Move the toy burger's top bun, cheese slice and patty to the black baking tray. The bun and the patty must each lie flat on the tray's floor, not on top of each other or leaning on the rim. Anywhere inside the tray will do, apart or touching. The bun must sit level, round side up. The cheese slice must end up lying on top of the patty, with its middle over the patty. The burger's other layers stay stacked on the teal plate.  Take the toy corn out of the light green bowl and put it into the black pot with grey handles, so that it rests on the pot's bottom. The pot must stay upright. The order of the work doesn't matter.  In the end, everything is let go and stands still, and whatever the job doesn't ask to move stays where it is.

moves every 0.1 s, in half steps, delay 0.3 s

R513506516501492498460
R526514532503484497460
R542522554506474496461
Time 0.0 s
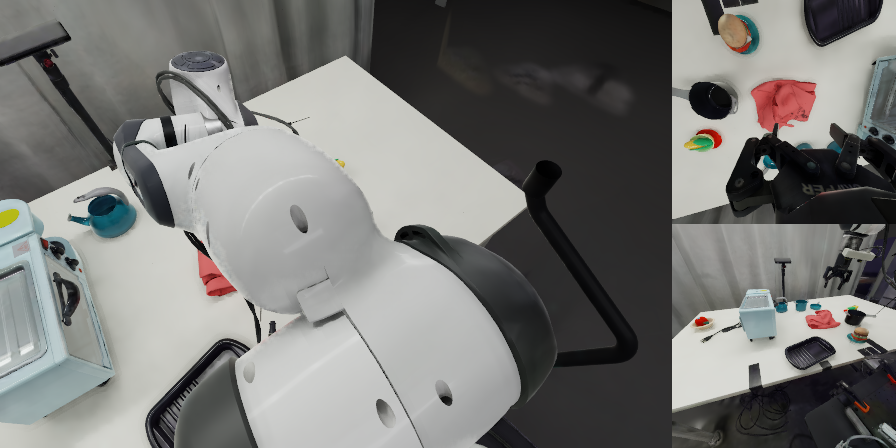C557 R433657359484599496412484455088e499556261

R554528574507468494470
R555528581507466494480
R554530588508464492489
R554530588508462492500
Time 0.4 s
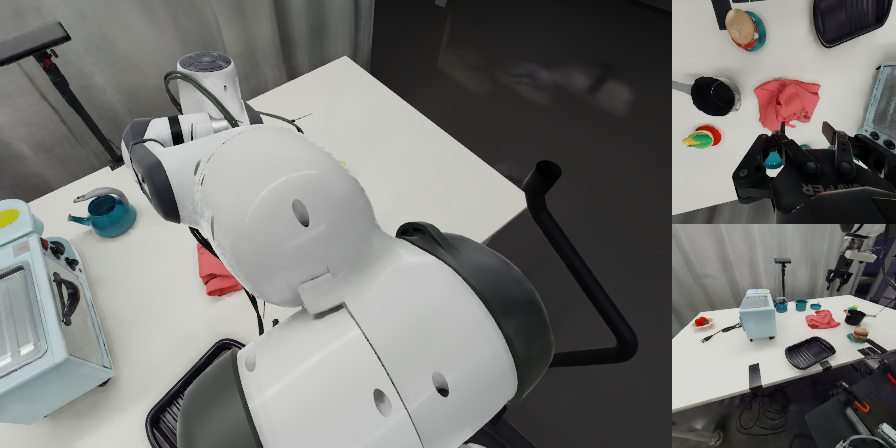C557 R439660364485599496417486445053e498557264

R553530587508462492500
R554530588508460492500
R555530590508460492500
R556528588508460490500
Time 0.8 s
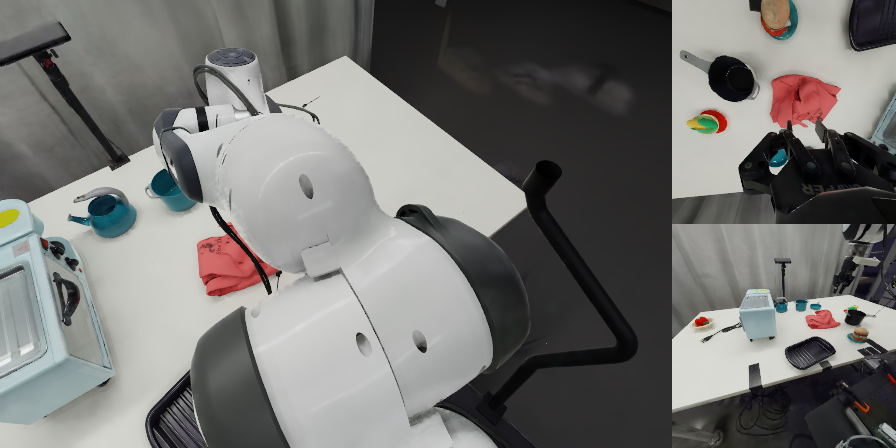C557 R446665373488599497426489433046e498560270

R557528591508460490500
R557528591508460490500
R555528590508460492500
R557530591508460492500
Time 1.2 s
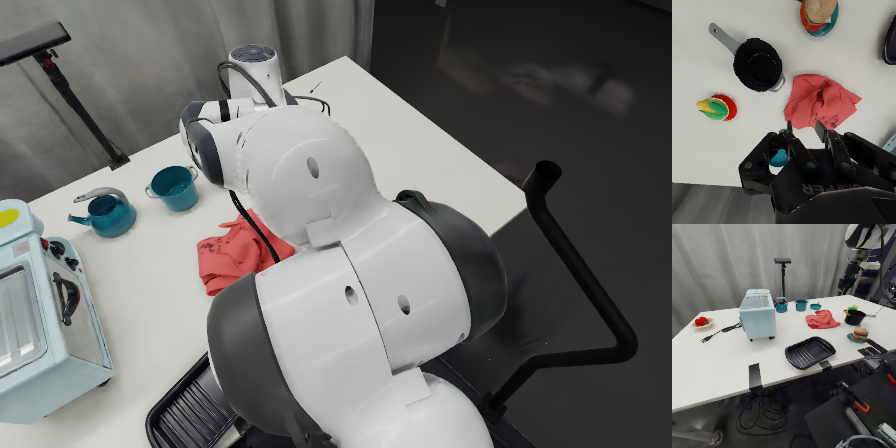C557 R455669384491600499439494421046e498565277

R557530591508460492500
R557530591508460492500
R555530592508464492500
R555530592507468494500
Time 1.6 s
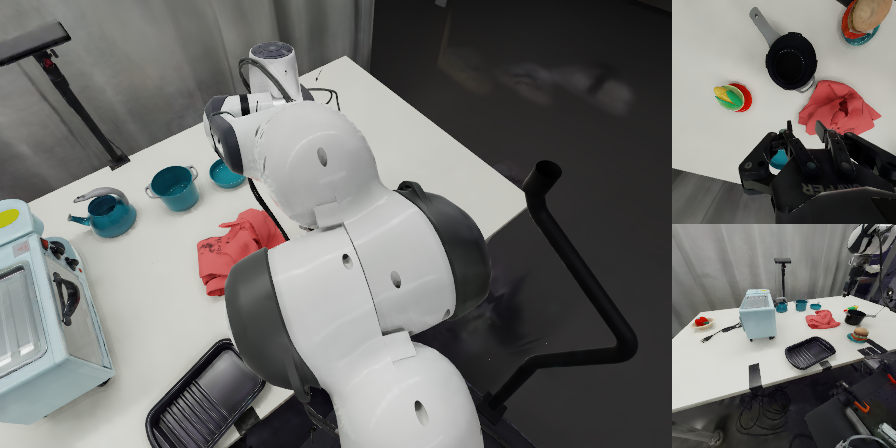C557 R465675396494600502457499410046e498572285

R554530594507470494500
R540524575504478495500
R540524575504476495500
R542526576504474495500
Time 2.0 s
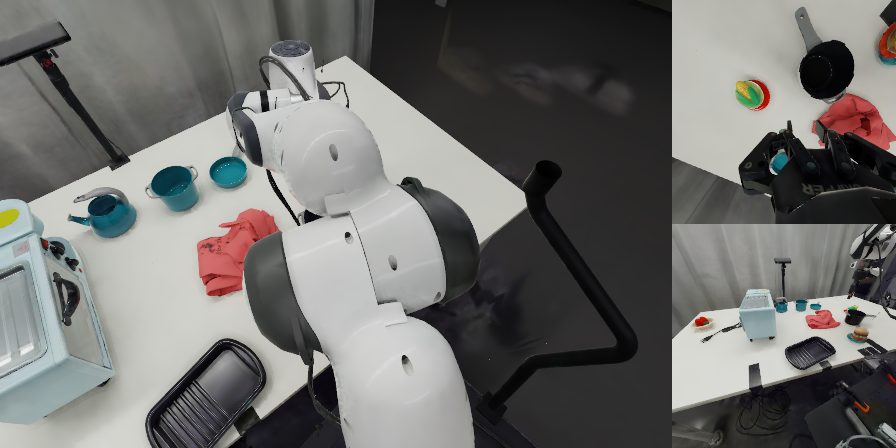C557 R472679406496600504469503405046e500578291

R549526581502470494500
R542522570502476494500
R541524567502474494500
R536522560502472494500
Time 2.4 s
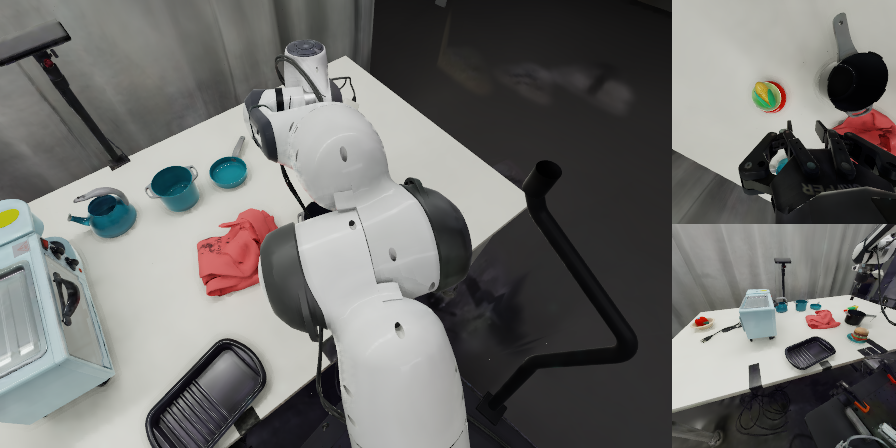C557 R479683415498600507480506402046e501585297

R531518556502472494500
R527516550502476496500
R524512542502480496500
R518508534502484496500
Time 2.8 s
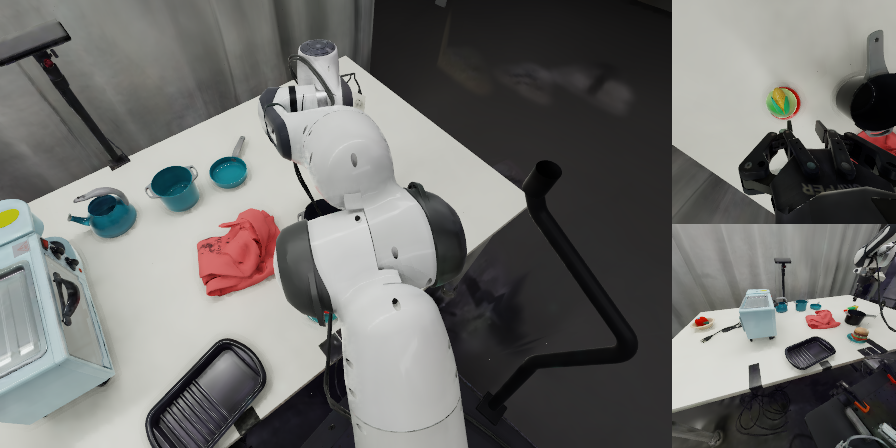C557 R484687423499600508491508401046e503593302

R514506528502482496500
R512504522502480496500
R512504522502478496500
R515506521502476496500
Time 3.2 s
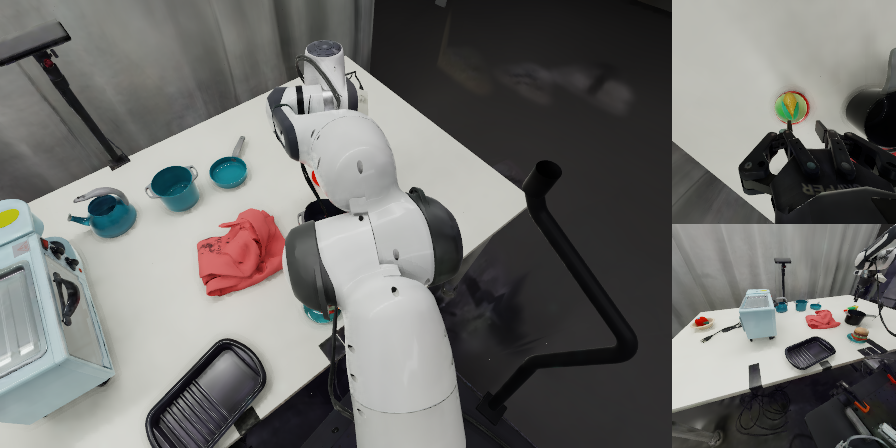C557 R487689427499600510499510400046e505598304

R515508521503476497500
R514506519503480497500
R510502517503486497500
R506498518503490497500
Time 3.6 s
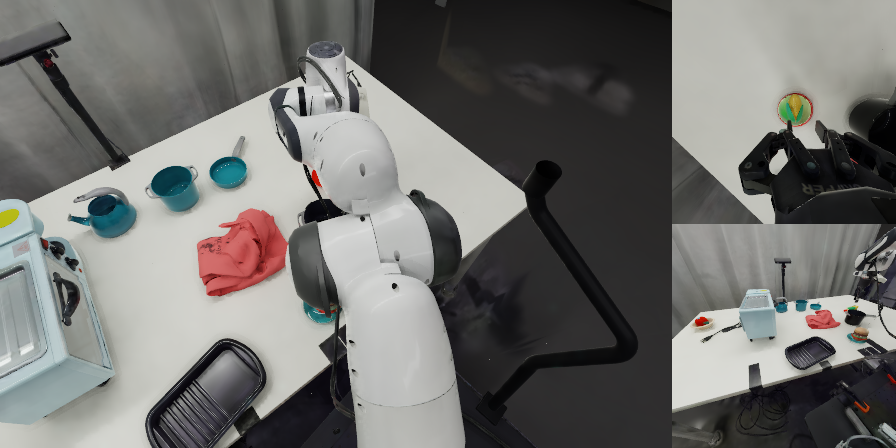C557 R489691429500599511510510401046e505600305

R502498516503494499500
R502498516
R503498514
R504500512
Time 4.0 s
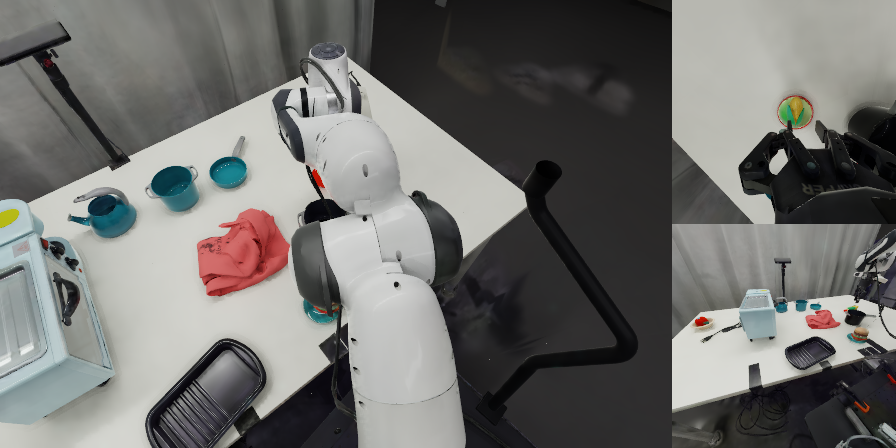C557 R489691430500599511513511401046e506601306

R504500506
hold
hold
R499498497
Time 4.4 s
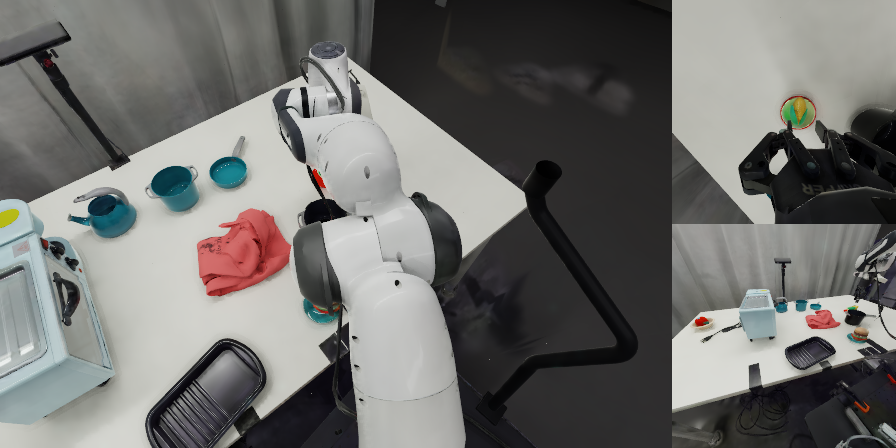C557 R490691432500599512515512402046e506602306

R498498495
R500498496
hold
hold
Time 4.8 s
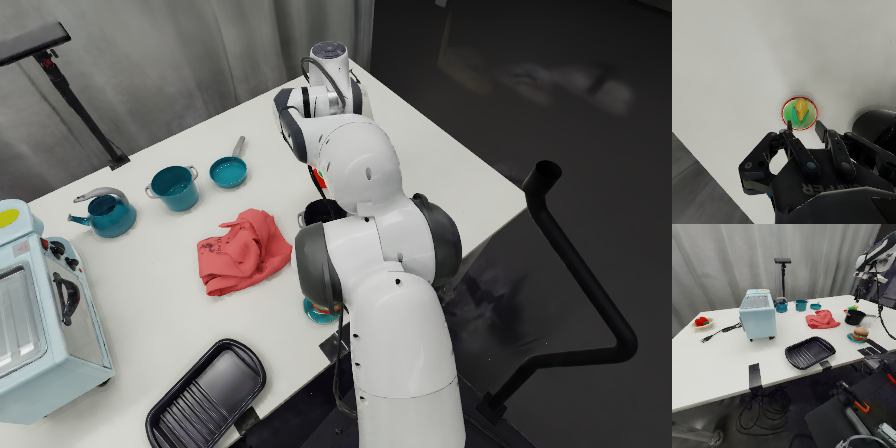C557 R490691432500599512515512402046e506603307

hold
R500514500
R499530502
R500550504
R499562508501502503500
R498558514
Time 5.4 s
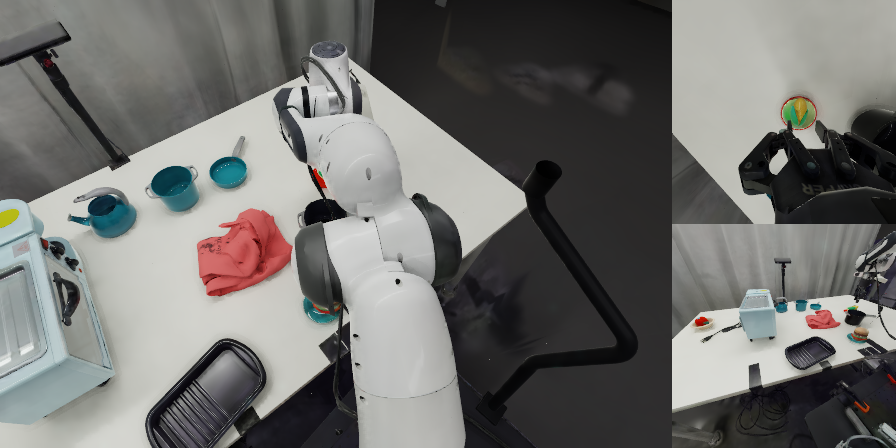C557 R490693431500599511515511402046e506605307

R496552520505502504500
R495540522507502505500
R495532522507502505500
R493526521507502505500
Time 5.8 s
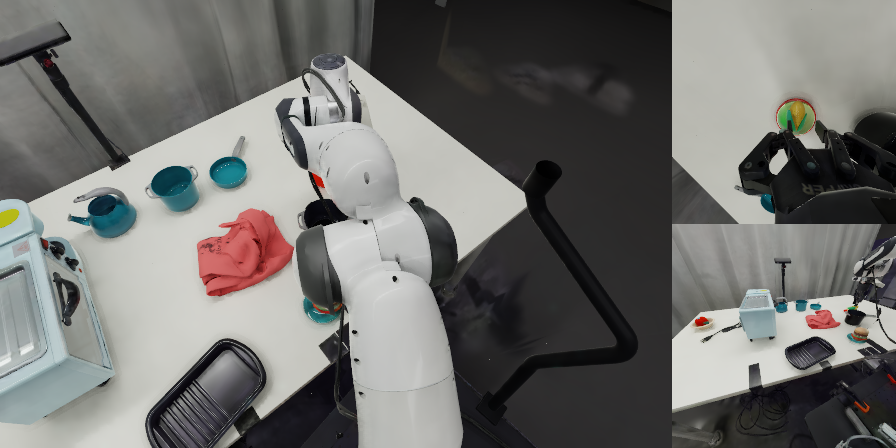C557 R490701430500600509515509402046e506608308

R494522519507502505500
R492516518507502503500
R492516518507502503500
R493516517505502504500
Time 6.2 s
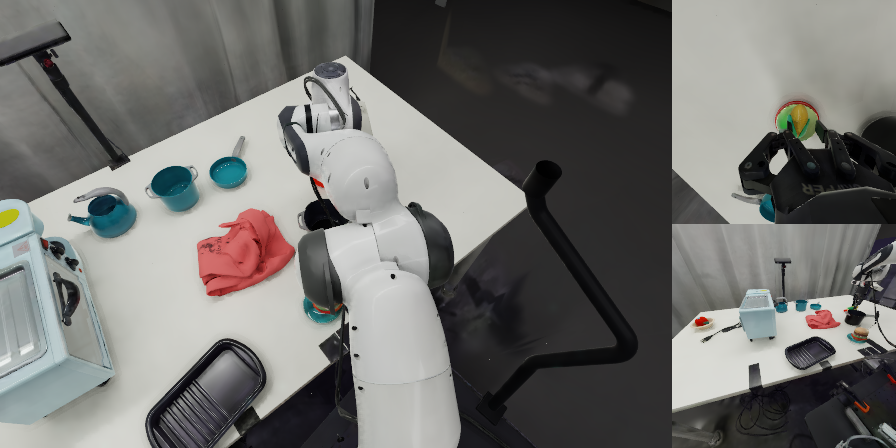C557 R490705431500600509515509402046e506612309

R493520517505502504500
R494516515505502504500
R494512515505502504500
R495506513505502504500
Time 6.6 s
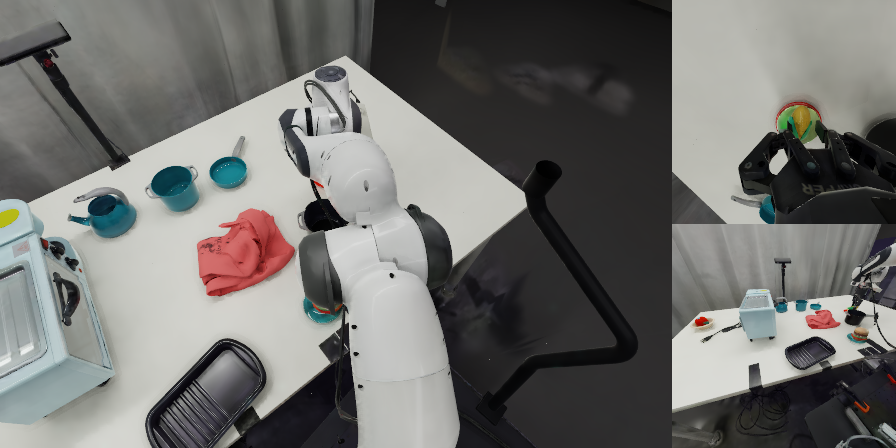C557 R490707432500600509515509402046e506614309

R493502512505502504500
R493502512505502504500
R494502510505502504500
R494502510
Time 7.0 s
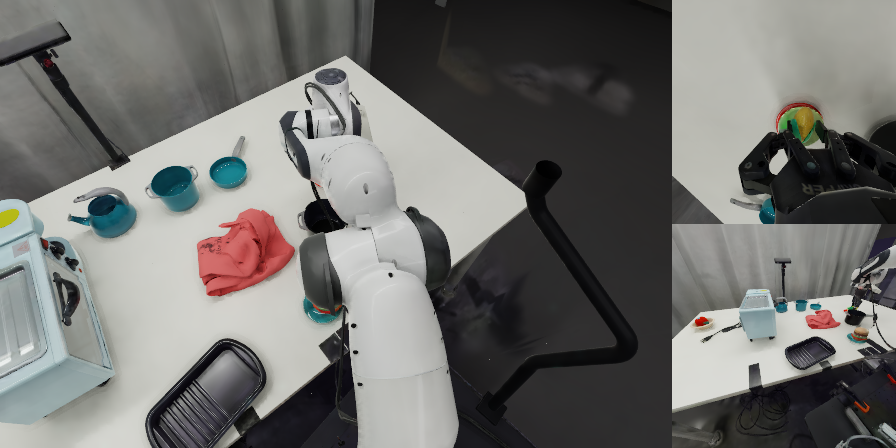C557 R490708432500600510515509402046e506615310

R495504507
R497502503
R496502500
hold
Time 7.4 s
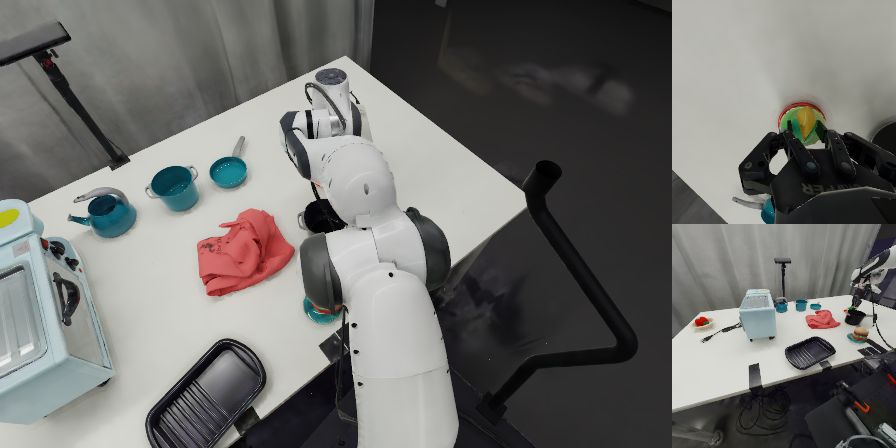C557 R490708433499599511515511402046e507615310

hold
hold
hold
R501500498500500500460
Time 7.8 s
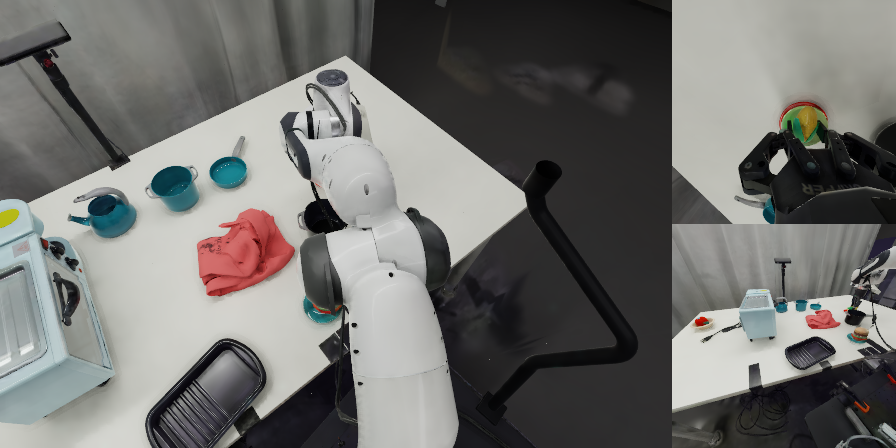C557 R489708434498599512514512402046e507616310

R501500498500500500460
R501500498498500499460
R501500498498500499465
R501500498498500499468
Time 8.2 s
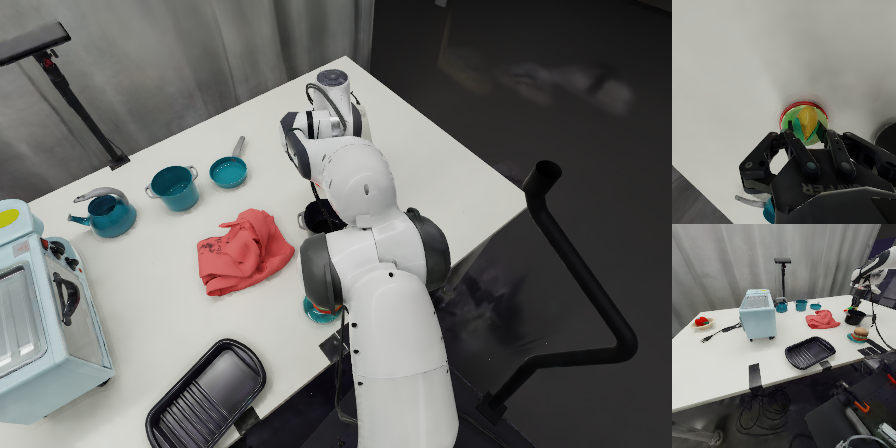C557 R489708434498599512514512402035e507616310

R501500498498500499468
R501500498498500499468
hold
hold
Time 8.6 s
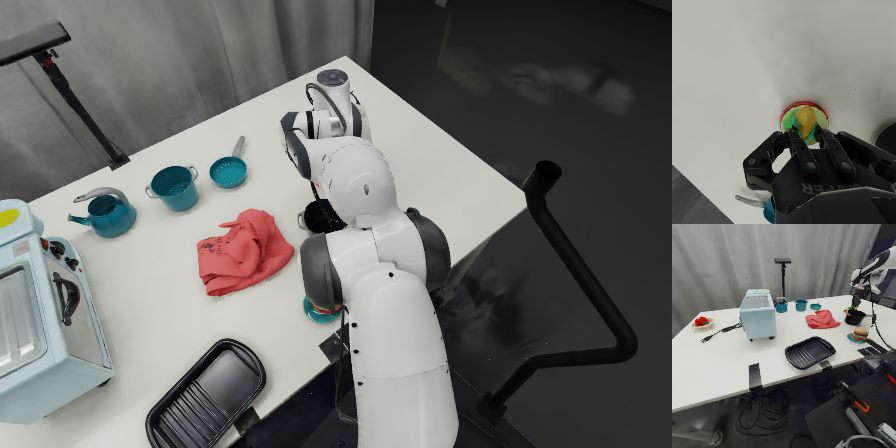C557 R489708434498599512514512402031e507616310

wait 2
R501480498
R501460498
R501424492
R501394481
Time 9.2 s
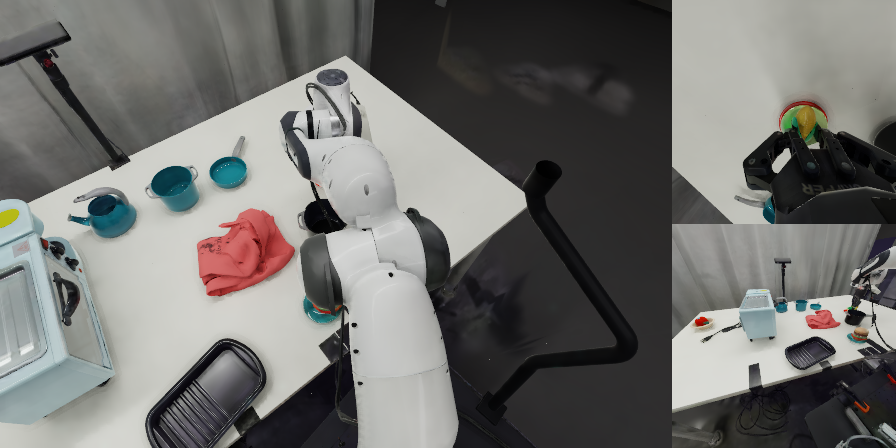C557 R489708434498599511514511402031e507615310

R499372450494500498490
R500364418490500498490
R498388391488500497490
R499416374488500497490
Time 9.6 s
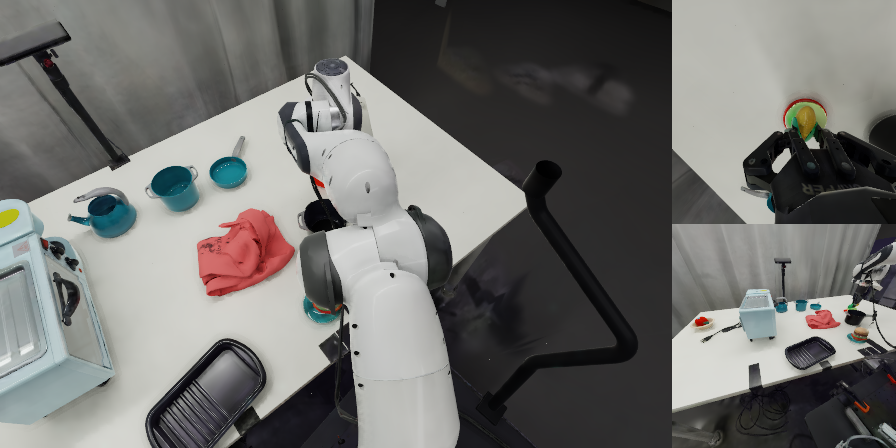C557 R489695434498599512514512402031e507607308

R499442363488502497490
R500466385491502496490
R502480386493502497490
R502488386
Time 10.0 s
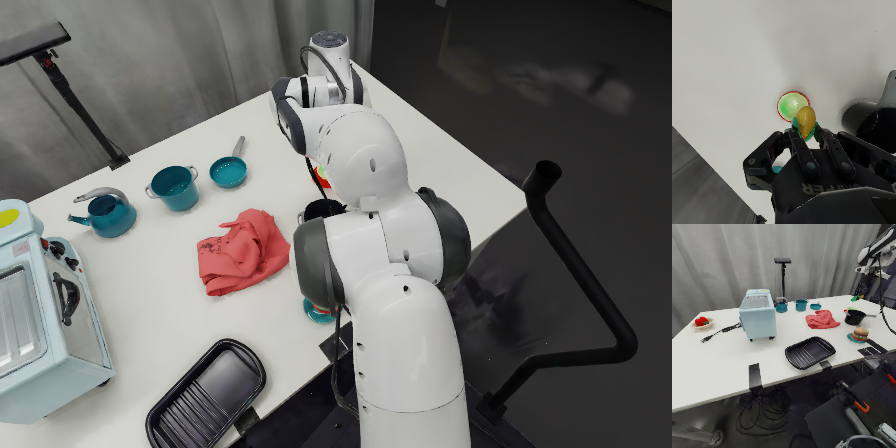C557 R488682422498600507515507401031e507592302

R501492377
R502492397501502498490
R500490392499502497490
R500492392
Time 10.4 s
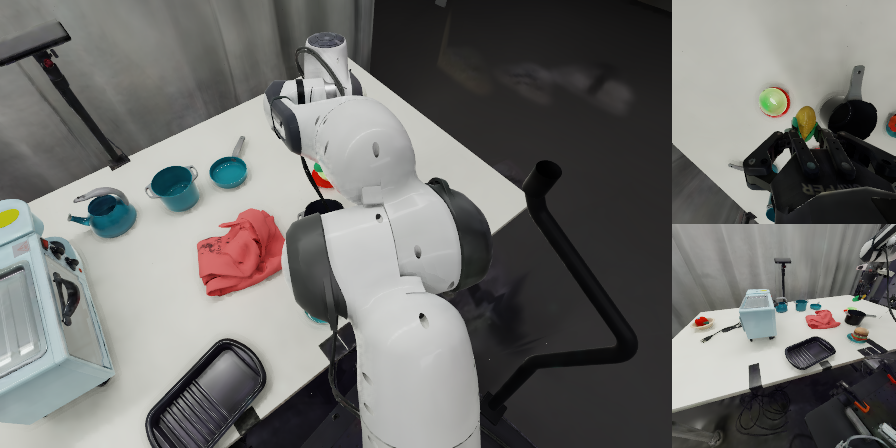C557 R487681412499600503515504401031e507582296

R501494394
R501496399
R503494421
R503496430503500499490
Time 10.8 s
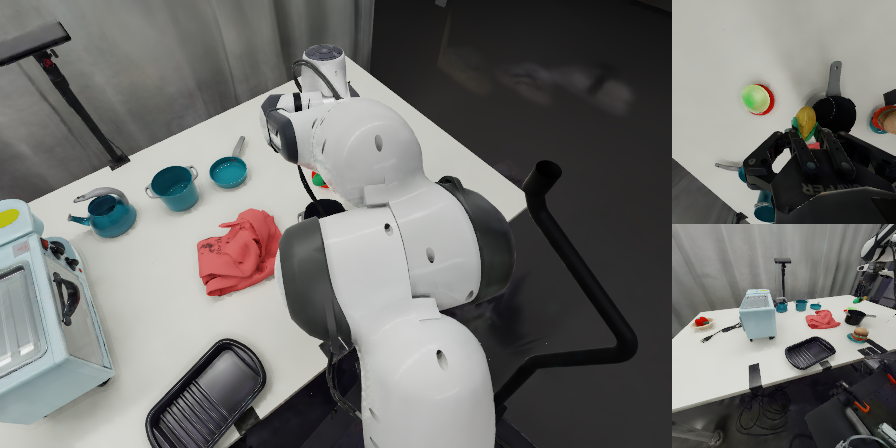C557 R487681400499600501514501401031e507573289

R504500439
R502502444501500498490
R502504449
R500502454
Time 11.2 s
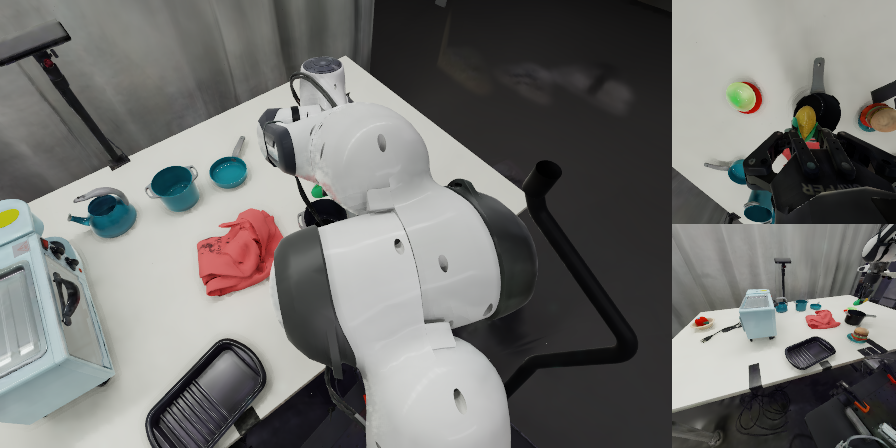C557 R487681392499600500514500401031e507569284

R501500457
R500500459
R500498459503502497490
R500498463
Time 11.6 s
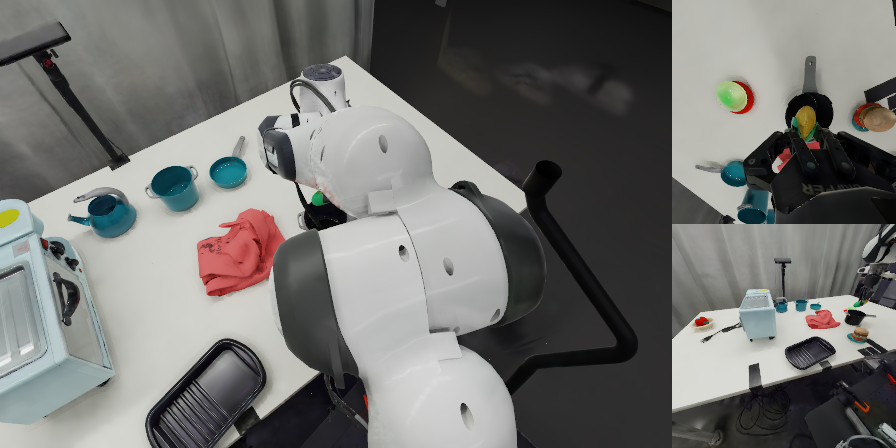C557 R487683388499600498515498401031e507567282

R500496468
R503494473
R503494477
R502492479
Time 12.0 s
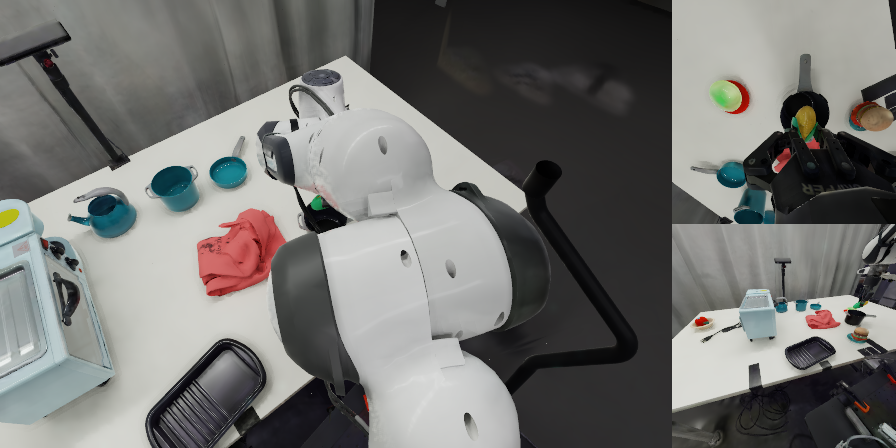C557 R486684386499600497514497401031e507566281

R504492480505500498490
R505496478
R507500479
R508506482
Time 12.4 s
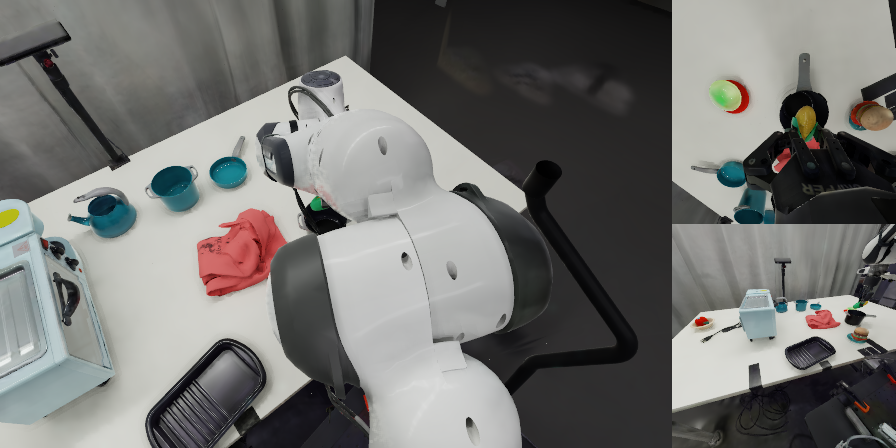C557 R486683385499600499514500401031e507565280

R505510489
R503508497
R501506503
R500502504
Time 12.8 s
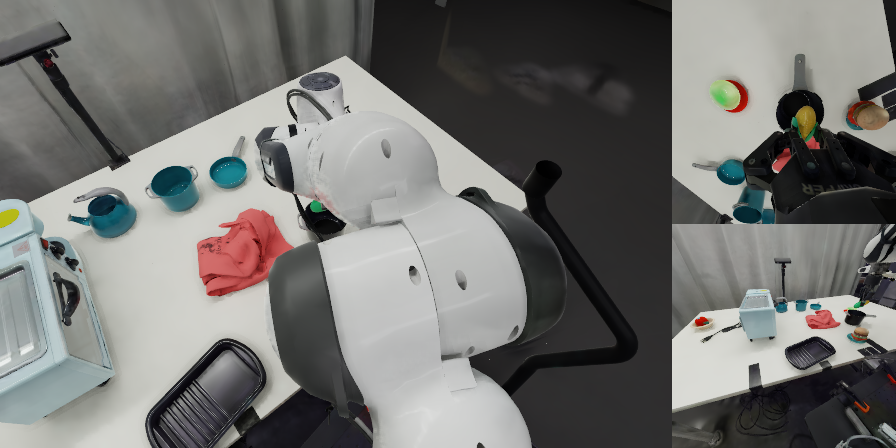C557 R487682383500600500514500401031e508563278

R500500506
R500500506
R500500506
R500500506
R500500506
R500500506
R500502506
R500502504
R499504502
R499504502
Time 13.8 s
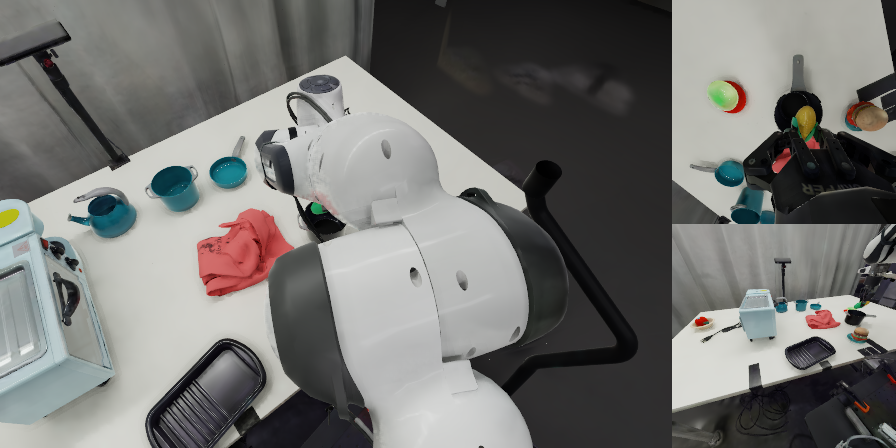C557 R487682383500600500514500401031e508563278

hold
hold
hold
hold
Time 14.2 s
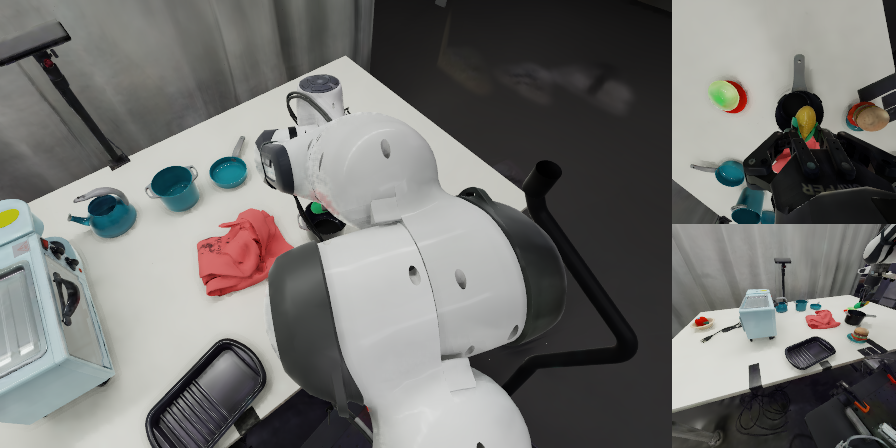C557 R487683383500600500514500401031e507564278

hold
R502518496
R500536496
R500562496
R499576497
R498574499
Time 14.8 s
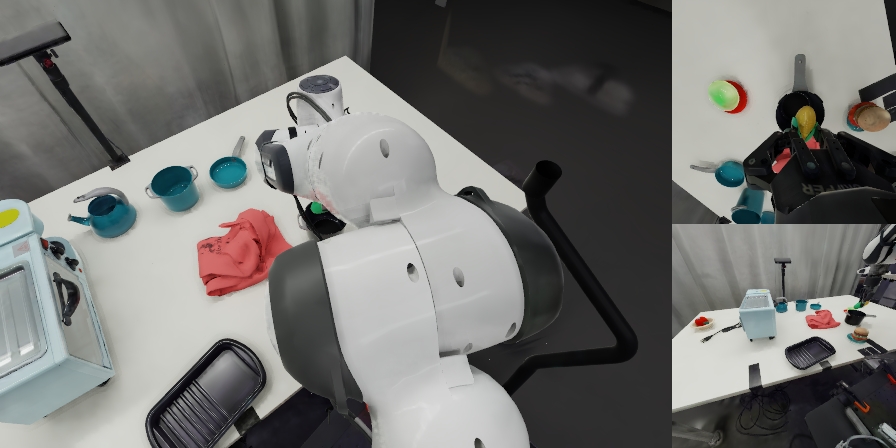C557 R487684383500600499514499401031e507565280

R498568499
R496554498
R496542498
R496534498
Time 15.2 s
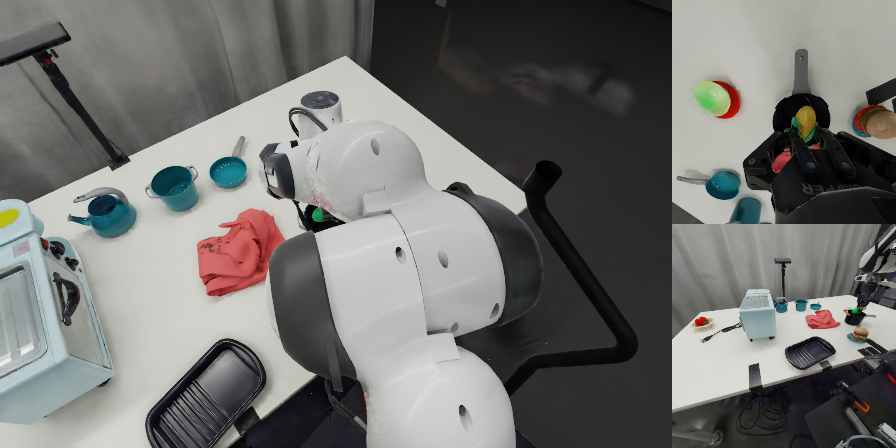C557 R487695383501600498514498401031e506568283

R497526497
R497520497
R497518497
R497518497
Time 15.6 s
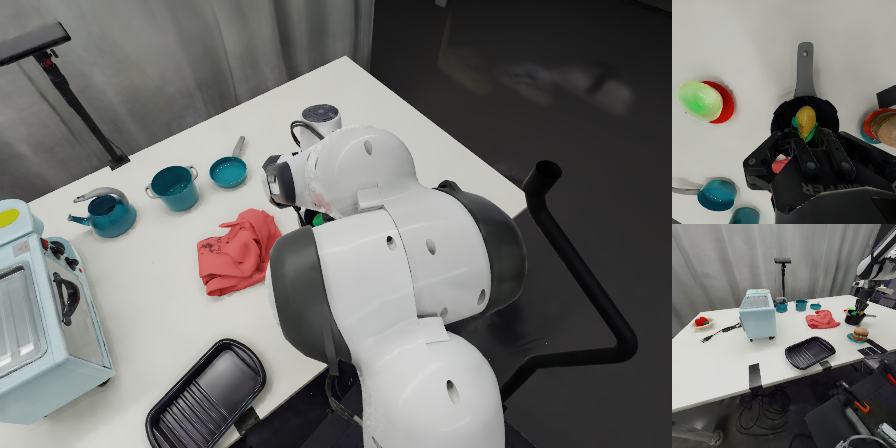C557 R487701383501600498514498401031e506570286

R497520497
R497520497
R497514497
R497510497
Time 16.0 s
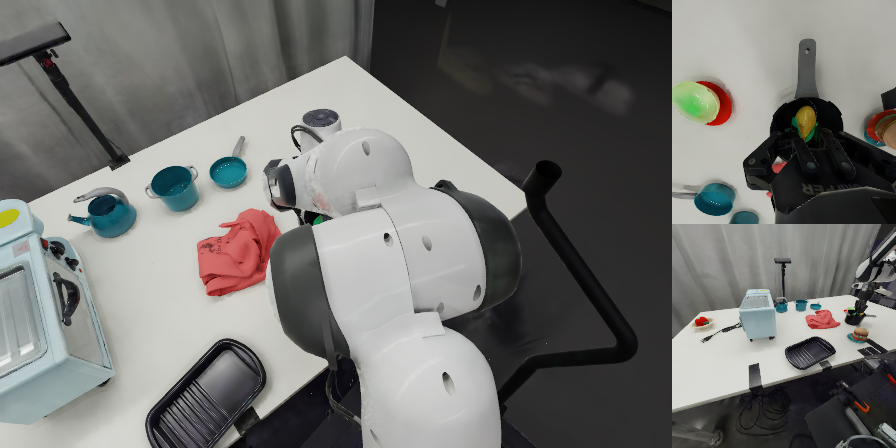C557 R487703383501600498514498401031e506572287

R497504497
R497502497
R496502498
R497502497
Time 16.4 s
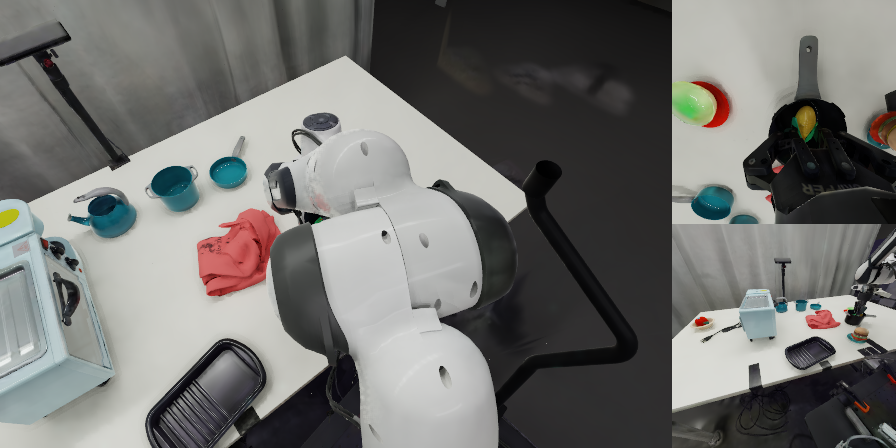C557 R487705383501600498514498401031e505572288

R498502495
R498500495
R498498495
R498496495
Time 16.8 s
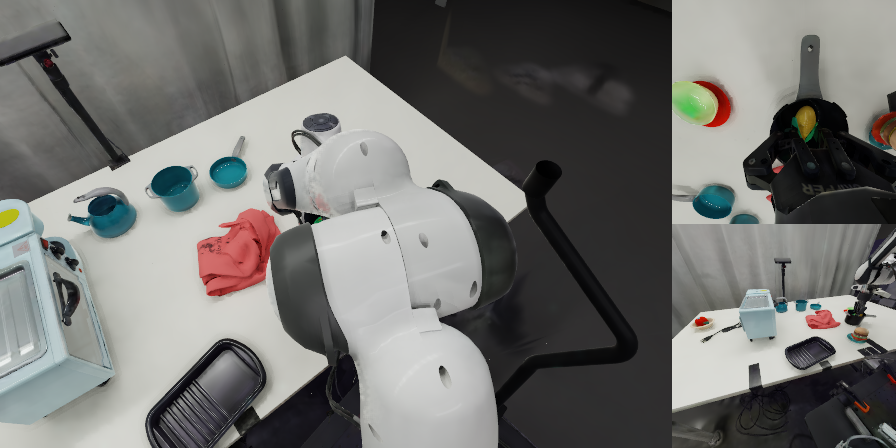C557 R487705383501600499514499401031e505572288

R500494496
R500494496
R501494498
R501494498
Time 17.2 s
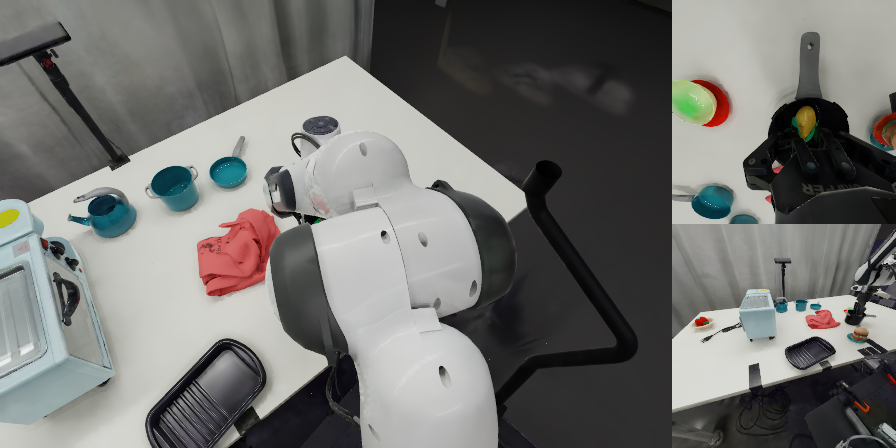C557 R486706383501600500514499401031e505572288

hold
hold
hold
hold
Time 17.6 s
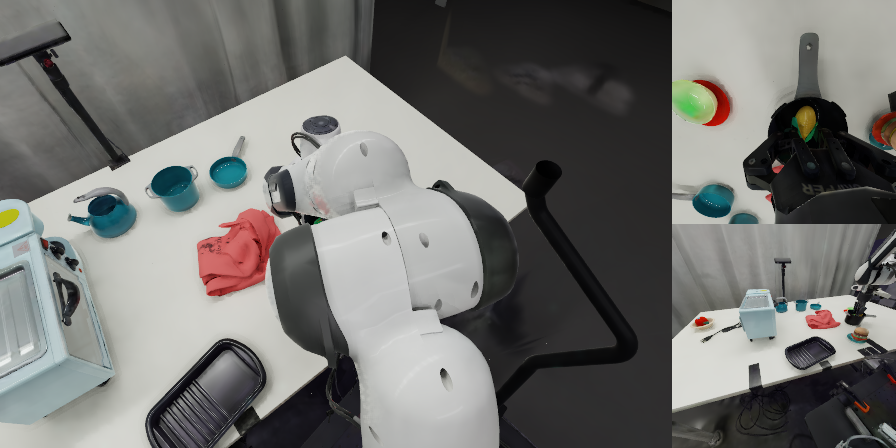C557 R486705382501600500514500401031e505572287

hold
R500502500499500502514
R500502500499500502511
R500502500499500502511
R500500500499500502506
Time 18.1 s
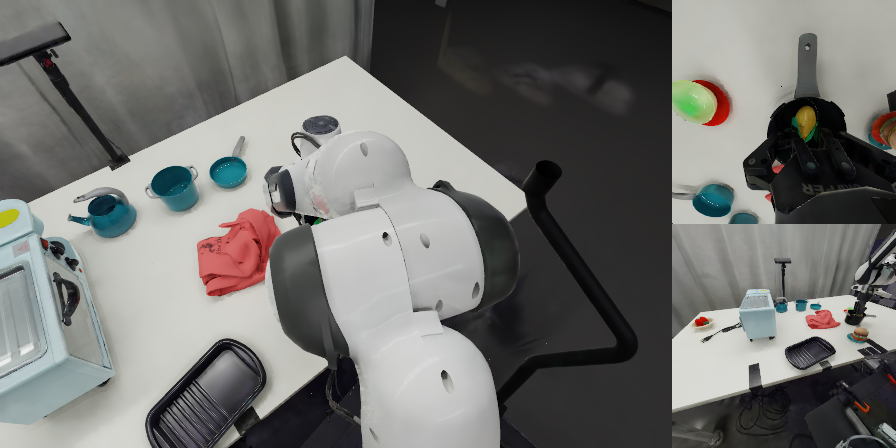C557 R486705382501600500514500401031e505572287

hold
hold
hold
hold
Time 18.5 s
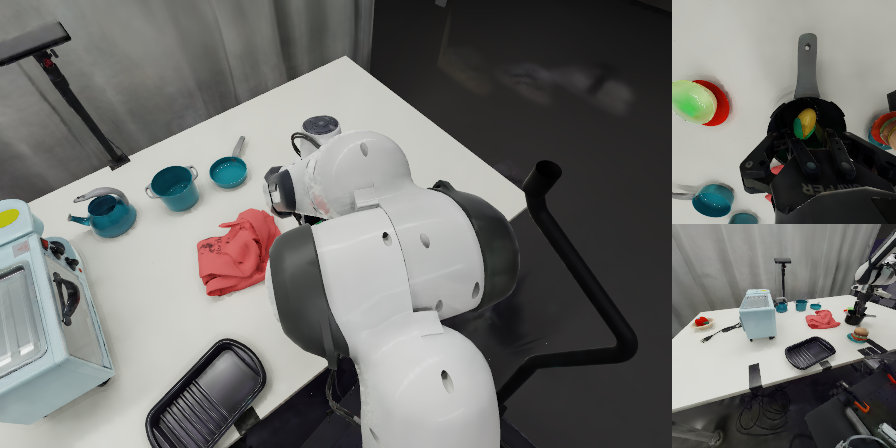C557 R486705382501600500514500401042e506572287

hold
hold
hold
R500482500
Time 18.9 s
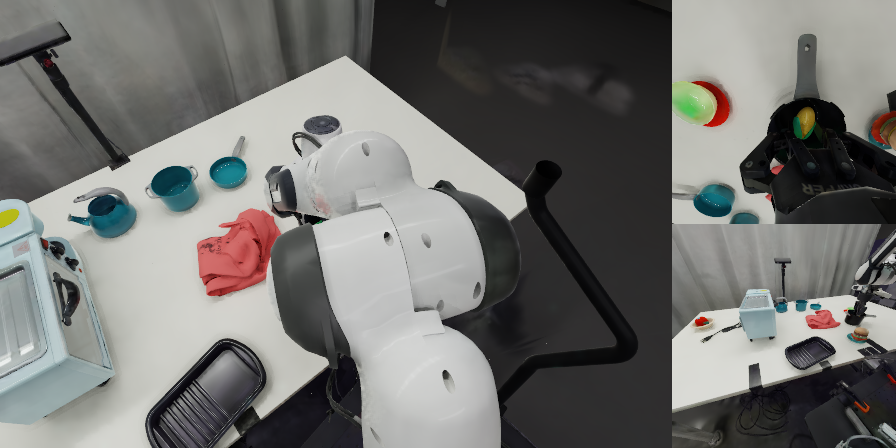C557 R486705382500600500513500401042e506571287

R500462500
R500430500
R501404498
R502398468494500498540
R504404439491500496540
R505434411489500495540
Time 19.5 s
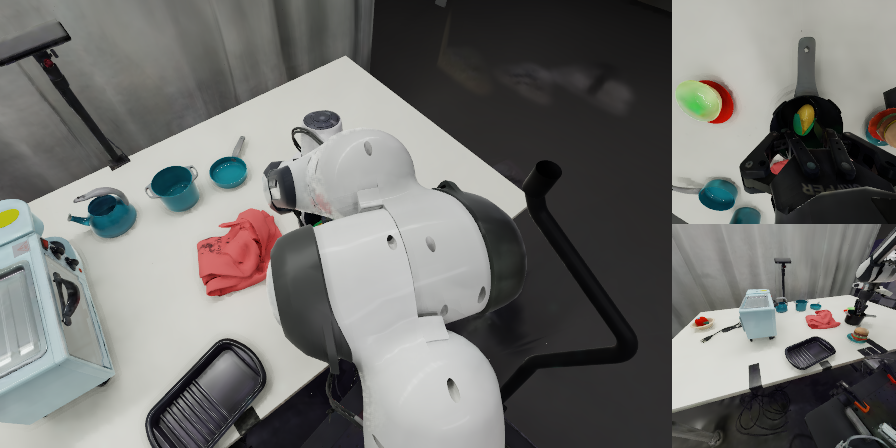C557 R486699383500600500514500401042e506569284

R505462394492500494535
R507482386492500494526
R507492412493502495517
R506494414496502494509
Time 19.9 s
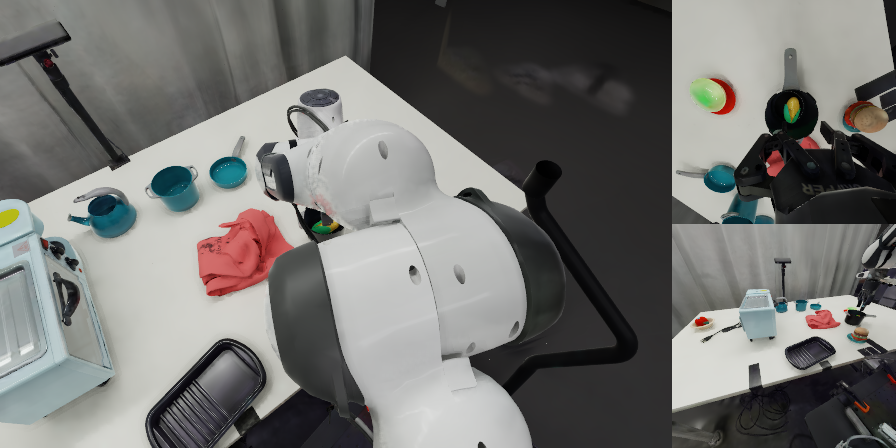C557 R486687375500600496514496401071e508562276

R507494412498504495500
R504494402498504495500
R503494425500504496500
R503496425500504496500
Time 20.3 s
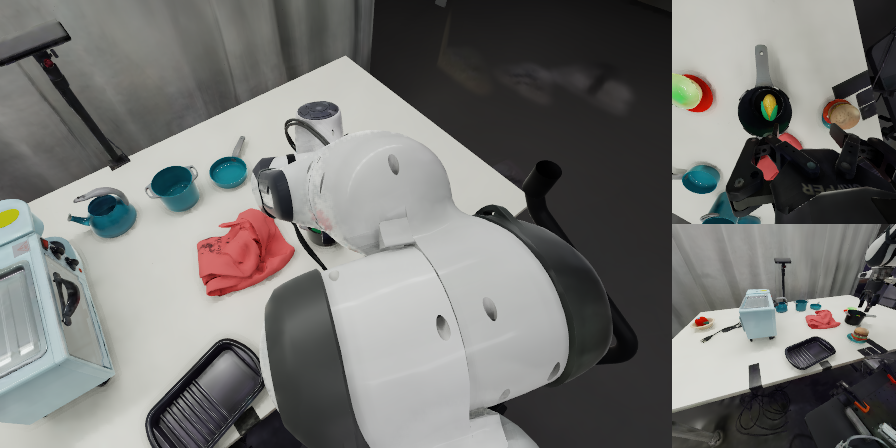C557 R487686362501600492516492402088e509557268

R502498427502504496500
R502502427502504496500
R500502433502504496500
R500500454504504495500
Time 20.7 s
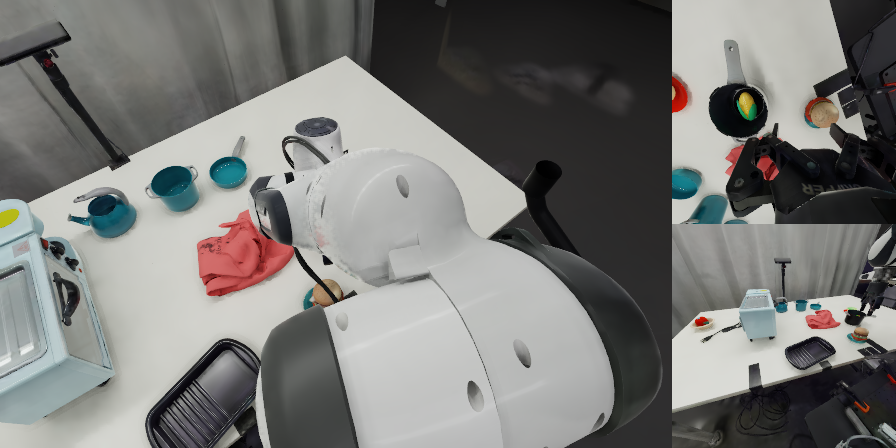C557 R487687349502599488515488402088e510554261

R499502467503504497500
R500506474502504496500
R498510478
R497510481502504496500
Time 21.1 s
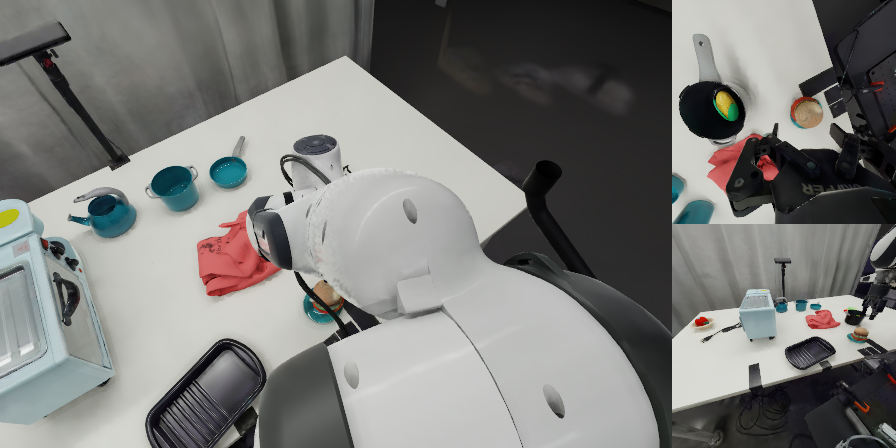C557 R488688340503599487515486402088e511552256

R495508485503504497500
R496506488503504497500
R496506488503504497500
R496506488503504497500
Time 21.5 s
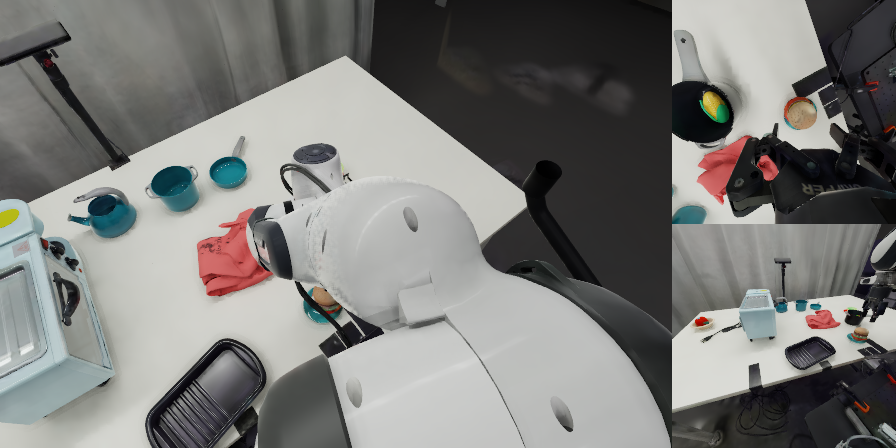C557 R488689336504599485515484402088e511551255

R495504491503504497500
R494500498504504495500
R495498502506504496500
R496496505506502496500
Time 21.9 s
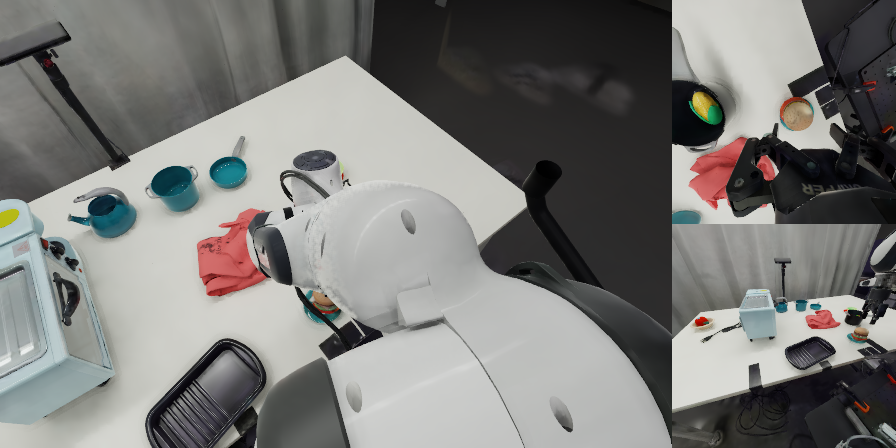C557 R488691334504599484515483403088e511551255

R498496506505502498500
R498496506505502498500
R500496506
R503498503
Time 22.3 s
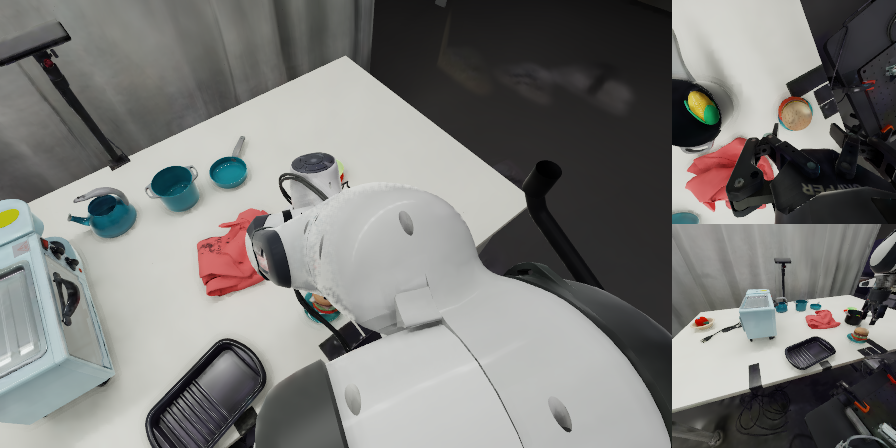C557 R488691333504599484515483402088e510551255

R506498502
R506500502
R504500502
hold
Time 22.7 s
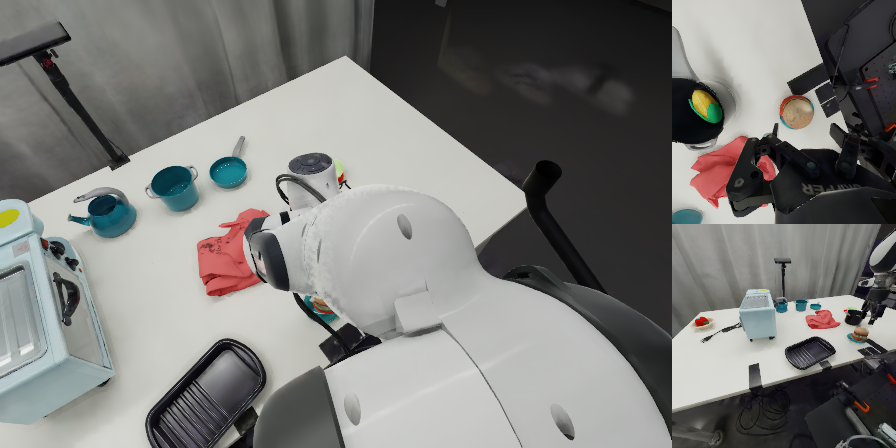C557 R487691334504599486514485402088e510551254

hold
hold
hold
R501520498
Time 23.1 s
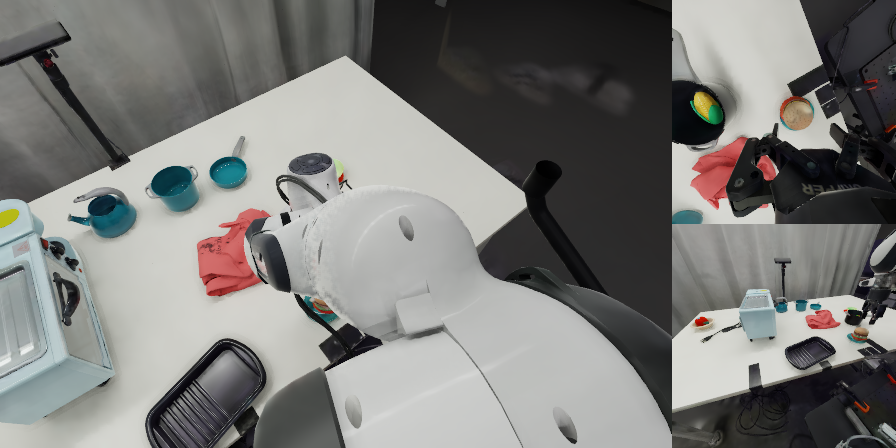C557 R488690334505599486514485402088e510551254

R502538496
R500552494499500502500
R500558496
R499556497
R497548501
R497540501497502503500
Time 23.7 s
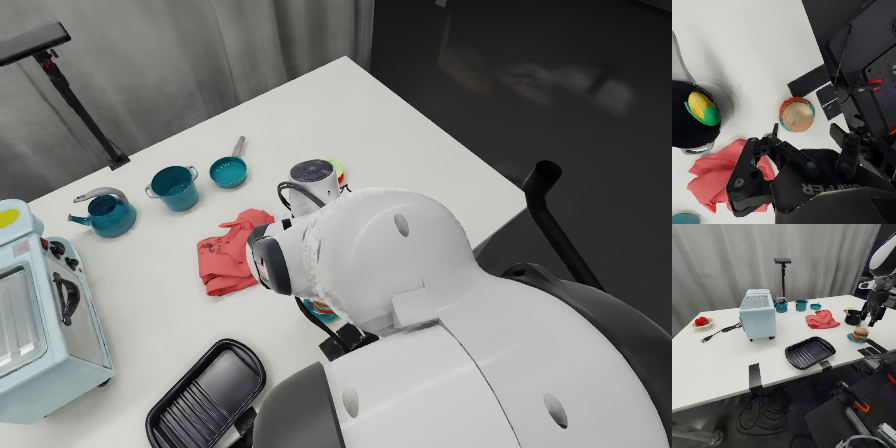C557 R488696333505599487514486402088e510552256

R497528503
R497524503
R497524503
R495526502
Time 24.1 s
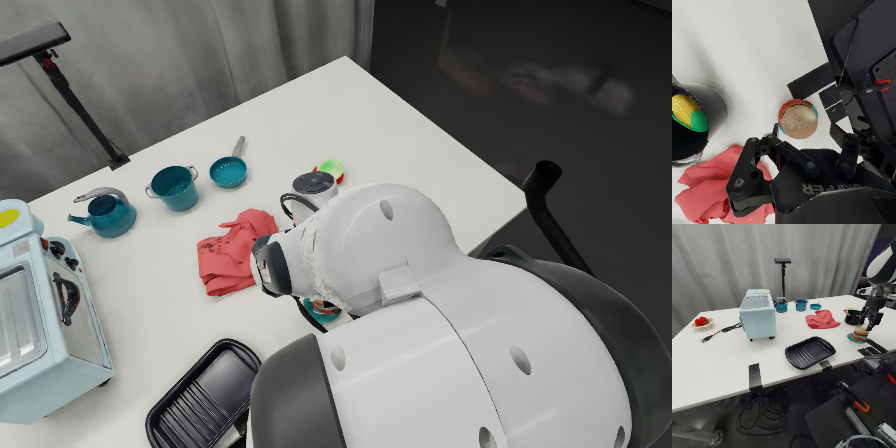C557 R488700332505599486514486402088e509553259

R495530502
R495526502
R495520502
R495514502
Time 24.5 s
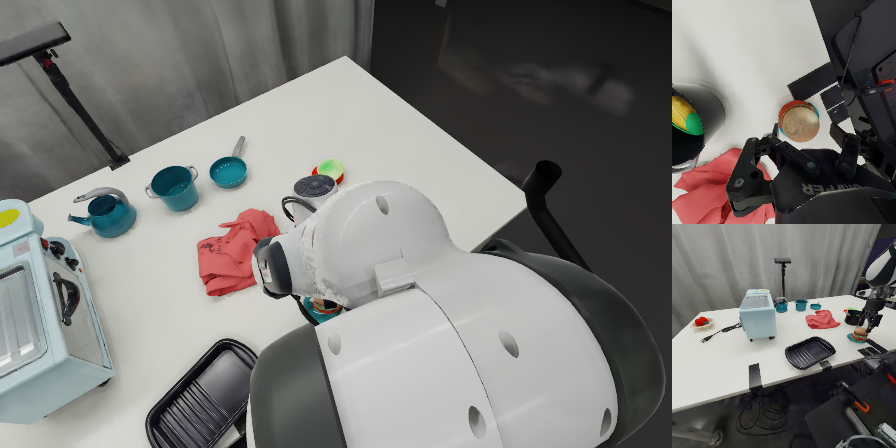C557 R488702332505599486513486402088e509554261

R495510502
R494508504
R494506504
R496502505
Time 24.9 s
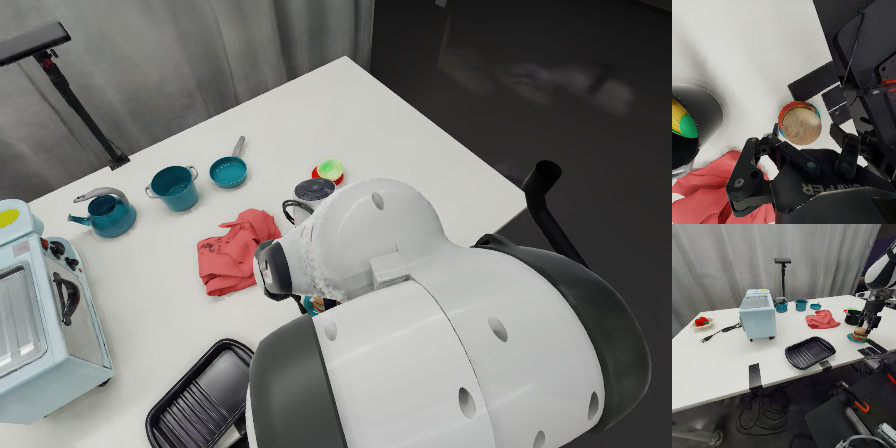C557 R488704332505599486513485402088e508554262

R496500505
R498500504
hold
hold
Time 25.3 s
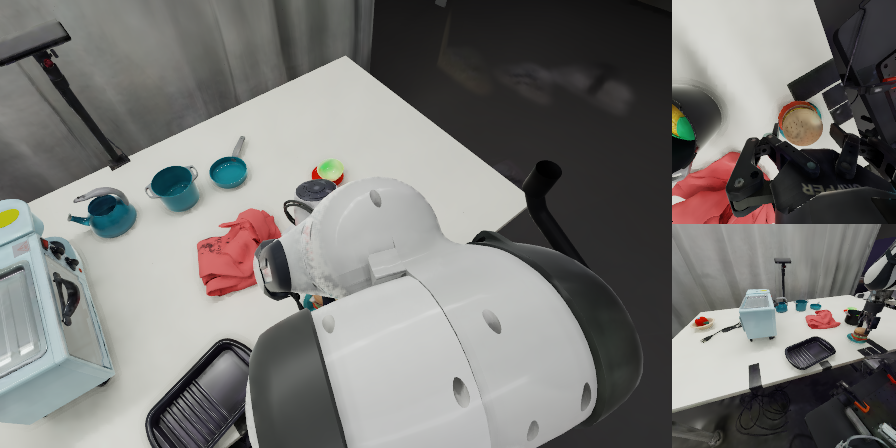C557 R488705332503599485512485402088e508555263

hold
hold
hold
R501498498499500502460
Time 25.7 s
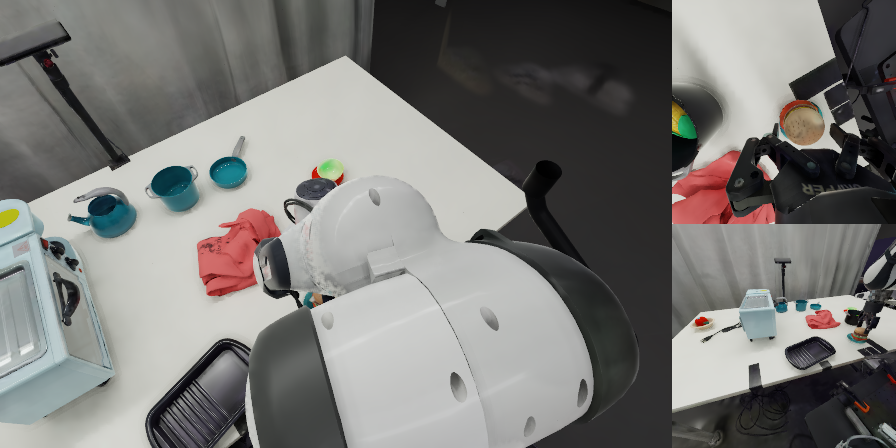C557 R488705332503599485513485402088e508555264

R501498498499500502460
R501498498500500500460
R503498499500500500460
R503498499500500500460
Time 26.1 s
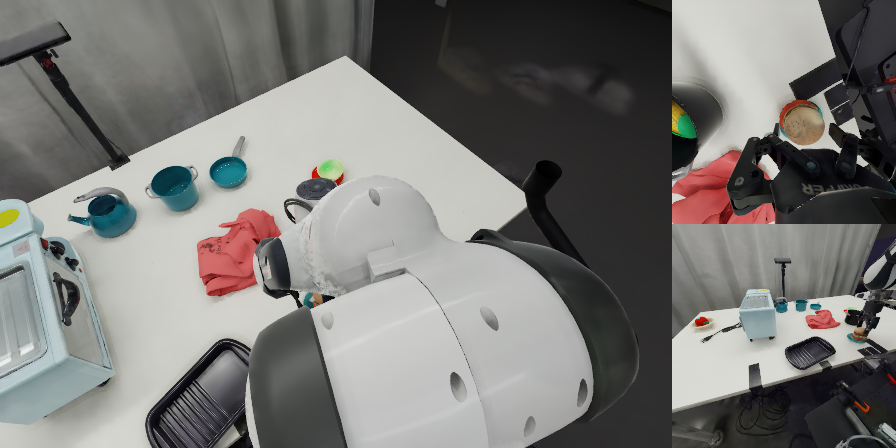C557 R488705332503599485513485402076e508555264

R503500497500500500460
R502500496500500500460
R502500496500500500460
R500500496
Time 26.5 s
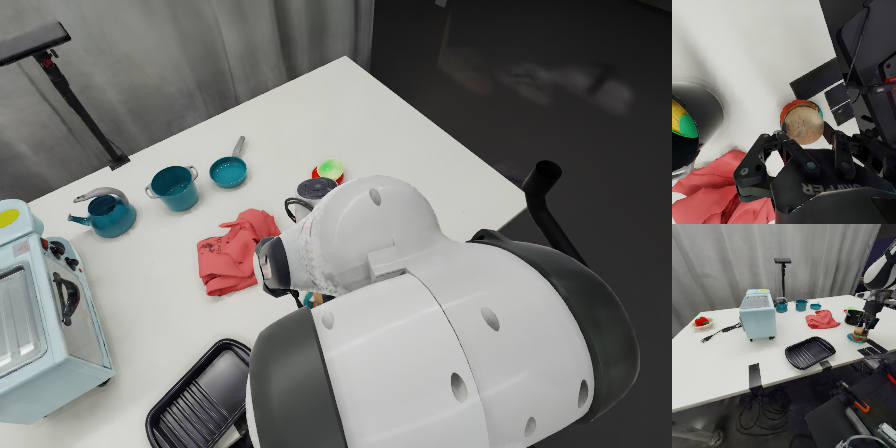C557 R488705333503599485513485402063e508555264

R500500496
R500500496
hold
R500480500
R499462502
R480436485502500501490
R464414468504500500490
R445418449506500500490
R435430432506502500490
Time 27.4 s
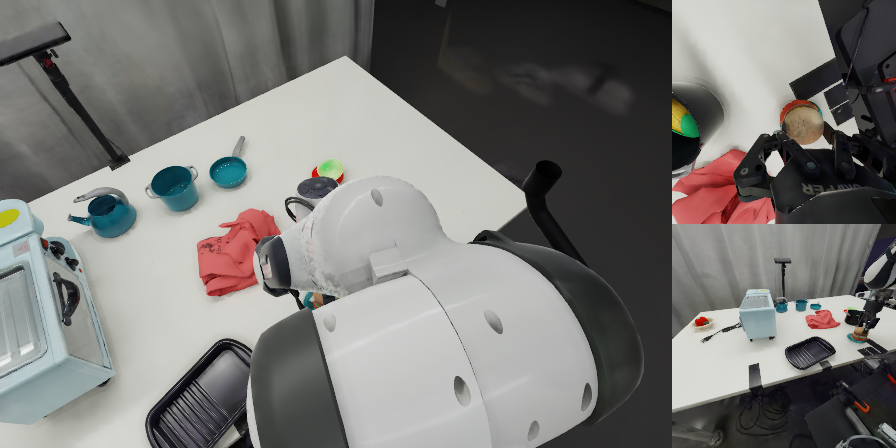C557 R487703333502599485514485402063e508554261

R430446423506504500490
R430460419506506500490
R431470421506506500490
R430474423506506500490
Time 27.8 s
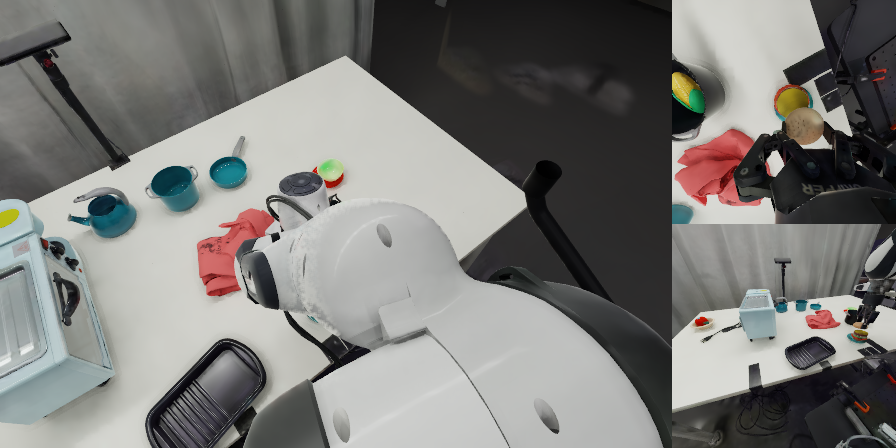C557 R479693326502599488516488402063e509550251

R429480427506506500490
R427484431506506500490
R426486432508508501490
R426492434508508501490
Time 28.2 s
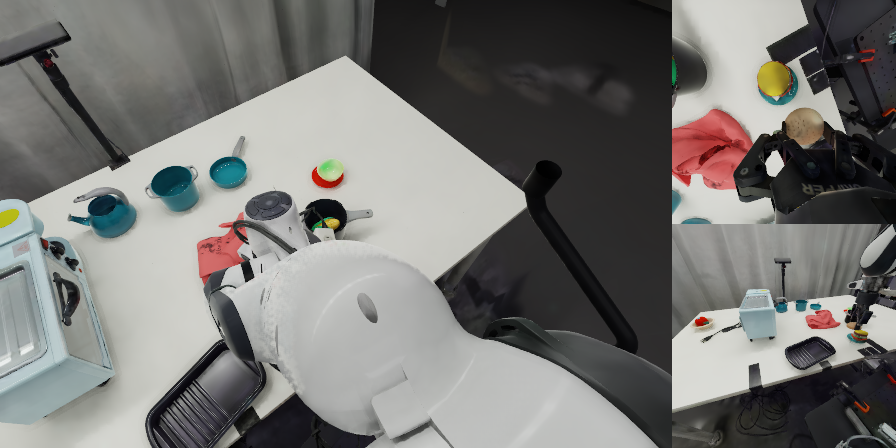C557 R468691315502599489517489402063e509548243

R426494434509506504490
R425496436509506504490
R425502436509506504490
R425506436509506504490
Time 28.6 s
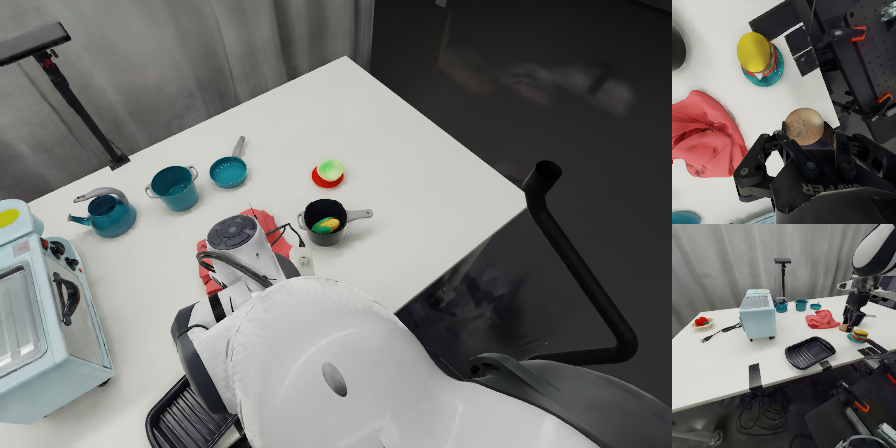C557 R458690304503600491516490402063e509548238

R425510436509506504490
R426520439509508504490
R430528445507508503490
R438534452507506503490
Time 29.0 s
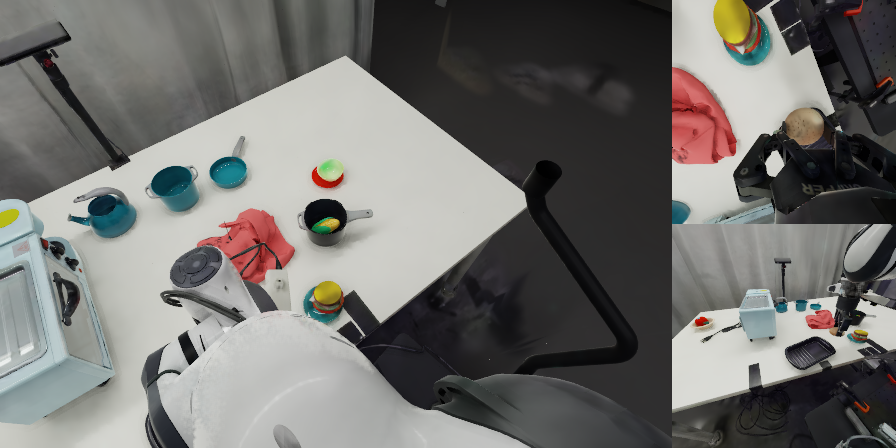C557 R448692294502600494517493402063e507548236

R446534462506506502490
R456536475506504502490
R466534484506504502490
R472530490506504502490
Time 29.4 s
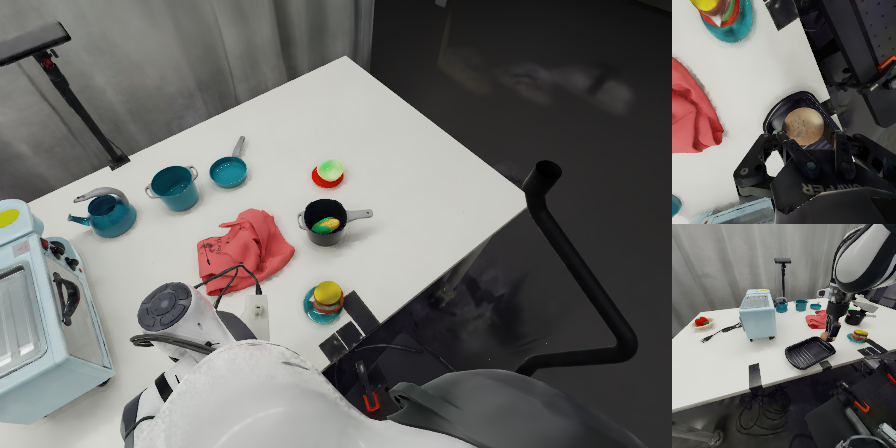C557 R439695285501600496515496401063e505548236

R475526492506504500490
R477522493506504500490
R475520492
R474518494
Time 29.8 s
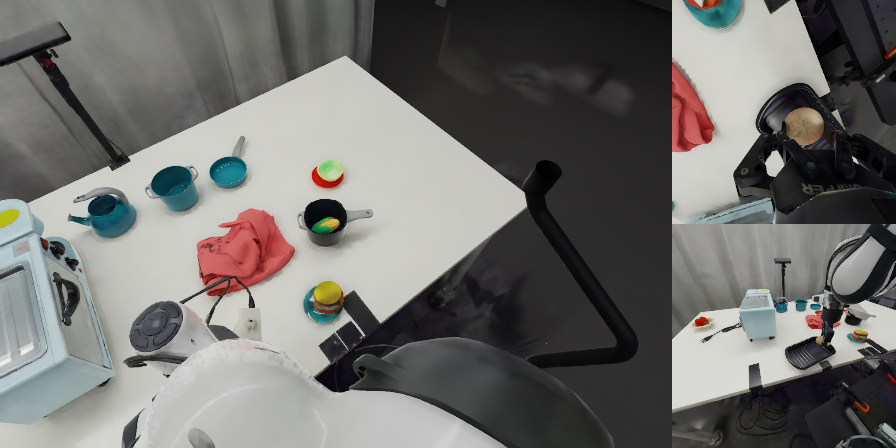C557 R437700283501600497515497401063e501549240

R474518494
R476514496
R477508497
R478504500
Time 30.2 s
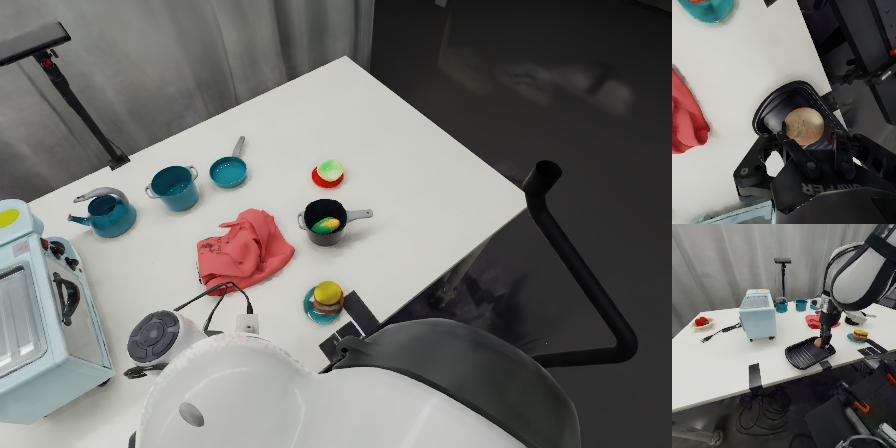C557 R436703282501600498514498401063e500550242

R480500502
R480500502
R480500502
R482500501
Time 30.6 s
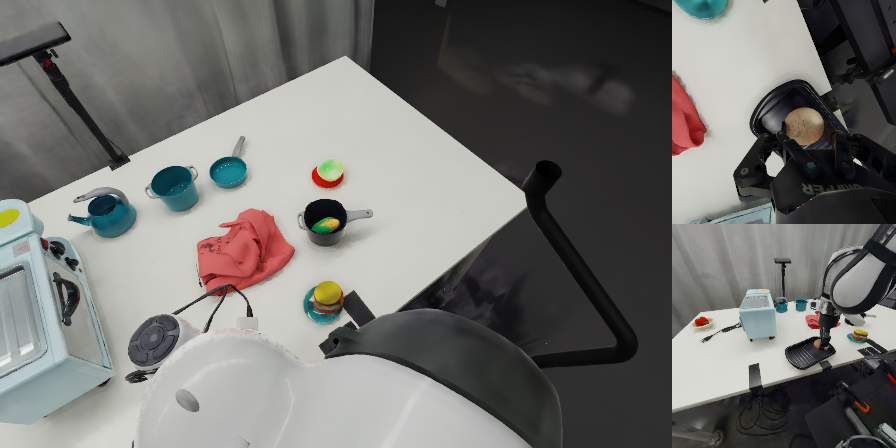C557 R436704281501600498514498401063e499550243

R488502502
R494502504
R500502504
hold
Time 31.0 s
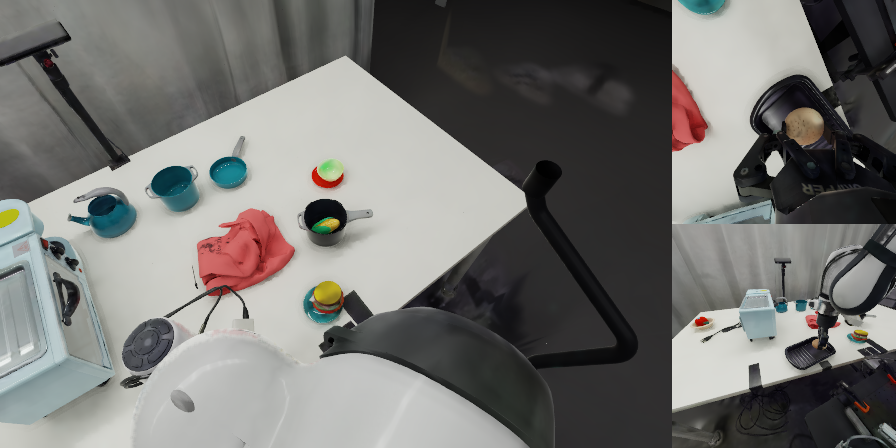C557 R433703281500600500514500401063e498551244

hold
hold
hold
hold
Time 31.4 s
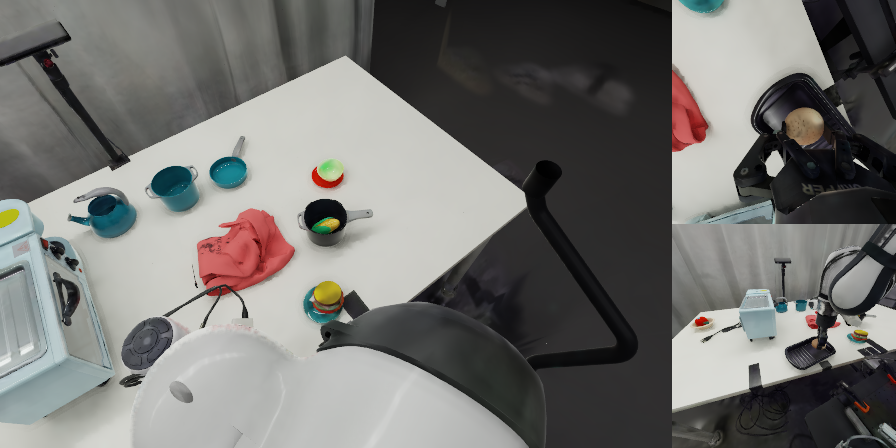C557 R433704282500600500513500401063e498551245

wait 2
R495512507
R490526513
R490526513
R490536509
R492540503
R493538501
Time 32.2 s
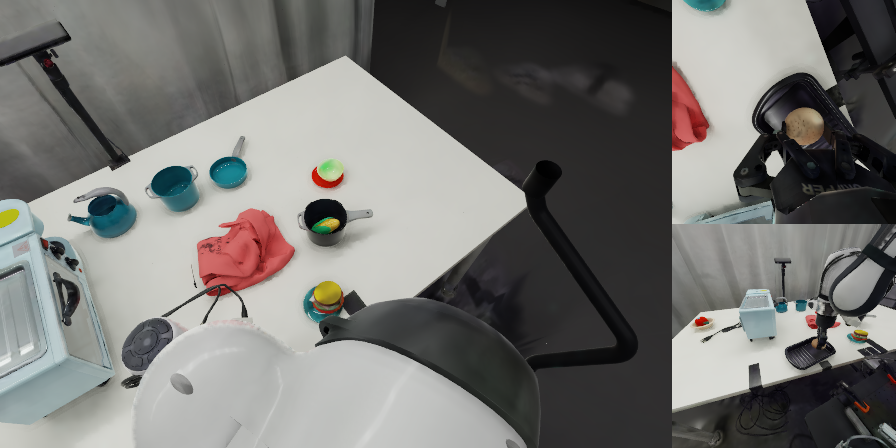C557 R433705283500600501514501401063e497552247

R494536500
R494528500
R494526500
R493522501
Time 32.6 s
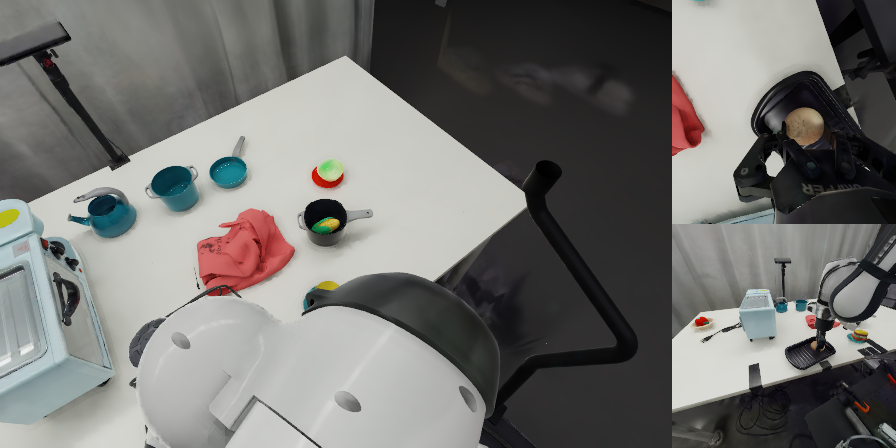C557 R432710283500600500514500401063e494554251

R496522500
R496520500
R496516500
R496510500
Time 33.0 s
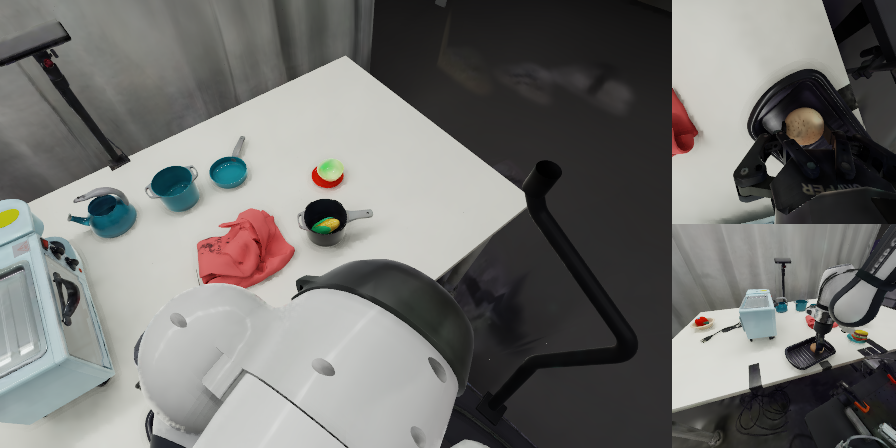C557 R432713283500600500514500401063e491555254

R495506502
R497502503
hold
hold
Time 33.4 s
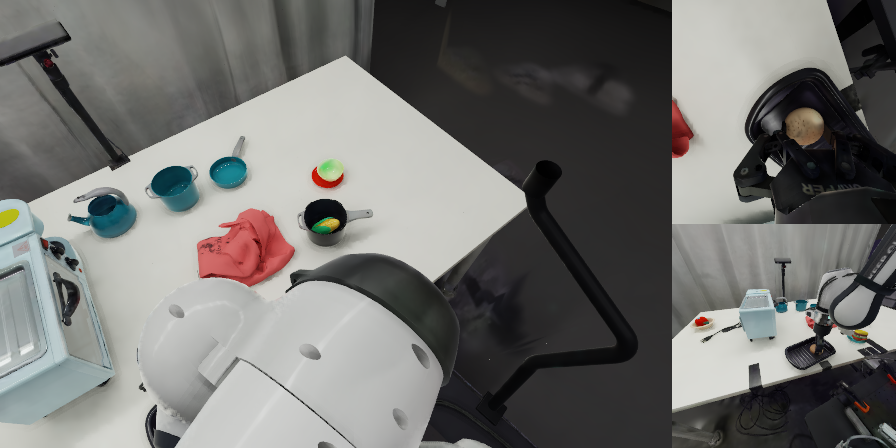C557 R432715283500600500514500401063e490556256

hold
hold
hold
hold
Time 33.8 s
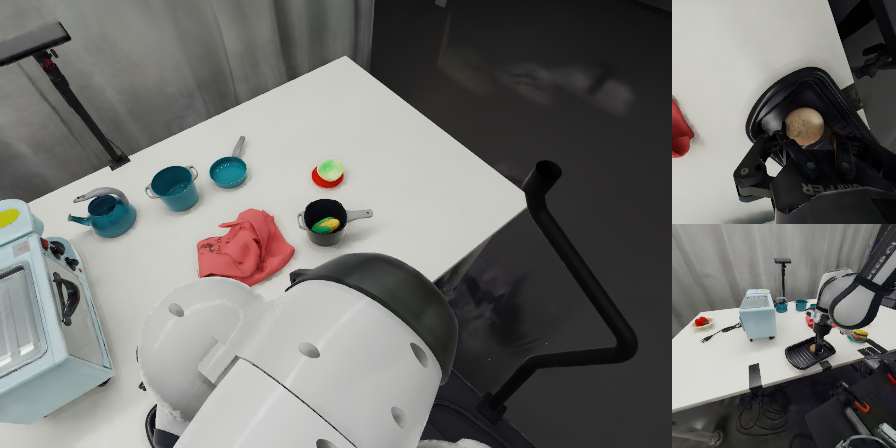C557 R432715283500600500513500401063e490557256

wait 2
R500500500500500500514
R500500500500500500513
R500500500500500500513
R501500498500500500508
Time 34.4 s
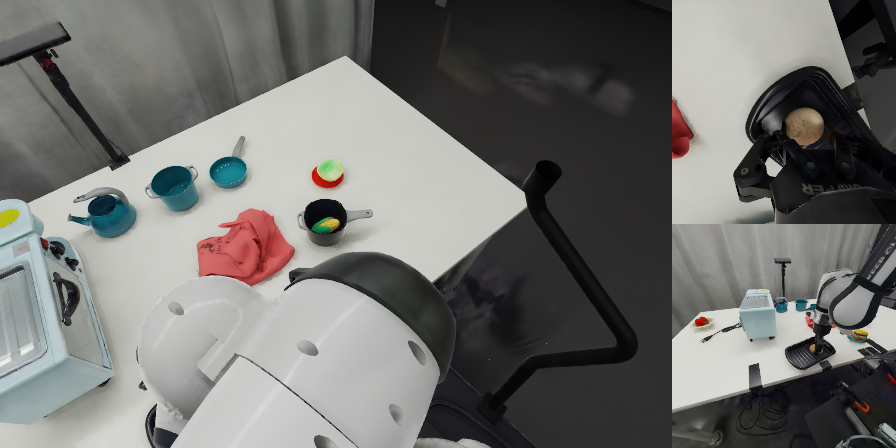C557 R431715284500600500513500401063e490557256

hold
hold
hold
hold
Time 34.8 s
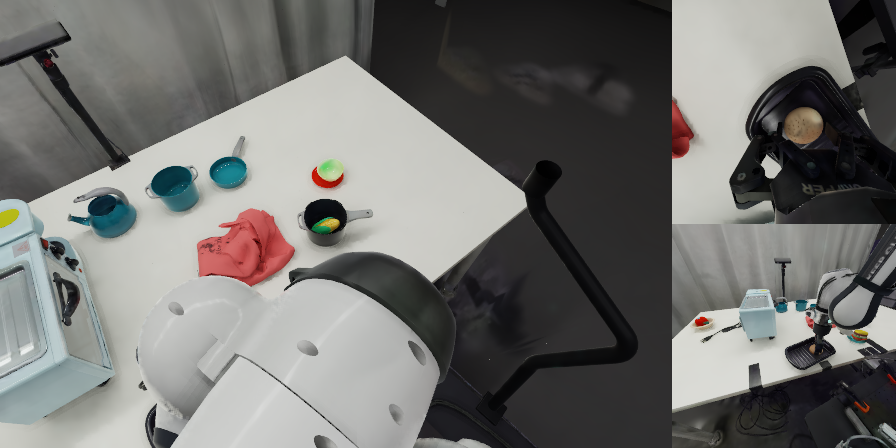C557 R431715283500600500513500401076e491556255

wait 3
R500480500
R500460500
R510426508
R522394516496498498500
R556378538493496497512
R583374556491496496512
R596398562493496497510
R597424558492496499500
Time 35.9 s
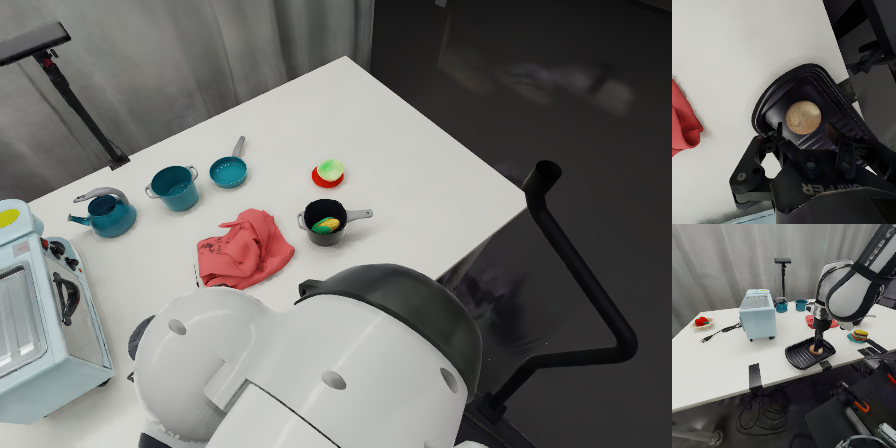C557 R431706286499600498512498401078e495553250

R594446550492496499500
R570466529491496501500
R566476530489496500500
R567480532489496500500
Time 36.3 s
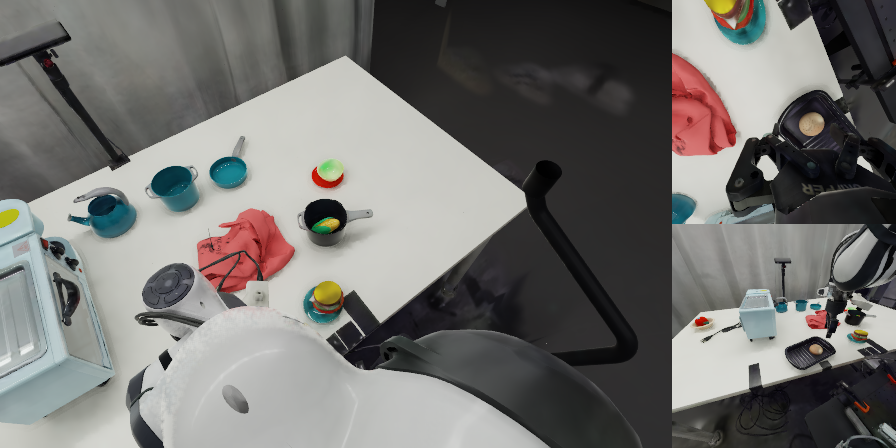C557 R443693298501600496512496401088e504549240

R574480542489496500500
R557480535490496502500
R557482539490496502500
R558484542490496502500
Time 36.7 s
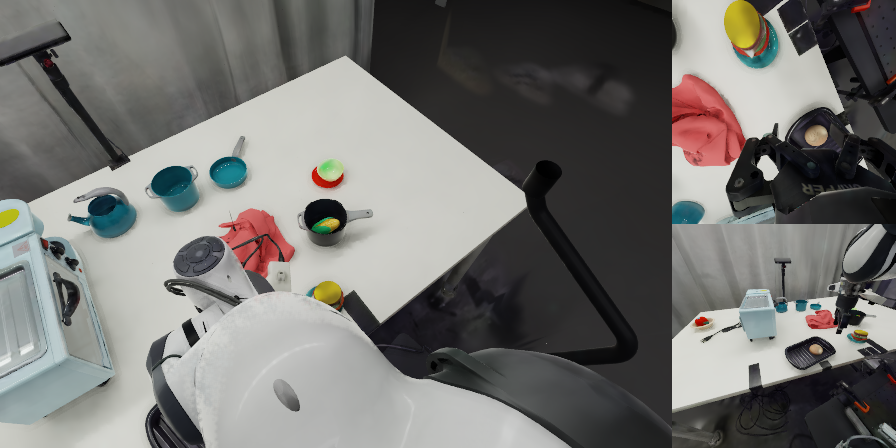C557 R452691304502600494512494401088e507548239

R565486551490496502500
R553488539491496501500
R556492543491494501500
R558496548491494501500
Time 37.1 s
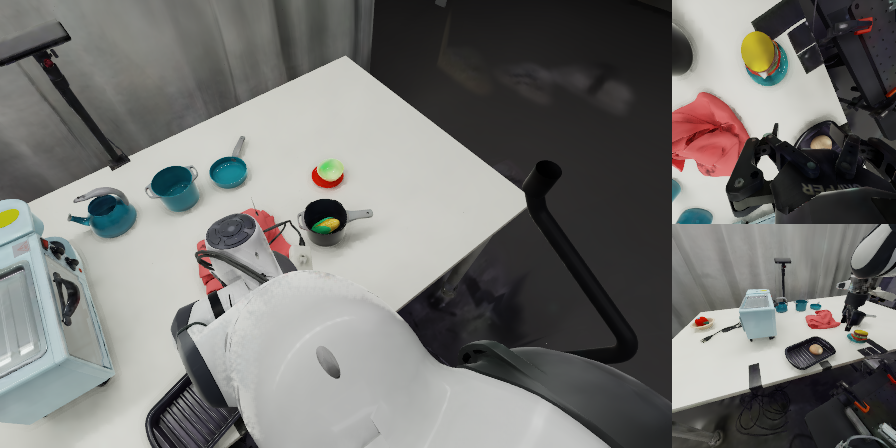C557 R461690311501600492511492401088e509548241

R568500556489494500500
R554500546491494501500
R555504549489494500500
R554506546489494500500
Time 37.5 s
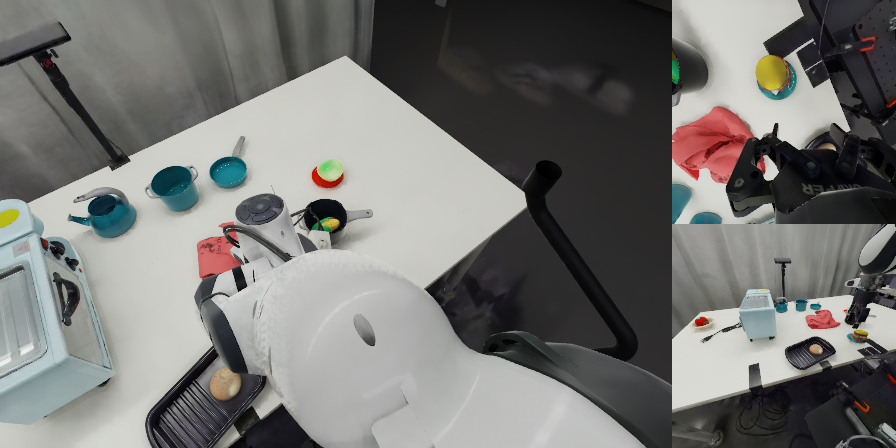C557 R470689319501600491511491401088e510548243

R554508546489494500500
R552508546489494500500
R535504530491492501500
R527506524491492501500
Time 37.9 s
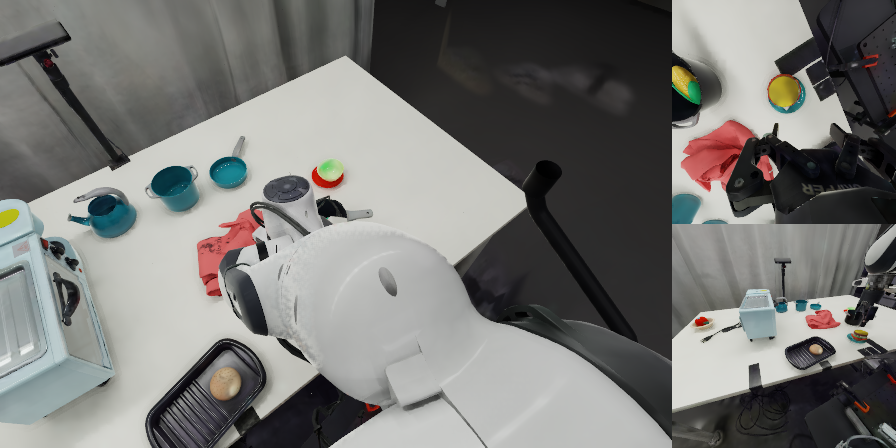C557 R478690326501599489510489401088e510549248

R523508518491492501500
R521510517489494500500
R522510516489494500500
R520508515491494501500
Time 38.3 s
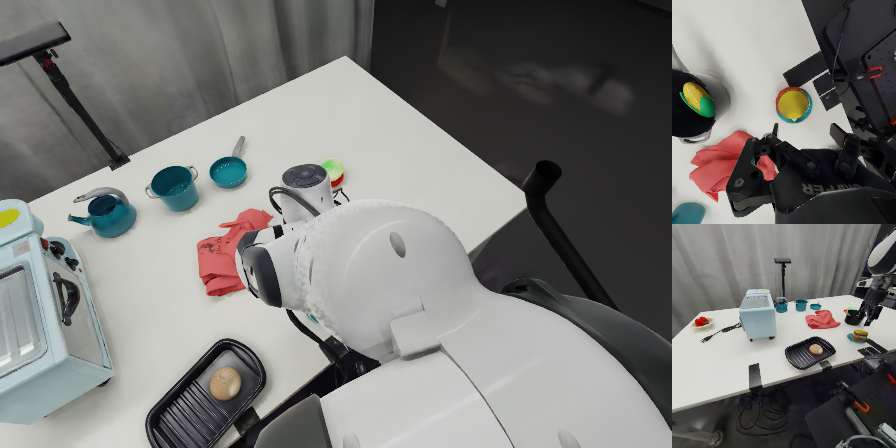C557 R483692331502599487511487401088e510551253

R518506514491494501500
R517506511491494501500
R517504511490494502500
R516502509492494503500
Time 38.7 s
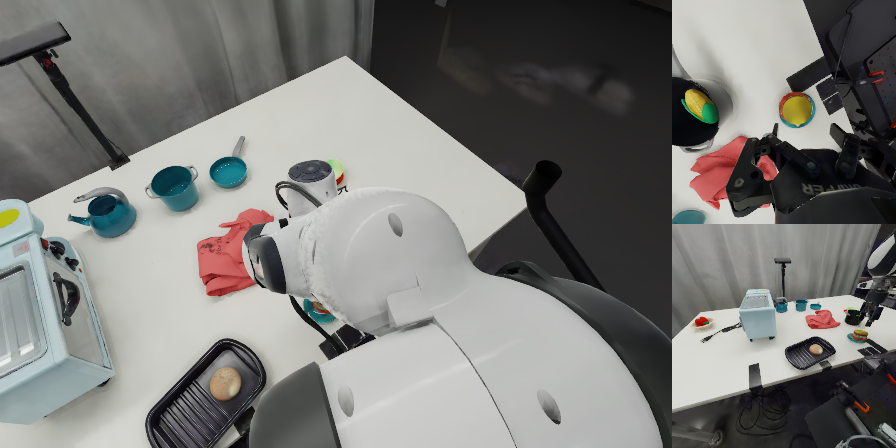C557 R486694333502599486511486402088e510552256

R511500505492494503500
R506498500493494501500
R503496499495494502500
R502496496495494502500
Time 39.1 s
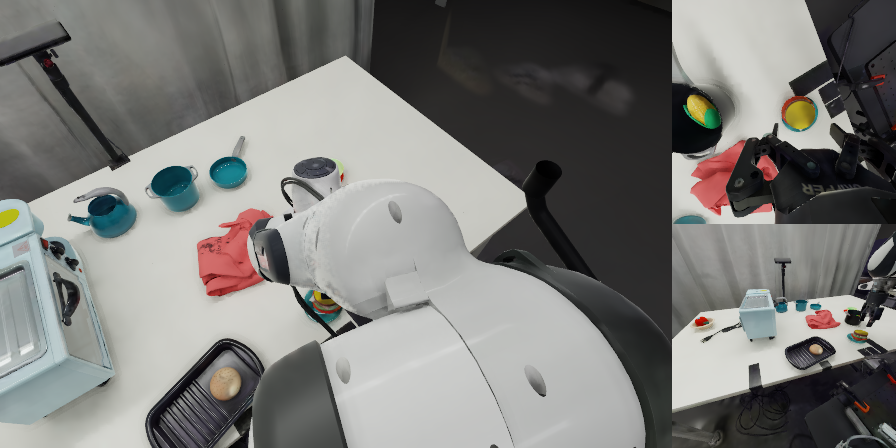C557 R488695335503599485511484402088e510552258

R502494496495494502500
R501496498495496502500
R500496500
hold
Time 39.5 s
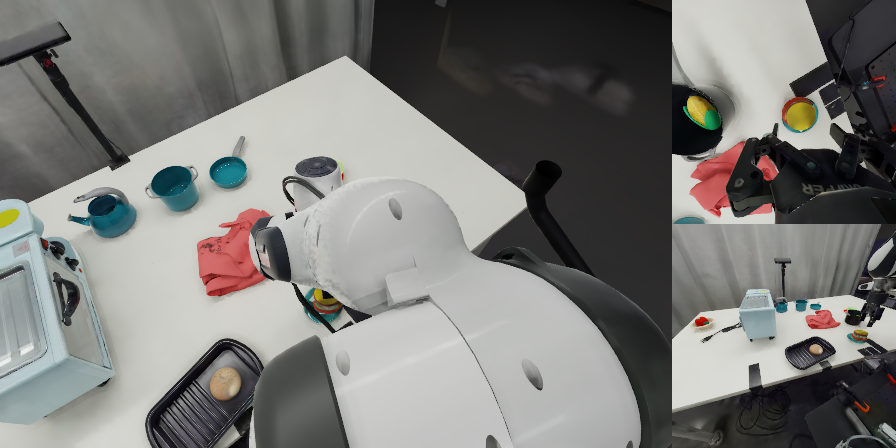C557 R488695335503599484512484402088e510553258

R496500498
R494502498
R494502498
R496500498
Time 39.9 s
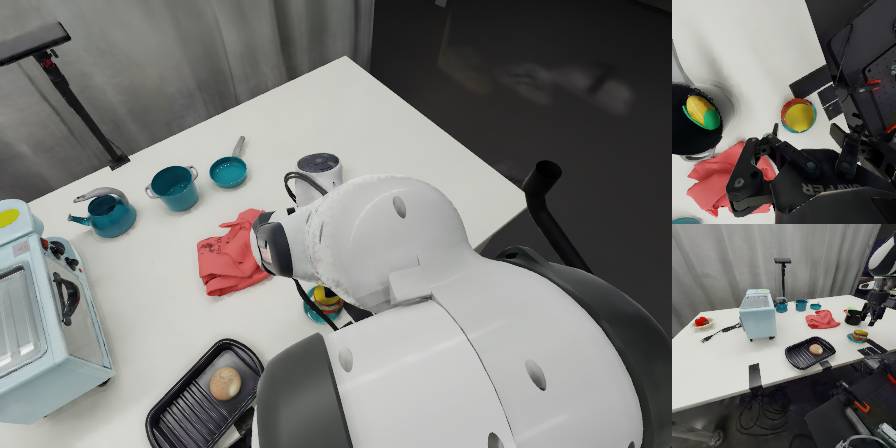C557 R489694335503598482514482403088e510553259

hold
hold
hold
hold
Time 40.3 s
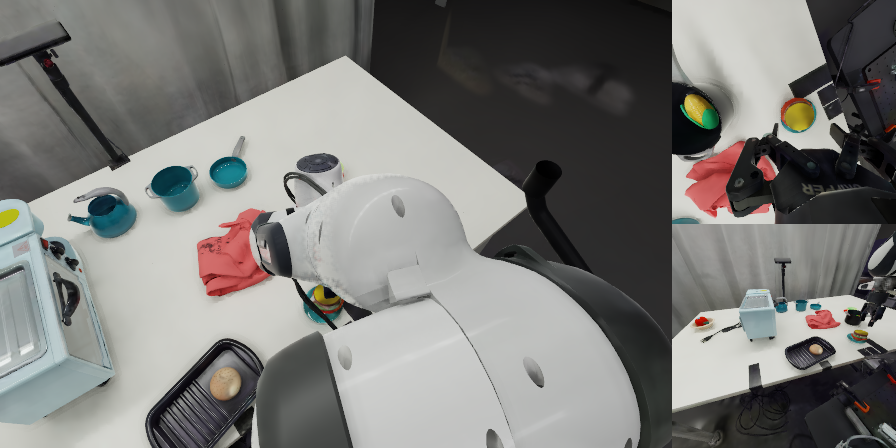C557 R488694335503598482514482403088e510553259

R501512498
R502524496
R503542493
R503552493
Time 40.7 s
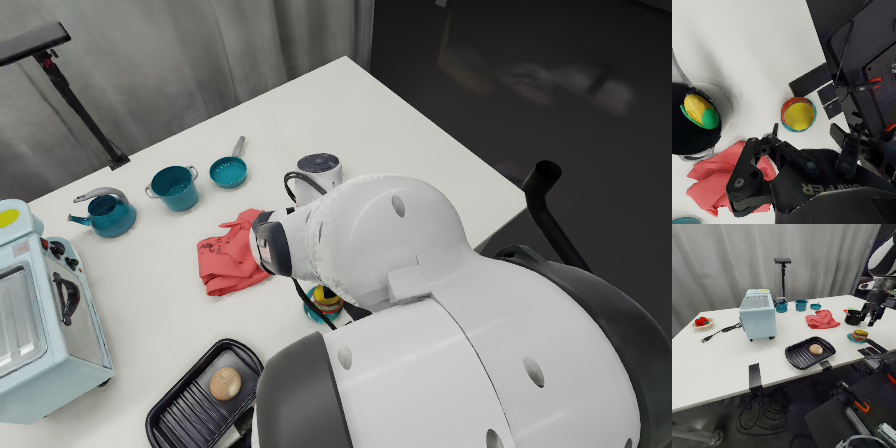C557 R488695335502598482513482403088e510553260

R502554494
R502550494
R502542496
R502534496
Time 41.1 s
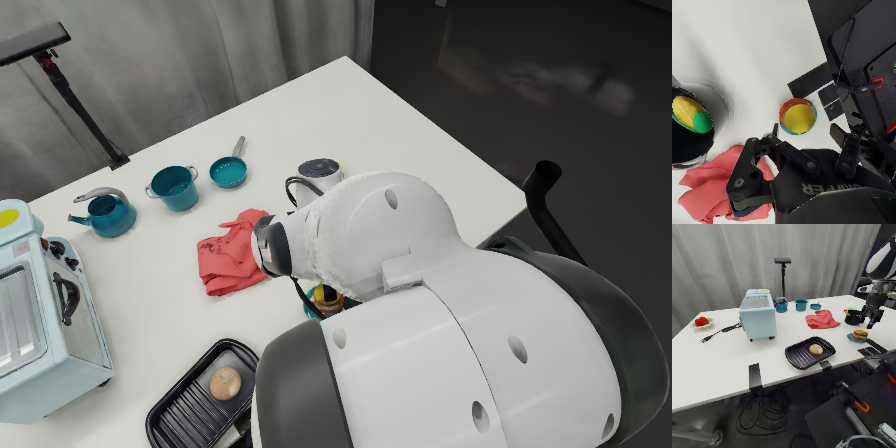C557 R488700334502598480513480403088e509554262

R499528497
R499524497
R500522496
R500524496
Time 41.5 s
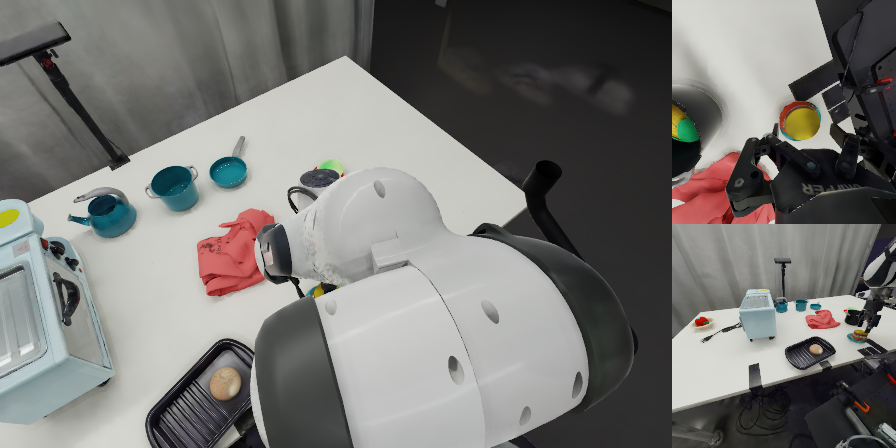C557 R488705333502598480513480403088e508556266

R500522496
R500518496
R499512497
R499508497
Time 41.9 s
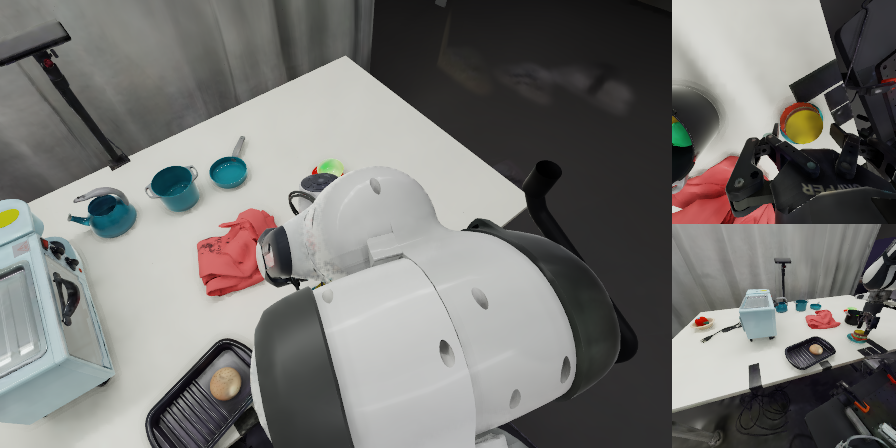C557 R489707333502598480513480403088e508557267

R499506497
R499504497
R499504497
hold
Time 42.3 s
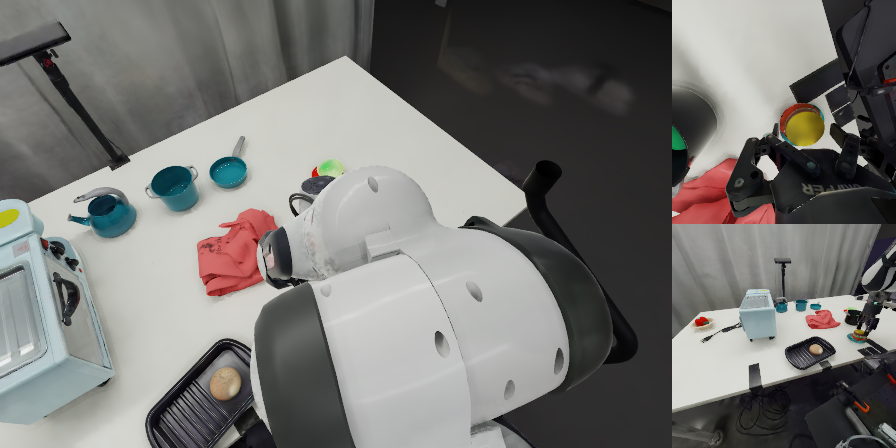C557 R489708333502598480513480403088e508557268

hold
hold
R498496499
R498496499
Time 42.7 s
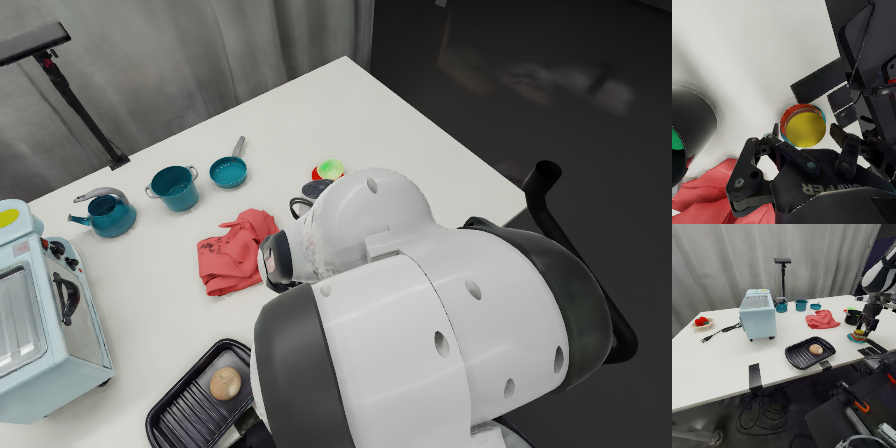C557 R489709333502598482513482403088e508557268

R498496499
R498496499
R500496500
hold
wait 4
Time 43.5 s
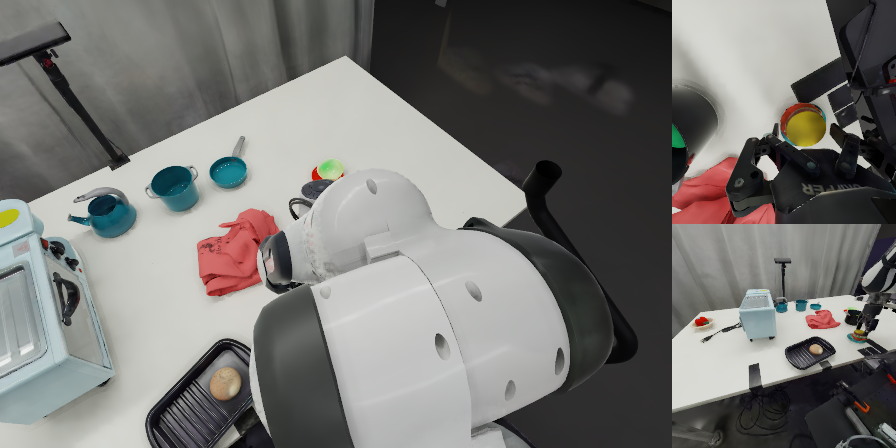C557 R488709333502598482513482402088e508557268

R501500498500500500460
R501500498500500500460
R501500498500500500460
R502500501500500500460
R502500501500500500460
R500502500500500500460
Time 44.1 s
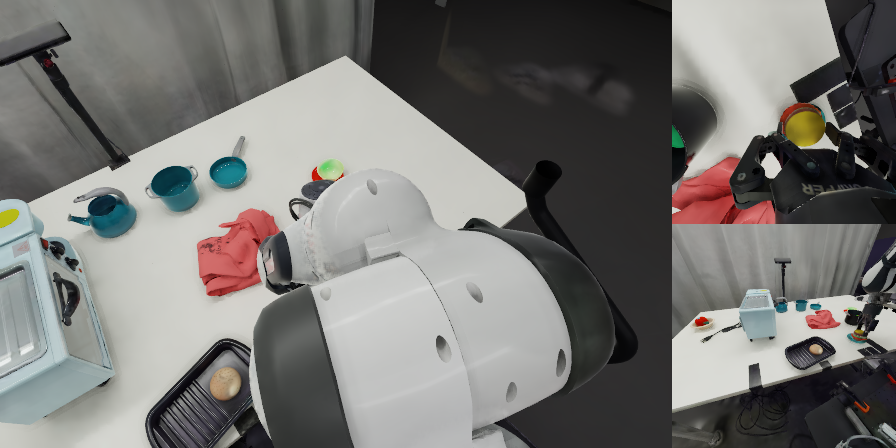C557 R488709332502598482513482403067e508557267

R500502500500500500460
R500500500500500500460
hold
hold
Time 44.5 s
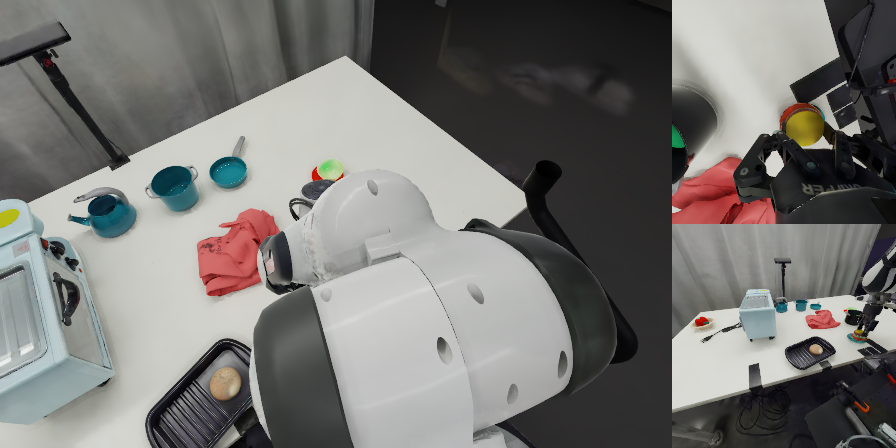C557 R488708332502598482513482402064e508556267

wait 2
R500482504
R500462506
R482434490
R466412473502500501490
R450412453504500500490
R440422436
R438436426505502498490
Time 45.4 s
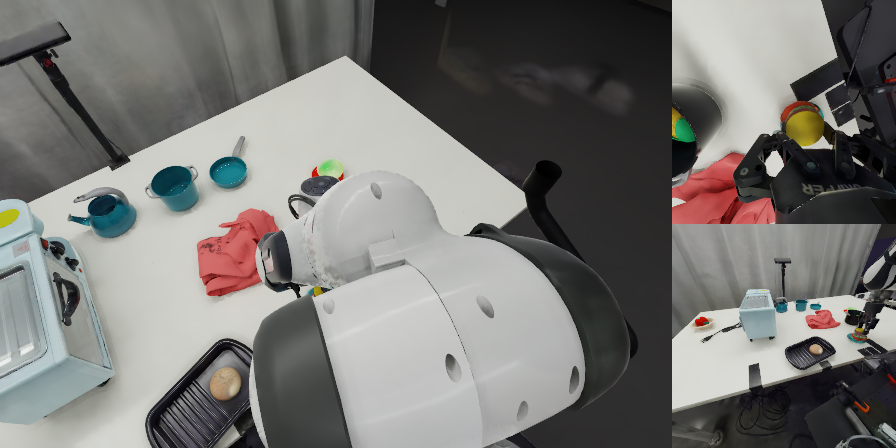C557 R487703333501599483514483402064e508555262

R437454422505504498490
R437464422503506497490
R438472424503506497490
R438478426503506497490
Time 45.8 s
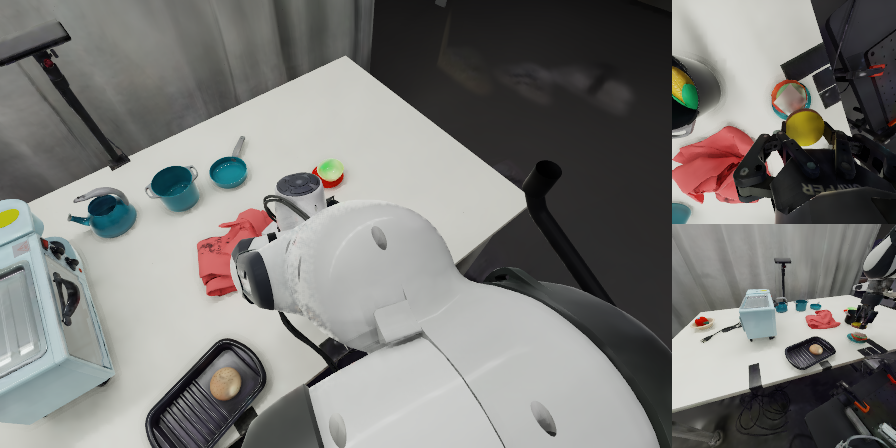C557 R477693325501599487516487402064e509550251

R435482427503506497490
R434486429504506500490
R433488433505506498490
R432492435507506499490
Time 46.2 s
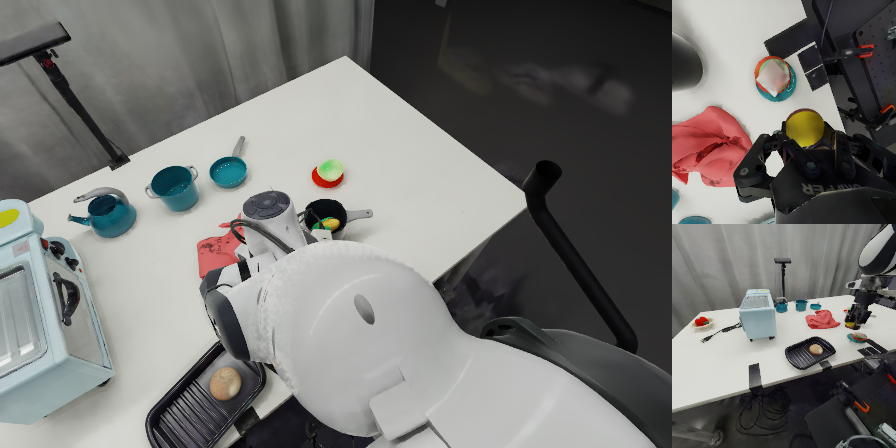C557 R466690313501599488516488402064e509548243

R431494437507506499490
R431496437509506499490
R430496438508506501490
R430496438508506501490
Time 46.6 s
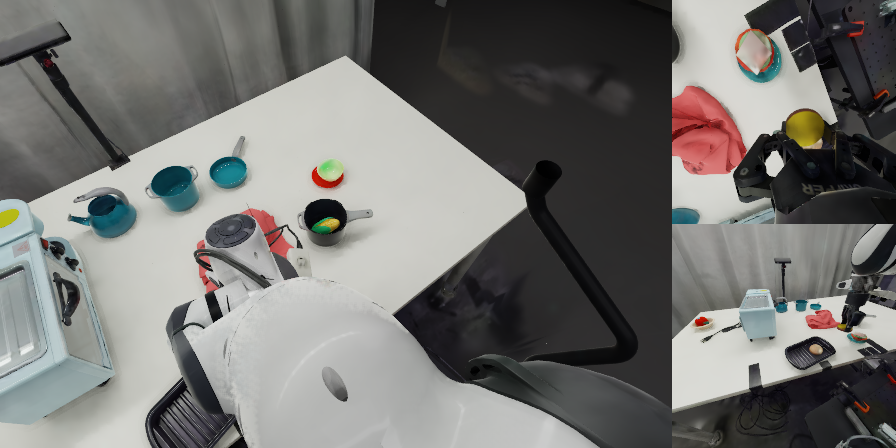C557 R456689303501599489516489402064e509548237

R428498438506506500490
R428502438507506499490
R427504437507506499490
R426510439506506500490
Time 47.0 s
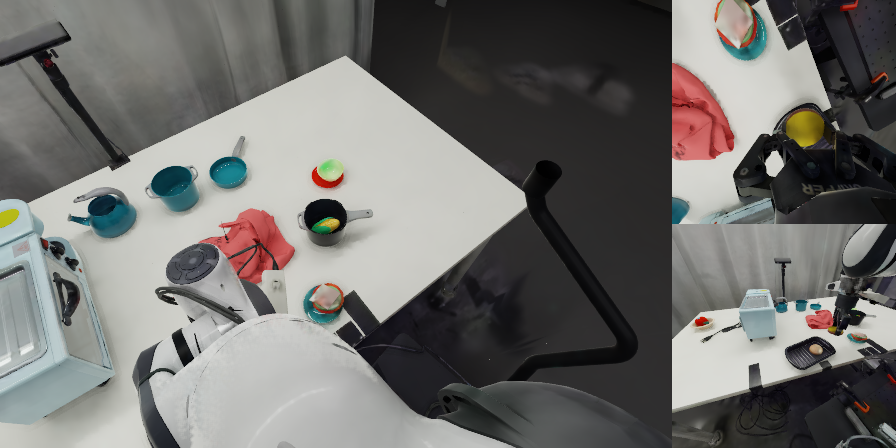C557 R445689292501600491517491402064e508548234

R426518439506506500490
R425524441506506500490
R426536443506506500490
R430542449507506499490
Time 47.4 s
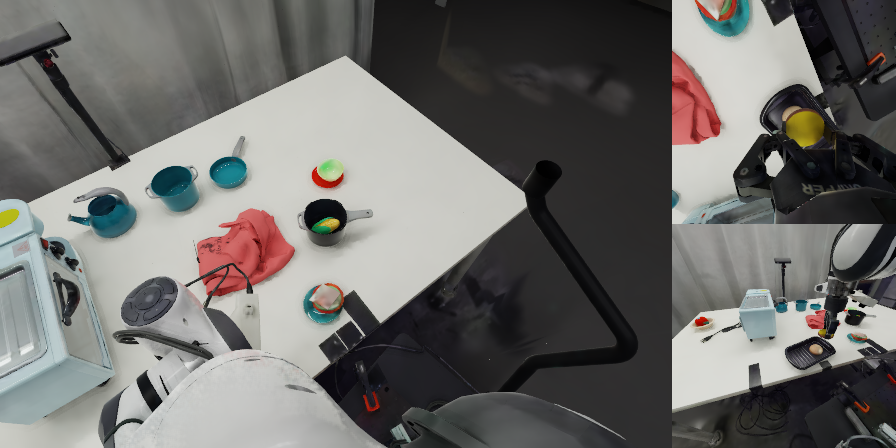C557 R435690282500600494516494402064e506548233

R434544460505504498490
R440540468
R446538478504504500490
R454536485
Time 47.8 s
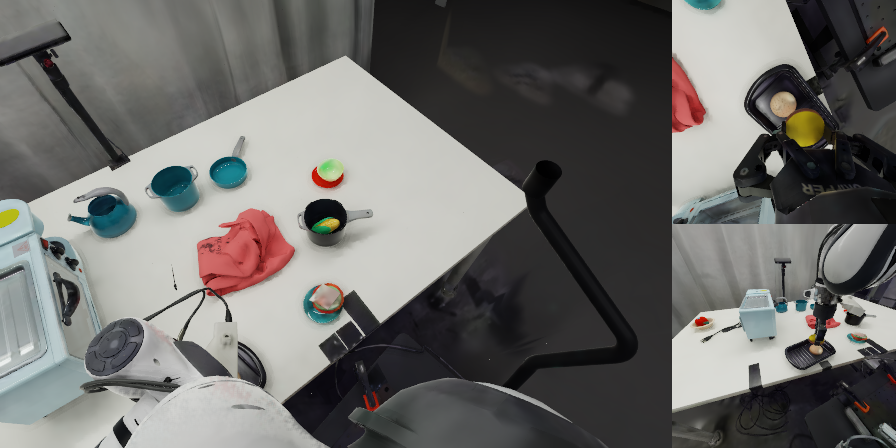C557 R427694273500600497515497401064e503549235

R461534490
R464530492
R468526493
R468522493
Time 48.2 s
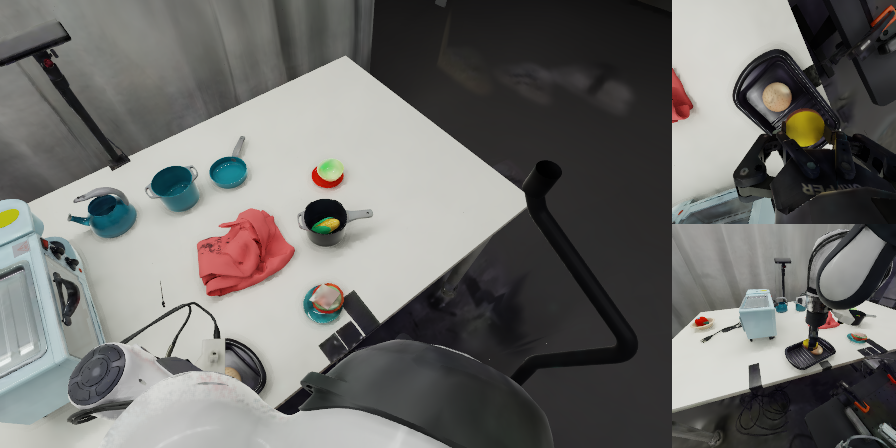C557 R423699269500600498515498401064e498550239

R470522494504502502490
R470520494
R471518497
R476512501
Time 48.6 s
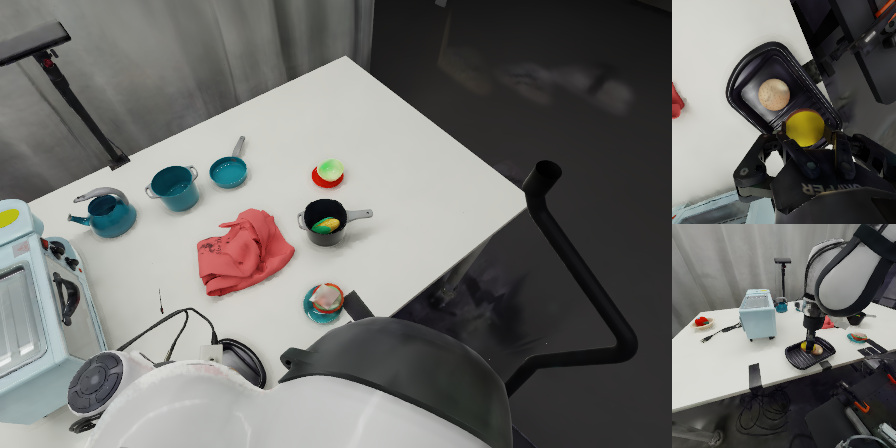C557 R422702268500600499515499401064e495551242

R477508503
R479506504
R481504505
R481504505
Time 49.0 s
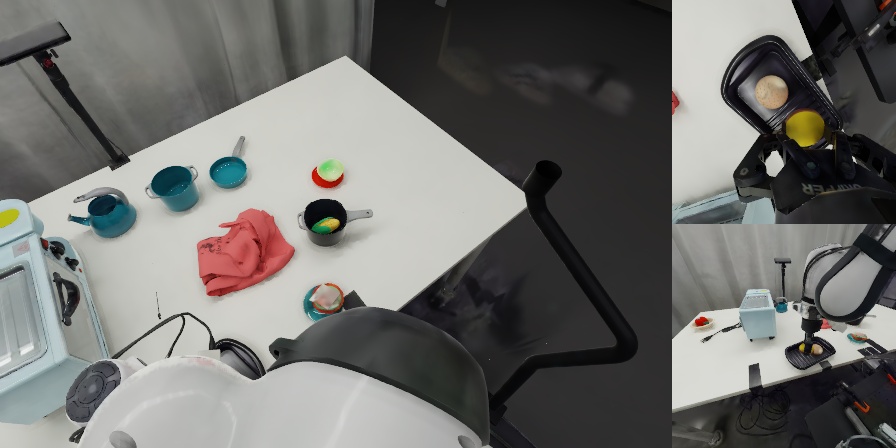C557 R421703267500600499515499401064e494552244

R483506504
R488506502
R494504500
hold
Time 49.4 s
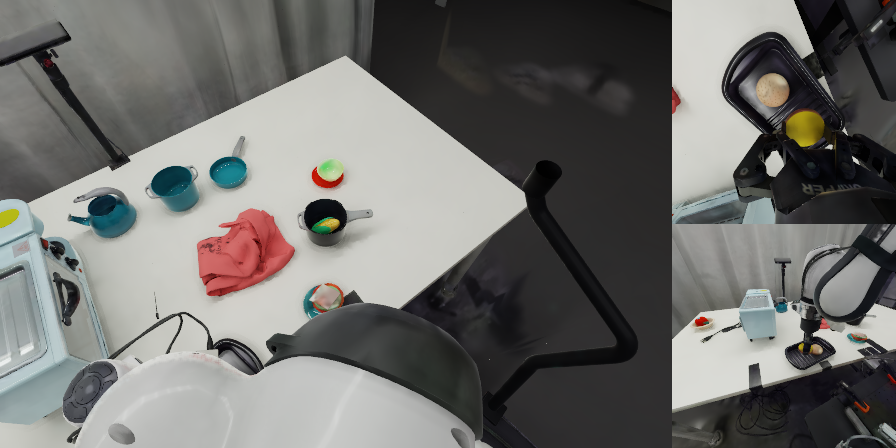C557 R419703268500600500514500401064e493552244

hold
hold
hold
hold
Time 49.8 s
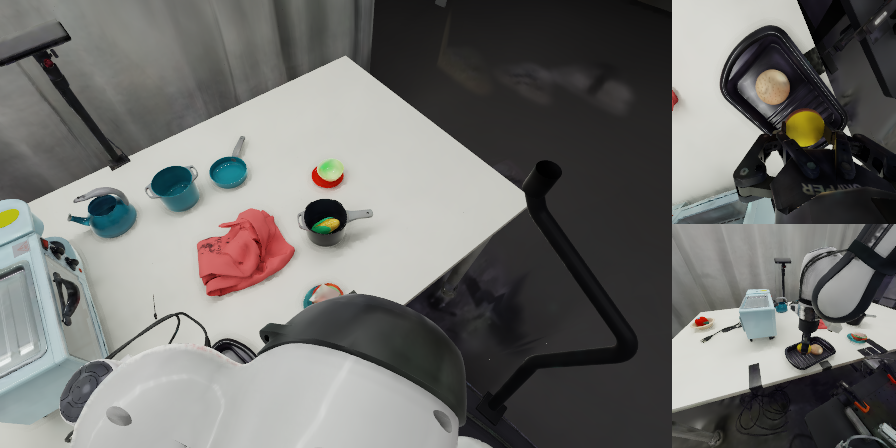C557 R418704268500600500514500401064e492553246

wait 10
R504500500
R504500500
hold
hold
hold
hold
hold
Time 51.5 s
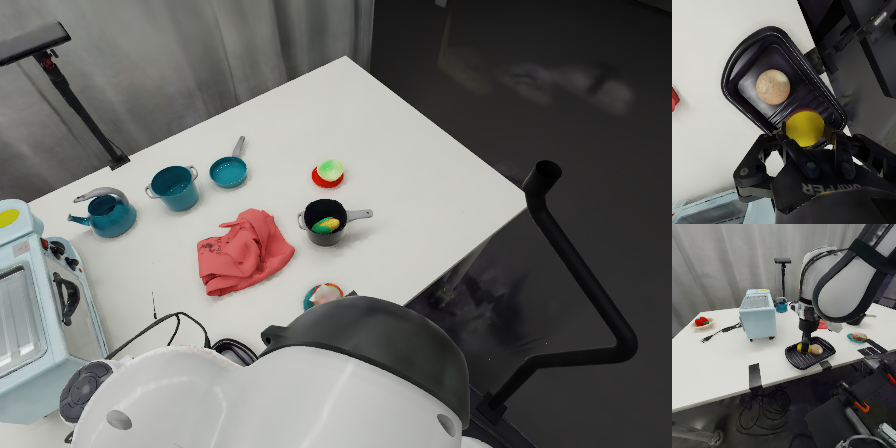C557 R418704268500600500514500401064e492553246

R500518500
R500534500
R500534500
R496544498
R493546497
R491546496
R488542497
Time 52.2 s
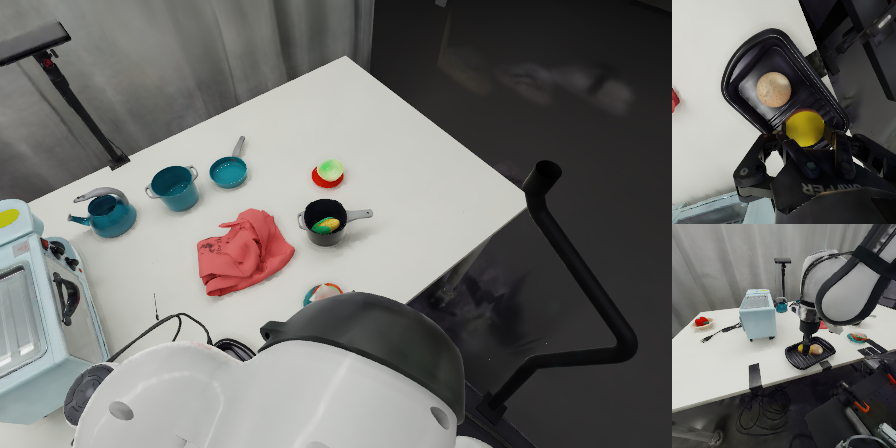C557 R419706268500600501515501401064e491553247

R488538497
R487534499
R485532500
R484532502
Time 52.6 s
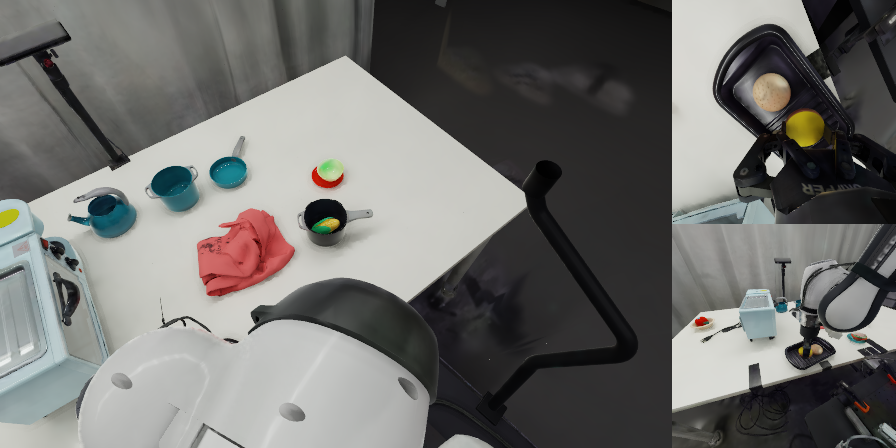C557 R420711268500600501515501401064e489555250

R482530501
R482526501
R484522502
R484518502
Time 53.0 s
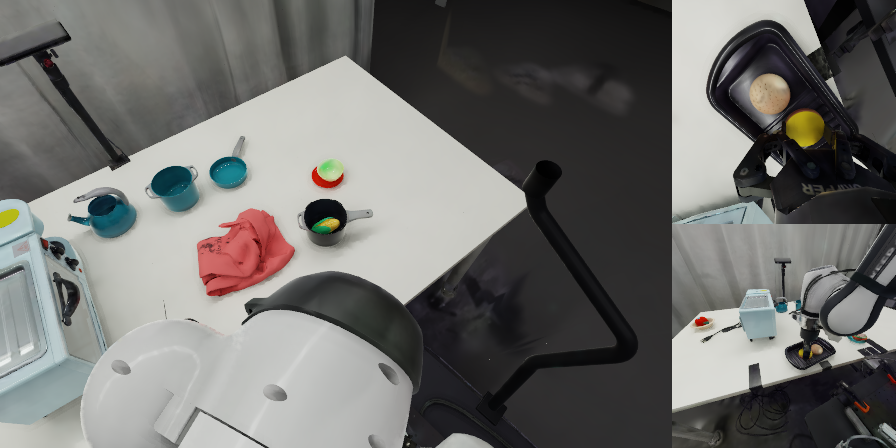C557 R420714268500600501515501401064e487557252

R484514502
R484514502
R484514502
R487512501
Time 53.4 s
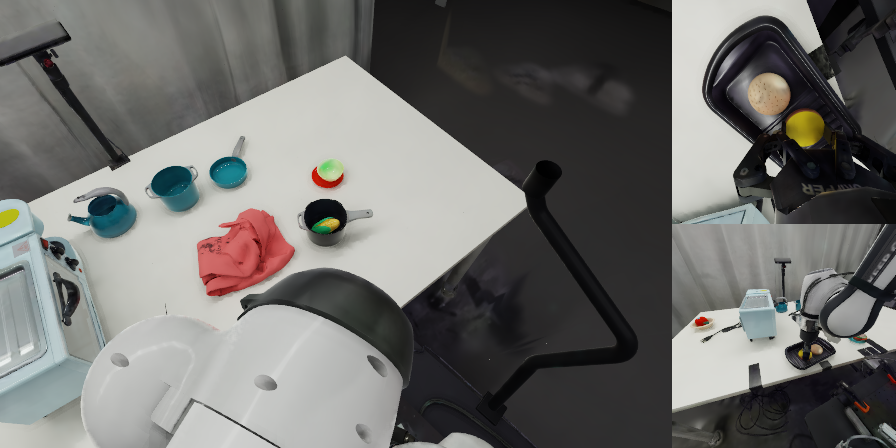C557 R420714267500600501514501401064e485557253

R491510501
R496506500
hold
hold
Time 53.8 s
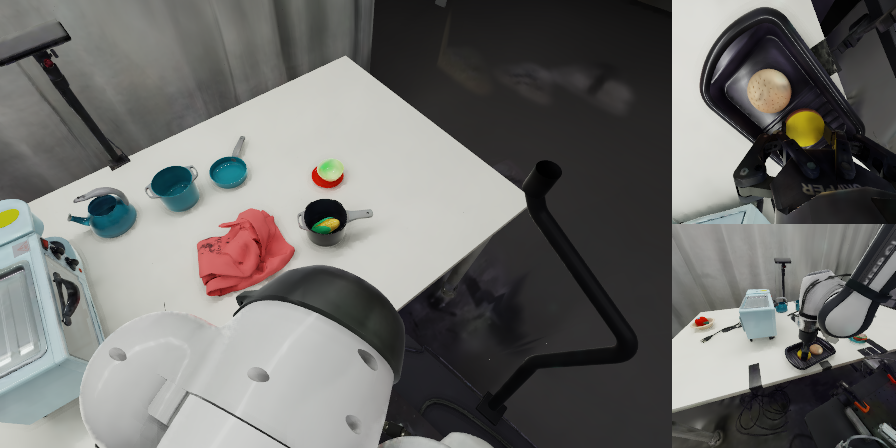C557 R419716268500600500514500401064e484558254

hold
hold
R503500499500500500514
R503500499500500500513
R503500499500500500513
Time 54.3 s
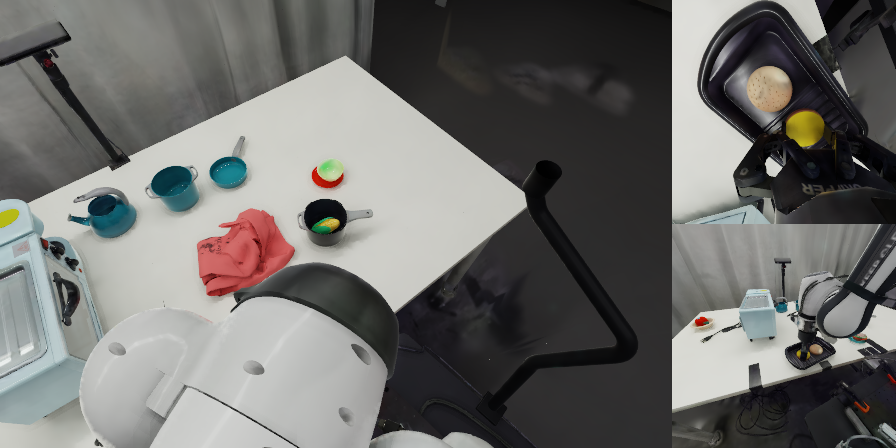C557 R418716268500600500514500401064e484559254

R503500499500500500508
hold
hold
hold
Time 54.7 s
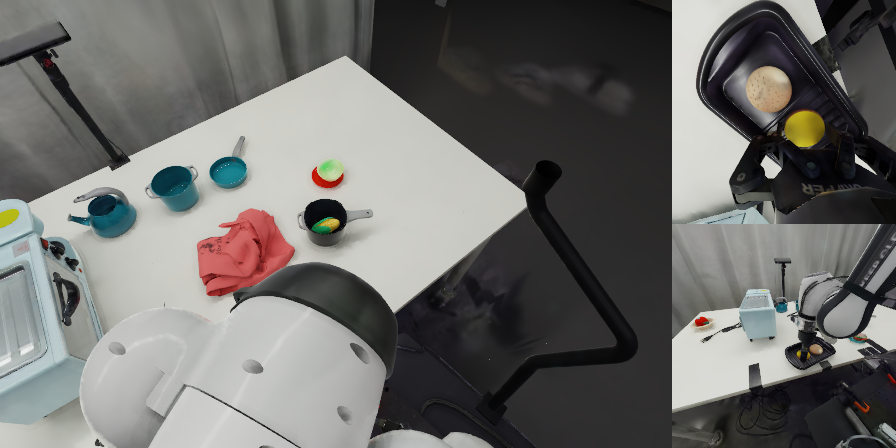C557 R418716268500600500514500401077e484558254

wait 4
R502480501
R502460501
R502426501
R507396499
R514372502
R521358502500496496500
R523372501500496496511
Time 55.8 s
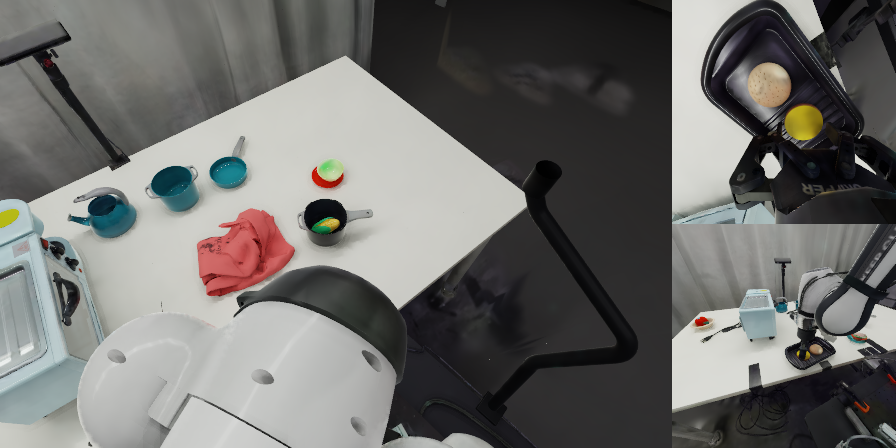C557 R416708268498600499512500401077e489555248

R525390497500496496511
R526430496500496496509
R523462492497496497500
R519486491495496496500
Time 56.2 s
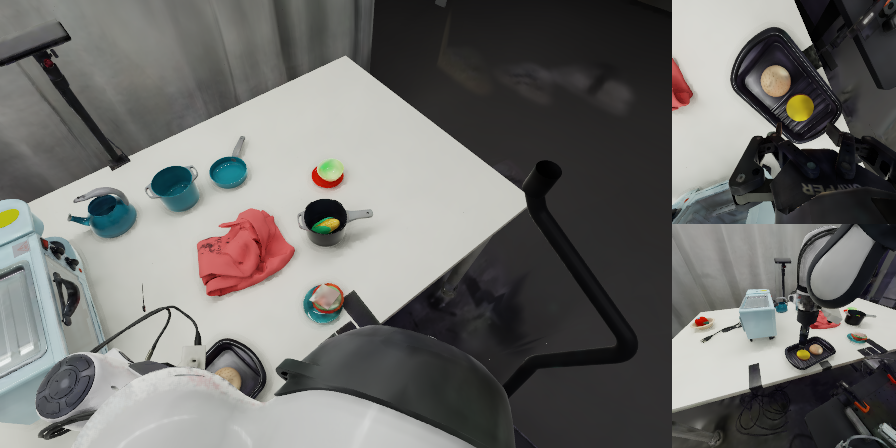C557 R415692269498600501512501401088e498550238

R515498489495496496500
R514500488493496497500
R511498489493496497500
R509496493494496498500
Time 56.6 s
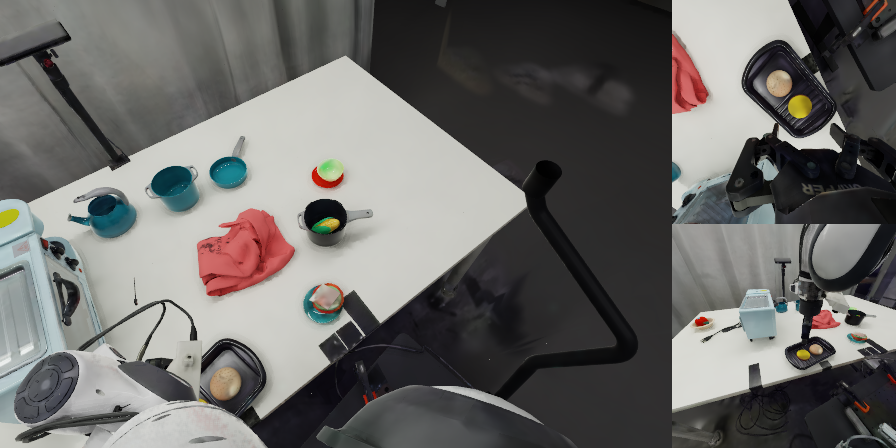C557 R417687269499600503512503401088e503548232

R505494498
R502494501
hold
hold
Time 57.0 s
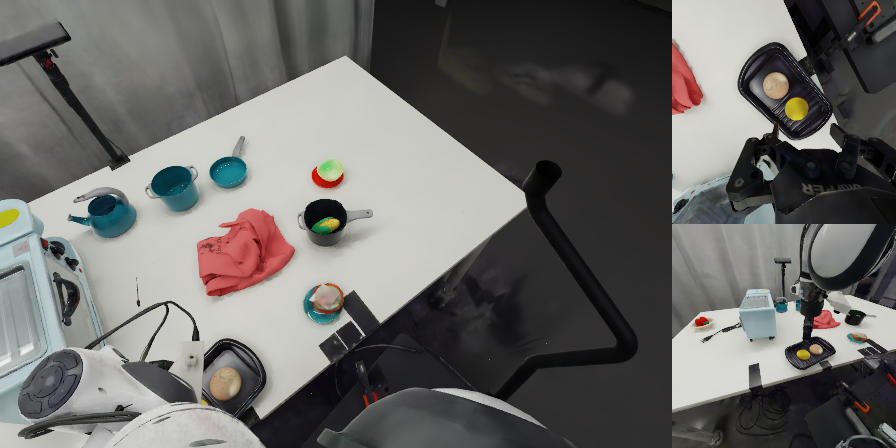C557 R418688268500600500513500401088e503548232

hold
hold
hold
hold
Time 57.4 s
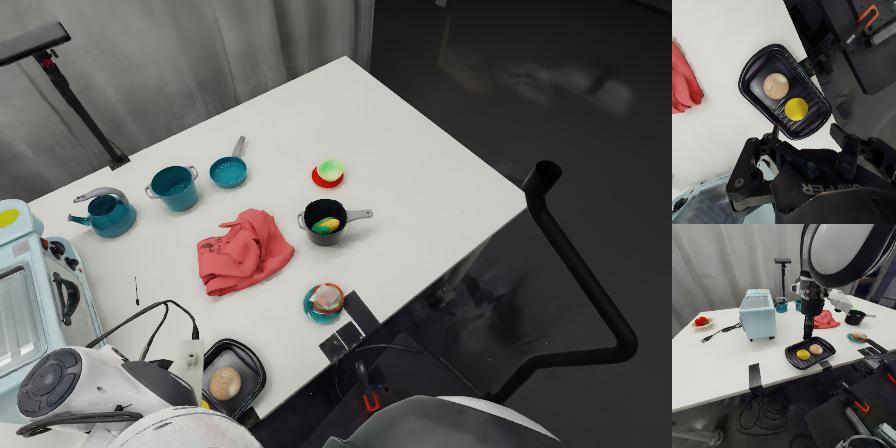C557 R419687268500600500514500401088e503548231

hold
hold
hold
hold
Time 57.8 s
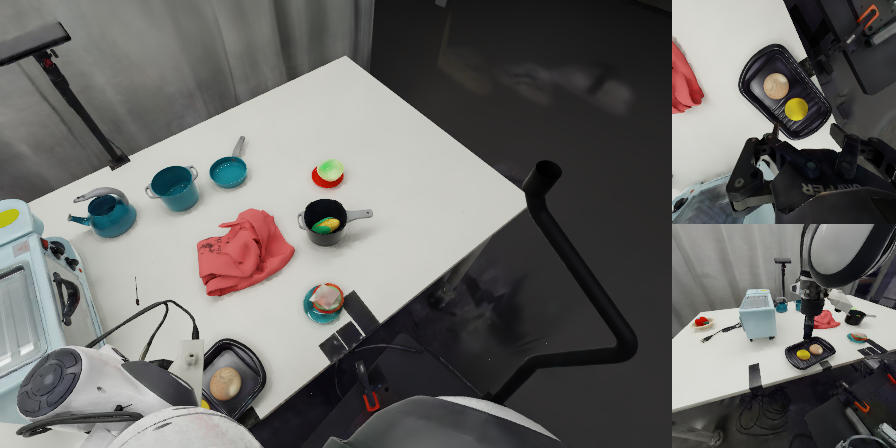C557 R419687268500600500514500401088e503548231

hold
hold
hold
hold
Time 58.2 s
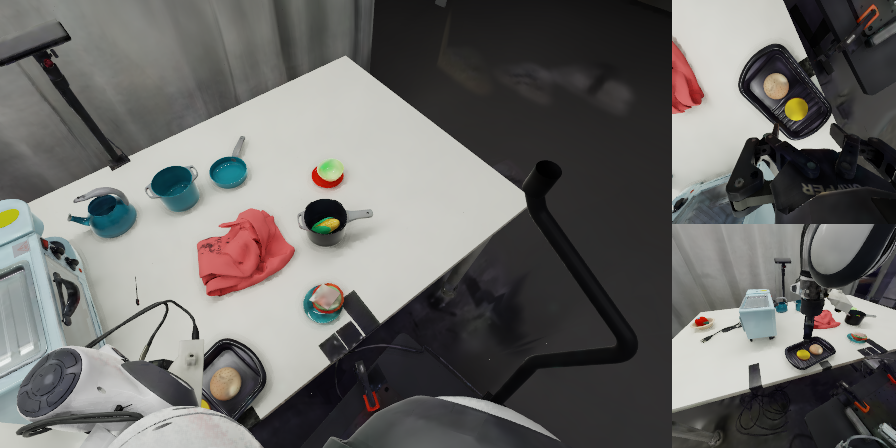C557 R419687268500600500514500401088e503548231

hold
hold
hold
hold
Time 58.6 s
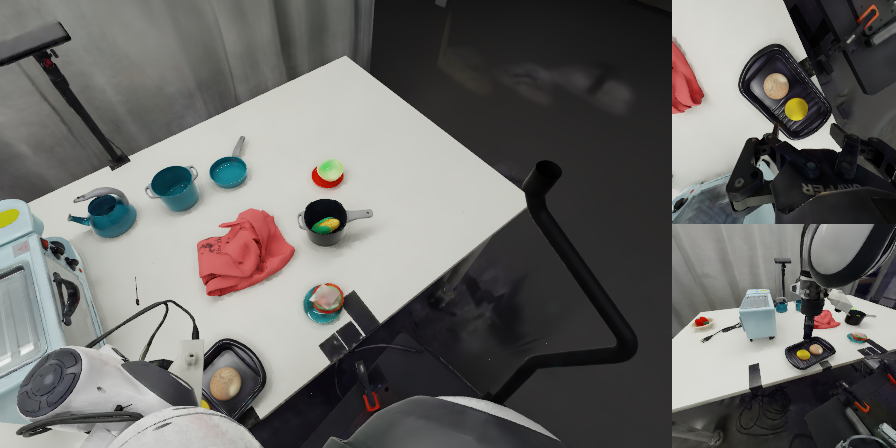C557 R419687268500600500514500401088e503548231

done
